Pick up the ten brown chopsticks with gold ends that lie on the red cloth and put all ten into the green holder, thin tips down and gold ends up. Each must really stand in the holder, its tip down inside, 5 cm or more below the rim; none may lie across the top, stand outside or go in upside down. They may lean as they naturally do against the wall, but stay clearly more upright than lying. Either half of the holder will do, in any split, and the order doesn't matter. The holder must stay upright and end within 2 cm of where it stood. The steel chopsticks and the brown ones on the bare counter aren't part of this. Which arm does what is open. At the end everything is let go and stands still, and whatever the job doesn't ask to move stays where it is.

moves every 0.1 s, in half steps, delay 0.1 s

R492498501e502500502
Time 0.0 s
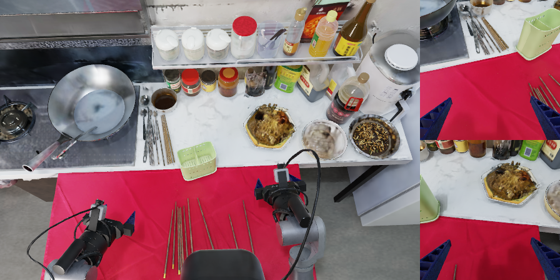C565 R551779345488560579599498517104e563772241 L419778318522557579597495476104e402753200

R471492503502496504500e505498509
R441482505501488510500e510496519
R413474506500484514500e513494530
R391472499500480516500e516490538
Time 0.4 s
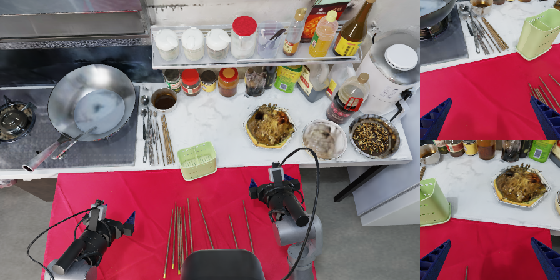C565 R542776345481559578598503521104e564772244 L419778318522557579597495476104e402753200

R373474485496474516500e521488543
R367478470492472515500e522484551
R365486454488472513500e524480553
R371500436483472510500e525474557
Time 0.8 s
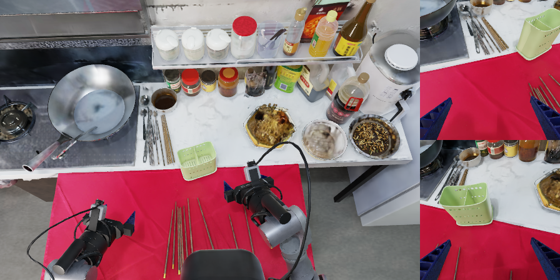C565 R516772341460559570591517537104e569769253 L419778318522557579597495476104e402753200

R383514420477472505500e525470559
R406532406472476499500e525466559
R432546397469480492500e527460558
R460560395468484484500e528456556
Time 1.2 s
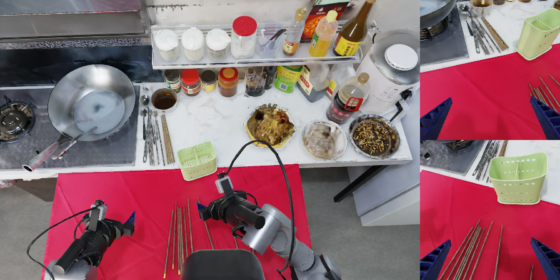C565 R494776323447569550583529548104e574762265 L419778318522557579597495476104e402753200

R490568396468490478500e526454551
R520572402469496474500e527452545
R545572411469500470500e525452541
R564568423472506468500e524452537
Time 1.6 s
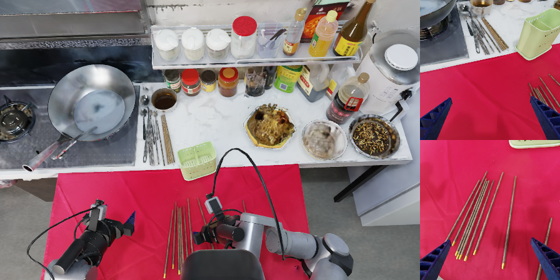C565 R493790301458586528585528544104e579753275 L419778318522557579597495476104e402753200

R576560435476512467500e520452535
R583552445480514465500e519454528
R584542458484514468500e515458524
R578532467487514472500e516464518
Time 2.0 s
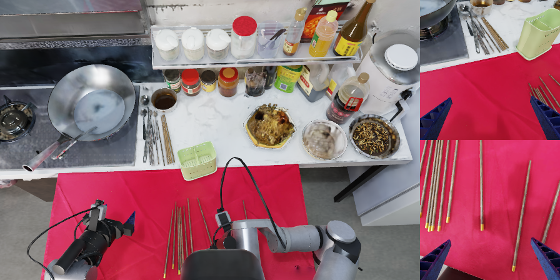C565 R509802288482597514594513531104e584743282 L419778318522557579597495476104e402753200

R567522476491512477500e513472512
R551514482494510483500e509480509
R529508491497506490500e505486505
R513502495e502494502
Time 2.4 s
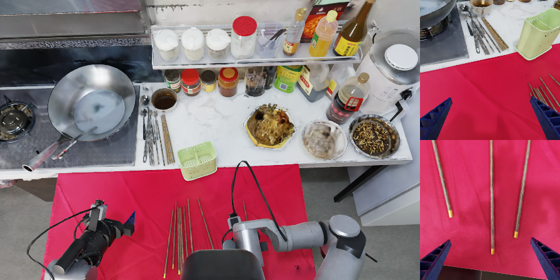C565 R522806283497600509597501522104e586738284 L419778318522557579597495476104e402753200

hold
hold
hold
hold
R500514500500500500460
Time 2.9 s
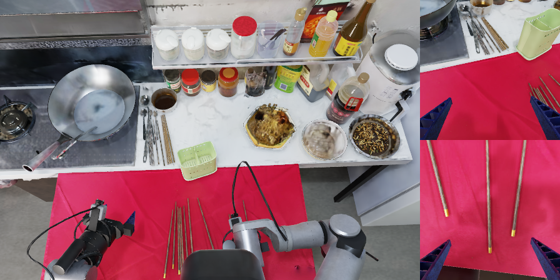C565 R522807283498600509598500522104e586737285 L419778318522557579597495476104e402753200

R498530500500500500460
R498538498500500500460
R498536496500500500460e499494506
R498536496498500500460e497490508
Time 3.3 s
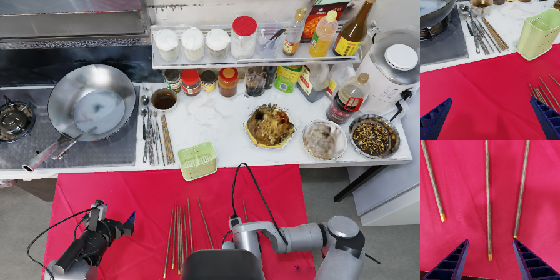C565 R522812283498600509598500522050e586739283 L419778318522557579597495476104e402753200

R502534502500500500476
R500536500500500500491
R498536496
R498534498
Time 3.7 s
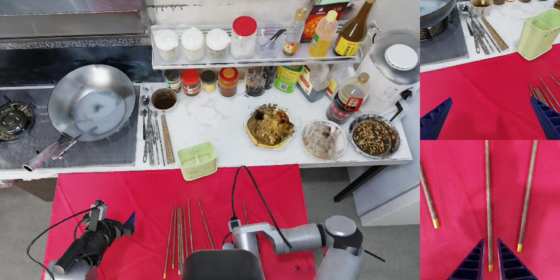C565 R522820283498600509598500522018e586740283 L419778318522557579597495476104e402753200

R498530498
R498524496
R498518498
R498516498
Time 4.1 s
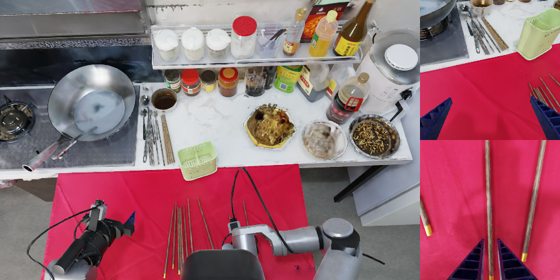C565 R522825283498600509598500522018e585741282 L419778318522557579597495476104e402753200

R498514498
R498510498
R498510498
R496512498
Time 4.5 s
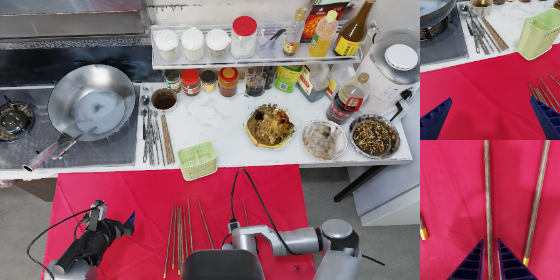C565 R522827283498600509598500522018e585742282 L419778318522557579597495476104e402753200

R498512498
R498506500
hold
hold
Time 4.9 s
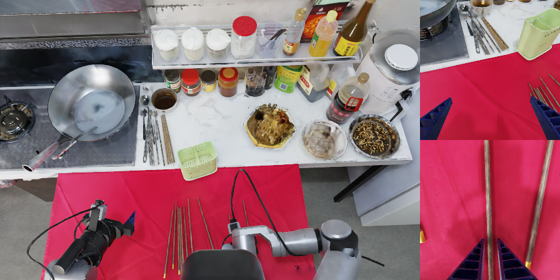C565 R522829283498600509598500522018e585743281 L419778318522557579597495476104e402753200

hold
hold
hold
hold
R500502500
R500504500
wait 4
R500502498
R500504498
R500504498
R500504498
R500504498
R500504498
R502504498
R502504498
R502504498
R502504498
R502504498
R502504498
R502504498
R502504498
R502504498
R502502498
hold
R502502498500502500482
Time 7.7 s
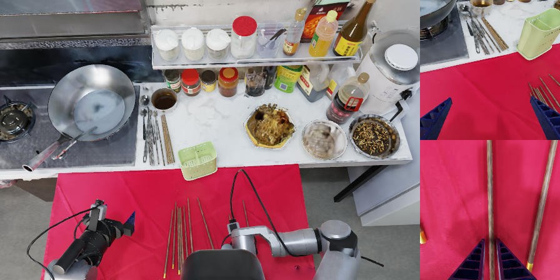C565 R522829283498600509598500522017e585743281 L419778318522557579597495476104e402753200

R502502498500502500482
R502502498498500498494
R502502498498500498495
R504502498500500500495
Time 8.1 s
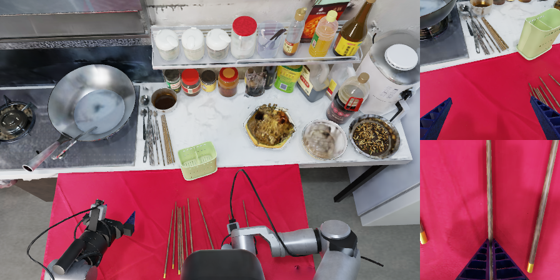C565 R521829283498600509598500522006e584743281 L419778318522557579597495476104e402753200

R504454498
R502408498
R491430511
R495478509
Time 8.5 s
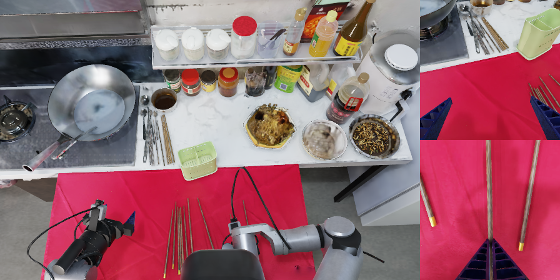C565 R522819282498600508598500522006e585740283 L419778318522557579597495476104e402753200

R502496504
R500496504
R500496504
R500496504
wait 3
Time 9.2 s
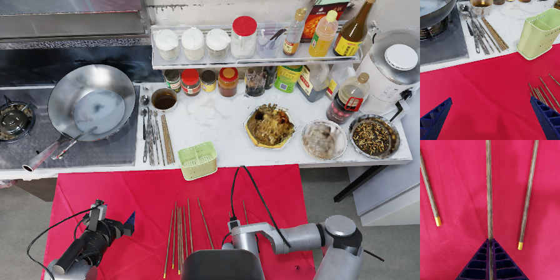C565 R522818283498600509598500522006e586739284 L419778318522557579597495476104e402753200

hold
R496500502498506502495e498500502
R485502506493518505495e500498502
R470502517490532513495e500494504
R453496527486548518495e501490506
R436486543479564524495e501486508
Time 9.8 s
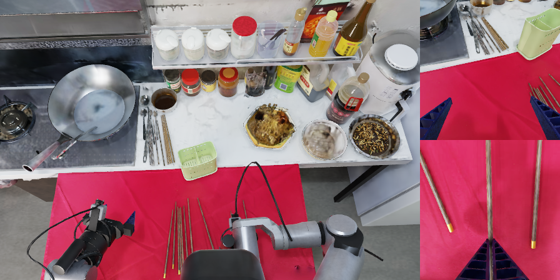C565 R517818284492600503600508503006e586738284 L419778318522557579597495476104e402753200

R420474565476576531495e503484508
R409456590473586537495e505482507
R404434615470596545495e505480509
R406408648468600551495e507478509
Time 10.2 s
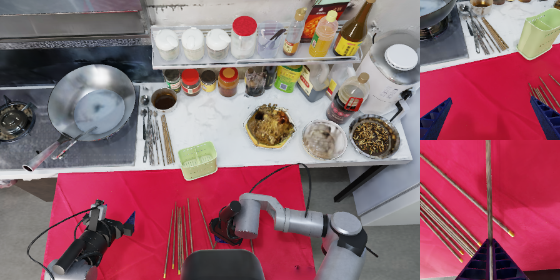C565 R498810298465594495578526444006e586734286 L419778318522557579597495476104e402753200

R421384676467600555495e505478509
R440362698467602560495e505478509
R469348708466596564495e505480507
R503342710468588565495e503480506
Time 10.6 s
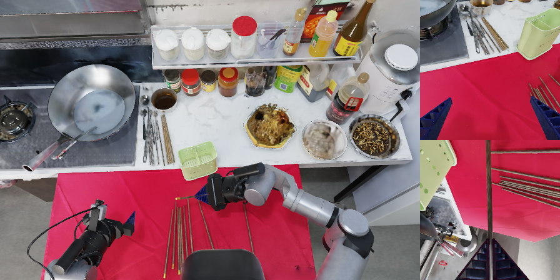C565 R482783334430570512505522403006e588730288 L419778318522557579597495476104e402753200

R533346699472580563495e503482504
R554360674477568558495e503484504
R562384638482554550495e504488502
R556414601489538539495e504490502
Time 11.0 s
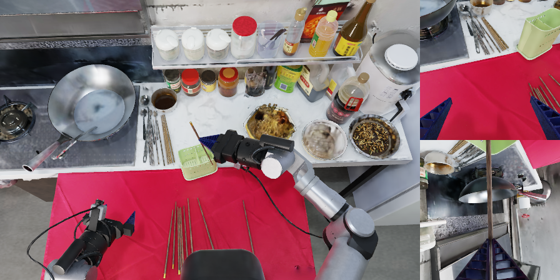C565 R490749376420537547445486417006e588726289 L419778318522557579597495476104e402753200

R537452559493522521495e502494502
R517484524497508506495e500498500
R503496504
hold
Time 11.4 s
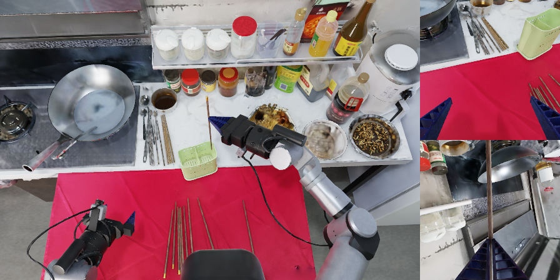C565 R495742384421531553440479423006e588726289 L419778318522557579597495476104e402753200

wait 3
R485528508
R470554515
R466564514
R484540512
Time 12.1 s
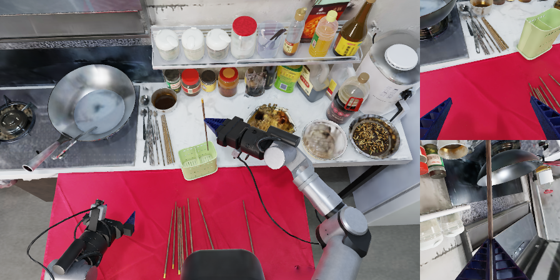C565 R490749385421532553440479423006e584729290 L419778318522557579597495476104e402753200

R498544504
R504560498
R503570492
R504566497
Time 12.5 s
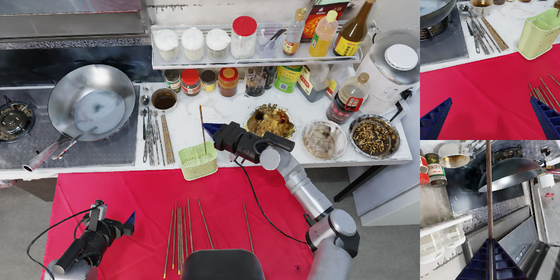C565 R489760386421531553440480423006e579736289 L419778318522557579597495476104e402753200

R504568497
R505566495
R505564495
R504568497
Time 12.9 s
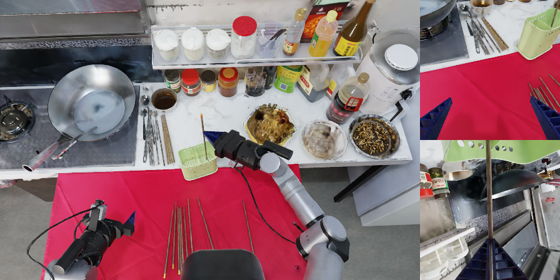C565 R489773384421531553440480423006e574744286 L419778318522557579597495476104e402753200

R504566497
R506546499
R504528500
R502514500500502502520
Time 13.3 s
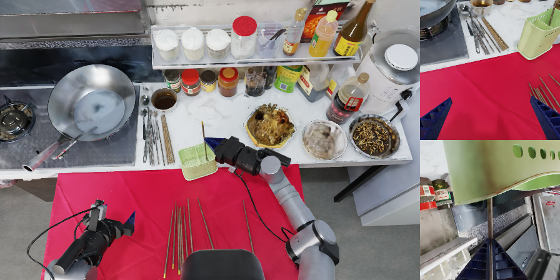C565 R490784384421532553440479423006e568749284 L419778318522557579597495476104e402753200

R500504500500502502520
R502502500500500500514
hold
hold
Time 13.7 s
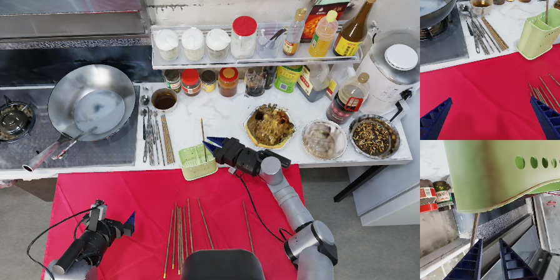C565 R490785384421531553440479423024e568749284 L419778318522557579597495476104e402753200

hold
hold
R516456488
R533412478
R520438480
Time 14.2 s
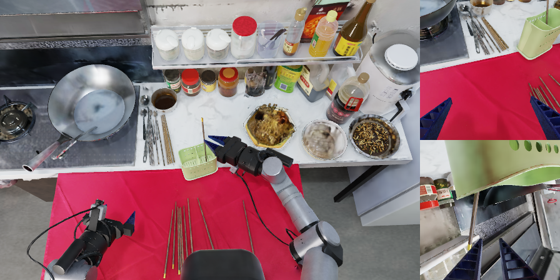C565 R493779383422531554439478424024e572748283 L419778318522557579597495476104e402753200

R496488485
R497510494
R500506498
R500504498
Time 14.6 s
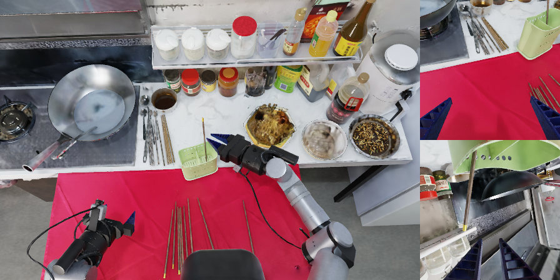C565 R494773381421531553440479423024e579746283 L419778318522557579597495476104e402753200

R500504498
R500504498
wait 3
R495502491502496496500e502498500
R476506469508484487500e504496502
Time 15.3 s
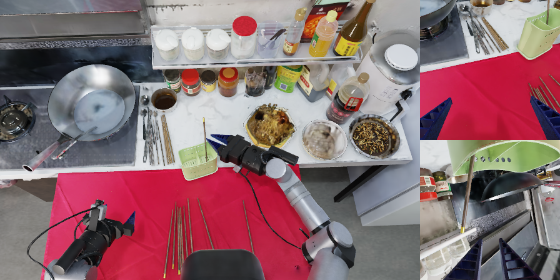C565 R494774381421531553440479423024e579746283 L419778318522557579597495476104e402753200

R451516434517468474500e507490505
R437526400527454461500e511484505
R439546370532440451500e515480508
R452564345537428444500e517476508
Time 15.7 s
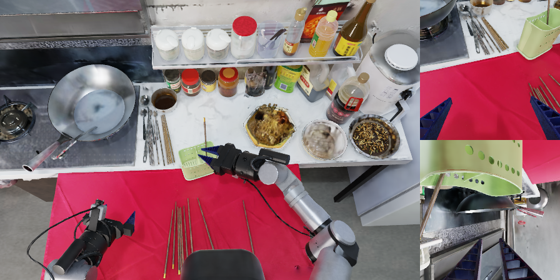C565 R483781360418547533467509406024e582743283 L419778318522557579597495476104e402753200

R480582332542422438500e519472508
R513596326544418437500e523470507
R550602333542414435500e523468507
R585600347542412435500e522468505
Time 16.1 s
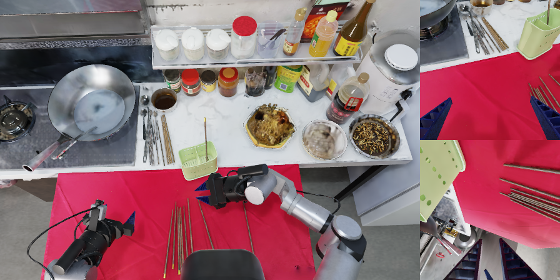C565 R484799329433574510528537411024e586738285 L419778318522557579597495476104e402753200

R608584370542414438500e524466503
R624568390537418442500e524466503
R625548414535424446500e522468501
R618530436530430453500e520470500
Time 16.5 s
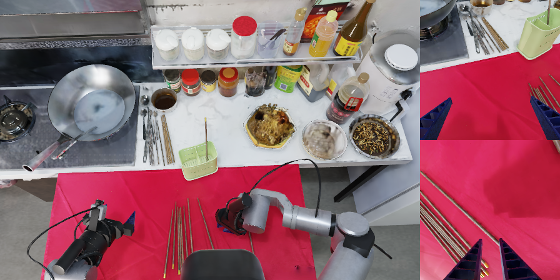C565 R512818302474596506590526467024e591730285 L419778318522557579597495476104e402753200

R604514452525438461500e518472498
R590502468522450468500e516476498
R567494476517458476500e514480498
R548492484512470481500e508486499
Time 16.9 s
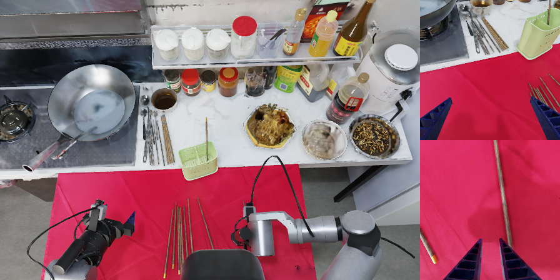C565 R529819296493599516600507504024e594726285 L419778318522557579597495476104e402753200

R525494491507484491500e504492498
R508496497502494496500e502496500
hold
hold
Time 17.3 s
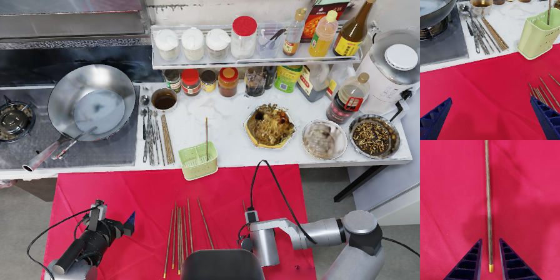C565 R534819294497598519599500514024e595725284 L419778318522557579597495476104e402753200

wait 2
R498530500
R498560500
R503544494
R504522497
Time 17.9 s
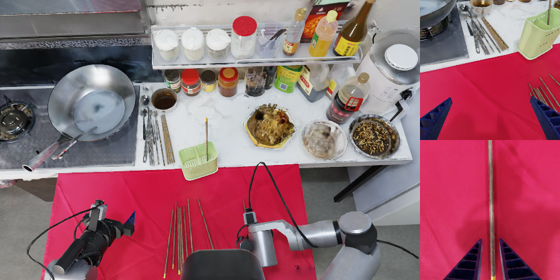C565 R534825294497598520599500515024e594728284 L419778318522557579597495476104e402753200

R500518500
R502518498
R502514498
R502508500500500500476
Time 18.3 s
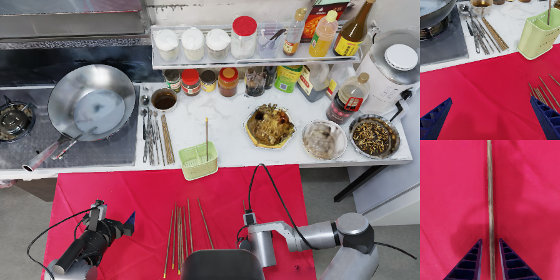C565 R534828294497598520599500515024e593730283 L419778318522557579597495476104e402753200

R500504498500500500476
R500502500500500500489
R502502498498500500494
R502502498498500500495
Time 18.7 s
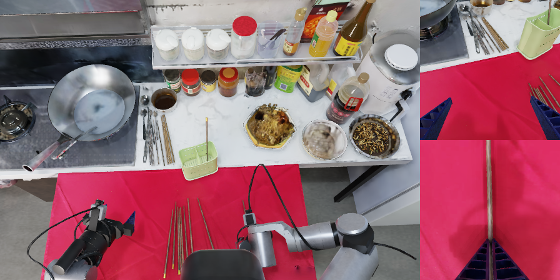C565 R534829294497598520599500515006e593730283 L419778318522557579597495476104e402753200

R502502498500500500495
R502456498
R502408498
R493432509
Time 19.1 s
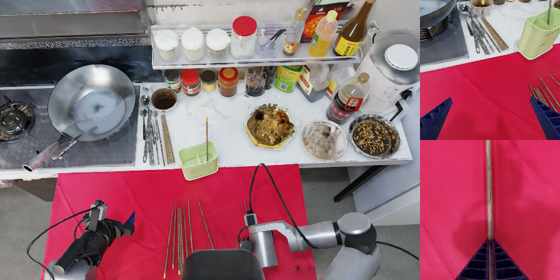C565 R535823293498598518599499515006e594728284 L419778318522557579597495476104e402753200

R493480507
hold
hold
R493496507502504502495e498500502
R473492525505510509495e494504503
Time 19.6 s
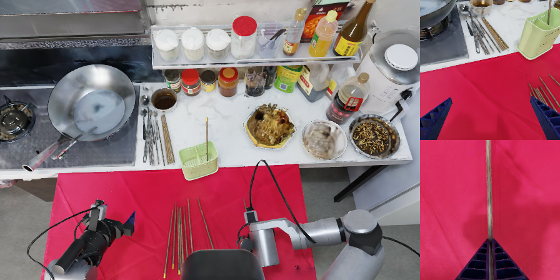C565 R534818294497598519599500515006e595724285 L419778318522557579597495476104e402753200

R444482550508518517495e485512508
R419472571509530523495e476518511
R399458587510540531495e470524513
R383442601511546542495e466526512
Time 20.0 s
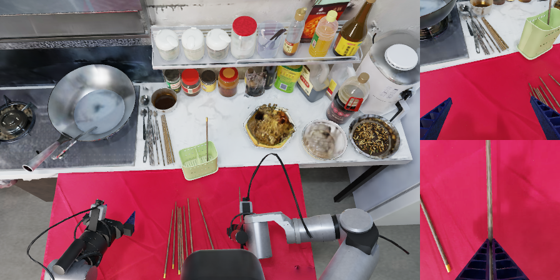C565 R521813305488596526599513497006e592727286 L419778318522557579597495476104e402753200

R376424612508552549495e462528512
R375404620504560555495e456532511
R383388623497566560495e452534510
R395376624490568567495e453534506
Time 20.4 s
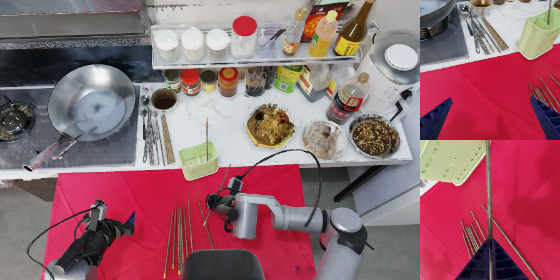C565 R495796328467586539578548460006e583733289 L419778318522557579597495476104e402753200

R416370627483570573495e453534504
R441370626477570574495e452532500
R465378621471568575495e452532498
R488390613465564576495e454530495
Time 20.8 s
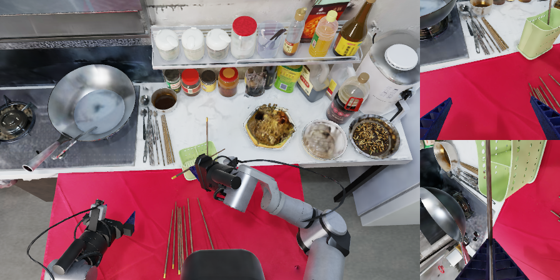C565 R478768354448569550514565425006e573740290 L419778318522557579597495476104e402753200

R512410606461562576495e457528493
R529430598459558572495e461526491
R538454585458550565495e463524492
R544472572461542560495e467520490
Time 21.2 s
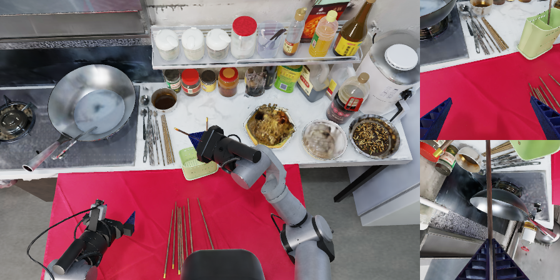C565 R480751375438554558451531419006e564745288 L419778318522557579597495476104e402753200

R542488557466536552495e471518489
R537498545471530543495e477514491
R528504532478520532495e483510494
R518504518486512516495e490504497
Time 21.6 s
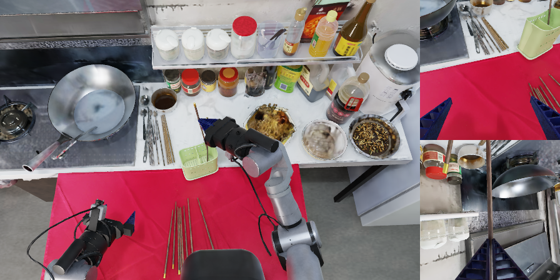C565 R487748385435545561428491431006e559749286 L419778318522557579597495476104e402753200

R507504507493506507495e496502500
hold
hold
hold
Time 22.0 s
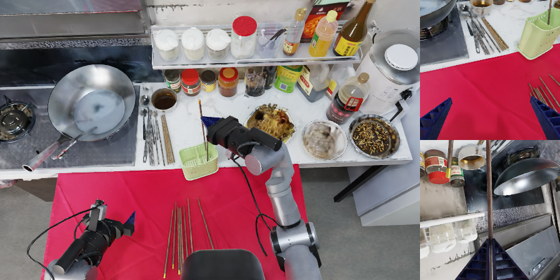C565 R489748387435545562426484435006e557750286 L419778318522557579597495476104e402753200

hold
R500530498
R500560496
R501574492
R501572492e524514483
R501572492e530512483
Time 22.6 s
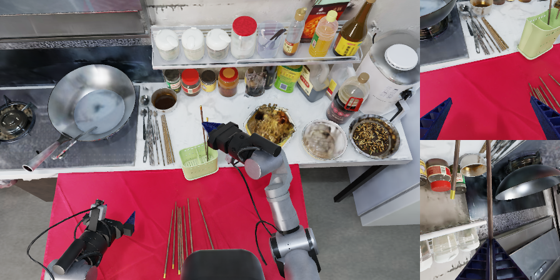C565 R489760386435543562426483435006e558754282 L419778318522557579597495476104e402753200

R505576493
R501574492
R501574492
R501574492e511508489
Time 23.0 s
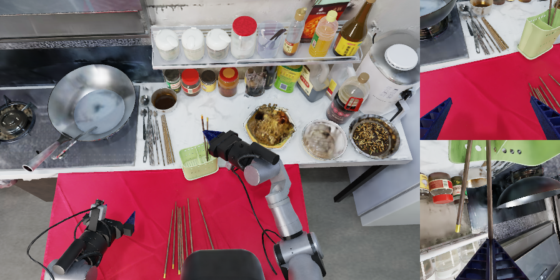C565 R490773385435544562426484435006e561756279 L419778318522557579597495476104e402753200

R501552494e514500498
R502534496
R500514500500498498520
R500506500500498498520
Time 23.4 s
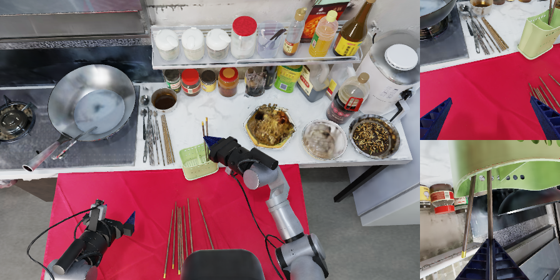C565 R490782385435544562426483435008e562757277 L419778318522557579597495476104e402753200

R500500500502500498514
hold
hold
hold
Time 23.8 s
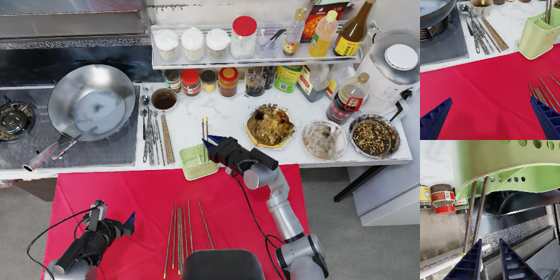C565 R490783385435544562426484435024e563757277 L419778318522557579597495476104e402753200

hold
R517464494
R534430488
R544410489
R542412485
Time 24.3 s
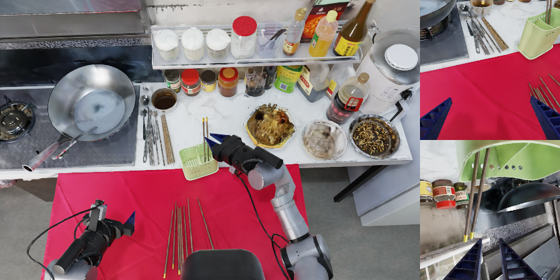C565 R494774383435545562426484435024e567756277 L419778318522557579597495476104e402753200

R542412487
R542414487
R525446493
R508480501e514490504
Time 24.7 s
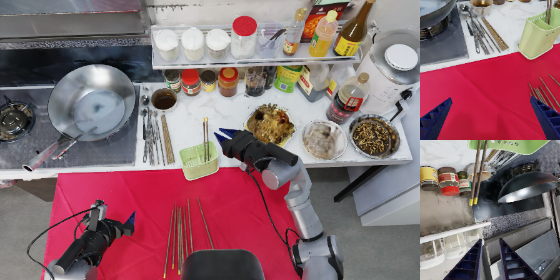C565 R502758380435545562426484435024e574753277 L419778318522557579597495476104e402753200

hold
hold
hold
hold
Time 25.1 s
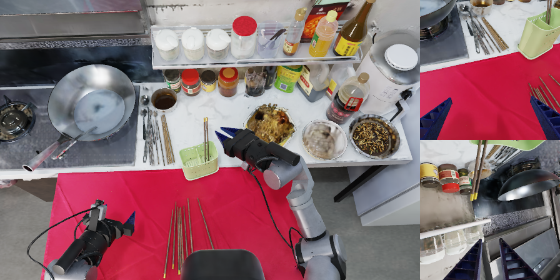C565 R502757380435544562426484434024e576752278 L419778318522557579597495476104e402753201

L504502500e500502502
L518504504499500494500e501506508
L539508511496502485500e500512520
L557512515492502479500e498516532
L573516515489504475500e499520538
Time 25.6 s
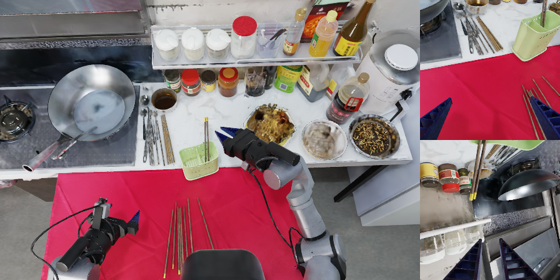C565 R502756380435544562426484435024e576752278 L425780319527557578596487476104e402754203

L589516515487506472500e501522546
L605516515483506470500e504524555
L618518510479508469500e504526565
L628516505476510469500e508524571
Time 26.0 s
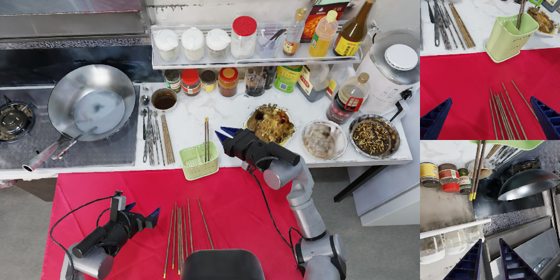C565 R502756380435544562426484435024e576752278 L444783322542558570590464476104e402759213

L635516496473512473500e509522578
L641514487471514476500e510518582
L640516472466514480500e514512584
L633518462465514486500e516508586
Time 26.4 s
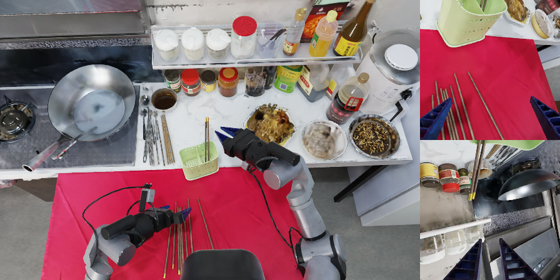C565 R502756380435544562426484435024e576752278 L473787320559562553579442480104e404763230

L625522452464516494500e520502589
L611528445466514502500e521496591
L594532441467512508500e522488589
L574538434468512514500e524482585
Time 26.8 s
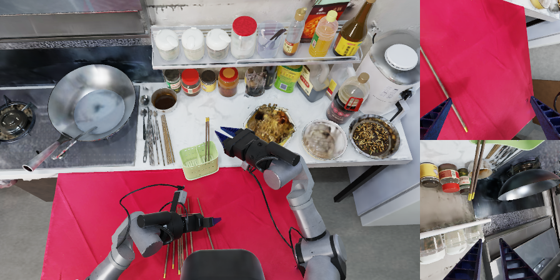C565 R502756380435544562426484435024e576752278 L498792309564571529575435491104e408762248

L552544438471508523500e526478584
L531548441476504529500e527472580
L512550451482500532500e527468576
L492552463488498535500e526464570
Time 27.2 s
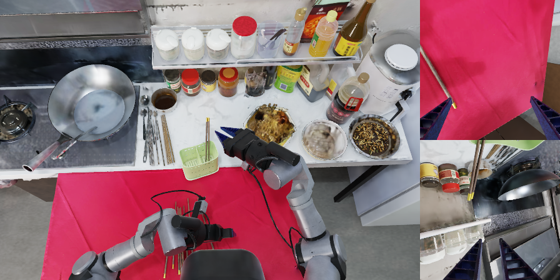C565 R502756380435544562426484435024e576752278 L507802296552585511585448501104e413757265

L475552475494496537500e527462564
L463546488497492538500e527460558
L454540499502490536500e526460551
L448534510508490535500e523462545
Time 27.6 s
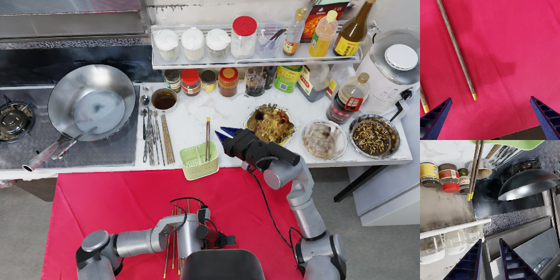C565 R502756380435544562426484435024e576752278 L501812291527596508596472509104e418750277

L448528516510490531500e522464539
L451522520509490527500e518468532
L453516523509490523500e515472526
L461510522510492519500e512476520
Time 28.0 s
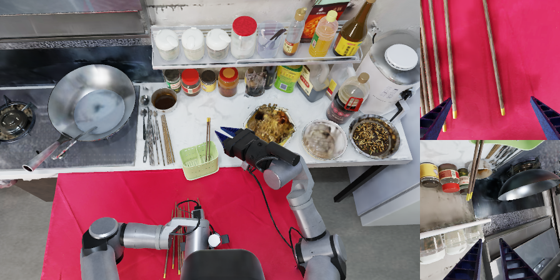C565 R502756380435544562426484435024e576752278 L490818295503599516598494517104e423742285

L470504519509494513500e509482513
L482502512505496507500e505490509
L491500505e502496504
hold
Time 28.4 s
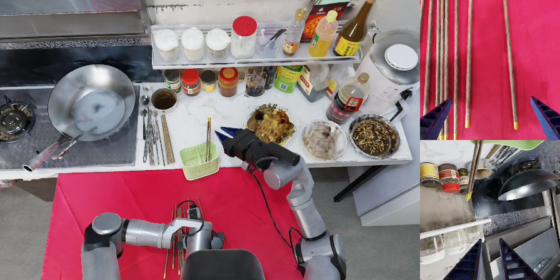C565 R502756380435544562426484435024e576752278 L486818297496598520598500520104e424740287

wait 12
L504518500
L506532499
L507536493
L507528495
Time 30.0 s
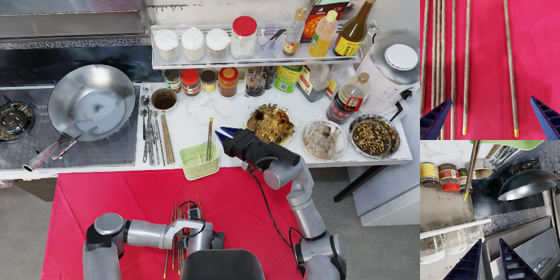C565 R502756380435544562426484435024e576752278 L486823297496598521598500520104e425741287

L504522497
L502518496
L500516496
L502514496
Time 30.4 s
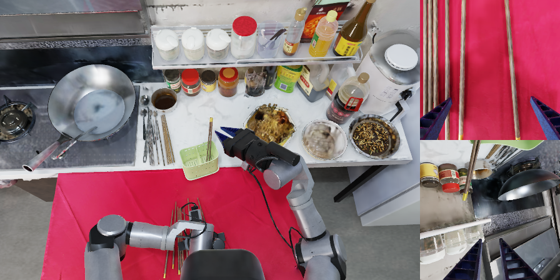C565 R502756380435544562426484435024e576752278 L486826297496598521598500520104e426743286

L502512496
L502512496
L500514496
L500512496
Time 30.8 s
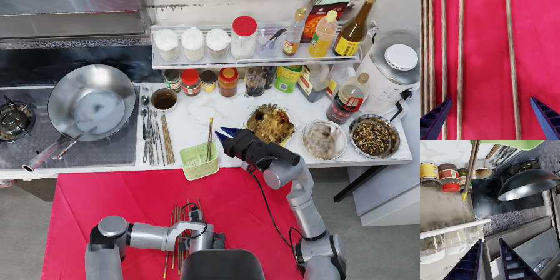C565 R502756380435544562426484435024e576752278 L486828297496598521598500520104e426744286

L502508496
L502506496
L502506496
L502506496
L502506496
L502506496
L502506496
L502506496
L502506496
L502506496
L502506496
L502506496
L502506496
L502504496
L502502496
L502502496498500500460
L502502496498500500460
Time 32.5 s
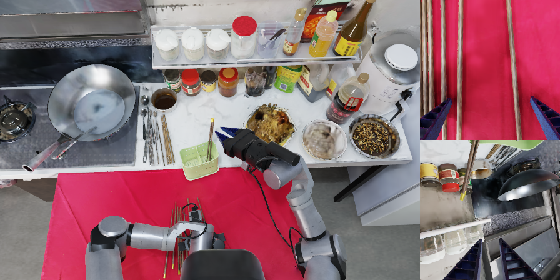C565 R502756380435544562426484435024e576752278 L486828297496598521598500520097e426744286

L502502496500500500460
L500502496500500500460
L500502496498500500460
L503502494498500500460
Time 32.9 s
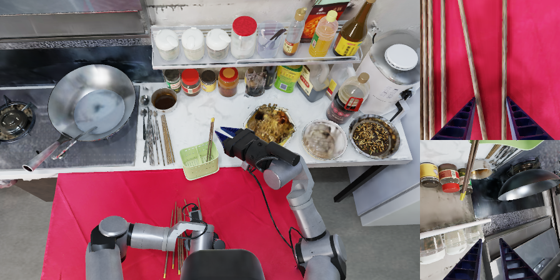C565 R502756380435544562426484435024e576752278 L487828297495598521598500520034e426744286

L500502498500500500475
L502502498500500500489
L500502498500500500489
L500502498500500500489
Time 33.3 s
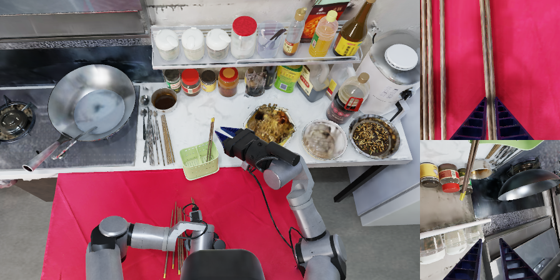C565 R502756380435544562426484435024e576752278 L487828297495598521598500520012e426743286

L500456498
L500408498
L505430509
L505478507
hold
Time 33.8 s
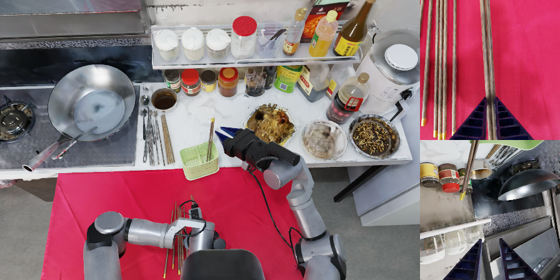C565 R502756380435544562426484435024e576752278 L487817297496598521598500520012e426740288

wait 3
L510494503500496496490e498500500
L535484512504488484490e500506496
L570470524506478470490e505514493
L598452538507466459490e510524487
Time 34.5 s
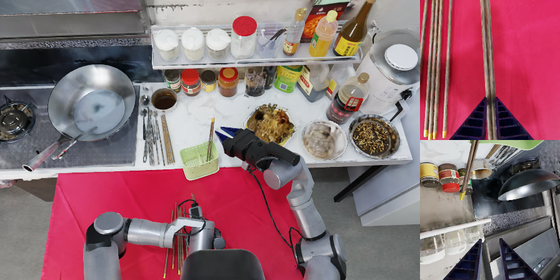C565 R502756380435544562426484435024e576752278 L494814300504597523595489529012e426741287

L614432556508456447490e512530483
L616410572505446438490e510532481
L604388589502438432490e513536477
L582370608501432426490e511538473
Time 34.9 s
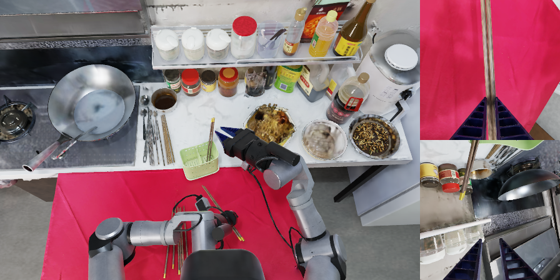C565 R502756380435544562426484435024e576752278 L518795315534587536563450560012e429747283

L548362625499428423490e510538469
L510358632497426423490e510538467
L470364635495426423490e510536465
L432380635495428427490e508536465
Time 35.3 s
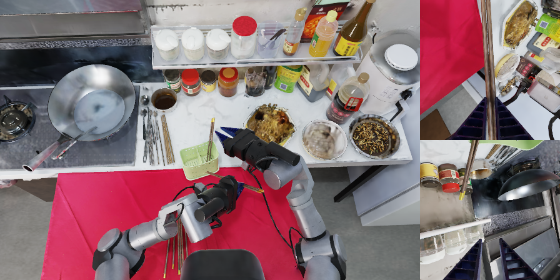C565 R502756380435544562426484435024e576752278 L523769339551565556498436576012e431754278

L401400623494432433490e508532465
L382418611495436437490e508528467
R498504498 L374434594498444445486e506524470
R495516489 L375438582505450456485e505518476
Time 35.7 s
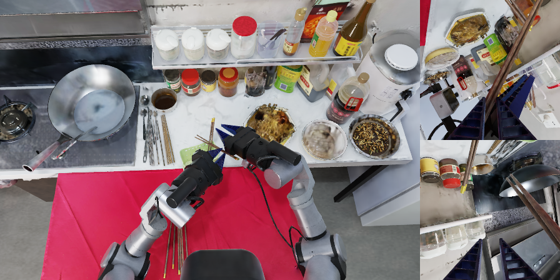C565 R503755381436543563426485435024e576752278 L503751363545545577436456563012e433760271

R497506496 L408474545500466470495e504514480
L447490522498480484495e503508488
L479496508499492494495e500502496
hold
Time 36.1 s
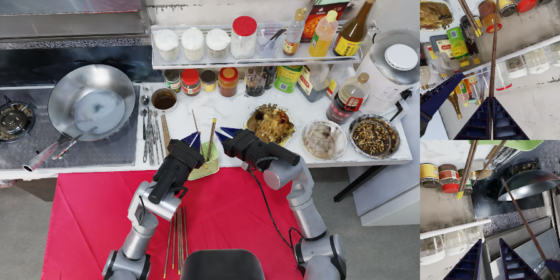C565 R502757380436545562426484435024e576752278 L487744372534537586417470546006e433763268

hold
hold
hold
hold
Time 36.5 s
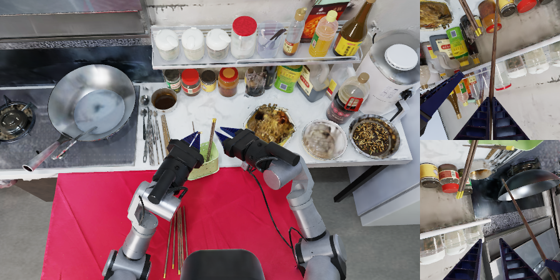C565 R502757380435545562426484435024e576752278 L486744372534537586416470546006e433763268

hold
hold
hold
hold
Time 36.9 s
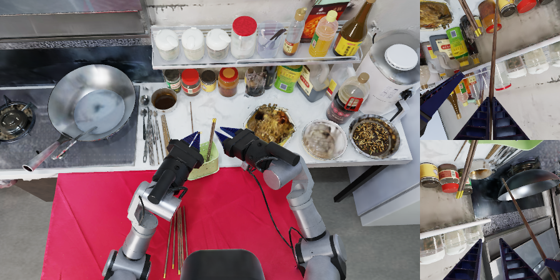C565 R502757380435544562426484435024e576752278 L486744372534537586416470546006e433763268

hold
hold
hold
hold
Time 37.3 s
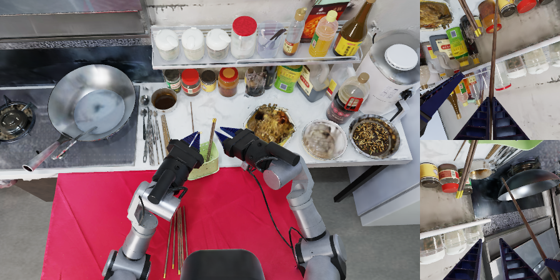C565 R502756380435544562426484435024e576752278 L486744372534537586416470546006e433763268

R502502500500500498500e502498500
R506506501505498493500e504500498
R512512499512496483500e507502495
R518518498517496476500e511504489
R523526497522494470500e516504486
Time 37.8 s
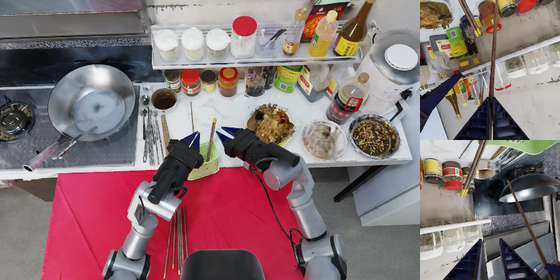C565 R504757380438545564426495433024e577753277 L486744372534537586416470546006e433763268

R527528497527492463500e518506484
R531532496531490455500e518506482
R529530491534486450500e521506478
R532532488535486446500e523506477
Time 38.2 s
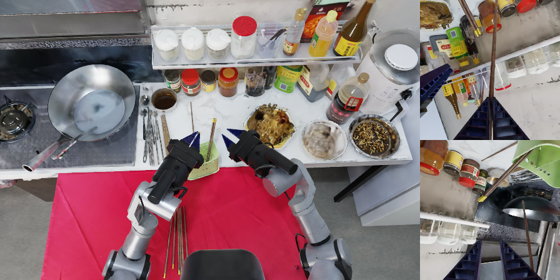C565 R510762380448547571435532431024e580753274 L486744372534537586416470546006e433763268

R532528486539484442500e525506475
R530528483540480438500e526506471
R529526479540478436500e526504471
R525522477540478434500e528502469
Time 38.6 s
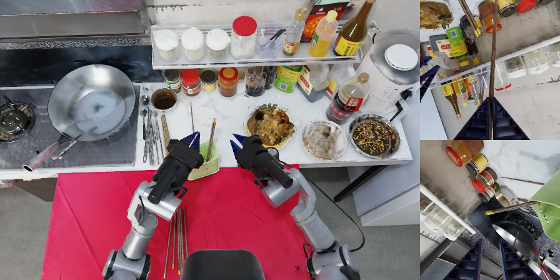C565 R517767377459545579468574441024e585754269 L486744372534537586416470546006e433763268

R521522472540476432500e526502469
R516516470541474430500e526502469
R514514465541474430500e526500467
R506510463540472432500e526498467
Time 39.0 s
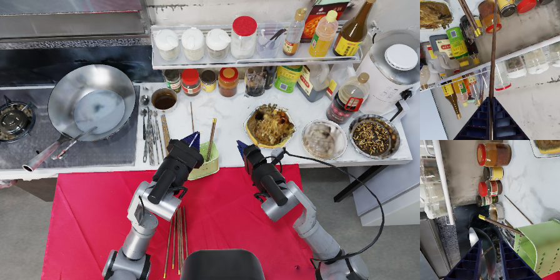C565 R521769373466538586522592468024e590755263 L486744372534537586416470546006e433763268

R503510460538472434500e524498469
R499506458536472434500e524496469
R495504455536474438500e522496470
R491500455533474442500e522494470
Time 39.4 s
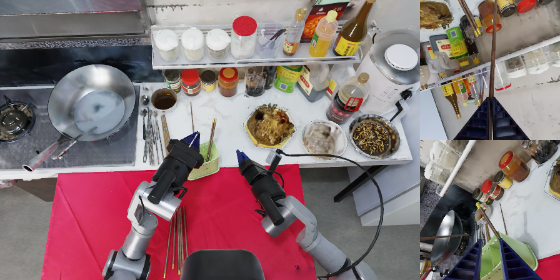C565 R522769365465528589569573504024e595754256 L486744372534537586416470546006e433763268

R489502454531476445500e519494472
R487498456530478449500e517494474
R485500456528478453500e517494476
R487498460525480459500e515492478
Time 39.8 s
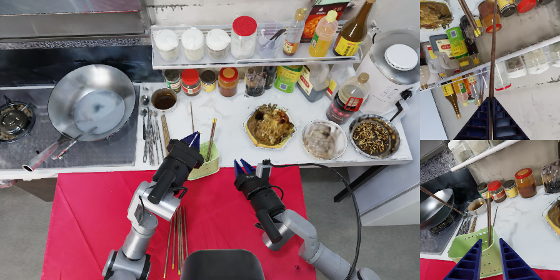C565 R519768356460522589588535532024e599753251 L486744372534537586416470546006e433763268

R488500464522484464500e513494479
R488500466517486472500e510494483
R491500473513488477500e510494487
R494500481510492483500e507496491
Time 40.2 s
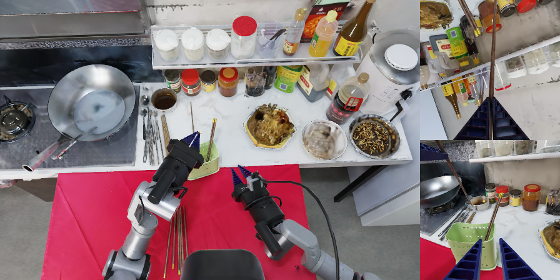C565 R517766350454518587589507545024e601752247 L486744372534537586416470546006e433763268

R497504488505496491500e505498495
R499506494e502498496
R500504496
R500504498
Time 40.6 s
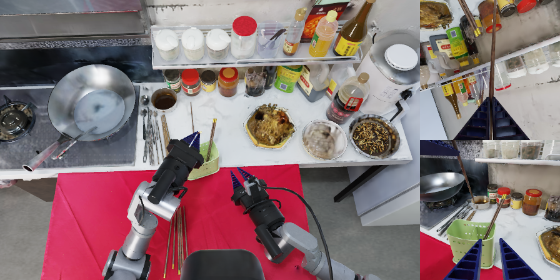C565 R516766348453517586588500548024e602752246 L486744372534537586416470546006e433763268

R502506498
R502506498
R502504498
hold
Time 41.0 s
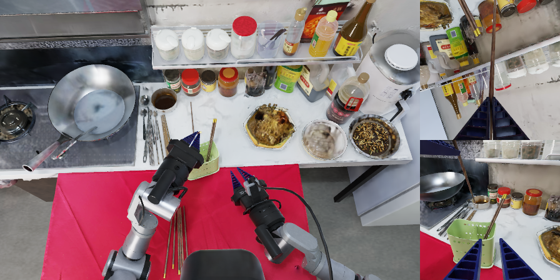C565 R516766348453517586588500548024e602752246 L486744372534537586416470546006e433763268

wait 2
L497514475493510505496
L496526453485520510496
L488528446484522514496e435480504
L492526445484524514496e439478505
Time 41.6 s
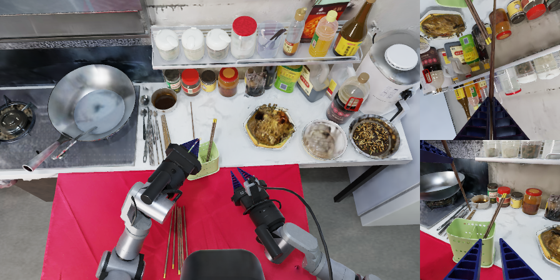C565 R516767347453518586588500548024e602751246 L486748365541545579423471556006e428762267

L493546471491514509496
L494562497
L494574501
L498572502
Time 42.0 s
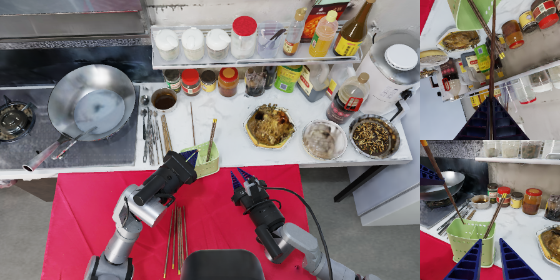C565 R516766347453518586588500548024e602751246 L485759360545551574429470564006e421762263

L498574504
L498574502
L496574502
L498574502
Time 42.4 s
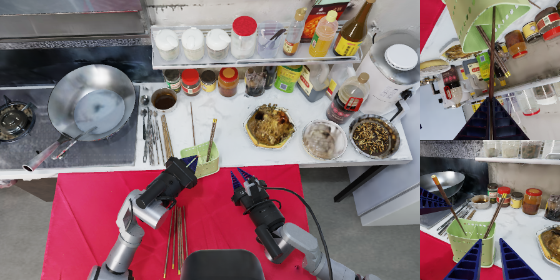C565 R516766347453518586588500548024e602751246 L484771361545550574429470564006e421766257

L496574502
L498552500
L500534500
L502516500500500500526
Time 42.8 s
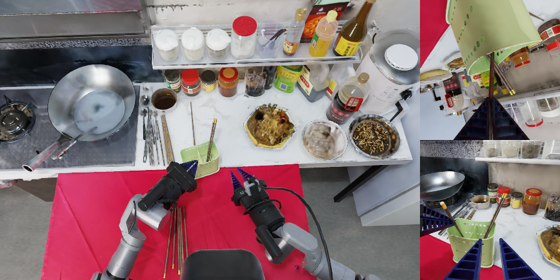C565 R516766347453518586588500548024e602751246 L483783362545551574429470564006e421767252

L502508498498500502526
L502504498500500502518e494496503
Le494496503
hold
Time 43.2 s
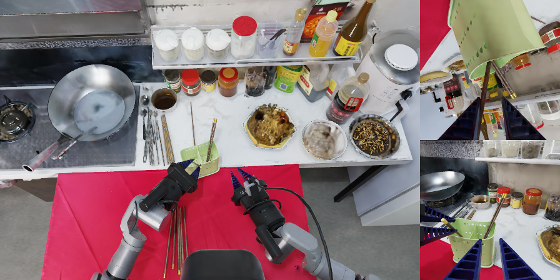C565 R516766347453518586588500548024e602751246 L483785361544551573429470564030e421767252

L502496502
L502498502
L486480484
L472462466
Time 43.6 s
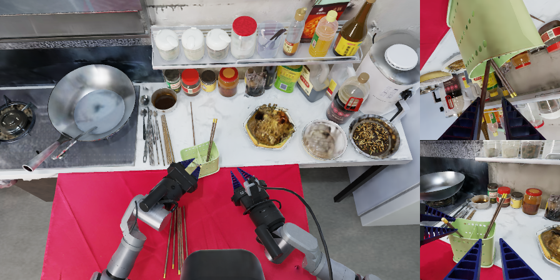C565 R516766347453518586588500548024e602751246 L483784361544551573429470564030e420767252

L463454459
L463456459
L451476490495496493500
L439494521488490486500
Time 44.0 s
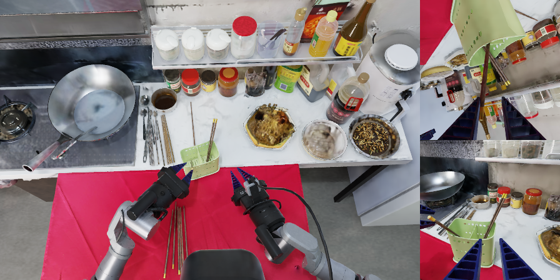C565 R516766347453518586588500548024e602751246 L476775354545551573429471564030e413766248

L457504523491492491500
L459502523493492491500
L446504530490490487500
L455502523493492493500
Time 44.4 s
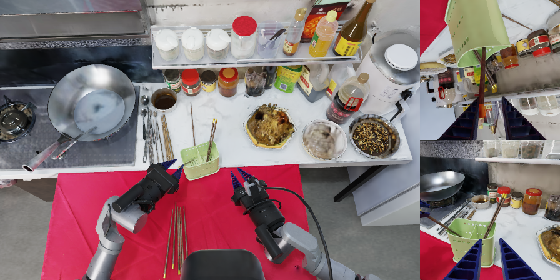C565 R516766347453518586588500548024e602751246 L465775359546553572422484561030e409763250

L462506530495496495500
L457510543493496491500
L443512552493490491500
L462510536495494495500
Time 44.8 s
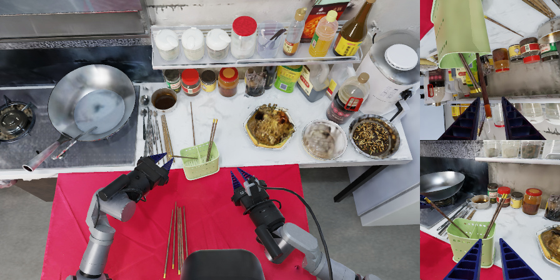C565 R516766347453518586588500548024e602751246 L457777366546553571420491559030e407760254

L470508531495496495500
L470506531495494495500
L469506526497494496500
L477504521
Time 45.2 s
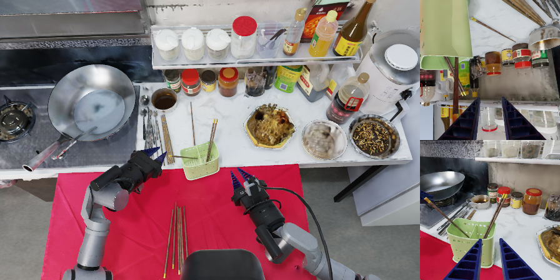C565 R516766347453518586588500548024e602751246 L452778371546554570418495557030e407758258

L480506518496498498500
L484502514
L484502512498498498500
L487504510
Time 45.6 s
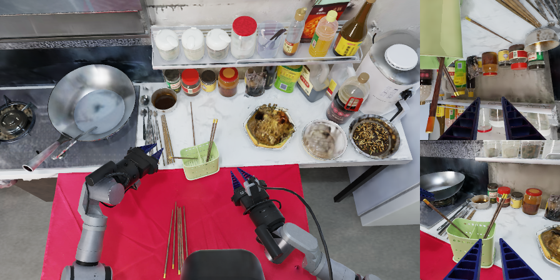C565 R516766347453518586588500548024e602751246 L449778375546554570417498556030e406756260

L489504509498496500500
L489502509
L491500509498498498500
L491502507
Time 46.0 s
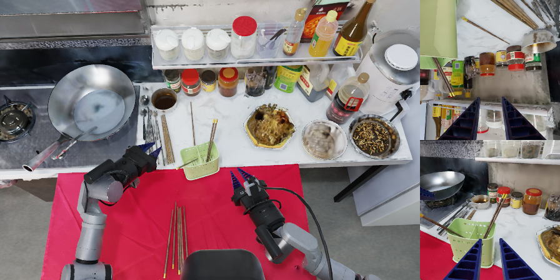C565 R516766347453518586588500548024e602751246 L447779376546555570417499555030e407756261

L491502505
L496500502
L496500502
hold
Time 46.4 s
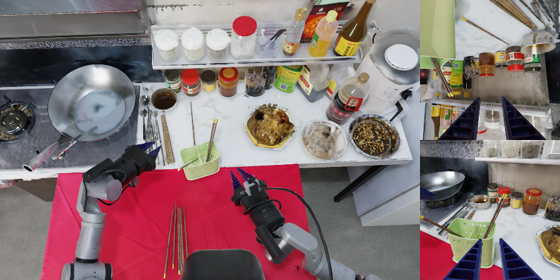C565 R516766347453518586588500548024e602752246 L446779377546555570416500555030e407756262

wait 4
R494504503e493504505
R477512509498502496500e481512524
R450520514497502492500e460522550
R420524515496498485500e443524572
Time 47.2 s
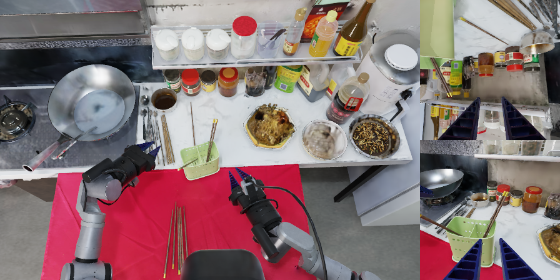C565 R513769349454520587588498547024e598753250 L446779377546555570416500555030e406755262

R400526508496496479500e427518588
R385520500499494474500e414510596
R380512490504490466500e406498598
R386500480510488463500e405484591
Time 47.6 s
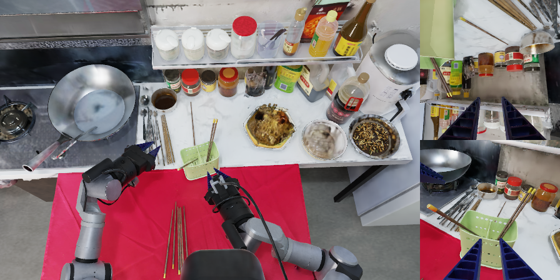C565 R493774349457530585586484549024e583756267 L446779377546555570416500555030e406755262

R402494476514490463500e408476580
R422488477516492466500e418472563
R446486483515494472500e436474545
R467488490512496483500e463482526
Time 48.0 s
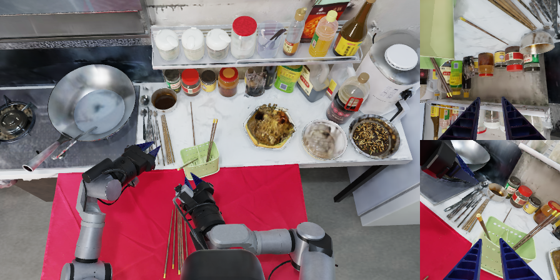C565 R475774345460533586575458551024e566752282 L446779377546555570416500555030e406755262

R486494496505498495500e487492510
R496498500
hold
R498496502
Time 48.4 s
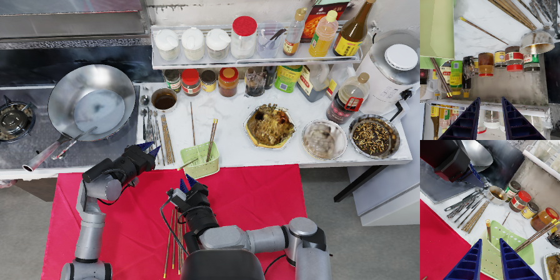C565 R472773344460532586572453551024e562750285 L446779377546555570416500555030e406755262

R498496502
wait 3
R485512522500500498500
R470524545
R476520546
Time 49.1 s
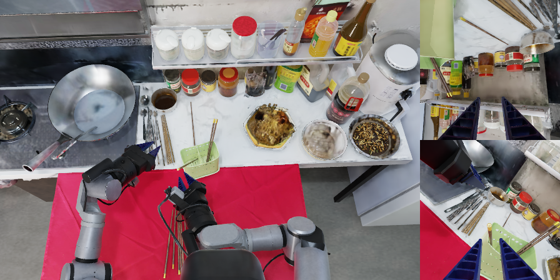C565 R470774347460532586572453551024e560750285 L446779377546555570416500555030e406755262

R486514535
R494506517500500500475
R499502506500500500475
R500500500500500500488
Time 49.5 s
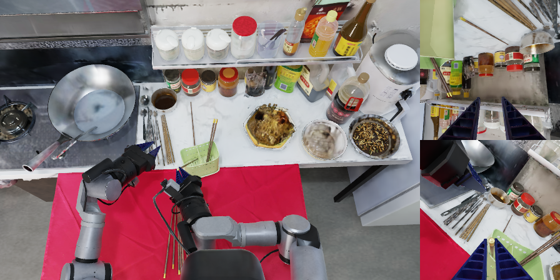C565 R467777353460532586572452551006e557749286 L446779377546555570416500555030e406755262

R502500500500500500494
R502500500500500500494
R502500500500500500494
R497480494
R494458485
R485426472
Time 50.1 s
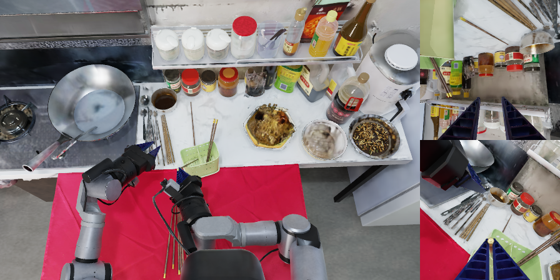C565 R467774352461533586572452551006e556748287 L446779377546555570416500555030e406755262

R478408461
R492402479499500510494
R514406502496502518494e511466524
R527408513494506519494e517464524
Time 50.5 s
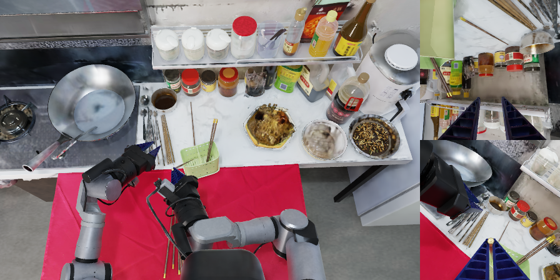C565 R466757347460533586574456551006e554744290 L446779377546555570416500555030e406755262

R523404513496506520494
R523406513496504520494
R525408513494504519494
R526440535493506521494
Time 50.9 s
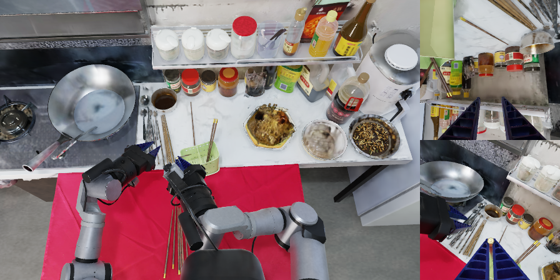C565 R471739349459532585581470550006e557738294 L446779377546555570416500555030e406755262

R525474559495506522494
R524500551494506513494
R524500551494506513494
R523498559492504517494
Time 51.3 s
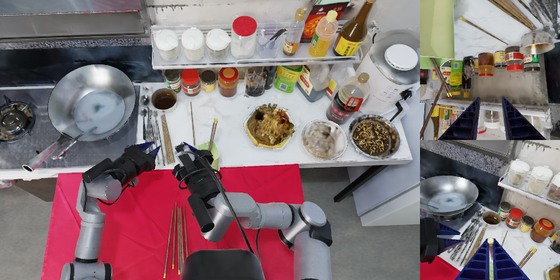C565 R475732359457529586586483549006e561737294 L446779377546555570416500555030e406755262

R526500551494506513494
R524498551494506513494
R525498561492506517494
R526498553494506515494
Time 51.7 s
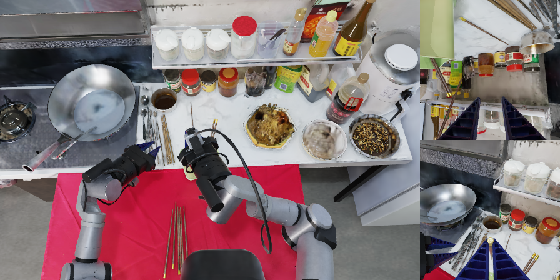C565 R479732370456528585588495547006e564737294 L446779377546555570416500555030e406755262

R509520545497504506494
R496542550
R493544541496502498494
R495544542
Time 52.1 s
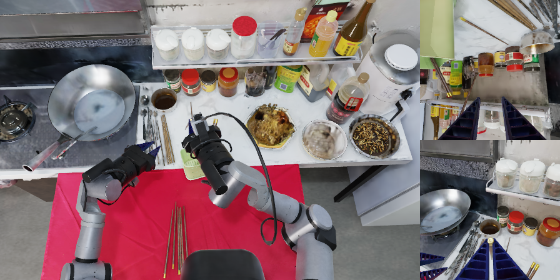C565 R480736380457528586590500545006e563738293 L446779377546555570416500555030e406755262

R490542549498502498494
R493542543
R491540541498502498494
R492544549496502498494
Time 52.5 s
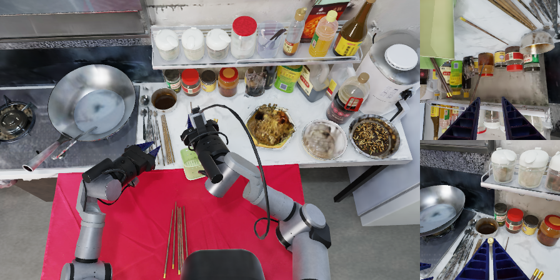C565 R478744390458529586590500543006e559738294 L446779377546555570416500555030e406755262

R493540541
R496546536500504498494
R496558534
R496564532
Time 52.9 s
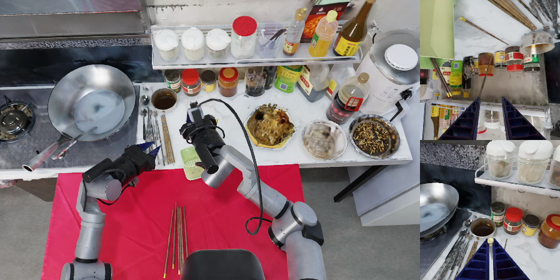C565 R477752398460530587591500542006e554737295 L446779377546555570416500555030e406755262

R501544522e487492505
R498534516e487488507
R498530518
R500534516498502498494
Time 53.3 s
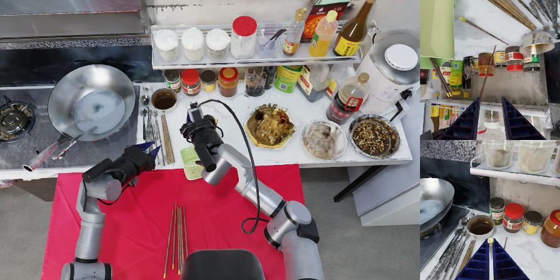C565 R477761403460530587591500541006e550737295 L446779377546555570416500555030e406755262

R498524514
R497518512
R499516508
R499514506
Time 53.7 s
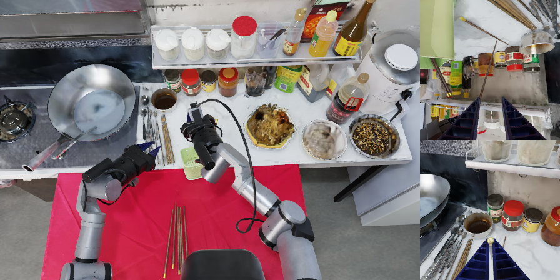C565 R476766406461531587591500541006e546736295 L446779377546555570416500555030e406755262

R497512506
R497512506
R498512504e495488505
R498510504e495486505
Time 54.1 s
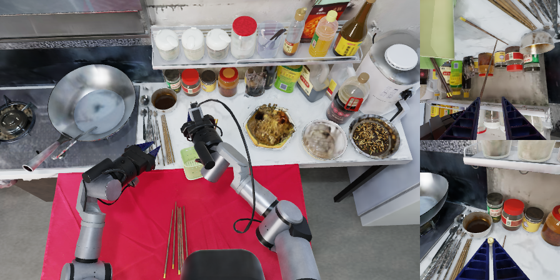C565 R476769407461531587591501540006e544736295 L446779377546555570416500555030e406755262

R502504504
R502504502
hold
hold
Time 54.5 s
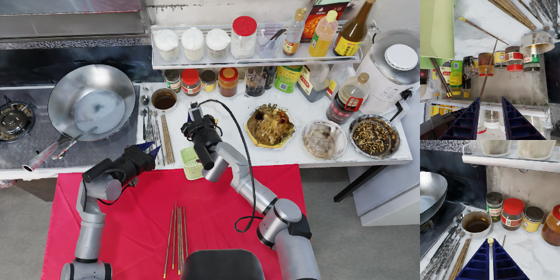C565 R477769408462531587591500540006e544734296 L446779377546555570416500555030e406755262

R496500498
R496500498
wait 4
R508510503502502500494
R515520506502504500494
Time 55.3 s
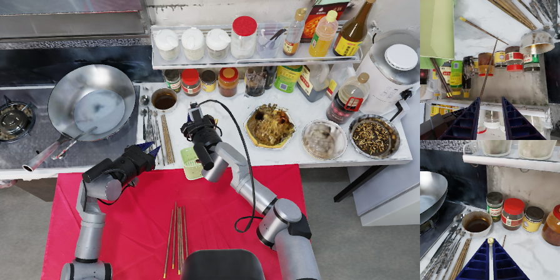C565 R476769408462531587591499541006e544734296 L446779377546555570416500555030e406755262

R522524505
R522514503498504502494
R526506505498504500494
R527500507496504500494
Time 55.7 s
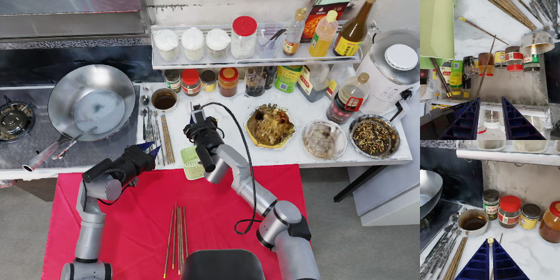C565 R480773409464531588592500538006e545736295 L446779377546555570416500555030e406755262

R529498508496504498494
R529496508496504498494
R517498506e513484510
R517498506498504498494e511484509
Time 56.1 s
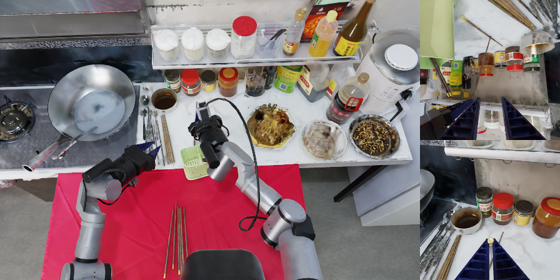C565 R485773410466534588593501536006e548734296 L446779377546555570416500555030e406755262

R520496504
R520496504498502498494
R512500501
R510498503
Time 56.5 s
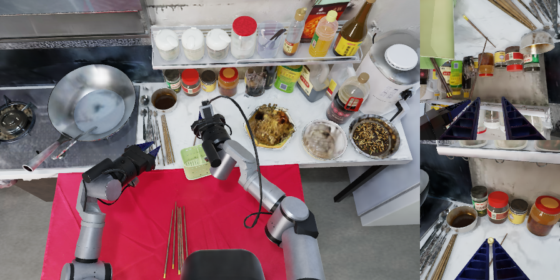C565 R487772410468535588594500535006e549733297 L446779377546555570416500555030e406755262

R514498504498502500494
R516500504
R514498504498502498494
R514498504
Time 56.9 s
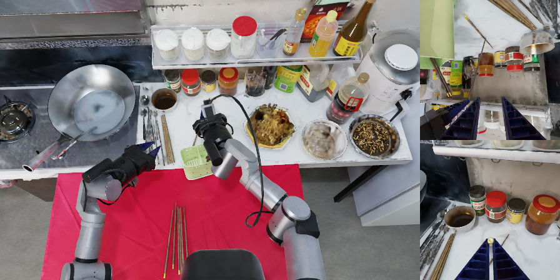C565 R489772411469537588594500534006e550732297 L446779377546555570416500555030e406755262

R510498503
R504500500
hold
hold
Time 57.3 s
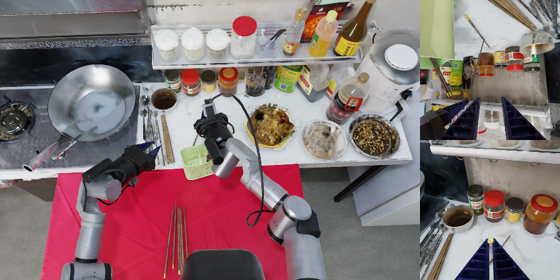C565 R490772411469537588594500533006e551732297 L446779377546555570416500555030e406755262

R504500500
R504500500
hold
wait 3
R477498489492496497494
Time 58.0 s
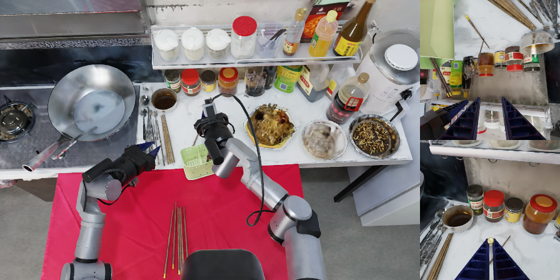C565 R490772411469537588594500533006e551731297 L446779377546555570416500555030e406755262

R454494476486492496494
R456490467487492494494
R467492460489494495494
R483494476494496497494
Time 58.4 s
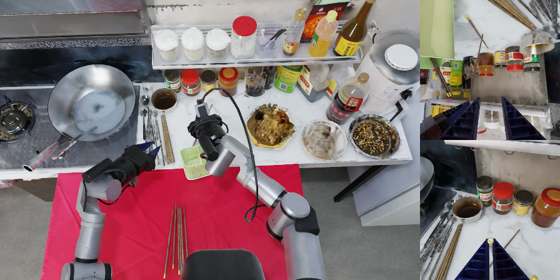C565 R484771405467546583593500537006e549728299 L446779377546555570416500555030e406755262

R504494497494500497494
R524494505492504497494
R527494511492504497494
R523494513494504497494
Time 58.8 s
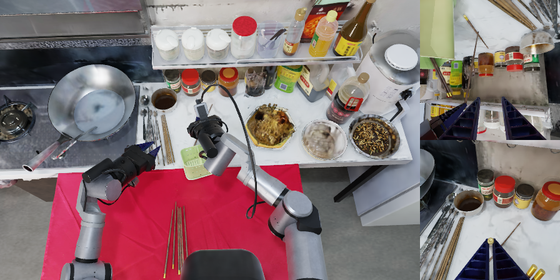C565 R485771404468551580593500537006e550726300 L446779377546555570416500555030e406755262

R521496511496504498494
R515496508
R513496508498504500494
R513496506
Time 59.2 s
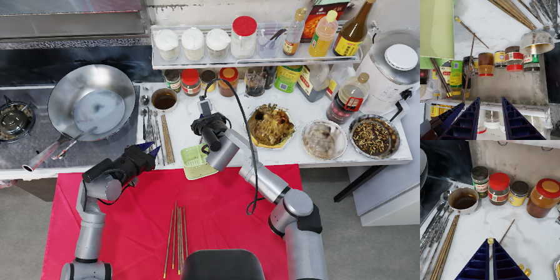C565 R489771405471554579594500535006e550724300 L446779377546555570416500555030e406755262

R509496505
R509496505498502500494
R509498505
R504496502
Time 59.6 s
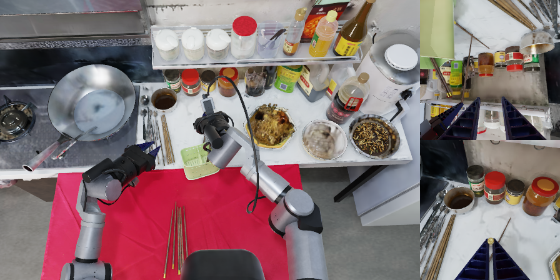C565 R491771406472555579594500534006e551723300 L446779377546555570416500555030e406755262

hold
hold
hold
hold
R505498509496502500494
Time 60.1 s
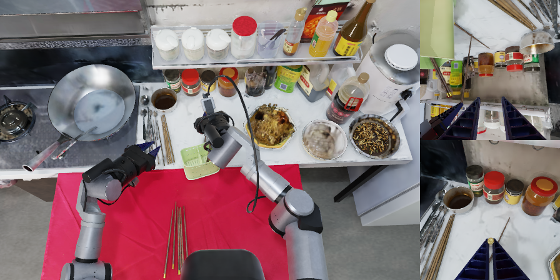C565 R491770406472555579594500534006e550722300 L446779377546555570416500555030e406755262

R512498516490504497494
R518496518490504497494
R526498519492504497494
R529500511496506500494
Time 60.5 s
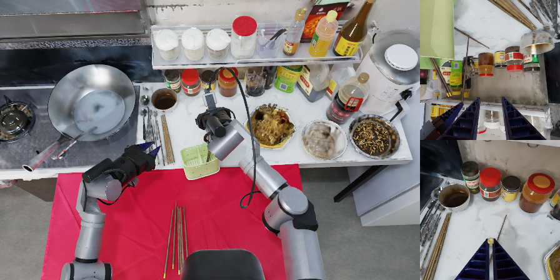C565 R494770409475560576595500532006e546719301 L446779377546555570416500555030e406755262

R528500503498506500494
R516500498500502500494
R504496497504500500494
R498502500512500503494
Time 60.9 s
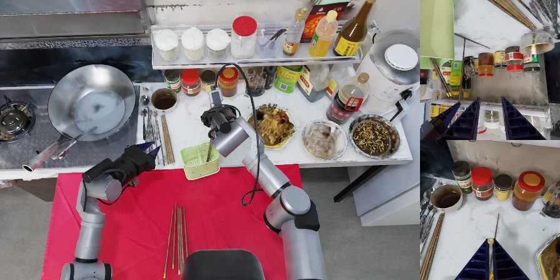C565 R499769410477561576596500529006e548719301 L446779377546555570416500555030e406755262

R500508504520500504494
R502514504522498505494
R500512502521498507494
R504514500512500503494
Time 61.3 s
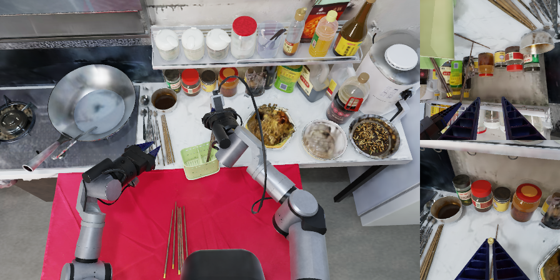C565 R499769412475548584596500528006e554724300 L446779377546555570416500555030e406755262

R508516501
R522506505500502500494
R536506502498506500494
R536504498498506500494
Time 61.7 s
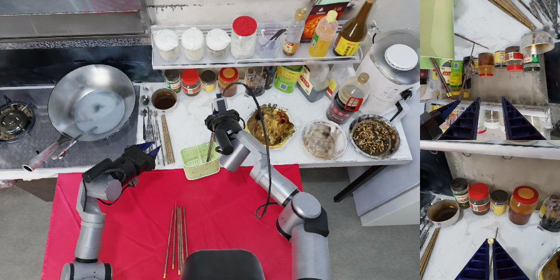C565 R503771412476545586596500527006e557727299 L446779377546555570416500555030e406755262

R527500495500504500494
R523502495
R512502497
R510500497500502500494
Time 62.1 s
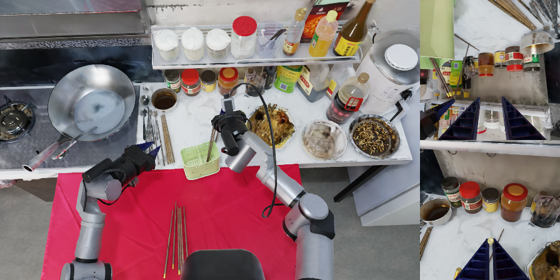C565 R509772412478545586597500525006e561728298 L446779377546555570416500555030e406755262

R509500495
R513502495
R513502495500502500494
R510502497
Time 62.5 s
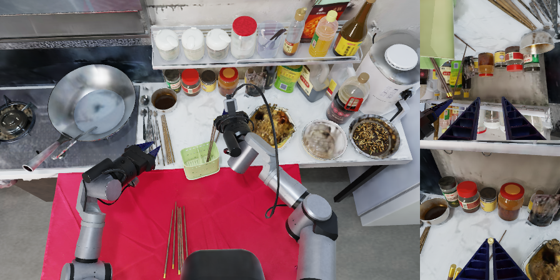C565 R511772411479545587597500523006e563728298 L446779377546555570416500555030e406755262

R508500497
R508500497500502500494
R504502498
hold
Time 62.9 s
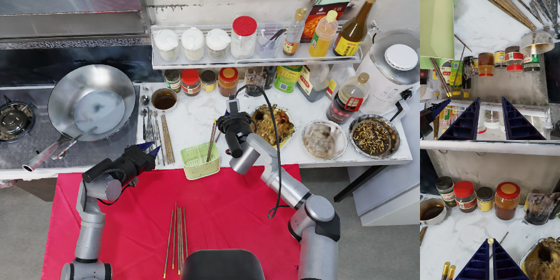C565 R513771411480545587598500522006e565729297 L446779377546555570416500555030e406755262

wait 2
R495496495
R491492493
R476490495490496499494
R468490500478494495494
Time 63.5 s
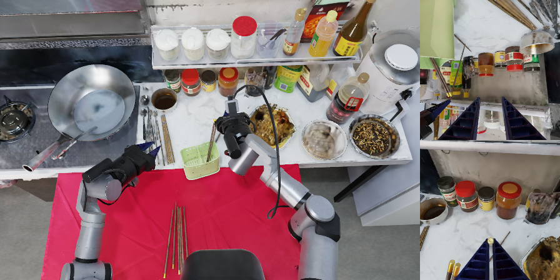C565 R511771409480547586597500523006e564728298 L446779377546555570416500555030e406755262

R461484503477494493494
R465486504477496491494
R485496504487498494494
R501502506494502499494
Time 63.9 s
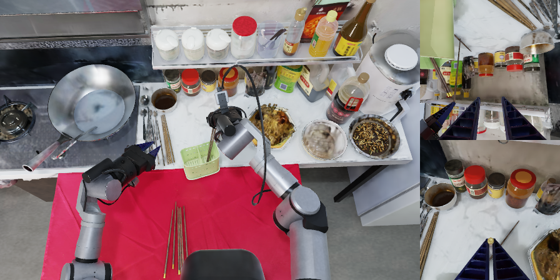C565 R504770409479561576596500527006e554719301 L446779377546555570416500555030e406755262

R525508495
R530498483500504500494
R542502483500506498494
R534504482500504498494
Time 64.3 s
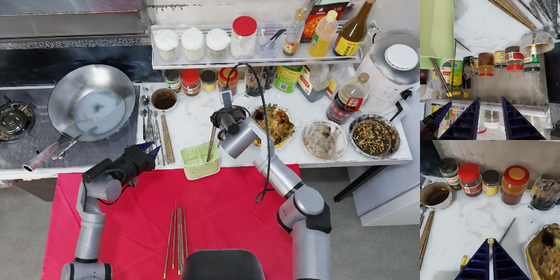C565 R510770407482563576597500523006e558719301 L446779377546555570416500555030e406755262

R538502484500504500494
R542502487500504500494
R541500491500506498494
R541500493500506500494
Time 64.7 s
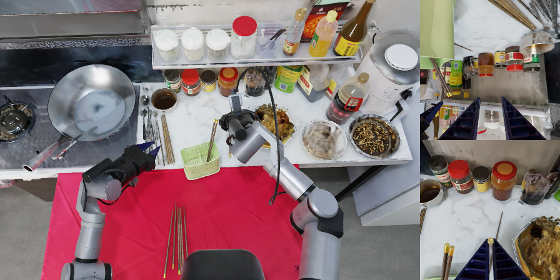C565 R518770405484563576598500520006e566720300 L446779377546555570416500555030e406755262

R541500495500506500494
R538502499500506500494
R522500499
R510498499
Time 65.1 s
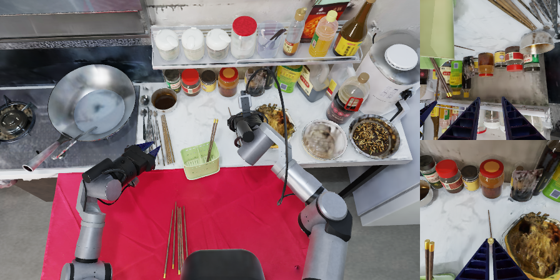C565 R525770404487563577599500516006e571721299 L446779377546555570416500555030e406755262

hold
R494476499
R490454499
R492460503
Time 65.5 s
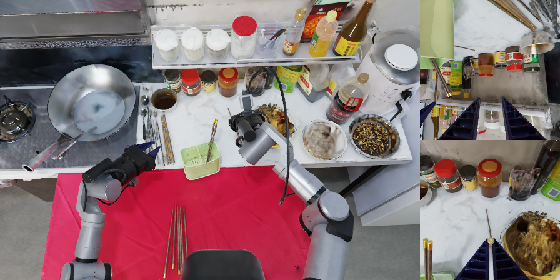C565 R525768404488563576599500516006e572720298 L446779377546555570416500555030e406755262

R496486502
hold
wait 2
R494468485500498498494
R487436470500496498494
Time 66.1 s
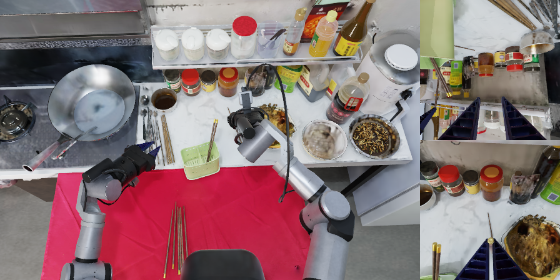C565 R525764403488563577599500516006e572717299 L446779377546555570416500555030e406755262

R480414467
R480416465502496502494
R480418465502494502494
R484418466
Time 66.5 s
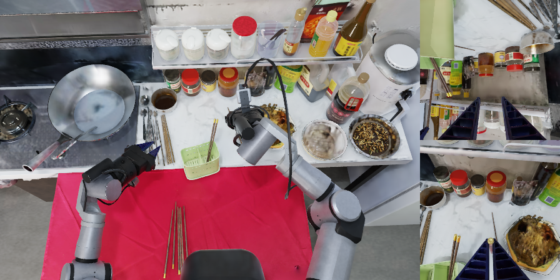C565 R522749396486563576598500519006e575711299 L446779377546555570416500555030e406755262

R470424464500494500494
R456428463498490500494
R454430462498488500494
R454430462500490500494
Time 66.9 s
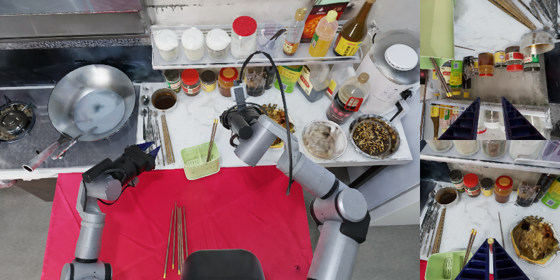C565 R515734388482564574597500523006e575704299 L446779377546555570416500555030e406755262

R443464469498492498494
R430498476494490497494
R457512485494494499494
R463510488494496499494
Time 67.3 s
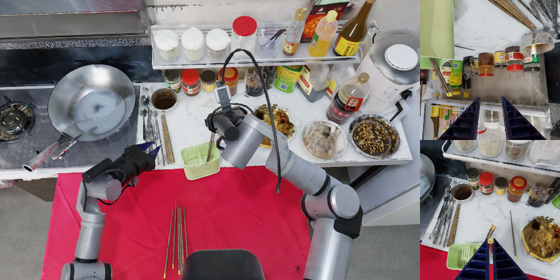C565 R504728382478566571595500530006e569700301 L446779377546555570416500555030e406755262

R446514481492496497494
R456510485494496497494
R488532503494498497494
R501560512490500497494
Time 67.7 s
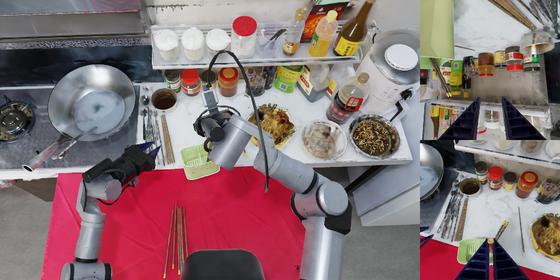C565 R496731380477570568595500532006e563700302 L446779377546555570416500555030e406755262

R499578510486502496494
R499550506492502497494
R499548508492502497494
R497562512490500497494
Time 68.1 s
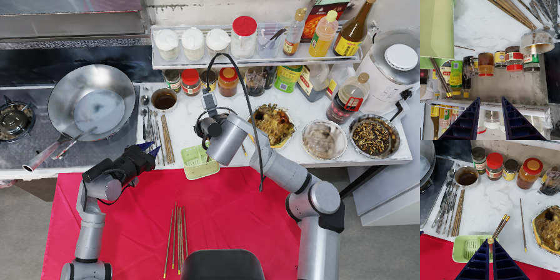C565 R496742382479574563595500532006e559704303 L446779377546555570416500555030e406755262

R499578510487500494494
R501550506492502497494
R499546508492502497494
R497562512490502497494
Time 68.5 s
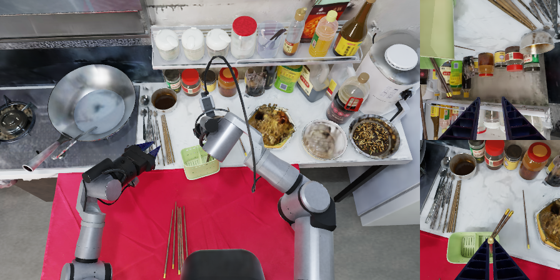C565 R495754384481579558595500531006e555707303 L446779377546555570416500555030e406755262

R497574510488502497494
R503548506492502497494
R504528502
R500522500
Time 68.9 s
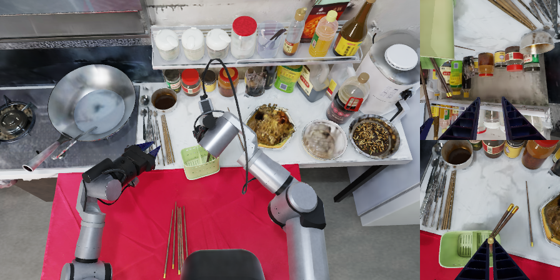C565 R495765385483583554595500530006e549710303 L446779377546555570416500555030e406755262

R500518498498498500518
R500508500498500500518
R498502500500500500513
R496498500
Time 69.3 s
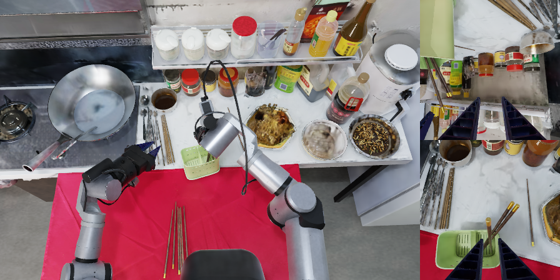C565 R495768385483583553595500530022e549711303 L446779377546555570416500555030e406755262

hold
hold
hold
R514476469
R528452437
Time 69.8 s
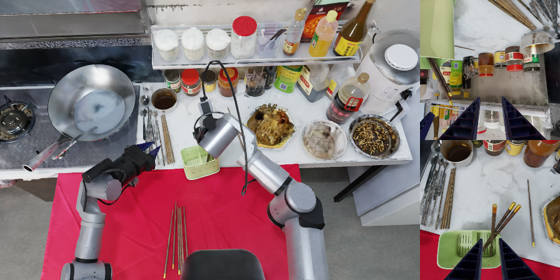C565 R495767384483583553595500530023e550711302 L446779377546555570416500555030e406755262

R540480452504498500500
R547520475
R560542485502500500500
R533522490e538528488
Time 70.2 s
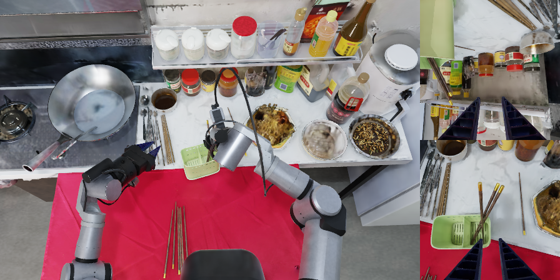C565 R507766376483582555595500530023e567714301 L446779377546555570416500555030e406755262

R534524488502498500500e536528486
R544528487504498502500
R564538487
R533520490
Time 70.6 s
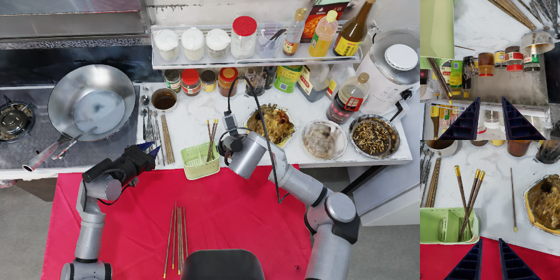C565 R515771375483581556595499530023e576719297 L446779377546555570416500555030e406755262

R533520492504500502500
R546528489506500503500
R564540485
R531520490
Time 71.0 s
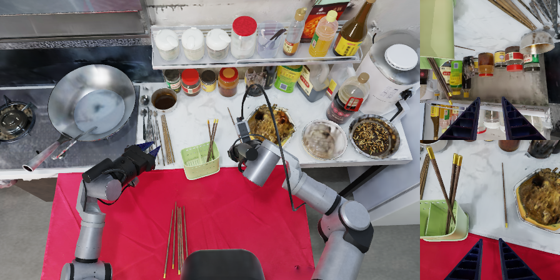C565 R525777373482579558596500529023e584722293 L446779377546555570416500555030e406755262

R515534506502500502500
R506554517506498503500
R514574516
R505546505
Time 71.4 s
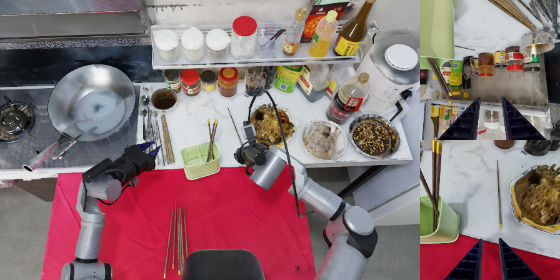C565 R529785375481577561595500530023e588726289 L446779377546555570416500555030e406755262

R509542509502502500500
R508556517
R514576514502500500500
R509544509
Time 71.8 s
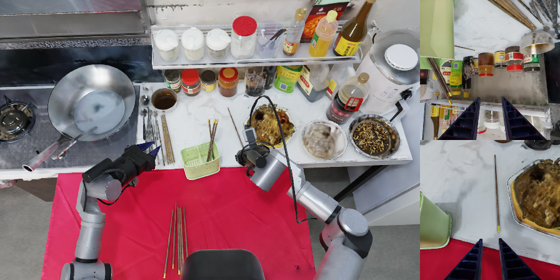C565 R531795378481576562596500529023e586731288 L446779377546555570416500555030e406755262

R509546507
R506556517502500502500
R514570514502502502500
R511546507
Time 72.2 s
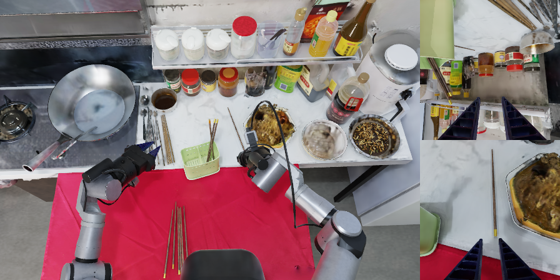C565 R533806382480574564596500529023e583735287 L446779377546555570416500555030e406755262

R503536506
R497534510
R497536508
R499528508
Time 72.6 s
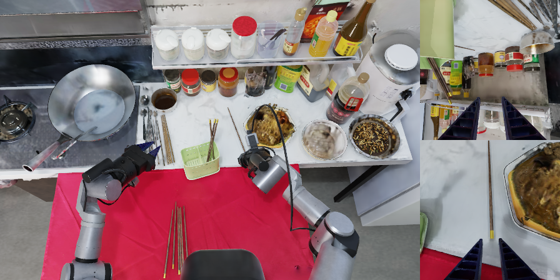C565 R534814384480574564596500529023e580739287 L446779377546555570416500555030e406755262

R497522506
R498516504
R496514503
R498512504
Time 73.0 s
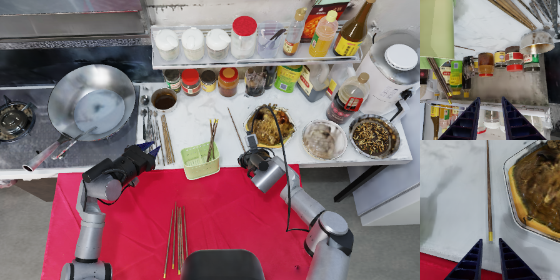C565 R534818385481574564596500529023e577740288 L446779377546555570416500555030e406755262

R496510503
R496510503
R496512503
R498508500
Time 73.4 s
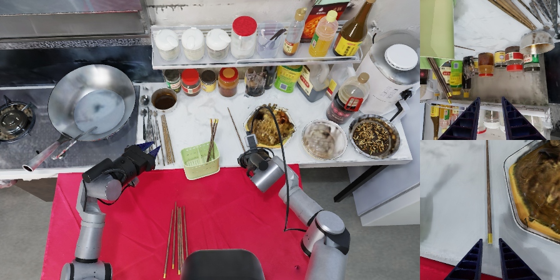C565 R534820386481574564596500529023e575741288 L446779377546555570416500555030e406755262

hold
R496500500
hold
hold
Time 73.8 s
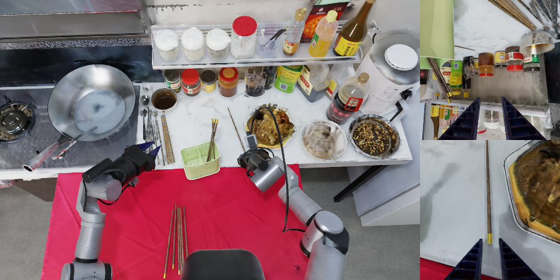C565 R534821386481574564596500529023e574741288 L446779377546555570416500555030e406755262

R496500500
hold
hold
hold
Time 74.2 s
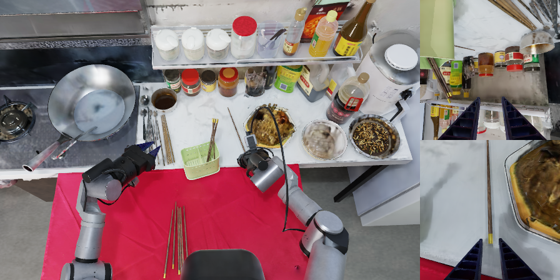C565 R533821386480574564596500529023e574741288 L446779377546555570416500555030e406755262

hold
R498512504
R497522510
R499522508
R501516508
R499514506
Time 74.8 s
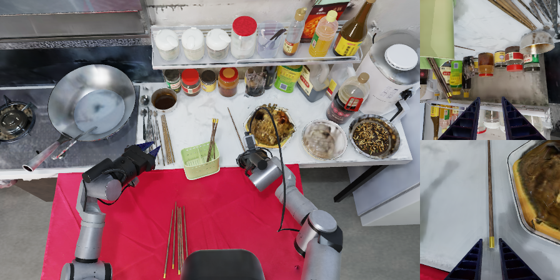C565 R532825387480574564596500529023e570742289 L446779377546555570416500555030e406755262

R499512506
R502508504
R502508502
R502510502
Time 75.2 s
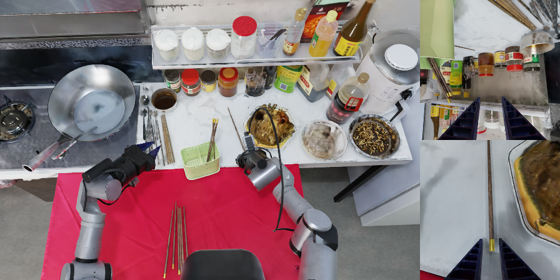C565 R532827388480574564596500529023e567742290 L446779377546555570416500555030e406755262

R502512500
R500506500
hold
hold
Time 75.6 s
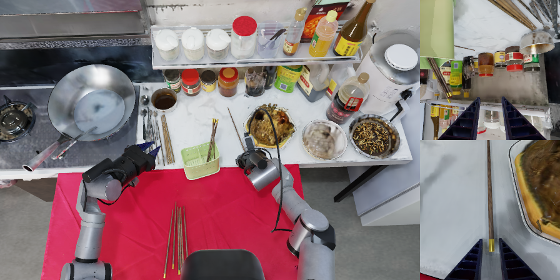C565 R532829388480574564596500529023e565743290 L446779377546555570416500555030e406755262

hold
hold
R502502500
R500504500
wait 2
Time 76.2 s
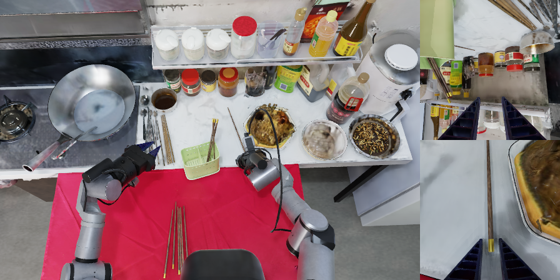C565 R532829388481574564596500529023e565743290 L446779377546555570416500555030e406755262

hold
hold
hold
R502502500
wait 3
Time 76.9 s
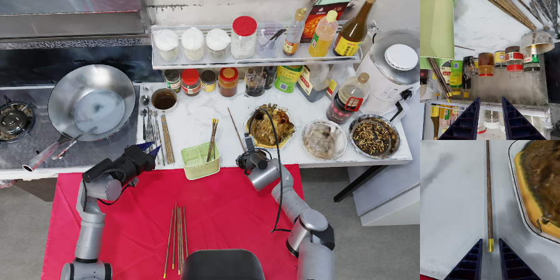C565 R532829388480574564596500529023e565743290 L446779377546555570416500555030e406755262

hold
R500502500
R500504500
hold
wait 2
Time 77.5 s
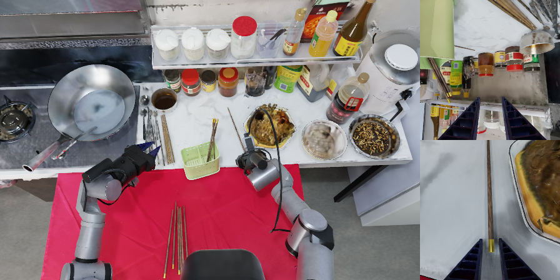C565 R532830388480574564596500529023e564743290 L446779377546555570416500555030e406755262

hold
R500502502
R500504504
R500502502500500500477
R500502498500500500477
R500502498500500500490
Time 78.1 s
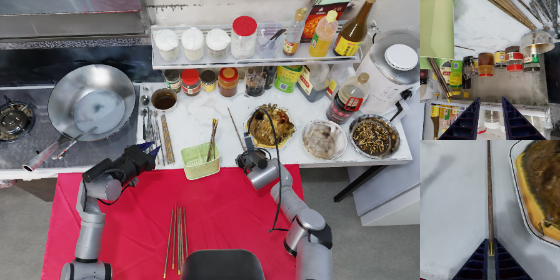C565 R532830389480574564596500529008e563743290 L446779377546555570416500555030e406755262

R504502498498500498494
R504502498498502498494
R502502498500502500494
R500488498
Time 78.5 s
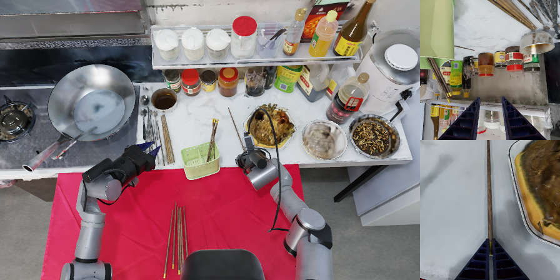C565 R532830389481574564596500529006e564743290 L446779377546555570416500555030e406755262

R500476498
R503438490
R505412474
R500438486
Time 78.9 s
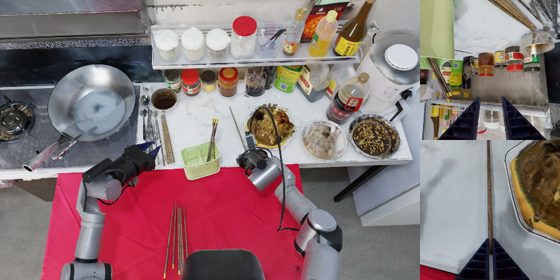C565 R535820385482575564596499528006e572741289 L446779377546555570416500555030e406755262

R488478497
R498498500
R500496502
R500496504
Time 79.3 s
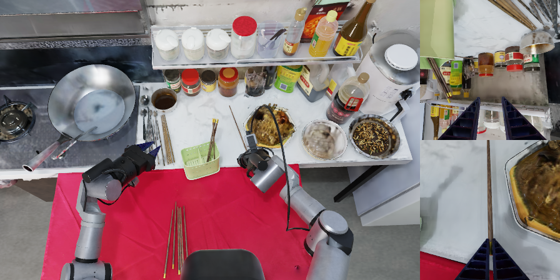C565 R533818385481575564596500529006e577740288 L446779377546555570416500555030e406755262

R500494504
R500496504
R500496504
R500496502
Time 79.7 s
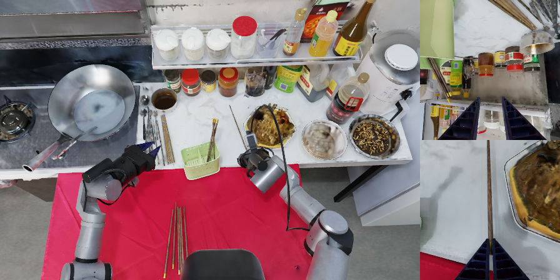C565 R533817385481574564596500529006e577740288 L446779377546555570416500555030e406755262

hold
hold
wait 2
R500500502e500498502
R498496504500504504494e498498502
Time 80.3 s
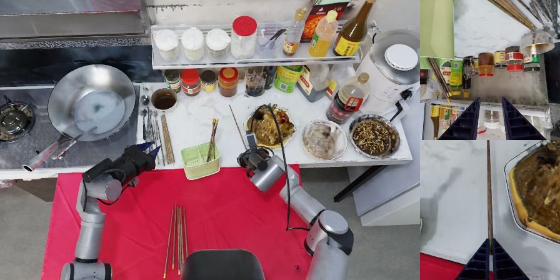C565 R533817385481574564596500529006e577739288 L446779377546555570416500555030e406755262

R496490503497508508494e500498502
R491482505497512512494e498496504
R487476509496516516494e497494506
R483470510496518518494e497492506
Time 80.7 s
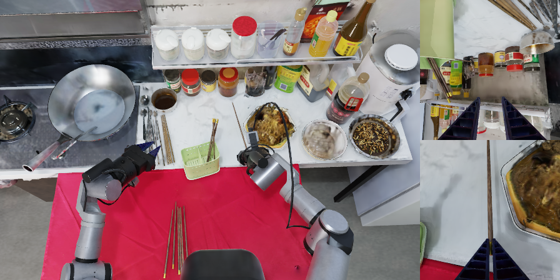C565 R533814386481574564598507521006e577739289 L446779377546555570416500555030e406755262

R480466512495522522494e497490508
R476460511495524526494e497488508
R476456511493526525494e497488508
R476450511493530527494e495486509
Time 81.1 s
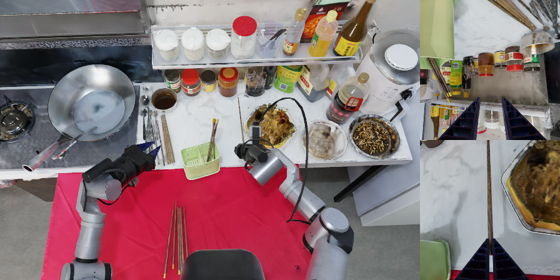C565 R529807388480574564597524503006e576737290 L446779377546555570416500555030e406755262

R471446511492532531494e495486509
R469442510490530533494e495484509
R471438511490532535494e495484509
R467434510490534537494e495484509
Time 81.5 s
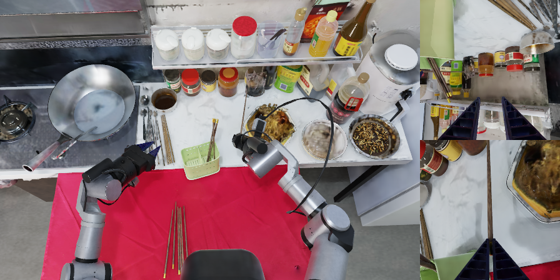C565 R524796390479574564586545477006e575733292 L446779377546555570416500555030e406755262

R465434506487534539494e495482509
R465430506487536541494e495480511
R465426504485534539494e495480509
R468424500483534538494e495480511
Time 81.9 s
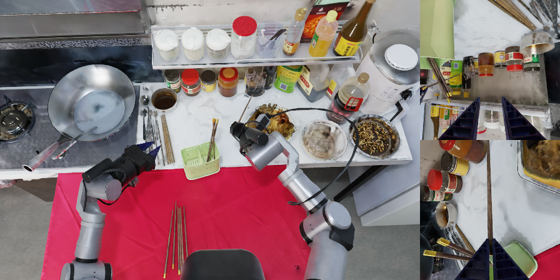C565 R518782392475573563560563450006e574730294 L446779377546555570416500555030e406755262

R464422498483534540494e495480509
R462424496483532540494e495480509
R463422494483532540494e495480507
R465422490481532540494e495480507
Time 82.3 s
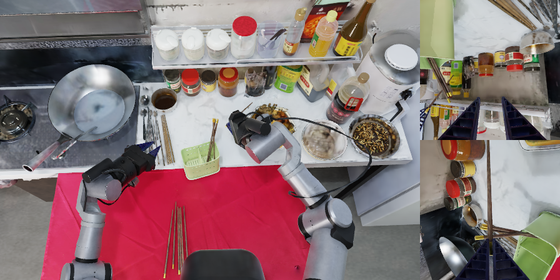C565 R511766391469573561523568430006e573725296 L446779377546555570416500555030e406755262

R469422488481530538494e495480507
R471424487481528538494e495480507
R472424485480526536494e495480507
R474428483480524534494e495478507
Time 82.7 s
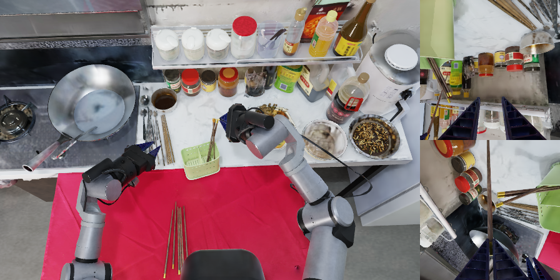C565 R505751388462572557486557419006e573722298 L446779377546555570416500555030e406755262

R472428481480524534494e495480505
R478434479480522530494e495482505
R478434479480520530494e495482505
R480440480481518528494e495484505
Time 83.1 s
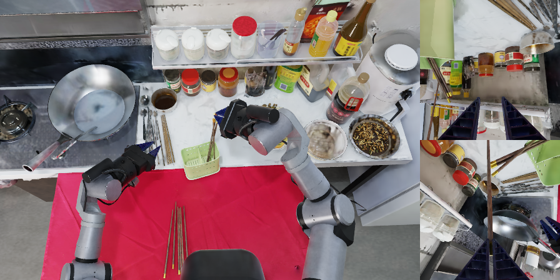C565 R500737384454571554459537416006e572718299 L446779377546555570416500555030e406755262

R482444480483516524494e496484503
R483448478483516522494e496486503
R484454480485514520494e498488504
R486460482488510519494e498488502
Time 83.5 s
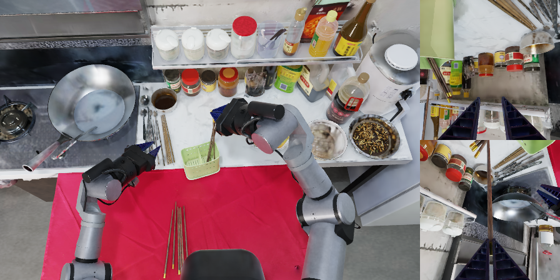C565 R497726380449569551443516420006e571714300 L446779377546555570416500555030e406755262

R490466483488508515494e498490502
R494470485489508511494e496490502
R493476489491506509494e498492502
R491484491495504507494e498496502
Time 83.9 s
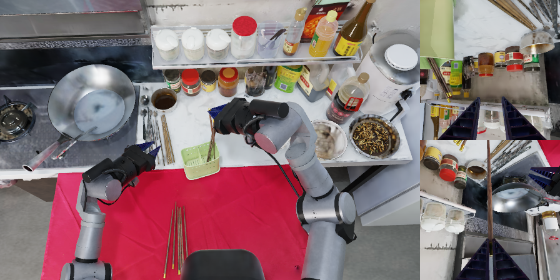C565 R496719377445568548436503423006e571712300 L446779377546555570416500555030e406755262

R495492495e500500500
R496498498e500500500
R498500498
hold
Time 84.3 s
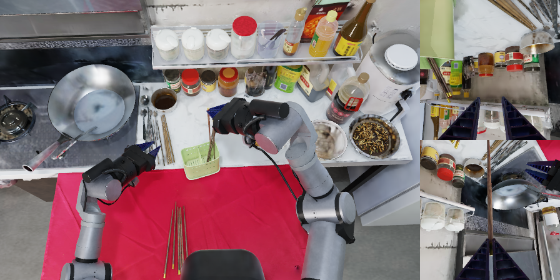C565 R495717376444568548435501424006e570712300 L446779377546555570416500555030e406755262

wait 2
R495530505494506499494
R493560511488510497494
R490578513487510494494
R495550509492508497494
R495550507492508497494
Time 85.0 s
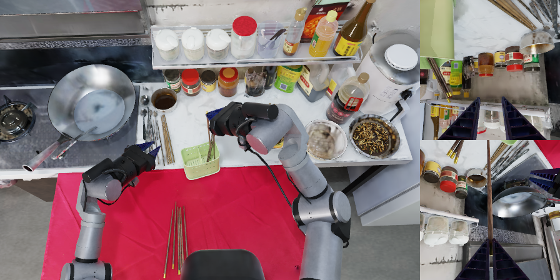C565 R494727378449572547430497428006e568715300 L446779377546555570416500555030e406755262

R494562513490510497494
R492576513487512494494
R495552509490508497494
R495546507492506497494
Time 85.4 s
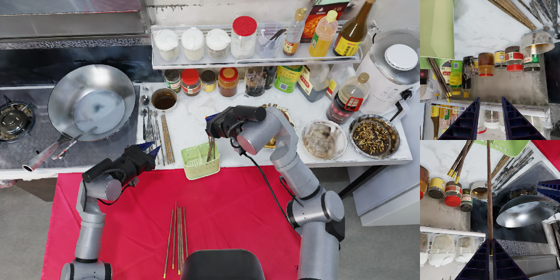C565 R493739380454576546425494434006e565718301 L446779377546555570416500555030e406755262

R497554510492510497494
R495564509490510497494
R497564510490510497494
R499564510490510497494
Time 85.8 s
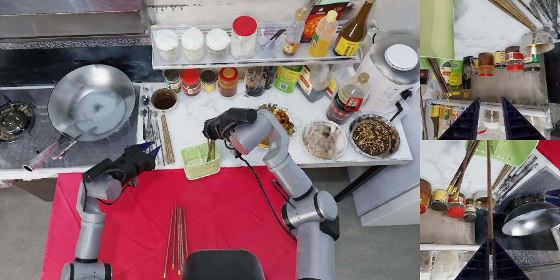C565 R493750383459580544421492440006e561720301 L446779377546555570416500555030e406755262

R497564510491508495494
R497564512491510495494
R497560512490510497494
R497546506494506497494
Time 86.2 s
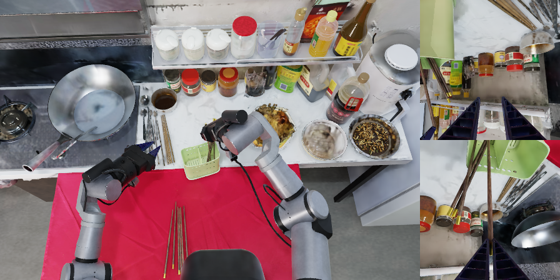C565 R492762385464584541416491446006e557722301 L446779377546555570416500555030e406755262

R500532502
R498518498498500500518
R500510498498500500518
R498502498500498500513
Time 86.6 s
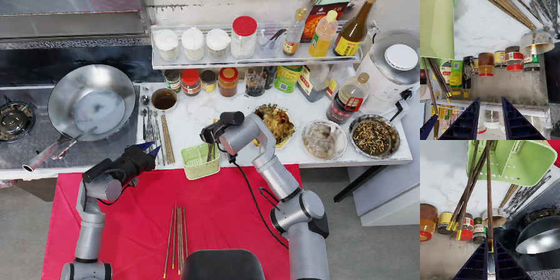C565 R492768386466585541415491448015e555723300 L446779377546555570416500555030e406755262

hold
hold
hold
hold
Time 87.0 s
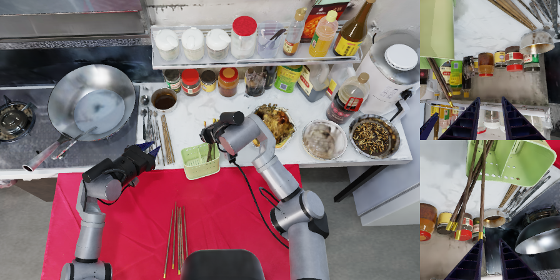C565 R492768386466585540415491448023e556723300 L446779377546555570416500555030e406755262

R519466478
R535428458
R554442470
R561476479
R571496482
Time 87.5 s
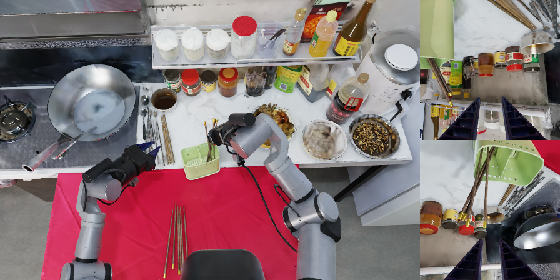C565 R501758379465585540416491447023e565723299 L446779377546555570416500555030e406755262

R541494491
R543494491
R558492485
R574490487
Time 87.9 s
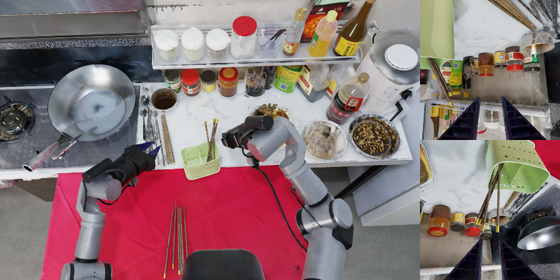C565 R512757376465585540416490447023e574724296 L446779377546555570416500555030e406755262

R544494489
R544494489
R558492485
R570492488
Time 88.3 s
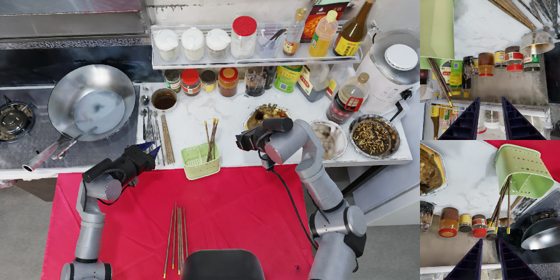C565 R523756374465585540416490447023e582725293 L446779377546555570416500555030e406755262

R543494491
R535496492
R535494490
R537496492
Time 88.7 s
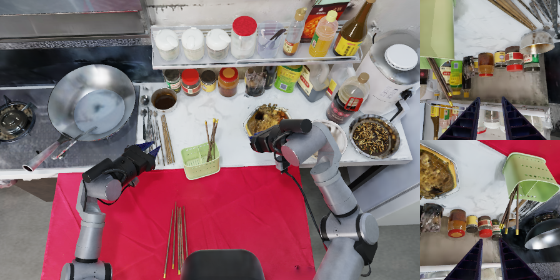C565 R533755372465585540416490447023e589725289 L446779377546555570416500555030e406755262

R527496493
R523496495
R519496496
R514498498
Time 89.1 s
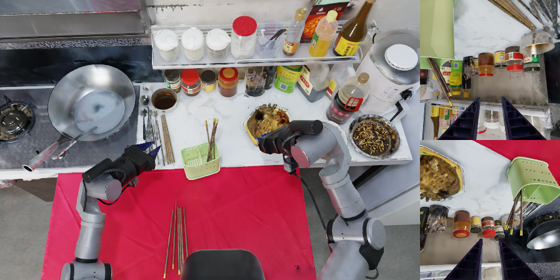C565 R538754370465585540416491447023e592725287 L446779377546555570416500555030e406755262

R512498497
R512498497
R512498497
R512498497
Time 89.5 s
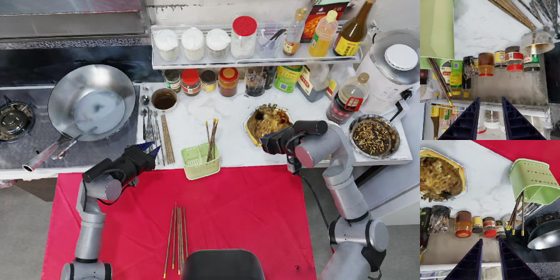C565 R541754370465585540416491447023e594724286 L446779377546555570416500555030e406755262

R508498497
R504498498
hold
hold
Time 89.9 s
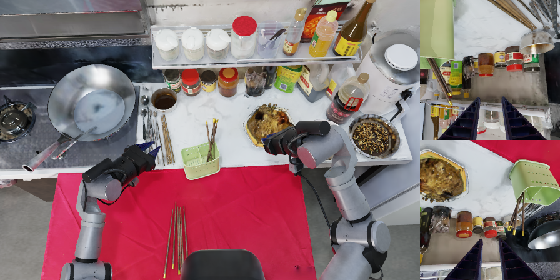C565 R542754369465585540416491447023e594724285 L446779377546555570416500555030e406755262

hold
L509502495502504504500e500498502
L534506484502518514500e498496504
L567514464504534531500e497492510
L593520443509548543500e495488511
L608534418512564554500e492486513
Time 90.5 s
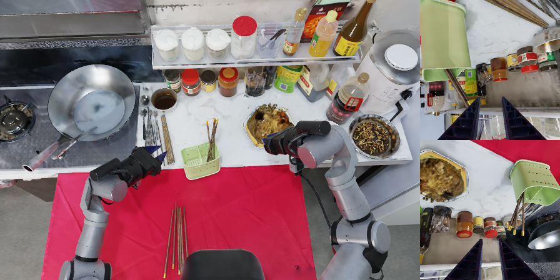C565 R542754369465585540415491447023e594724285 L455782371548561563428485568030e406754263

L609548394511576560500e492482515
L598560373513584564500e490480517
L578572352514590568500e488478515
L552578335512594568500e488478513
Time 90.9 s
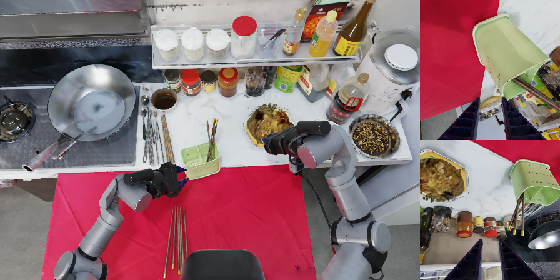C565 R542754369465585540415491447023e594724285 L476793348546578542490458590030e404750266

L525576328509598563500e488478513
L496574330507598559500e487478510
L469564337506594555500e487478509
L452552347500588550500e487478509
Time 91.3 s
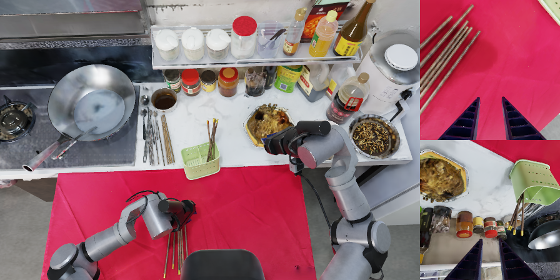C565 R542754369465585540415491447023e594724285 L478810312527594520569467564030e401746268

L444538364497578542500e487480507
L439526388496568534500e487482505
L444516409495556528500e490484503
L457508436496542520500e494488503
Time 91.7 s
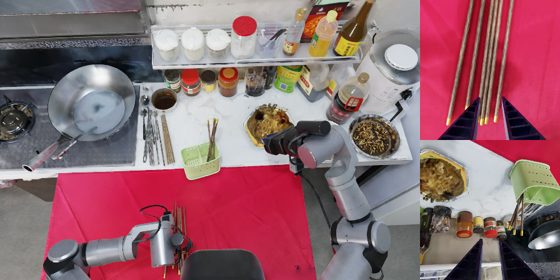C565 R542754369465585540415491447023e594724285 L466817286505599509598493517030e398742269

L476502463497524510500e496492502
L490500487500508504500e498496500
hold
hold
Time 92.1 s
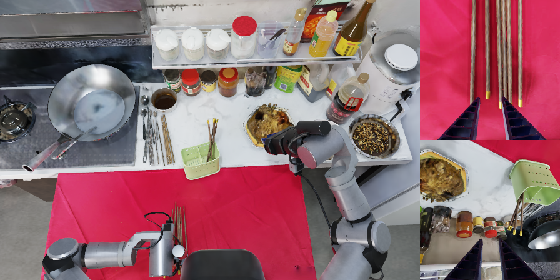C565 R542754369465585540415491447023e594724285 L461818279500600507600500502030e398741269

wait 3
L502516500
L504528500
L502530496
L502526496498496500500
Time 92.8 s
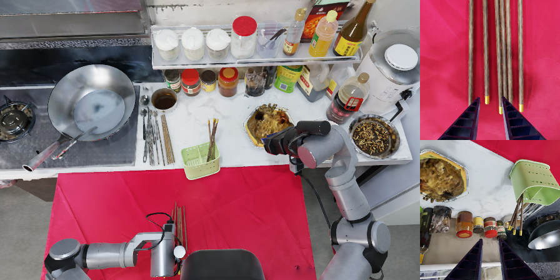C565 R542754369465585540415491447023e594724285 L461821280500600508600500502030e398742269

L502522496
L500516496
L500512496
L502512498
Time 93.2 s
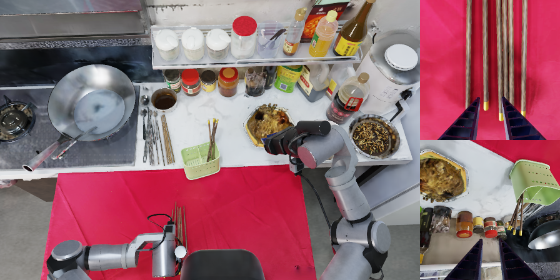C565 R542754369465585540415491447023e594724285 L462825280500600508600500503030e399743268

L502514498
L500514498
L500512496
L500508496
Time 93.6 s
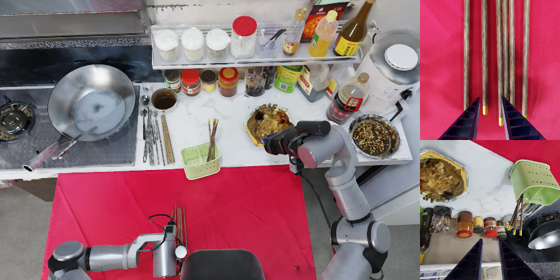C565 R542754369465585540415491447023e594724285 L462827280500600508600500503030e399744268

L500506496
L498504496
L498504496
L500504496
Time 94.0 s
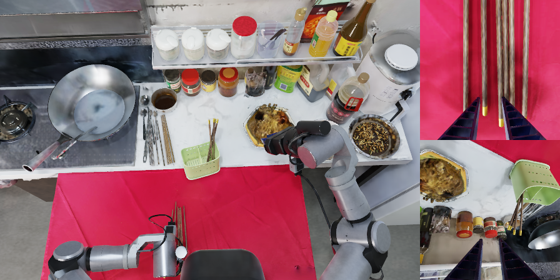C565 R542754369465585540415491447023e594724285 L462827280500600508600500503030e399744268

L500504496
L498504496
L498504496
L498504496
L498504496
L498504496
L498504496
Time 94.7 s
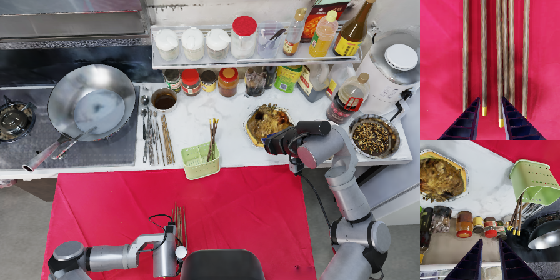C565 R542754369465585540415491447023e594724285 L462827280500600508600500503030e399745268

L498504496
hold
hold
L500504500
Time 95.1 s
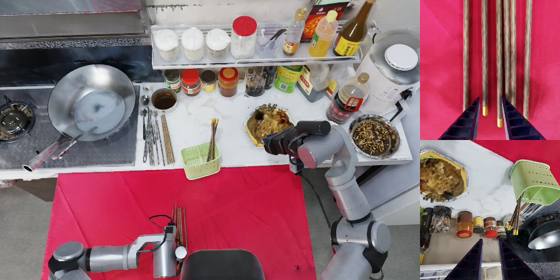C565 R542754369465585540415491447023e594724285 L462828279500600507600500503030e399745267

L500508500
L500506500500500500470
L502502500500500500470
L502500500500500500484
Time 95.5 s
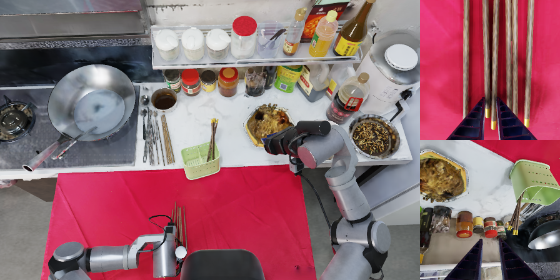C565 R542754369465585540415491447023e594724285 L461829279500600507600500503015e399745267

L502498500500500500489
L502500500500500500489
L502500500500500500489
L500452500
L500406500
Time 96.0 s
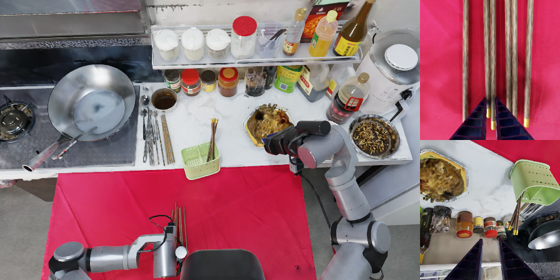C565 R542754369465585540415491447023e594724285 L461827279499600506600501504013e399744267

L505432509
L505480507
hold
hold
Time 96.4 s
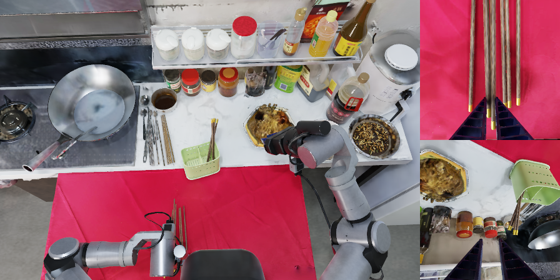C565 R542754369465585540415491447023e594724285 L462817279500600507600500503013e398741270

L505496509500494498490e500498502
L517492530501480492490e503496506
L535486565500462484490e507492513
L553472597497444475490e510490519
L569452627494428465490e513488524
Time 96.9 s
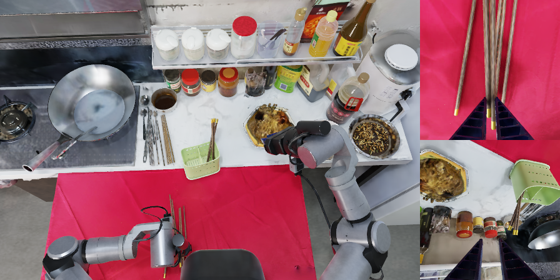C565 R542754369465585540415491447023e594724285 L467815287507600506597492524013e399740272

L581424653491416455490e515484526
L584390675489410444490e515480528
L582354689486408434490e515480528
L568324693483408425490e515480526
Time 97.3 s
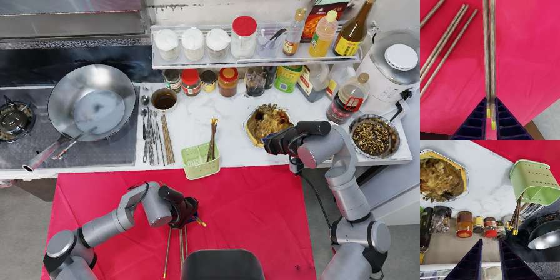C565 R542754369465585540415491447023e594724285 L485796318539592510556468577013e402736277

L544300689479414419490e513478524
L515290675478426417490e512480522
L490296654479438421490e510482517
L471322623482450429490e509484513
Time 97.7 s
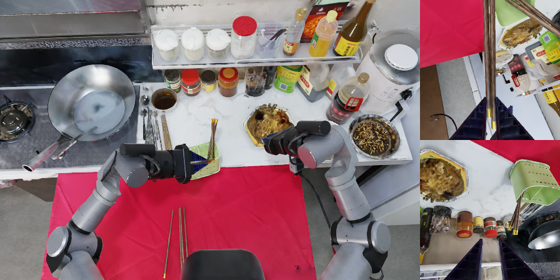C565 R542754369465585540415491447023e594724285 L493755355573560531482473595013e404732281

L467364589486464446490e505488509
L476420551492480469490e505494507
L492468519497494488490e503498504
L498492504
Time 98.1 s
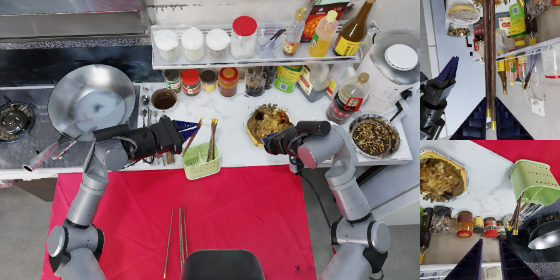C565 R542754369465585540415491447023e594724285 L488731371581538544456491589013e405730283

hold
hold
hold
L517520510
L534544518
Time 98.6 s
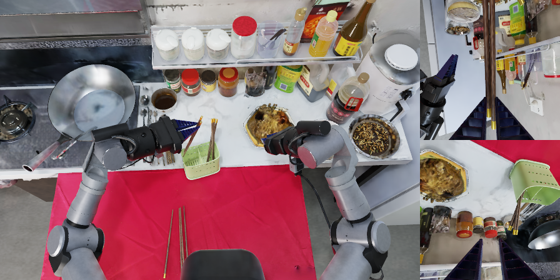C565 R542754369465585540415491447023e594724285 L488731372582537544455492589013e406731283

L536550516
L513554508
L498564502
L492572499
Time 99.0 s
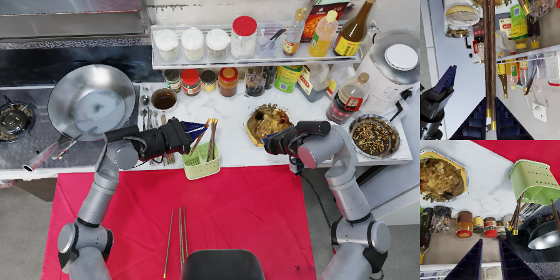C565 R542754369465585540415491447023e594724285 L493743374582537544456491589013e411736284

L494570499
L494572497
L492570497
L492568499
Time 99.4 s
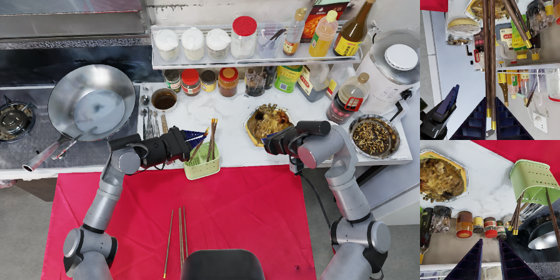C565 R542754369465585540415491447023e594724285 L492756374582537544456491589013e412742281

L492570499
L492570499
L494548499
L498528500
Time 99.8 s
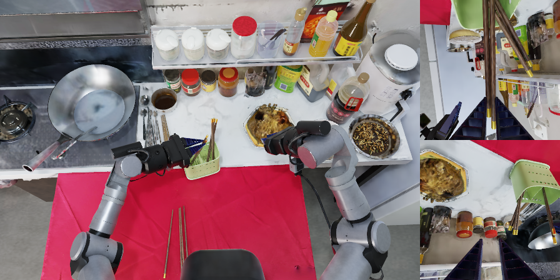C565 R542754369465585540415491447023e594724285 L491769373582537544456491589013e415746279

L500512500500498500520
L498506500500498500520
L500502498500500500514
hold
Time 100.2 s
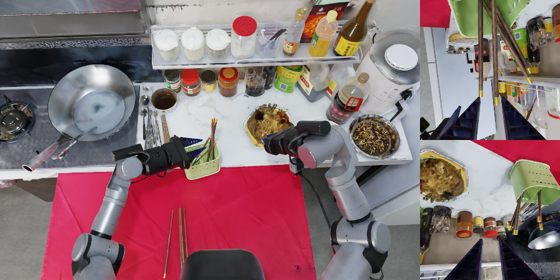C565 R542754369465585540415491447023e594724285 L491771374581537545455492589030e416747278

hold
hold
hold
L481458490
L464412482
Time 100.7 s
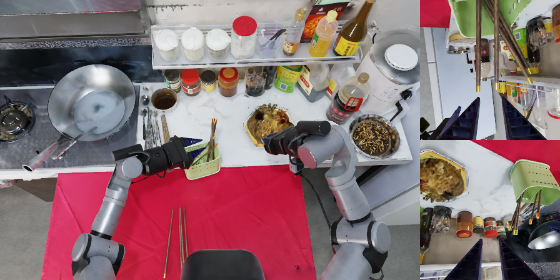C565 R542754369465585540415491447023e594724285 L490770373581537544455492589031e414747278

L458392479
L463394475
L480438485
L497480496
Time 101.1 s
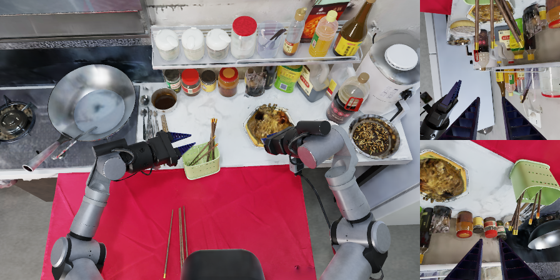C565 R542754369465585540415491447023e594724285 L482751369581537545455492589031e404741276

L502500498
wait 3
L507512491500504504500e502502500
L525544463504516519500e502504500
L543584427510532537500e502506498
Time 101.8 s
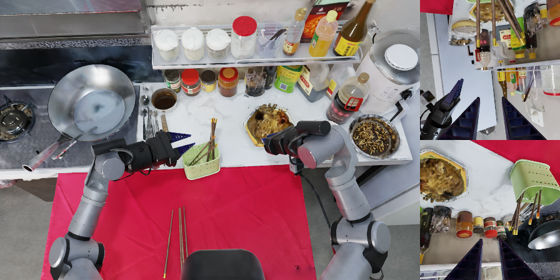C565 R542754369465585540415491447023e594724285 L483752367581540542458489590031e404740276

L551620389514546554500e502508496
L543646360516558564500e503512492
L525660340520568571500e501514490
L498660329522576571500e501514490
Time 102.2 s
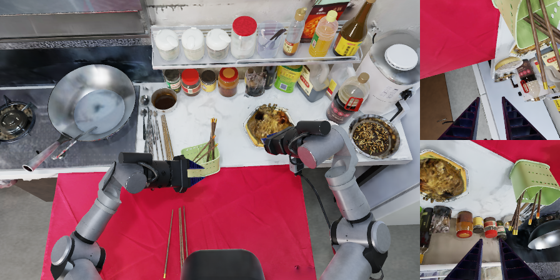C565 R542754369465585540415491447023e594724285 L491779343569569521502470595031e404742275

L472646328522584571500e501514488
L449626339522586567500e501514488
L441598356523584559500e500514486
L436572376522578553500e500514486
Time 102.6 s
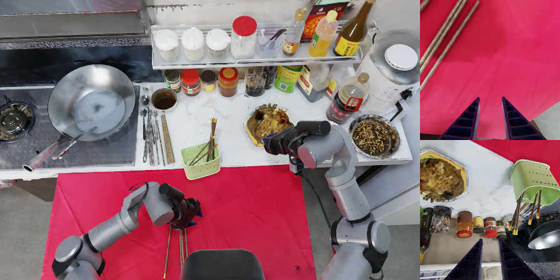C565 R542754369465585540415491447023e594724285 L483808309531595504570474567031e405745273

L440548398519572545500e499512488
L449528417516564534500e499512488
L461514437513550526500e497510488
L473504455510536517500e497506492
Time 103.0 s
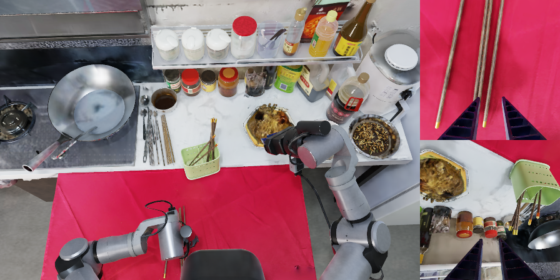C565 R542754369465585540415491447023e594724285 L470818290503599510598495521031e405747271

L485500474505522509500e498502496
L495500489502508502500e498502498
hold
hold
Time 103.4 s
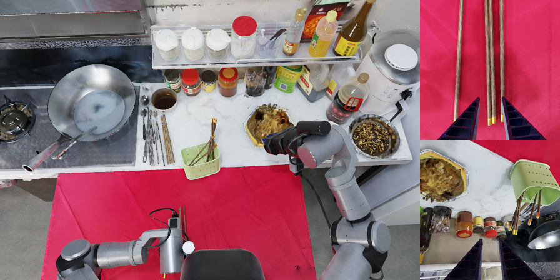C565 R542754369465585540415491447023e594724285 L468818286499599513600500508031e405748269

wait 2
L494530497
L490560497500498500500
L489544495
L494522497e501494506
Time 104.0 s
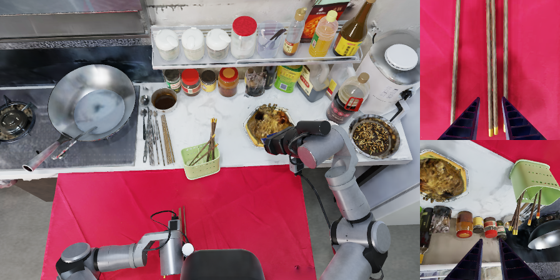C565 R542754369465585540415491447023e594724285 L467825285499599514600500509031e404749267

L500518502e503494510
L498516504
L500512504
L502506502500500500470
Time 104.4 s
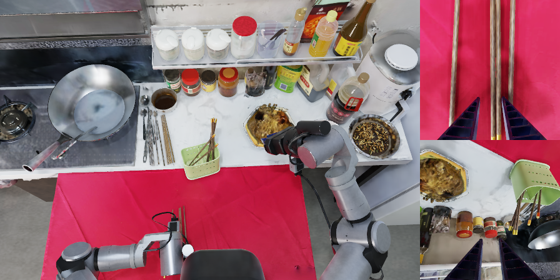C565 R542754369465585540415491447023e594724285 L466828285499599513600500509031e404749268

L502502500500500500470
L502502500500500500484
L500502500500500500489
L500502500500500500489
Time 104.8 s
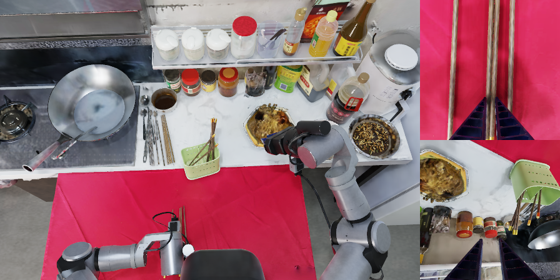C565 R542754369465585540415491447023e594724285 L466828285499599513600500509013e404749268

L500502500500500500489
L500454500
L500408500
L507432511
L505478509e500482518
Le499486512
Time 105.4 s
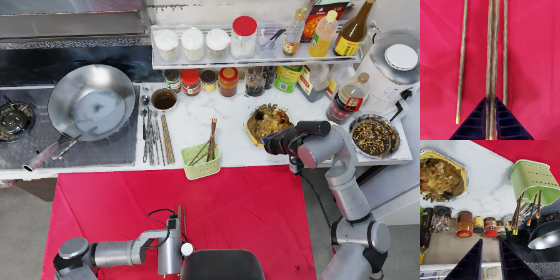C565 R542754369465585540415491447023e594724285 L466817285499599513600500509013e403746271

L500498504
hold
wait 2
L505496507500494498490e500498502
L521494527495474487490e499494506
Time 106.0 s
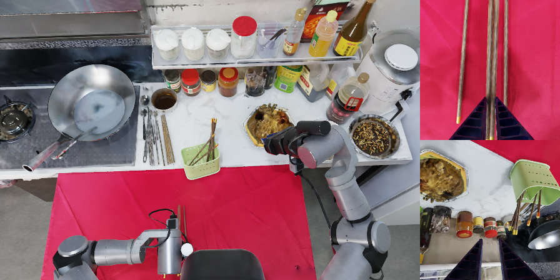C565 R542754369465585540415491447023e594724285 L466817285499599513600500510013e403744272

L542486555491450473490e495488507
L556468591488428462490e493482509
L570442623486410450490e495480511
L576406660483396438490e491476511
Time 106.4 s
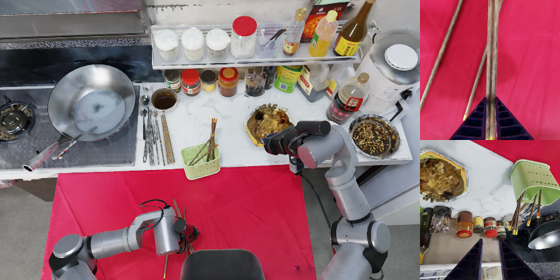C565 R542754369465585540415491447023e594724285 L477812298518598508584480551013e402741273

L566366687479392425490e491474511
L546328709478392417490e489474509
L511302713478398413490e489476507
L478290699480412413490e489478505
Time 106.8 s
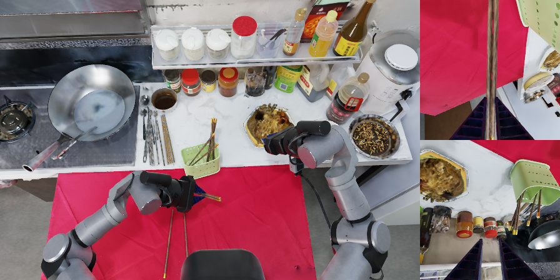C565 R542754369465585540415491447023e594724285 L491781336560577523504468595013e400737275

L450306667483428421490e490480503
L443344624489448436490e492484501
L457406571495470461490e496492502
L481466528498488486490e500496502
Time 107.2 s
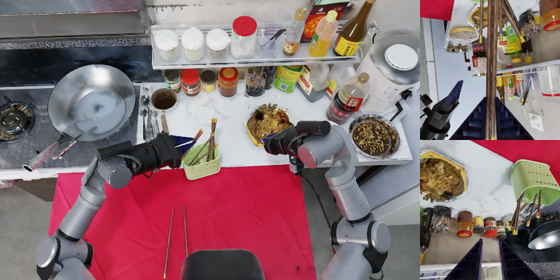C565 R542754369465585540415491447023e594724285 L483745367575544549449491586013e398733276

L495494505
hold
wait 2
L521520513
L541538525
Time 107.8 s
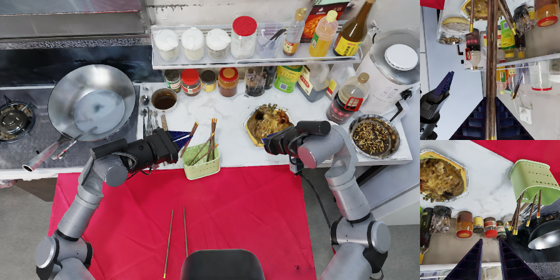C565 R542754369465585540415491447023e594724285 L482743369575541551446493584013e399733276

L553546526
L532528518
L509542505
L496560502
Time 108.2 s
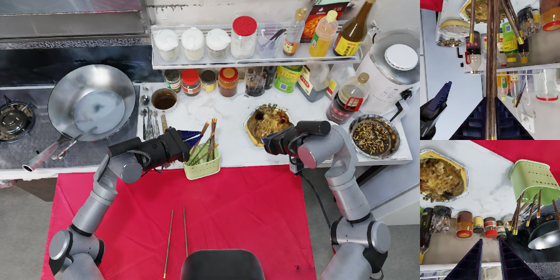C565 R542754369465585540415491447023e594724285 L489750373575541551447493584013e405737279

L494570497
L494566499
L494570499
L492568499
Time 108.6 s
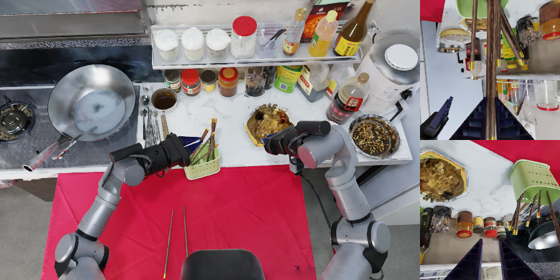C565 R542754369465585540415491447023e594724285 L488765373576541551447493584013e407743276

L492566499
L492568499
L492568499
L496546500
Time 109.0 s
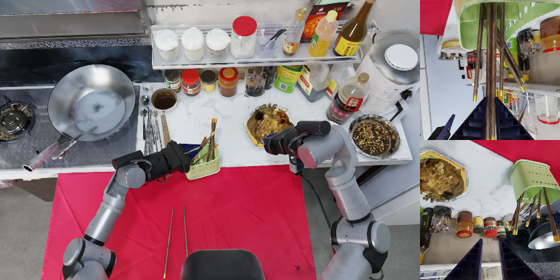C565 R542754369465585540415491447023e594724285 L487777373576541551447493584013e410748274

L498528500
L500512500500500500520
L500506500498500500520
L500502500500500500515
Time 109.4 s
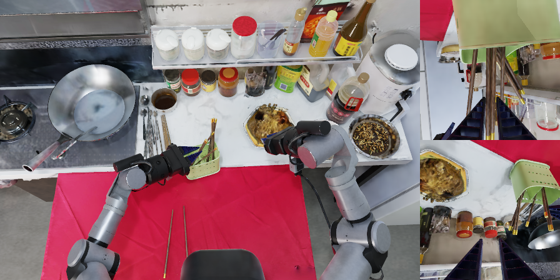C565 R542754369465585540415491447023e594724285 L487782373575541551447493584023e412750273

hold
hold
hold
hold
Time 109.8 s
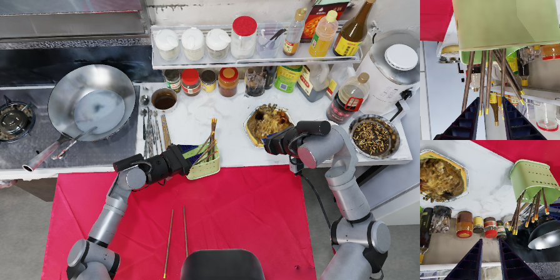C565 R542754369465585540415491447023e594724285 L487782373575541551447493584031e412750273

L489468491500500500540
L476434483500500500540
L470420480502500502540
L473422477500502502530
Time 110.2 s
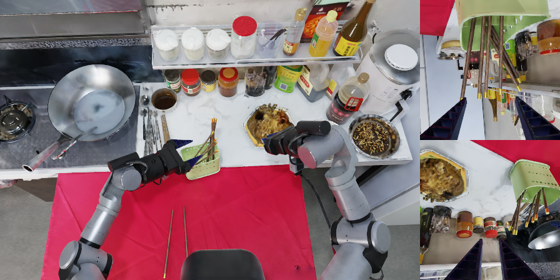C565 R542754369465585540415491447023e594724285 L483773371575542552446494584071e407747272

L486454484500502500517
L497486496502500500506
hold
hold
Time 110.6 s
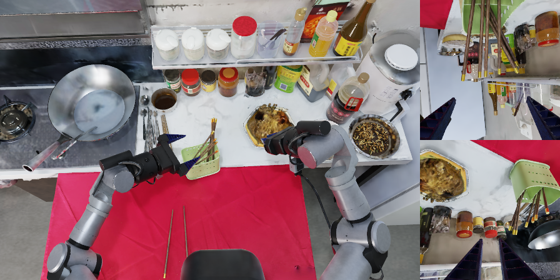C565 R542754369465585540415491447023e594724285 L481765368575541551446493584094e401744271

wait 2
L507512489501506506500e500500500
L528538455506520521500e500502500
L547574409511540540500e500504498
L554606367515560556500e500506496
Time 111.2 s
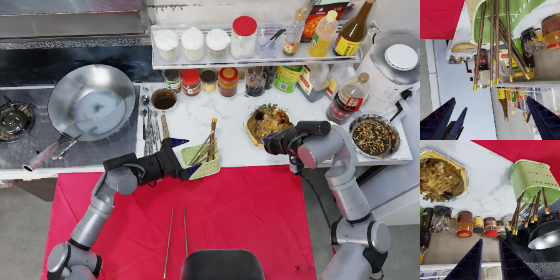C565 R542753369465585540415491447023e594724285 L484772362575549545457484589095e401744271

L542628336520574567500e501506494
L518632317524586571500e499508492
L486632311525594574500e499508490
L457616322528596572500e497508490
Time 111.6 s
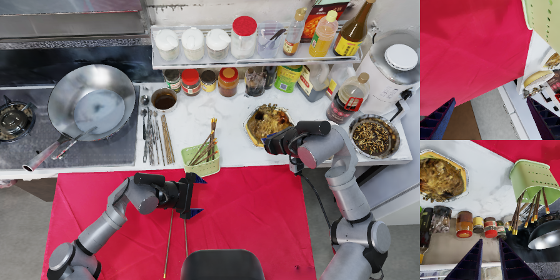C565 R542753369465585540415491447023e594724285 L489799327558580516525463589095e402745269

L437592339526596568500e497508488
L426566364525592561500e499508490
L424540394522584551500e497508490
L429520417519574545500e497506490
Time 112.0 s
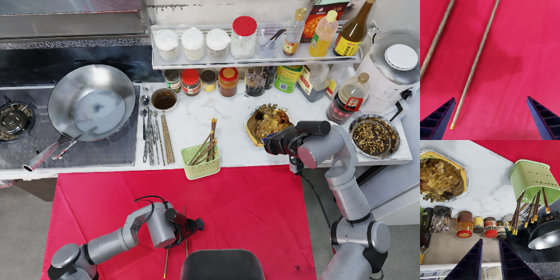C565 R542753369465585540415491447023e594724285 L475817297520598507589479540095e401747267

L445506441516558534500e499506492
L463498459511542524500e499504494
L477496477504524515500e498502496
L491498491501510506500e500500498
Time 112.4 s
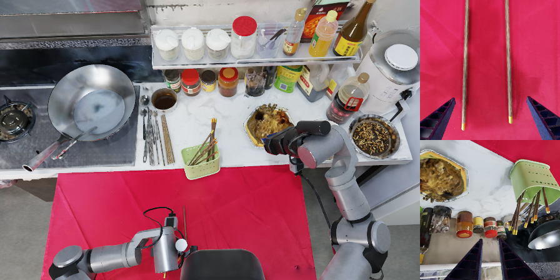C565 R542753369465585540415491447023e594724285 L464818286501599514600499502095e401748265

hold
hold
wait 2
L500530500500498500500
L500560502
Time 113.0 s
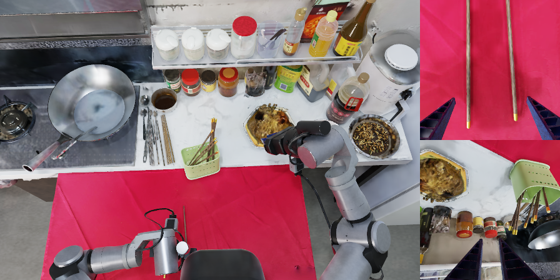C565 R542753369465585540415491447023e594724285 L464820286500599515600500500095e401749265

L495544495
L497522496
L500518500e497494506
L498518498e497492508
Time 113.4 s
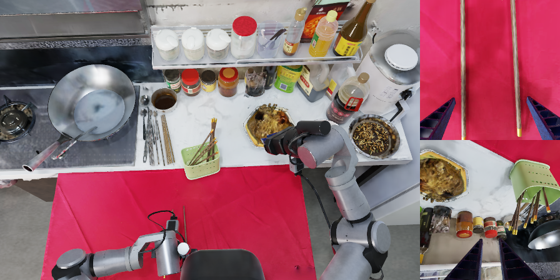C565 R542753369465585540415491447023e594724285 L464827286500599514600500501095e401750263

L496512503
L496506503500498500460
L498502504500498500460
L498502502500498500460
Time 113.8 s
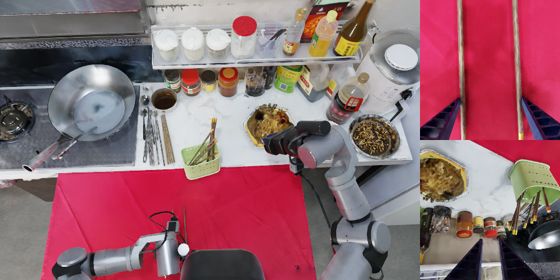C565 R542753369465585540415491447023e594724285 L463828285500599514600500501071e401750264

L498502502500500500460
L498502502500500500460
L498502502500500500469
L500502500500500500485
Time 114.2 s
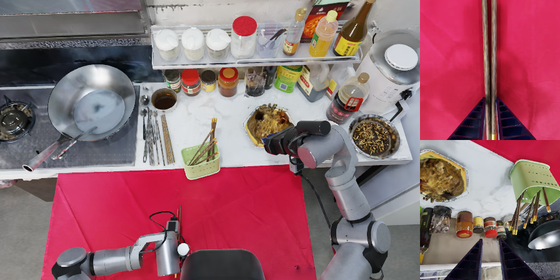C565 R542753369465585540415491447023e594724285 L463829286500599514600500501014e401749264

L500502500500500500489
L500502500500500500489
L500502500500500500489
L500454500
L500408500
L505432509
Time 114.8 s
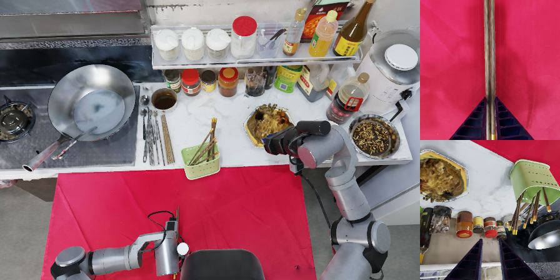C565 R542753369465585540415491447023e594724285 L463820285499599513600501502013e401748265

L503480506e498484514
Le499490510
L502496502
hold
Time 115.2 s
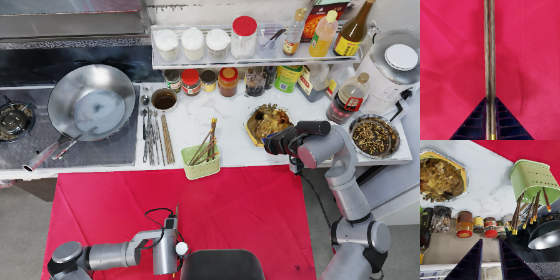C565 R542753369465585540415491447023e594724285 L463817286500599514600500501013e400745268

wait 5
L503498508500494498490e502500502
L515494530499480492490e503498506
L531488562498460484490e509496513
L543474594497442473490e512492520
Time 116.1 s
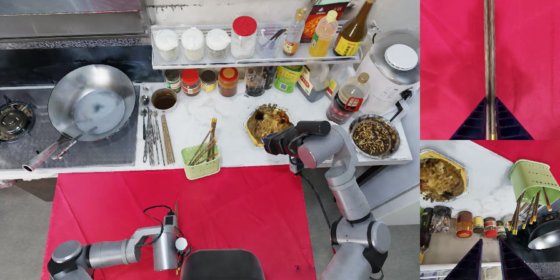C565 R542753369465585540415491447023e594724285 L467816291504599513598494517013e401744270

L556454621494428463490e512490522
L564430643492418453490e515488526
L568402659487410442490e517486526
L562374671482406433490e517486526
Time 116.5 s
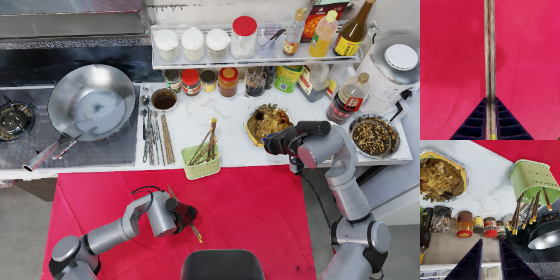C565 R542753369465585540415491447023e594724285 L479804314526596513572471563012e403742274

L551346677479408425490e517484526
L532328671475416419490e515484524
L509320658475424419490e514486520
L485328639475436422490e510486517
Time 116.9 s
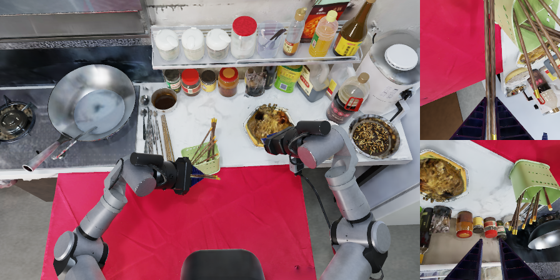C565 R542753369465585540415491447023e594724285 L489771349563573527498466594012e407739279

L475350612480450431490e509488513
L468388585484464448490e507492509
L478434548490480469490e505496507
L487476521495490487490e502500502
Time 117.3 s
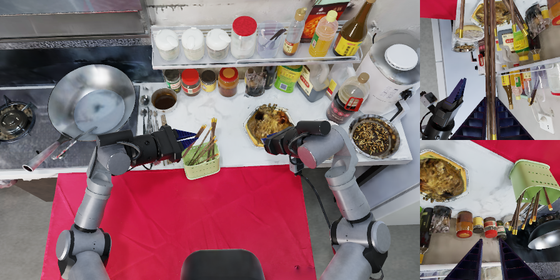C565 R542753369465585540415491447023e594724285 L485743369579545542458490590012e408737281

L498496504
L498502502
L498502502
L498504502
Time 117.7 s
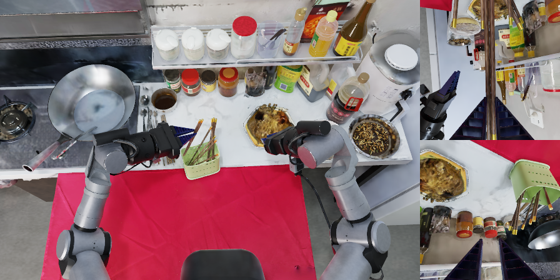C565 R542753369465585540415491447023e594724285 L485741370579543543455493589012e409737282

L498504502
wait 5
L517524510
L534546518
L535548514
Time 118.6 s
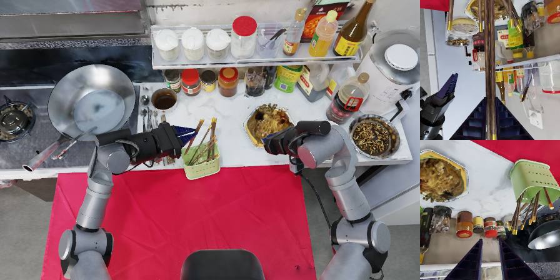C565 R542753369465585540415491447023e594724285 L487744372579543544455492589012e410739282

L513550508
L500562502
L494568497
L494566497
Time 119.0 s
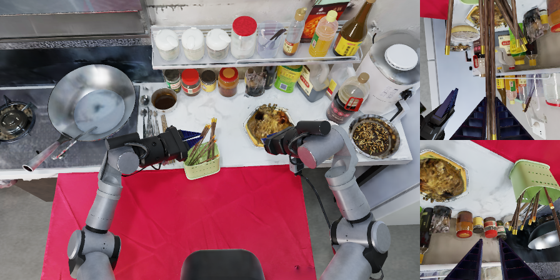C565 R542753369465585540415491447023e594724285 L489756373579543544455492589012e414743281

L494568497
L494568497
L494566497
L494568497
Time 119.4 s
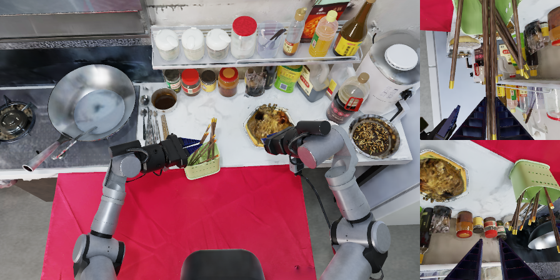C565 R542753369465585540415491447023e594724285 L488770373579543544455492589012e416748278

L494566497
L496544500
L498526500
L500510500500500500520
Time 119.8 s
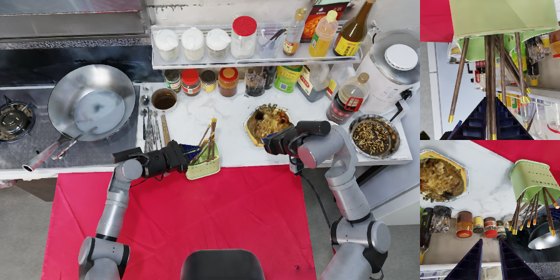C565 R542753369465585540415491447023e594724285 L487781373579543544455492589012e419751277

L500504500500500500520
L500500500500500500514
hold
hold
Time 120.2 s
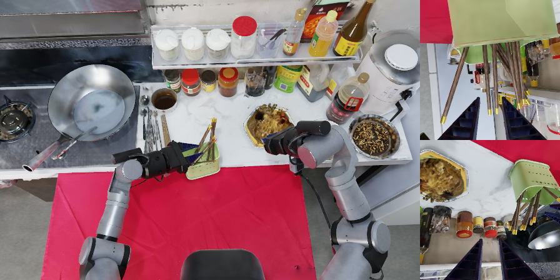C565 R542753369465585540415491447023e594724285 L487782373579543544455492589030e419751277

hold
hold
L479456493
L457412489
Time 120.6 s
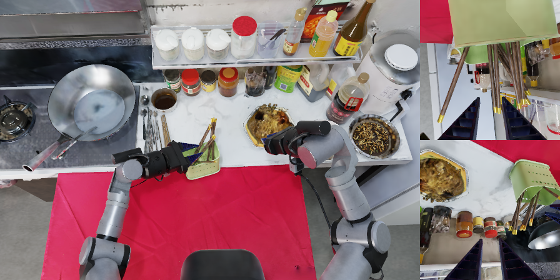C565 R542753369465585540415491447023e594724285 L486780372579543544455493589030e418750277

L449392488
L454396484
L473440491
L492480499
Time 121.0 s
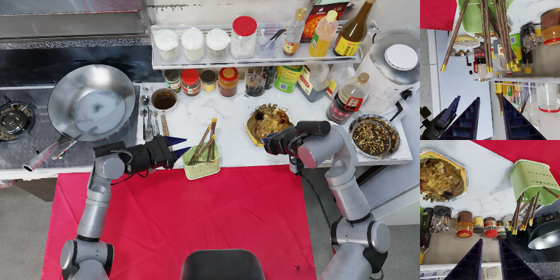C565 R542753369465585540415491447023e594724285 L476760370579543544454492589030e408745275

hold
hold
hold
hold
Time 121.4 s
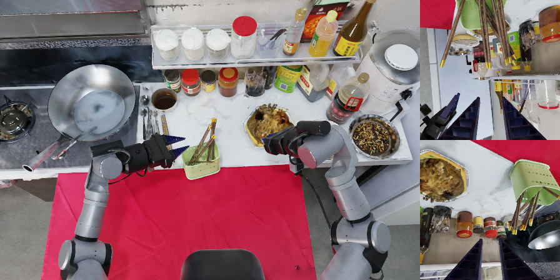C565 R542753369465585540415491447023e594724285 L476760370579543544455492589030e408745275

hold
hold
hold
hold
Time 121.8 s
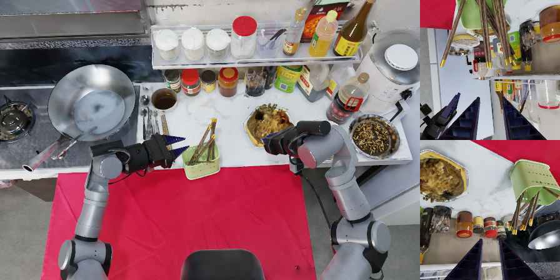C565 R542753369465585540415491447023e594724285 L476760370579543544455492589030e408745275

hold
hold
hold
hold
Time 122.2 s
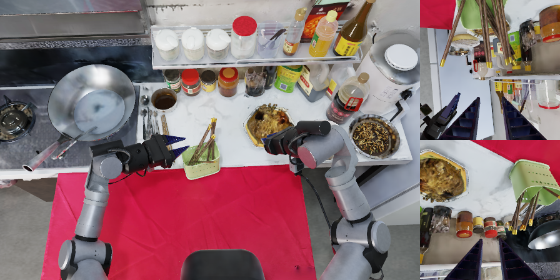C565 R542753369465585540415491447023e594724285 L476760370579543544455492589030e408745275

done
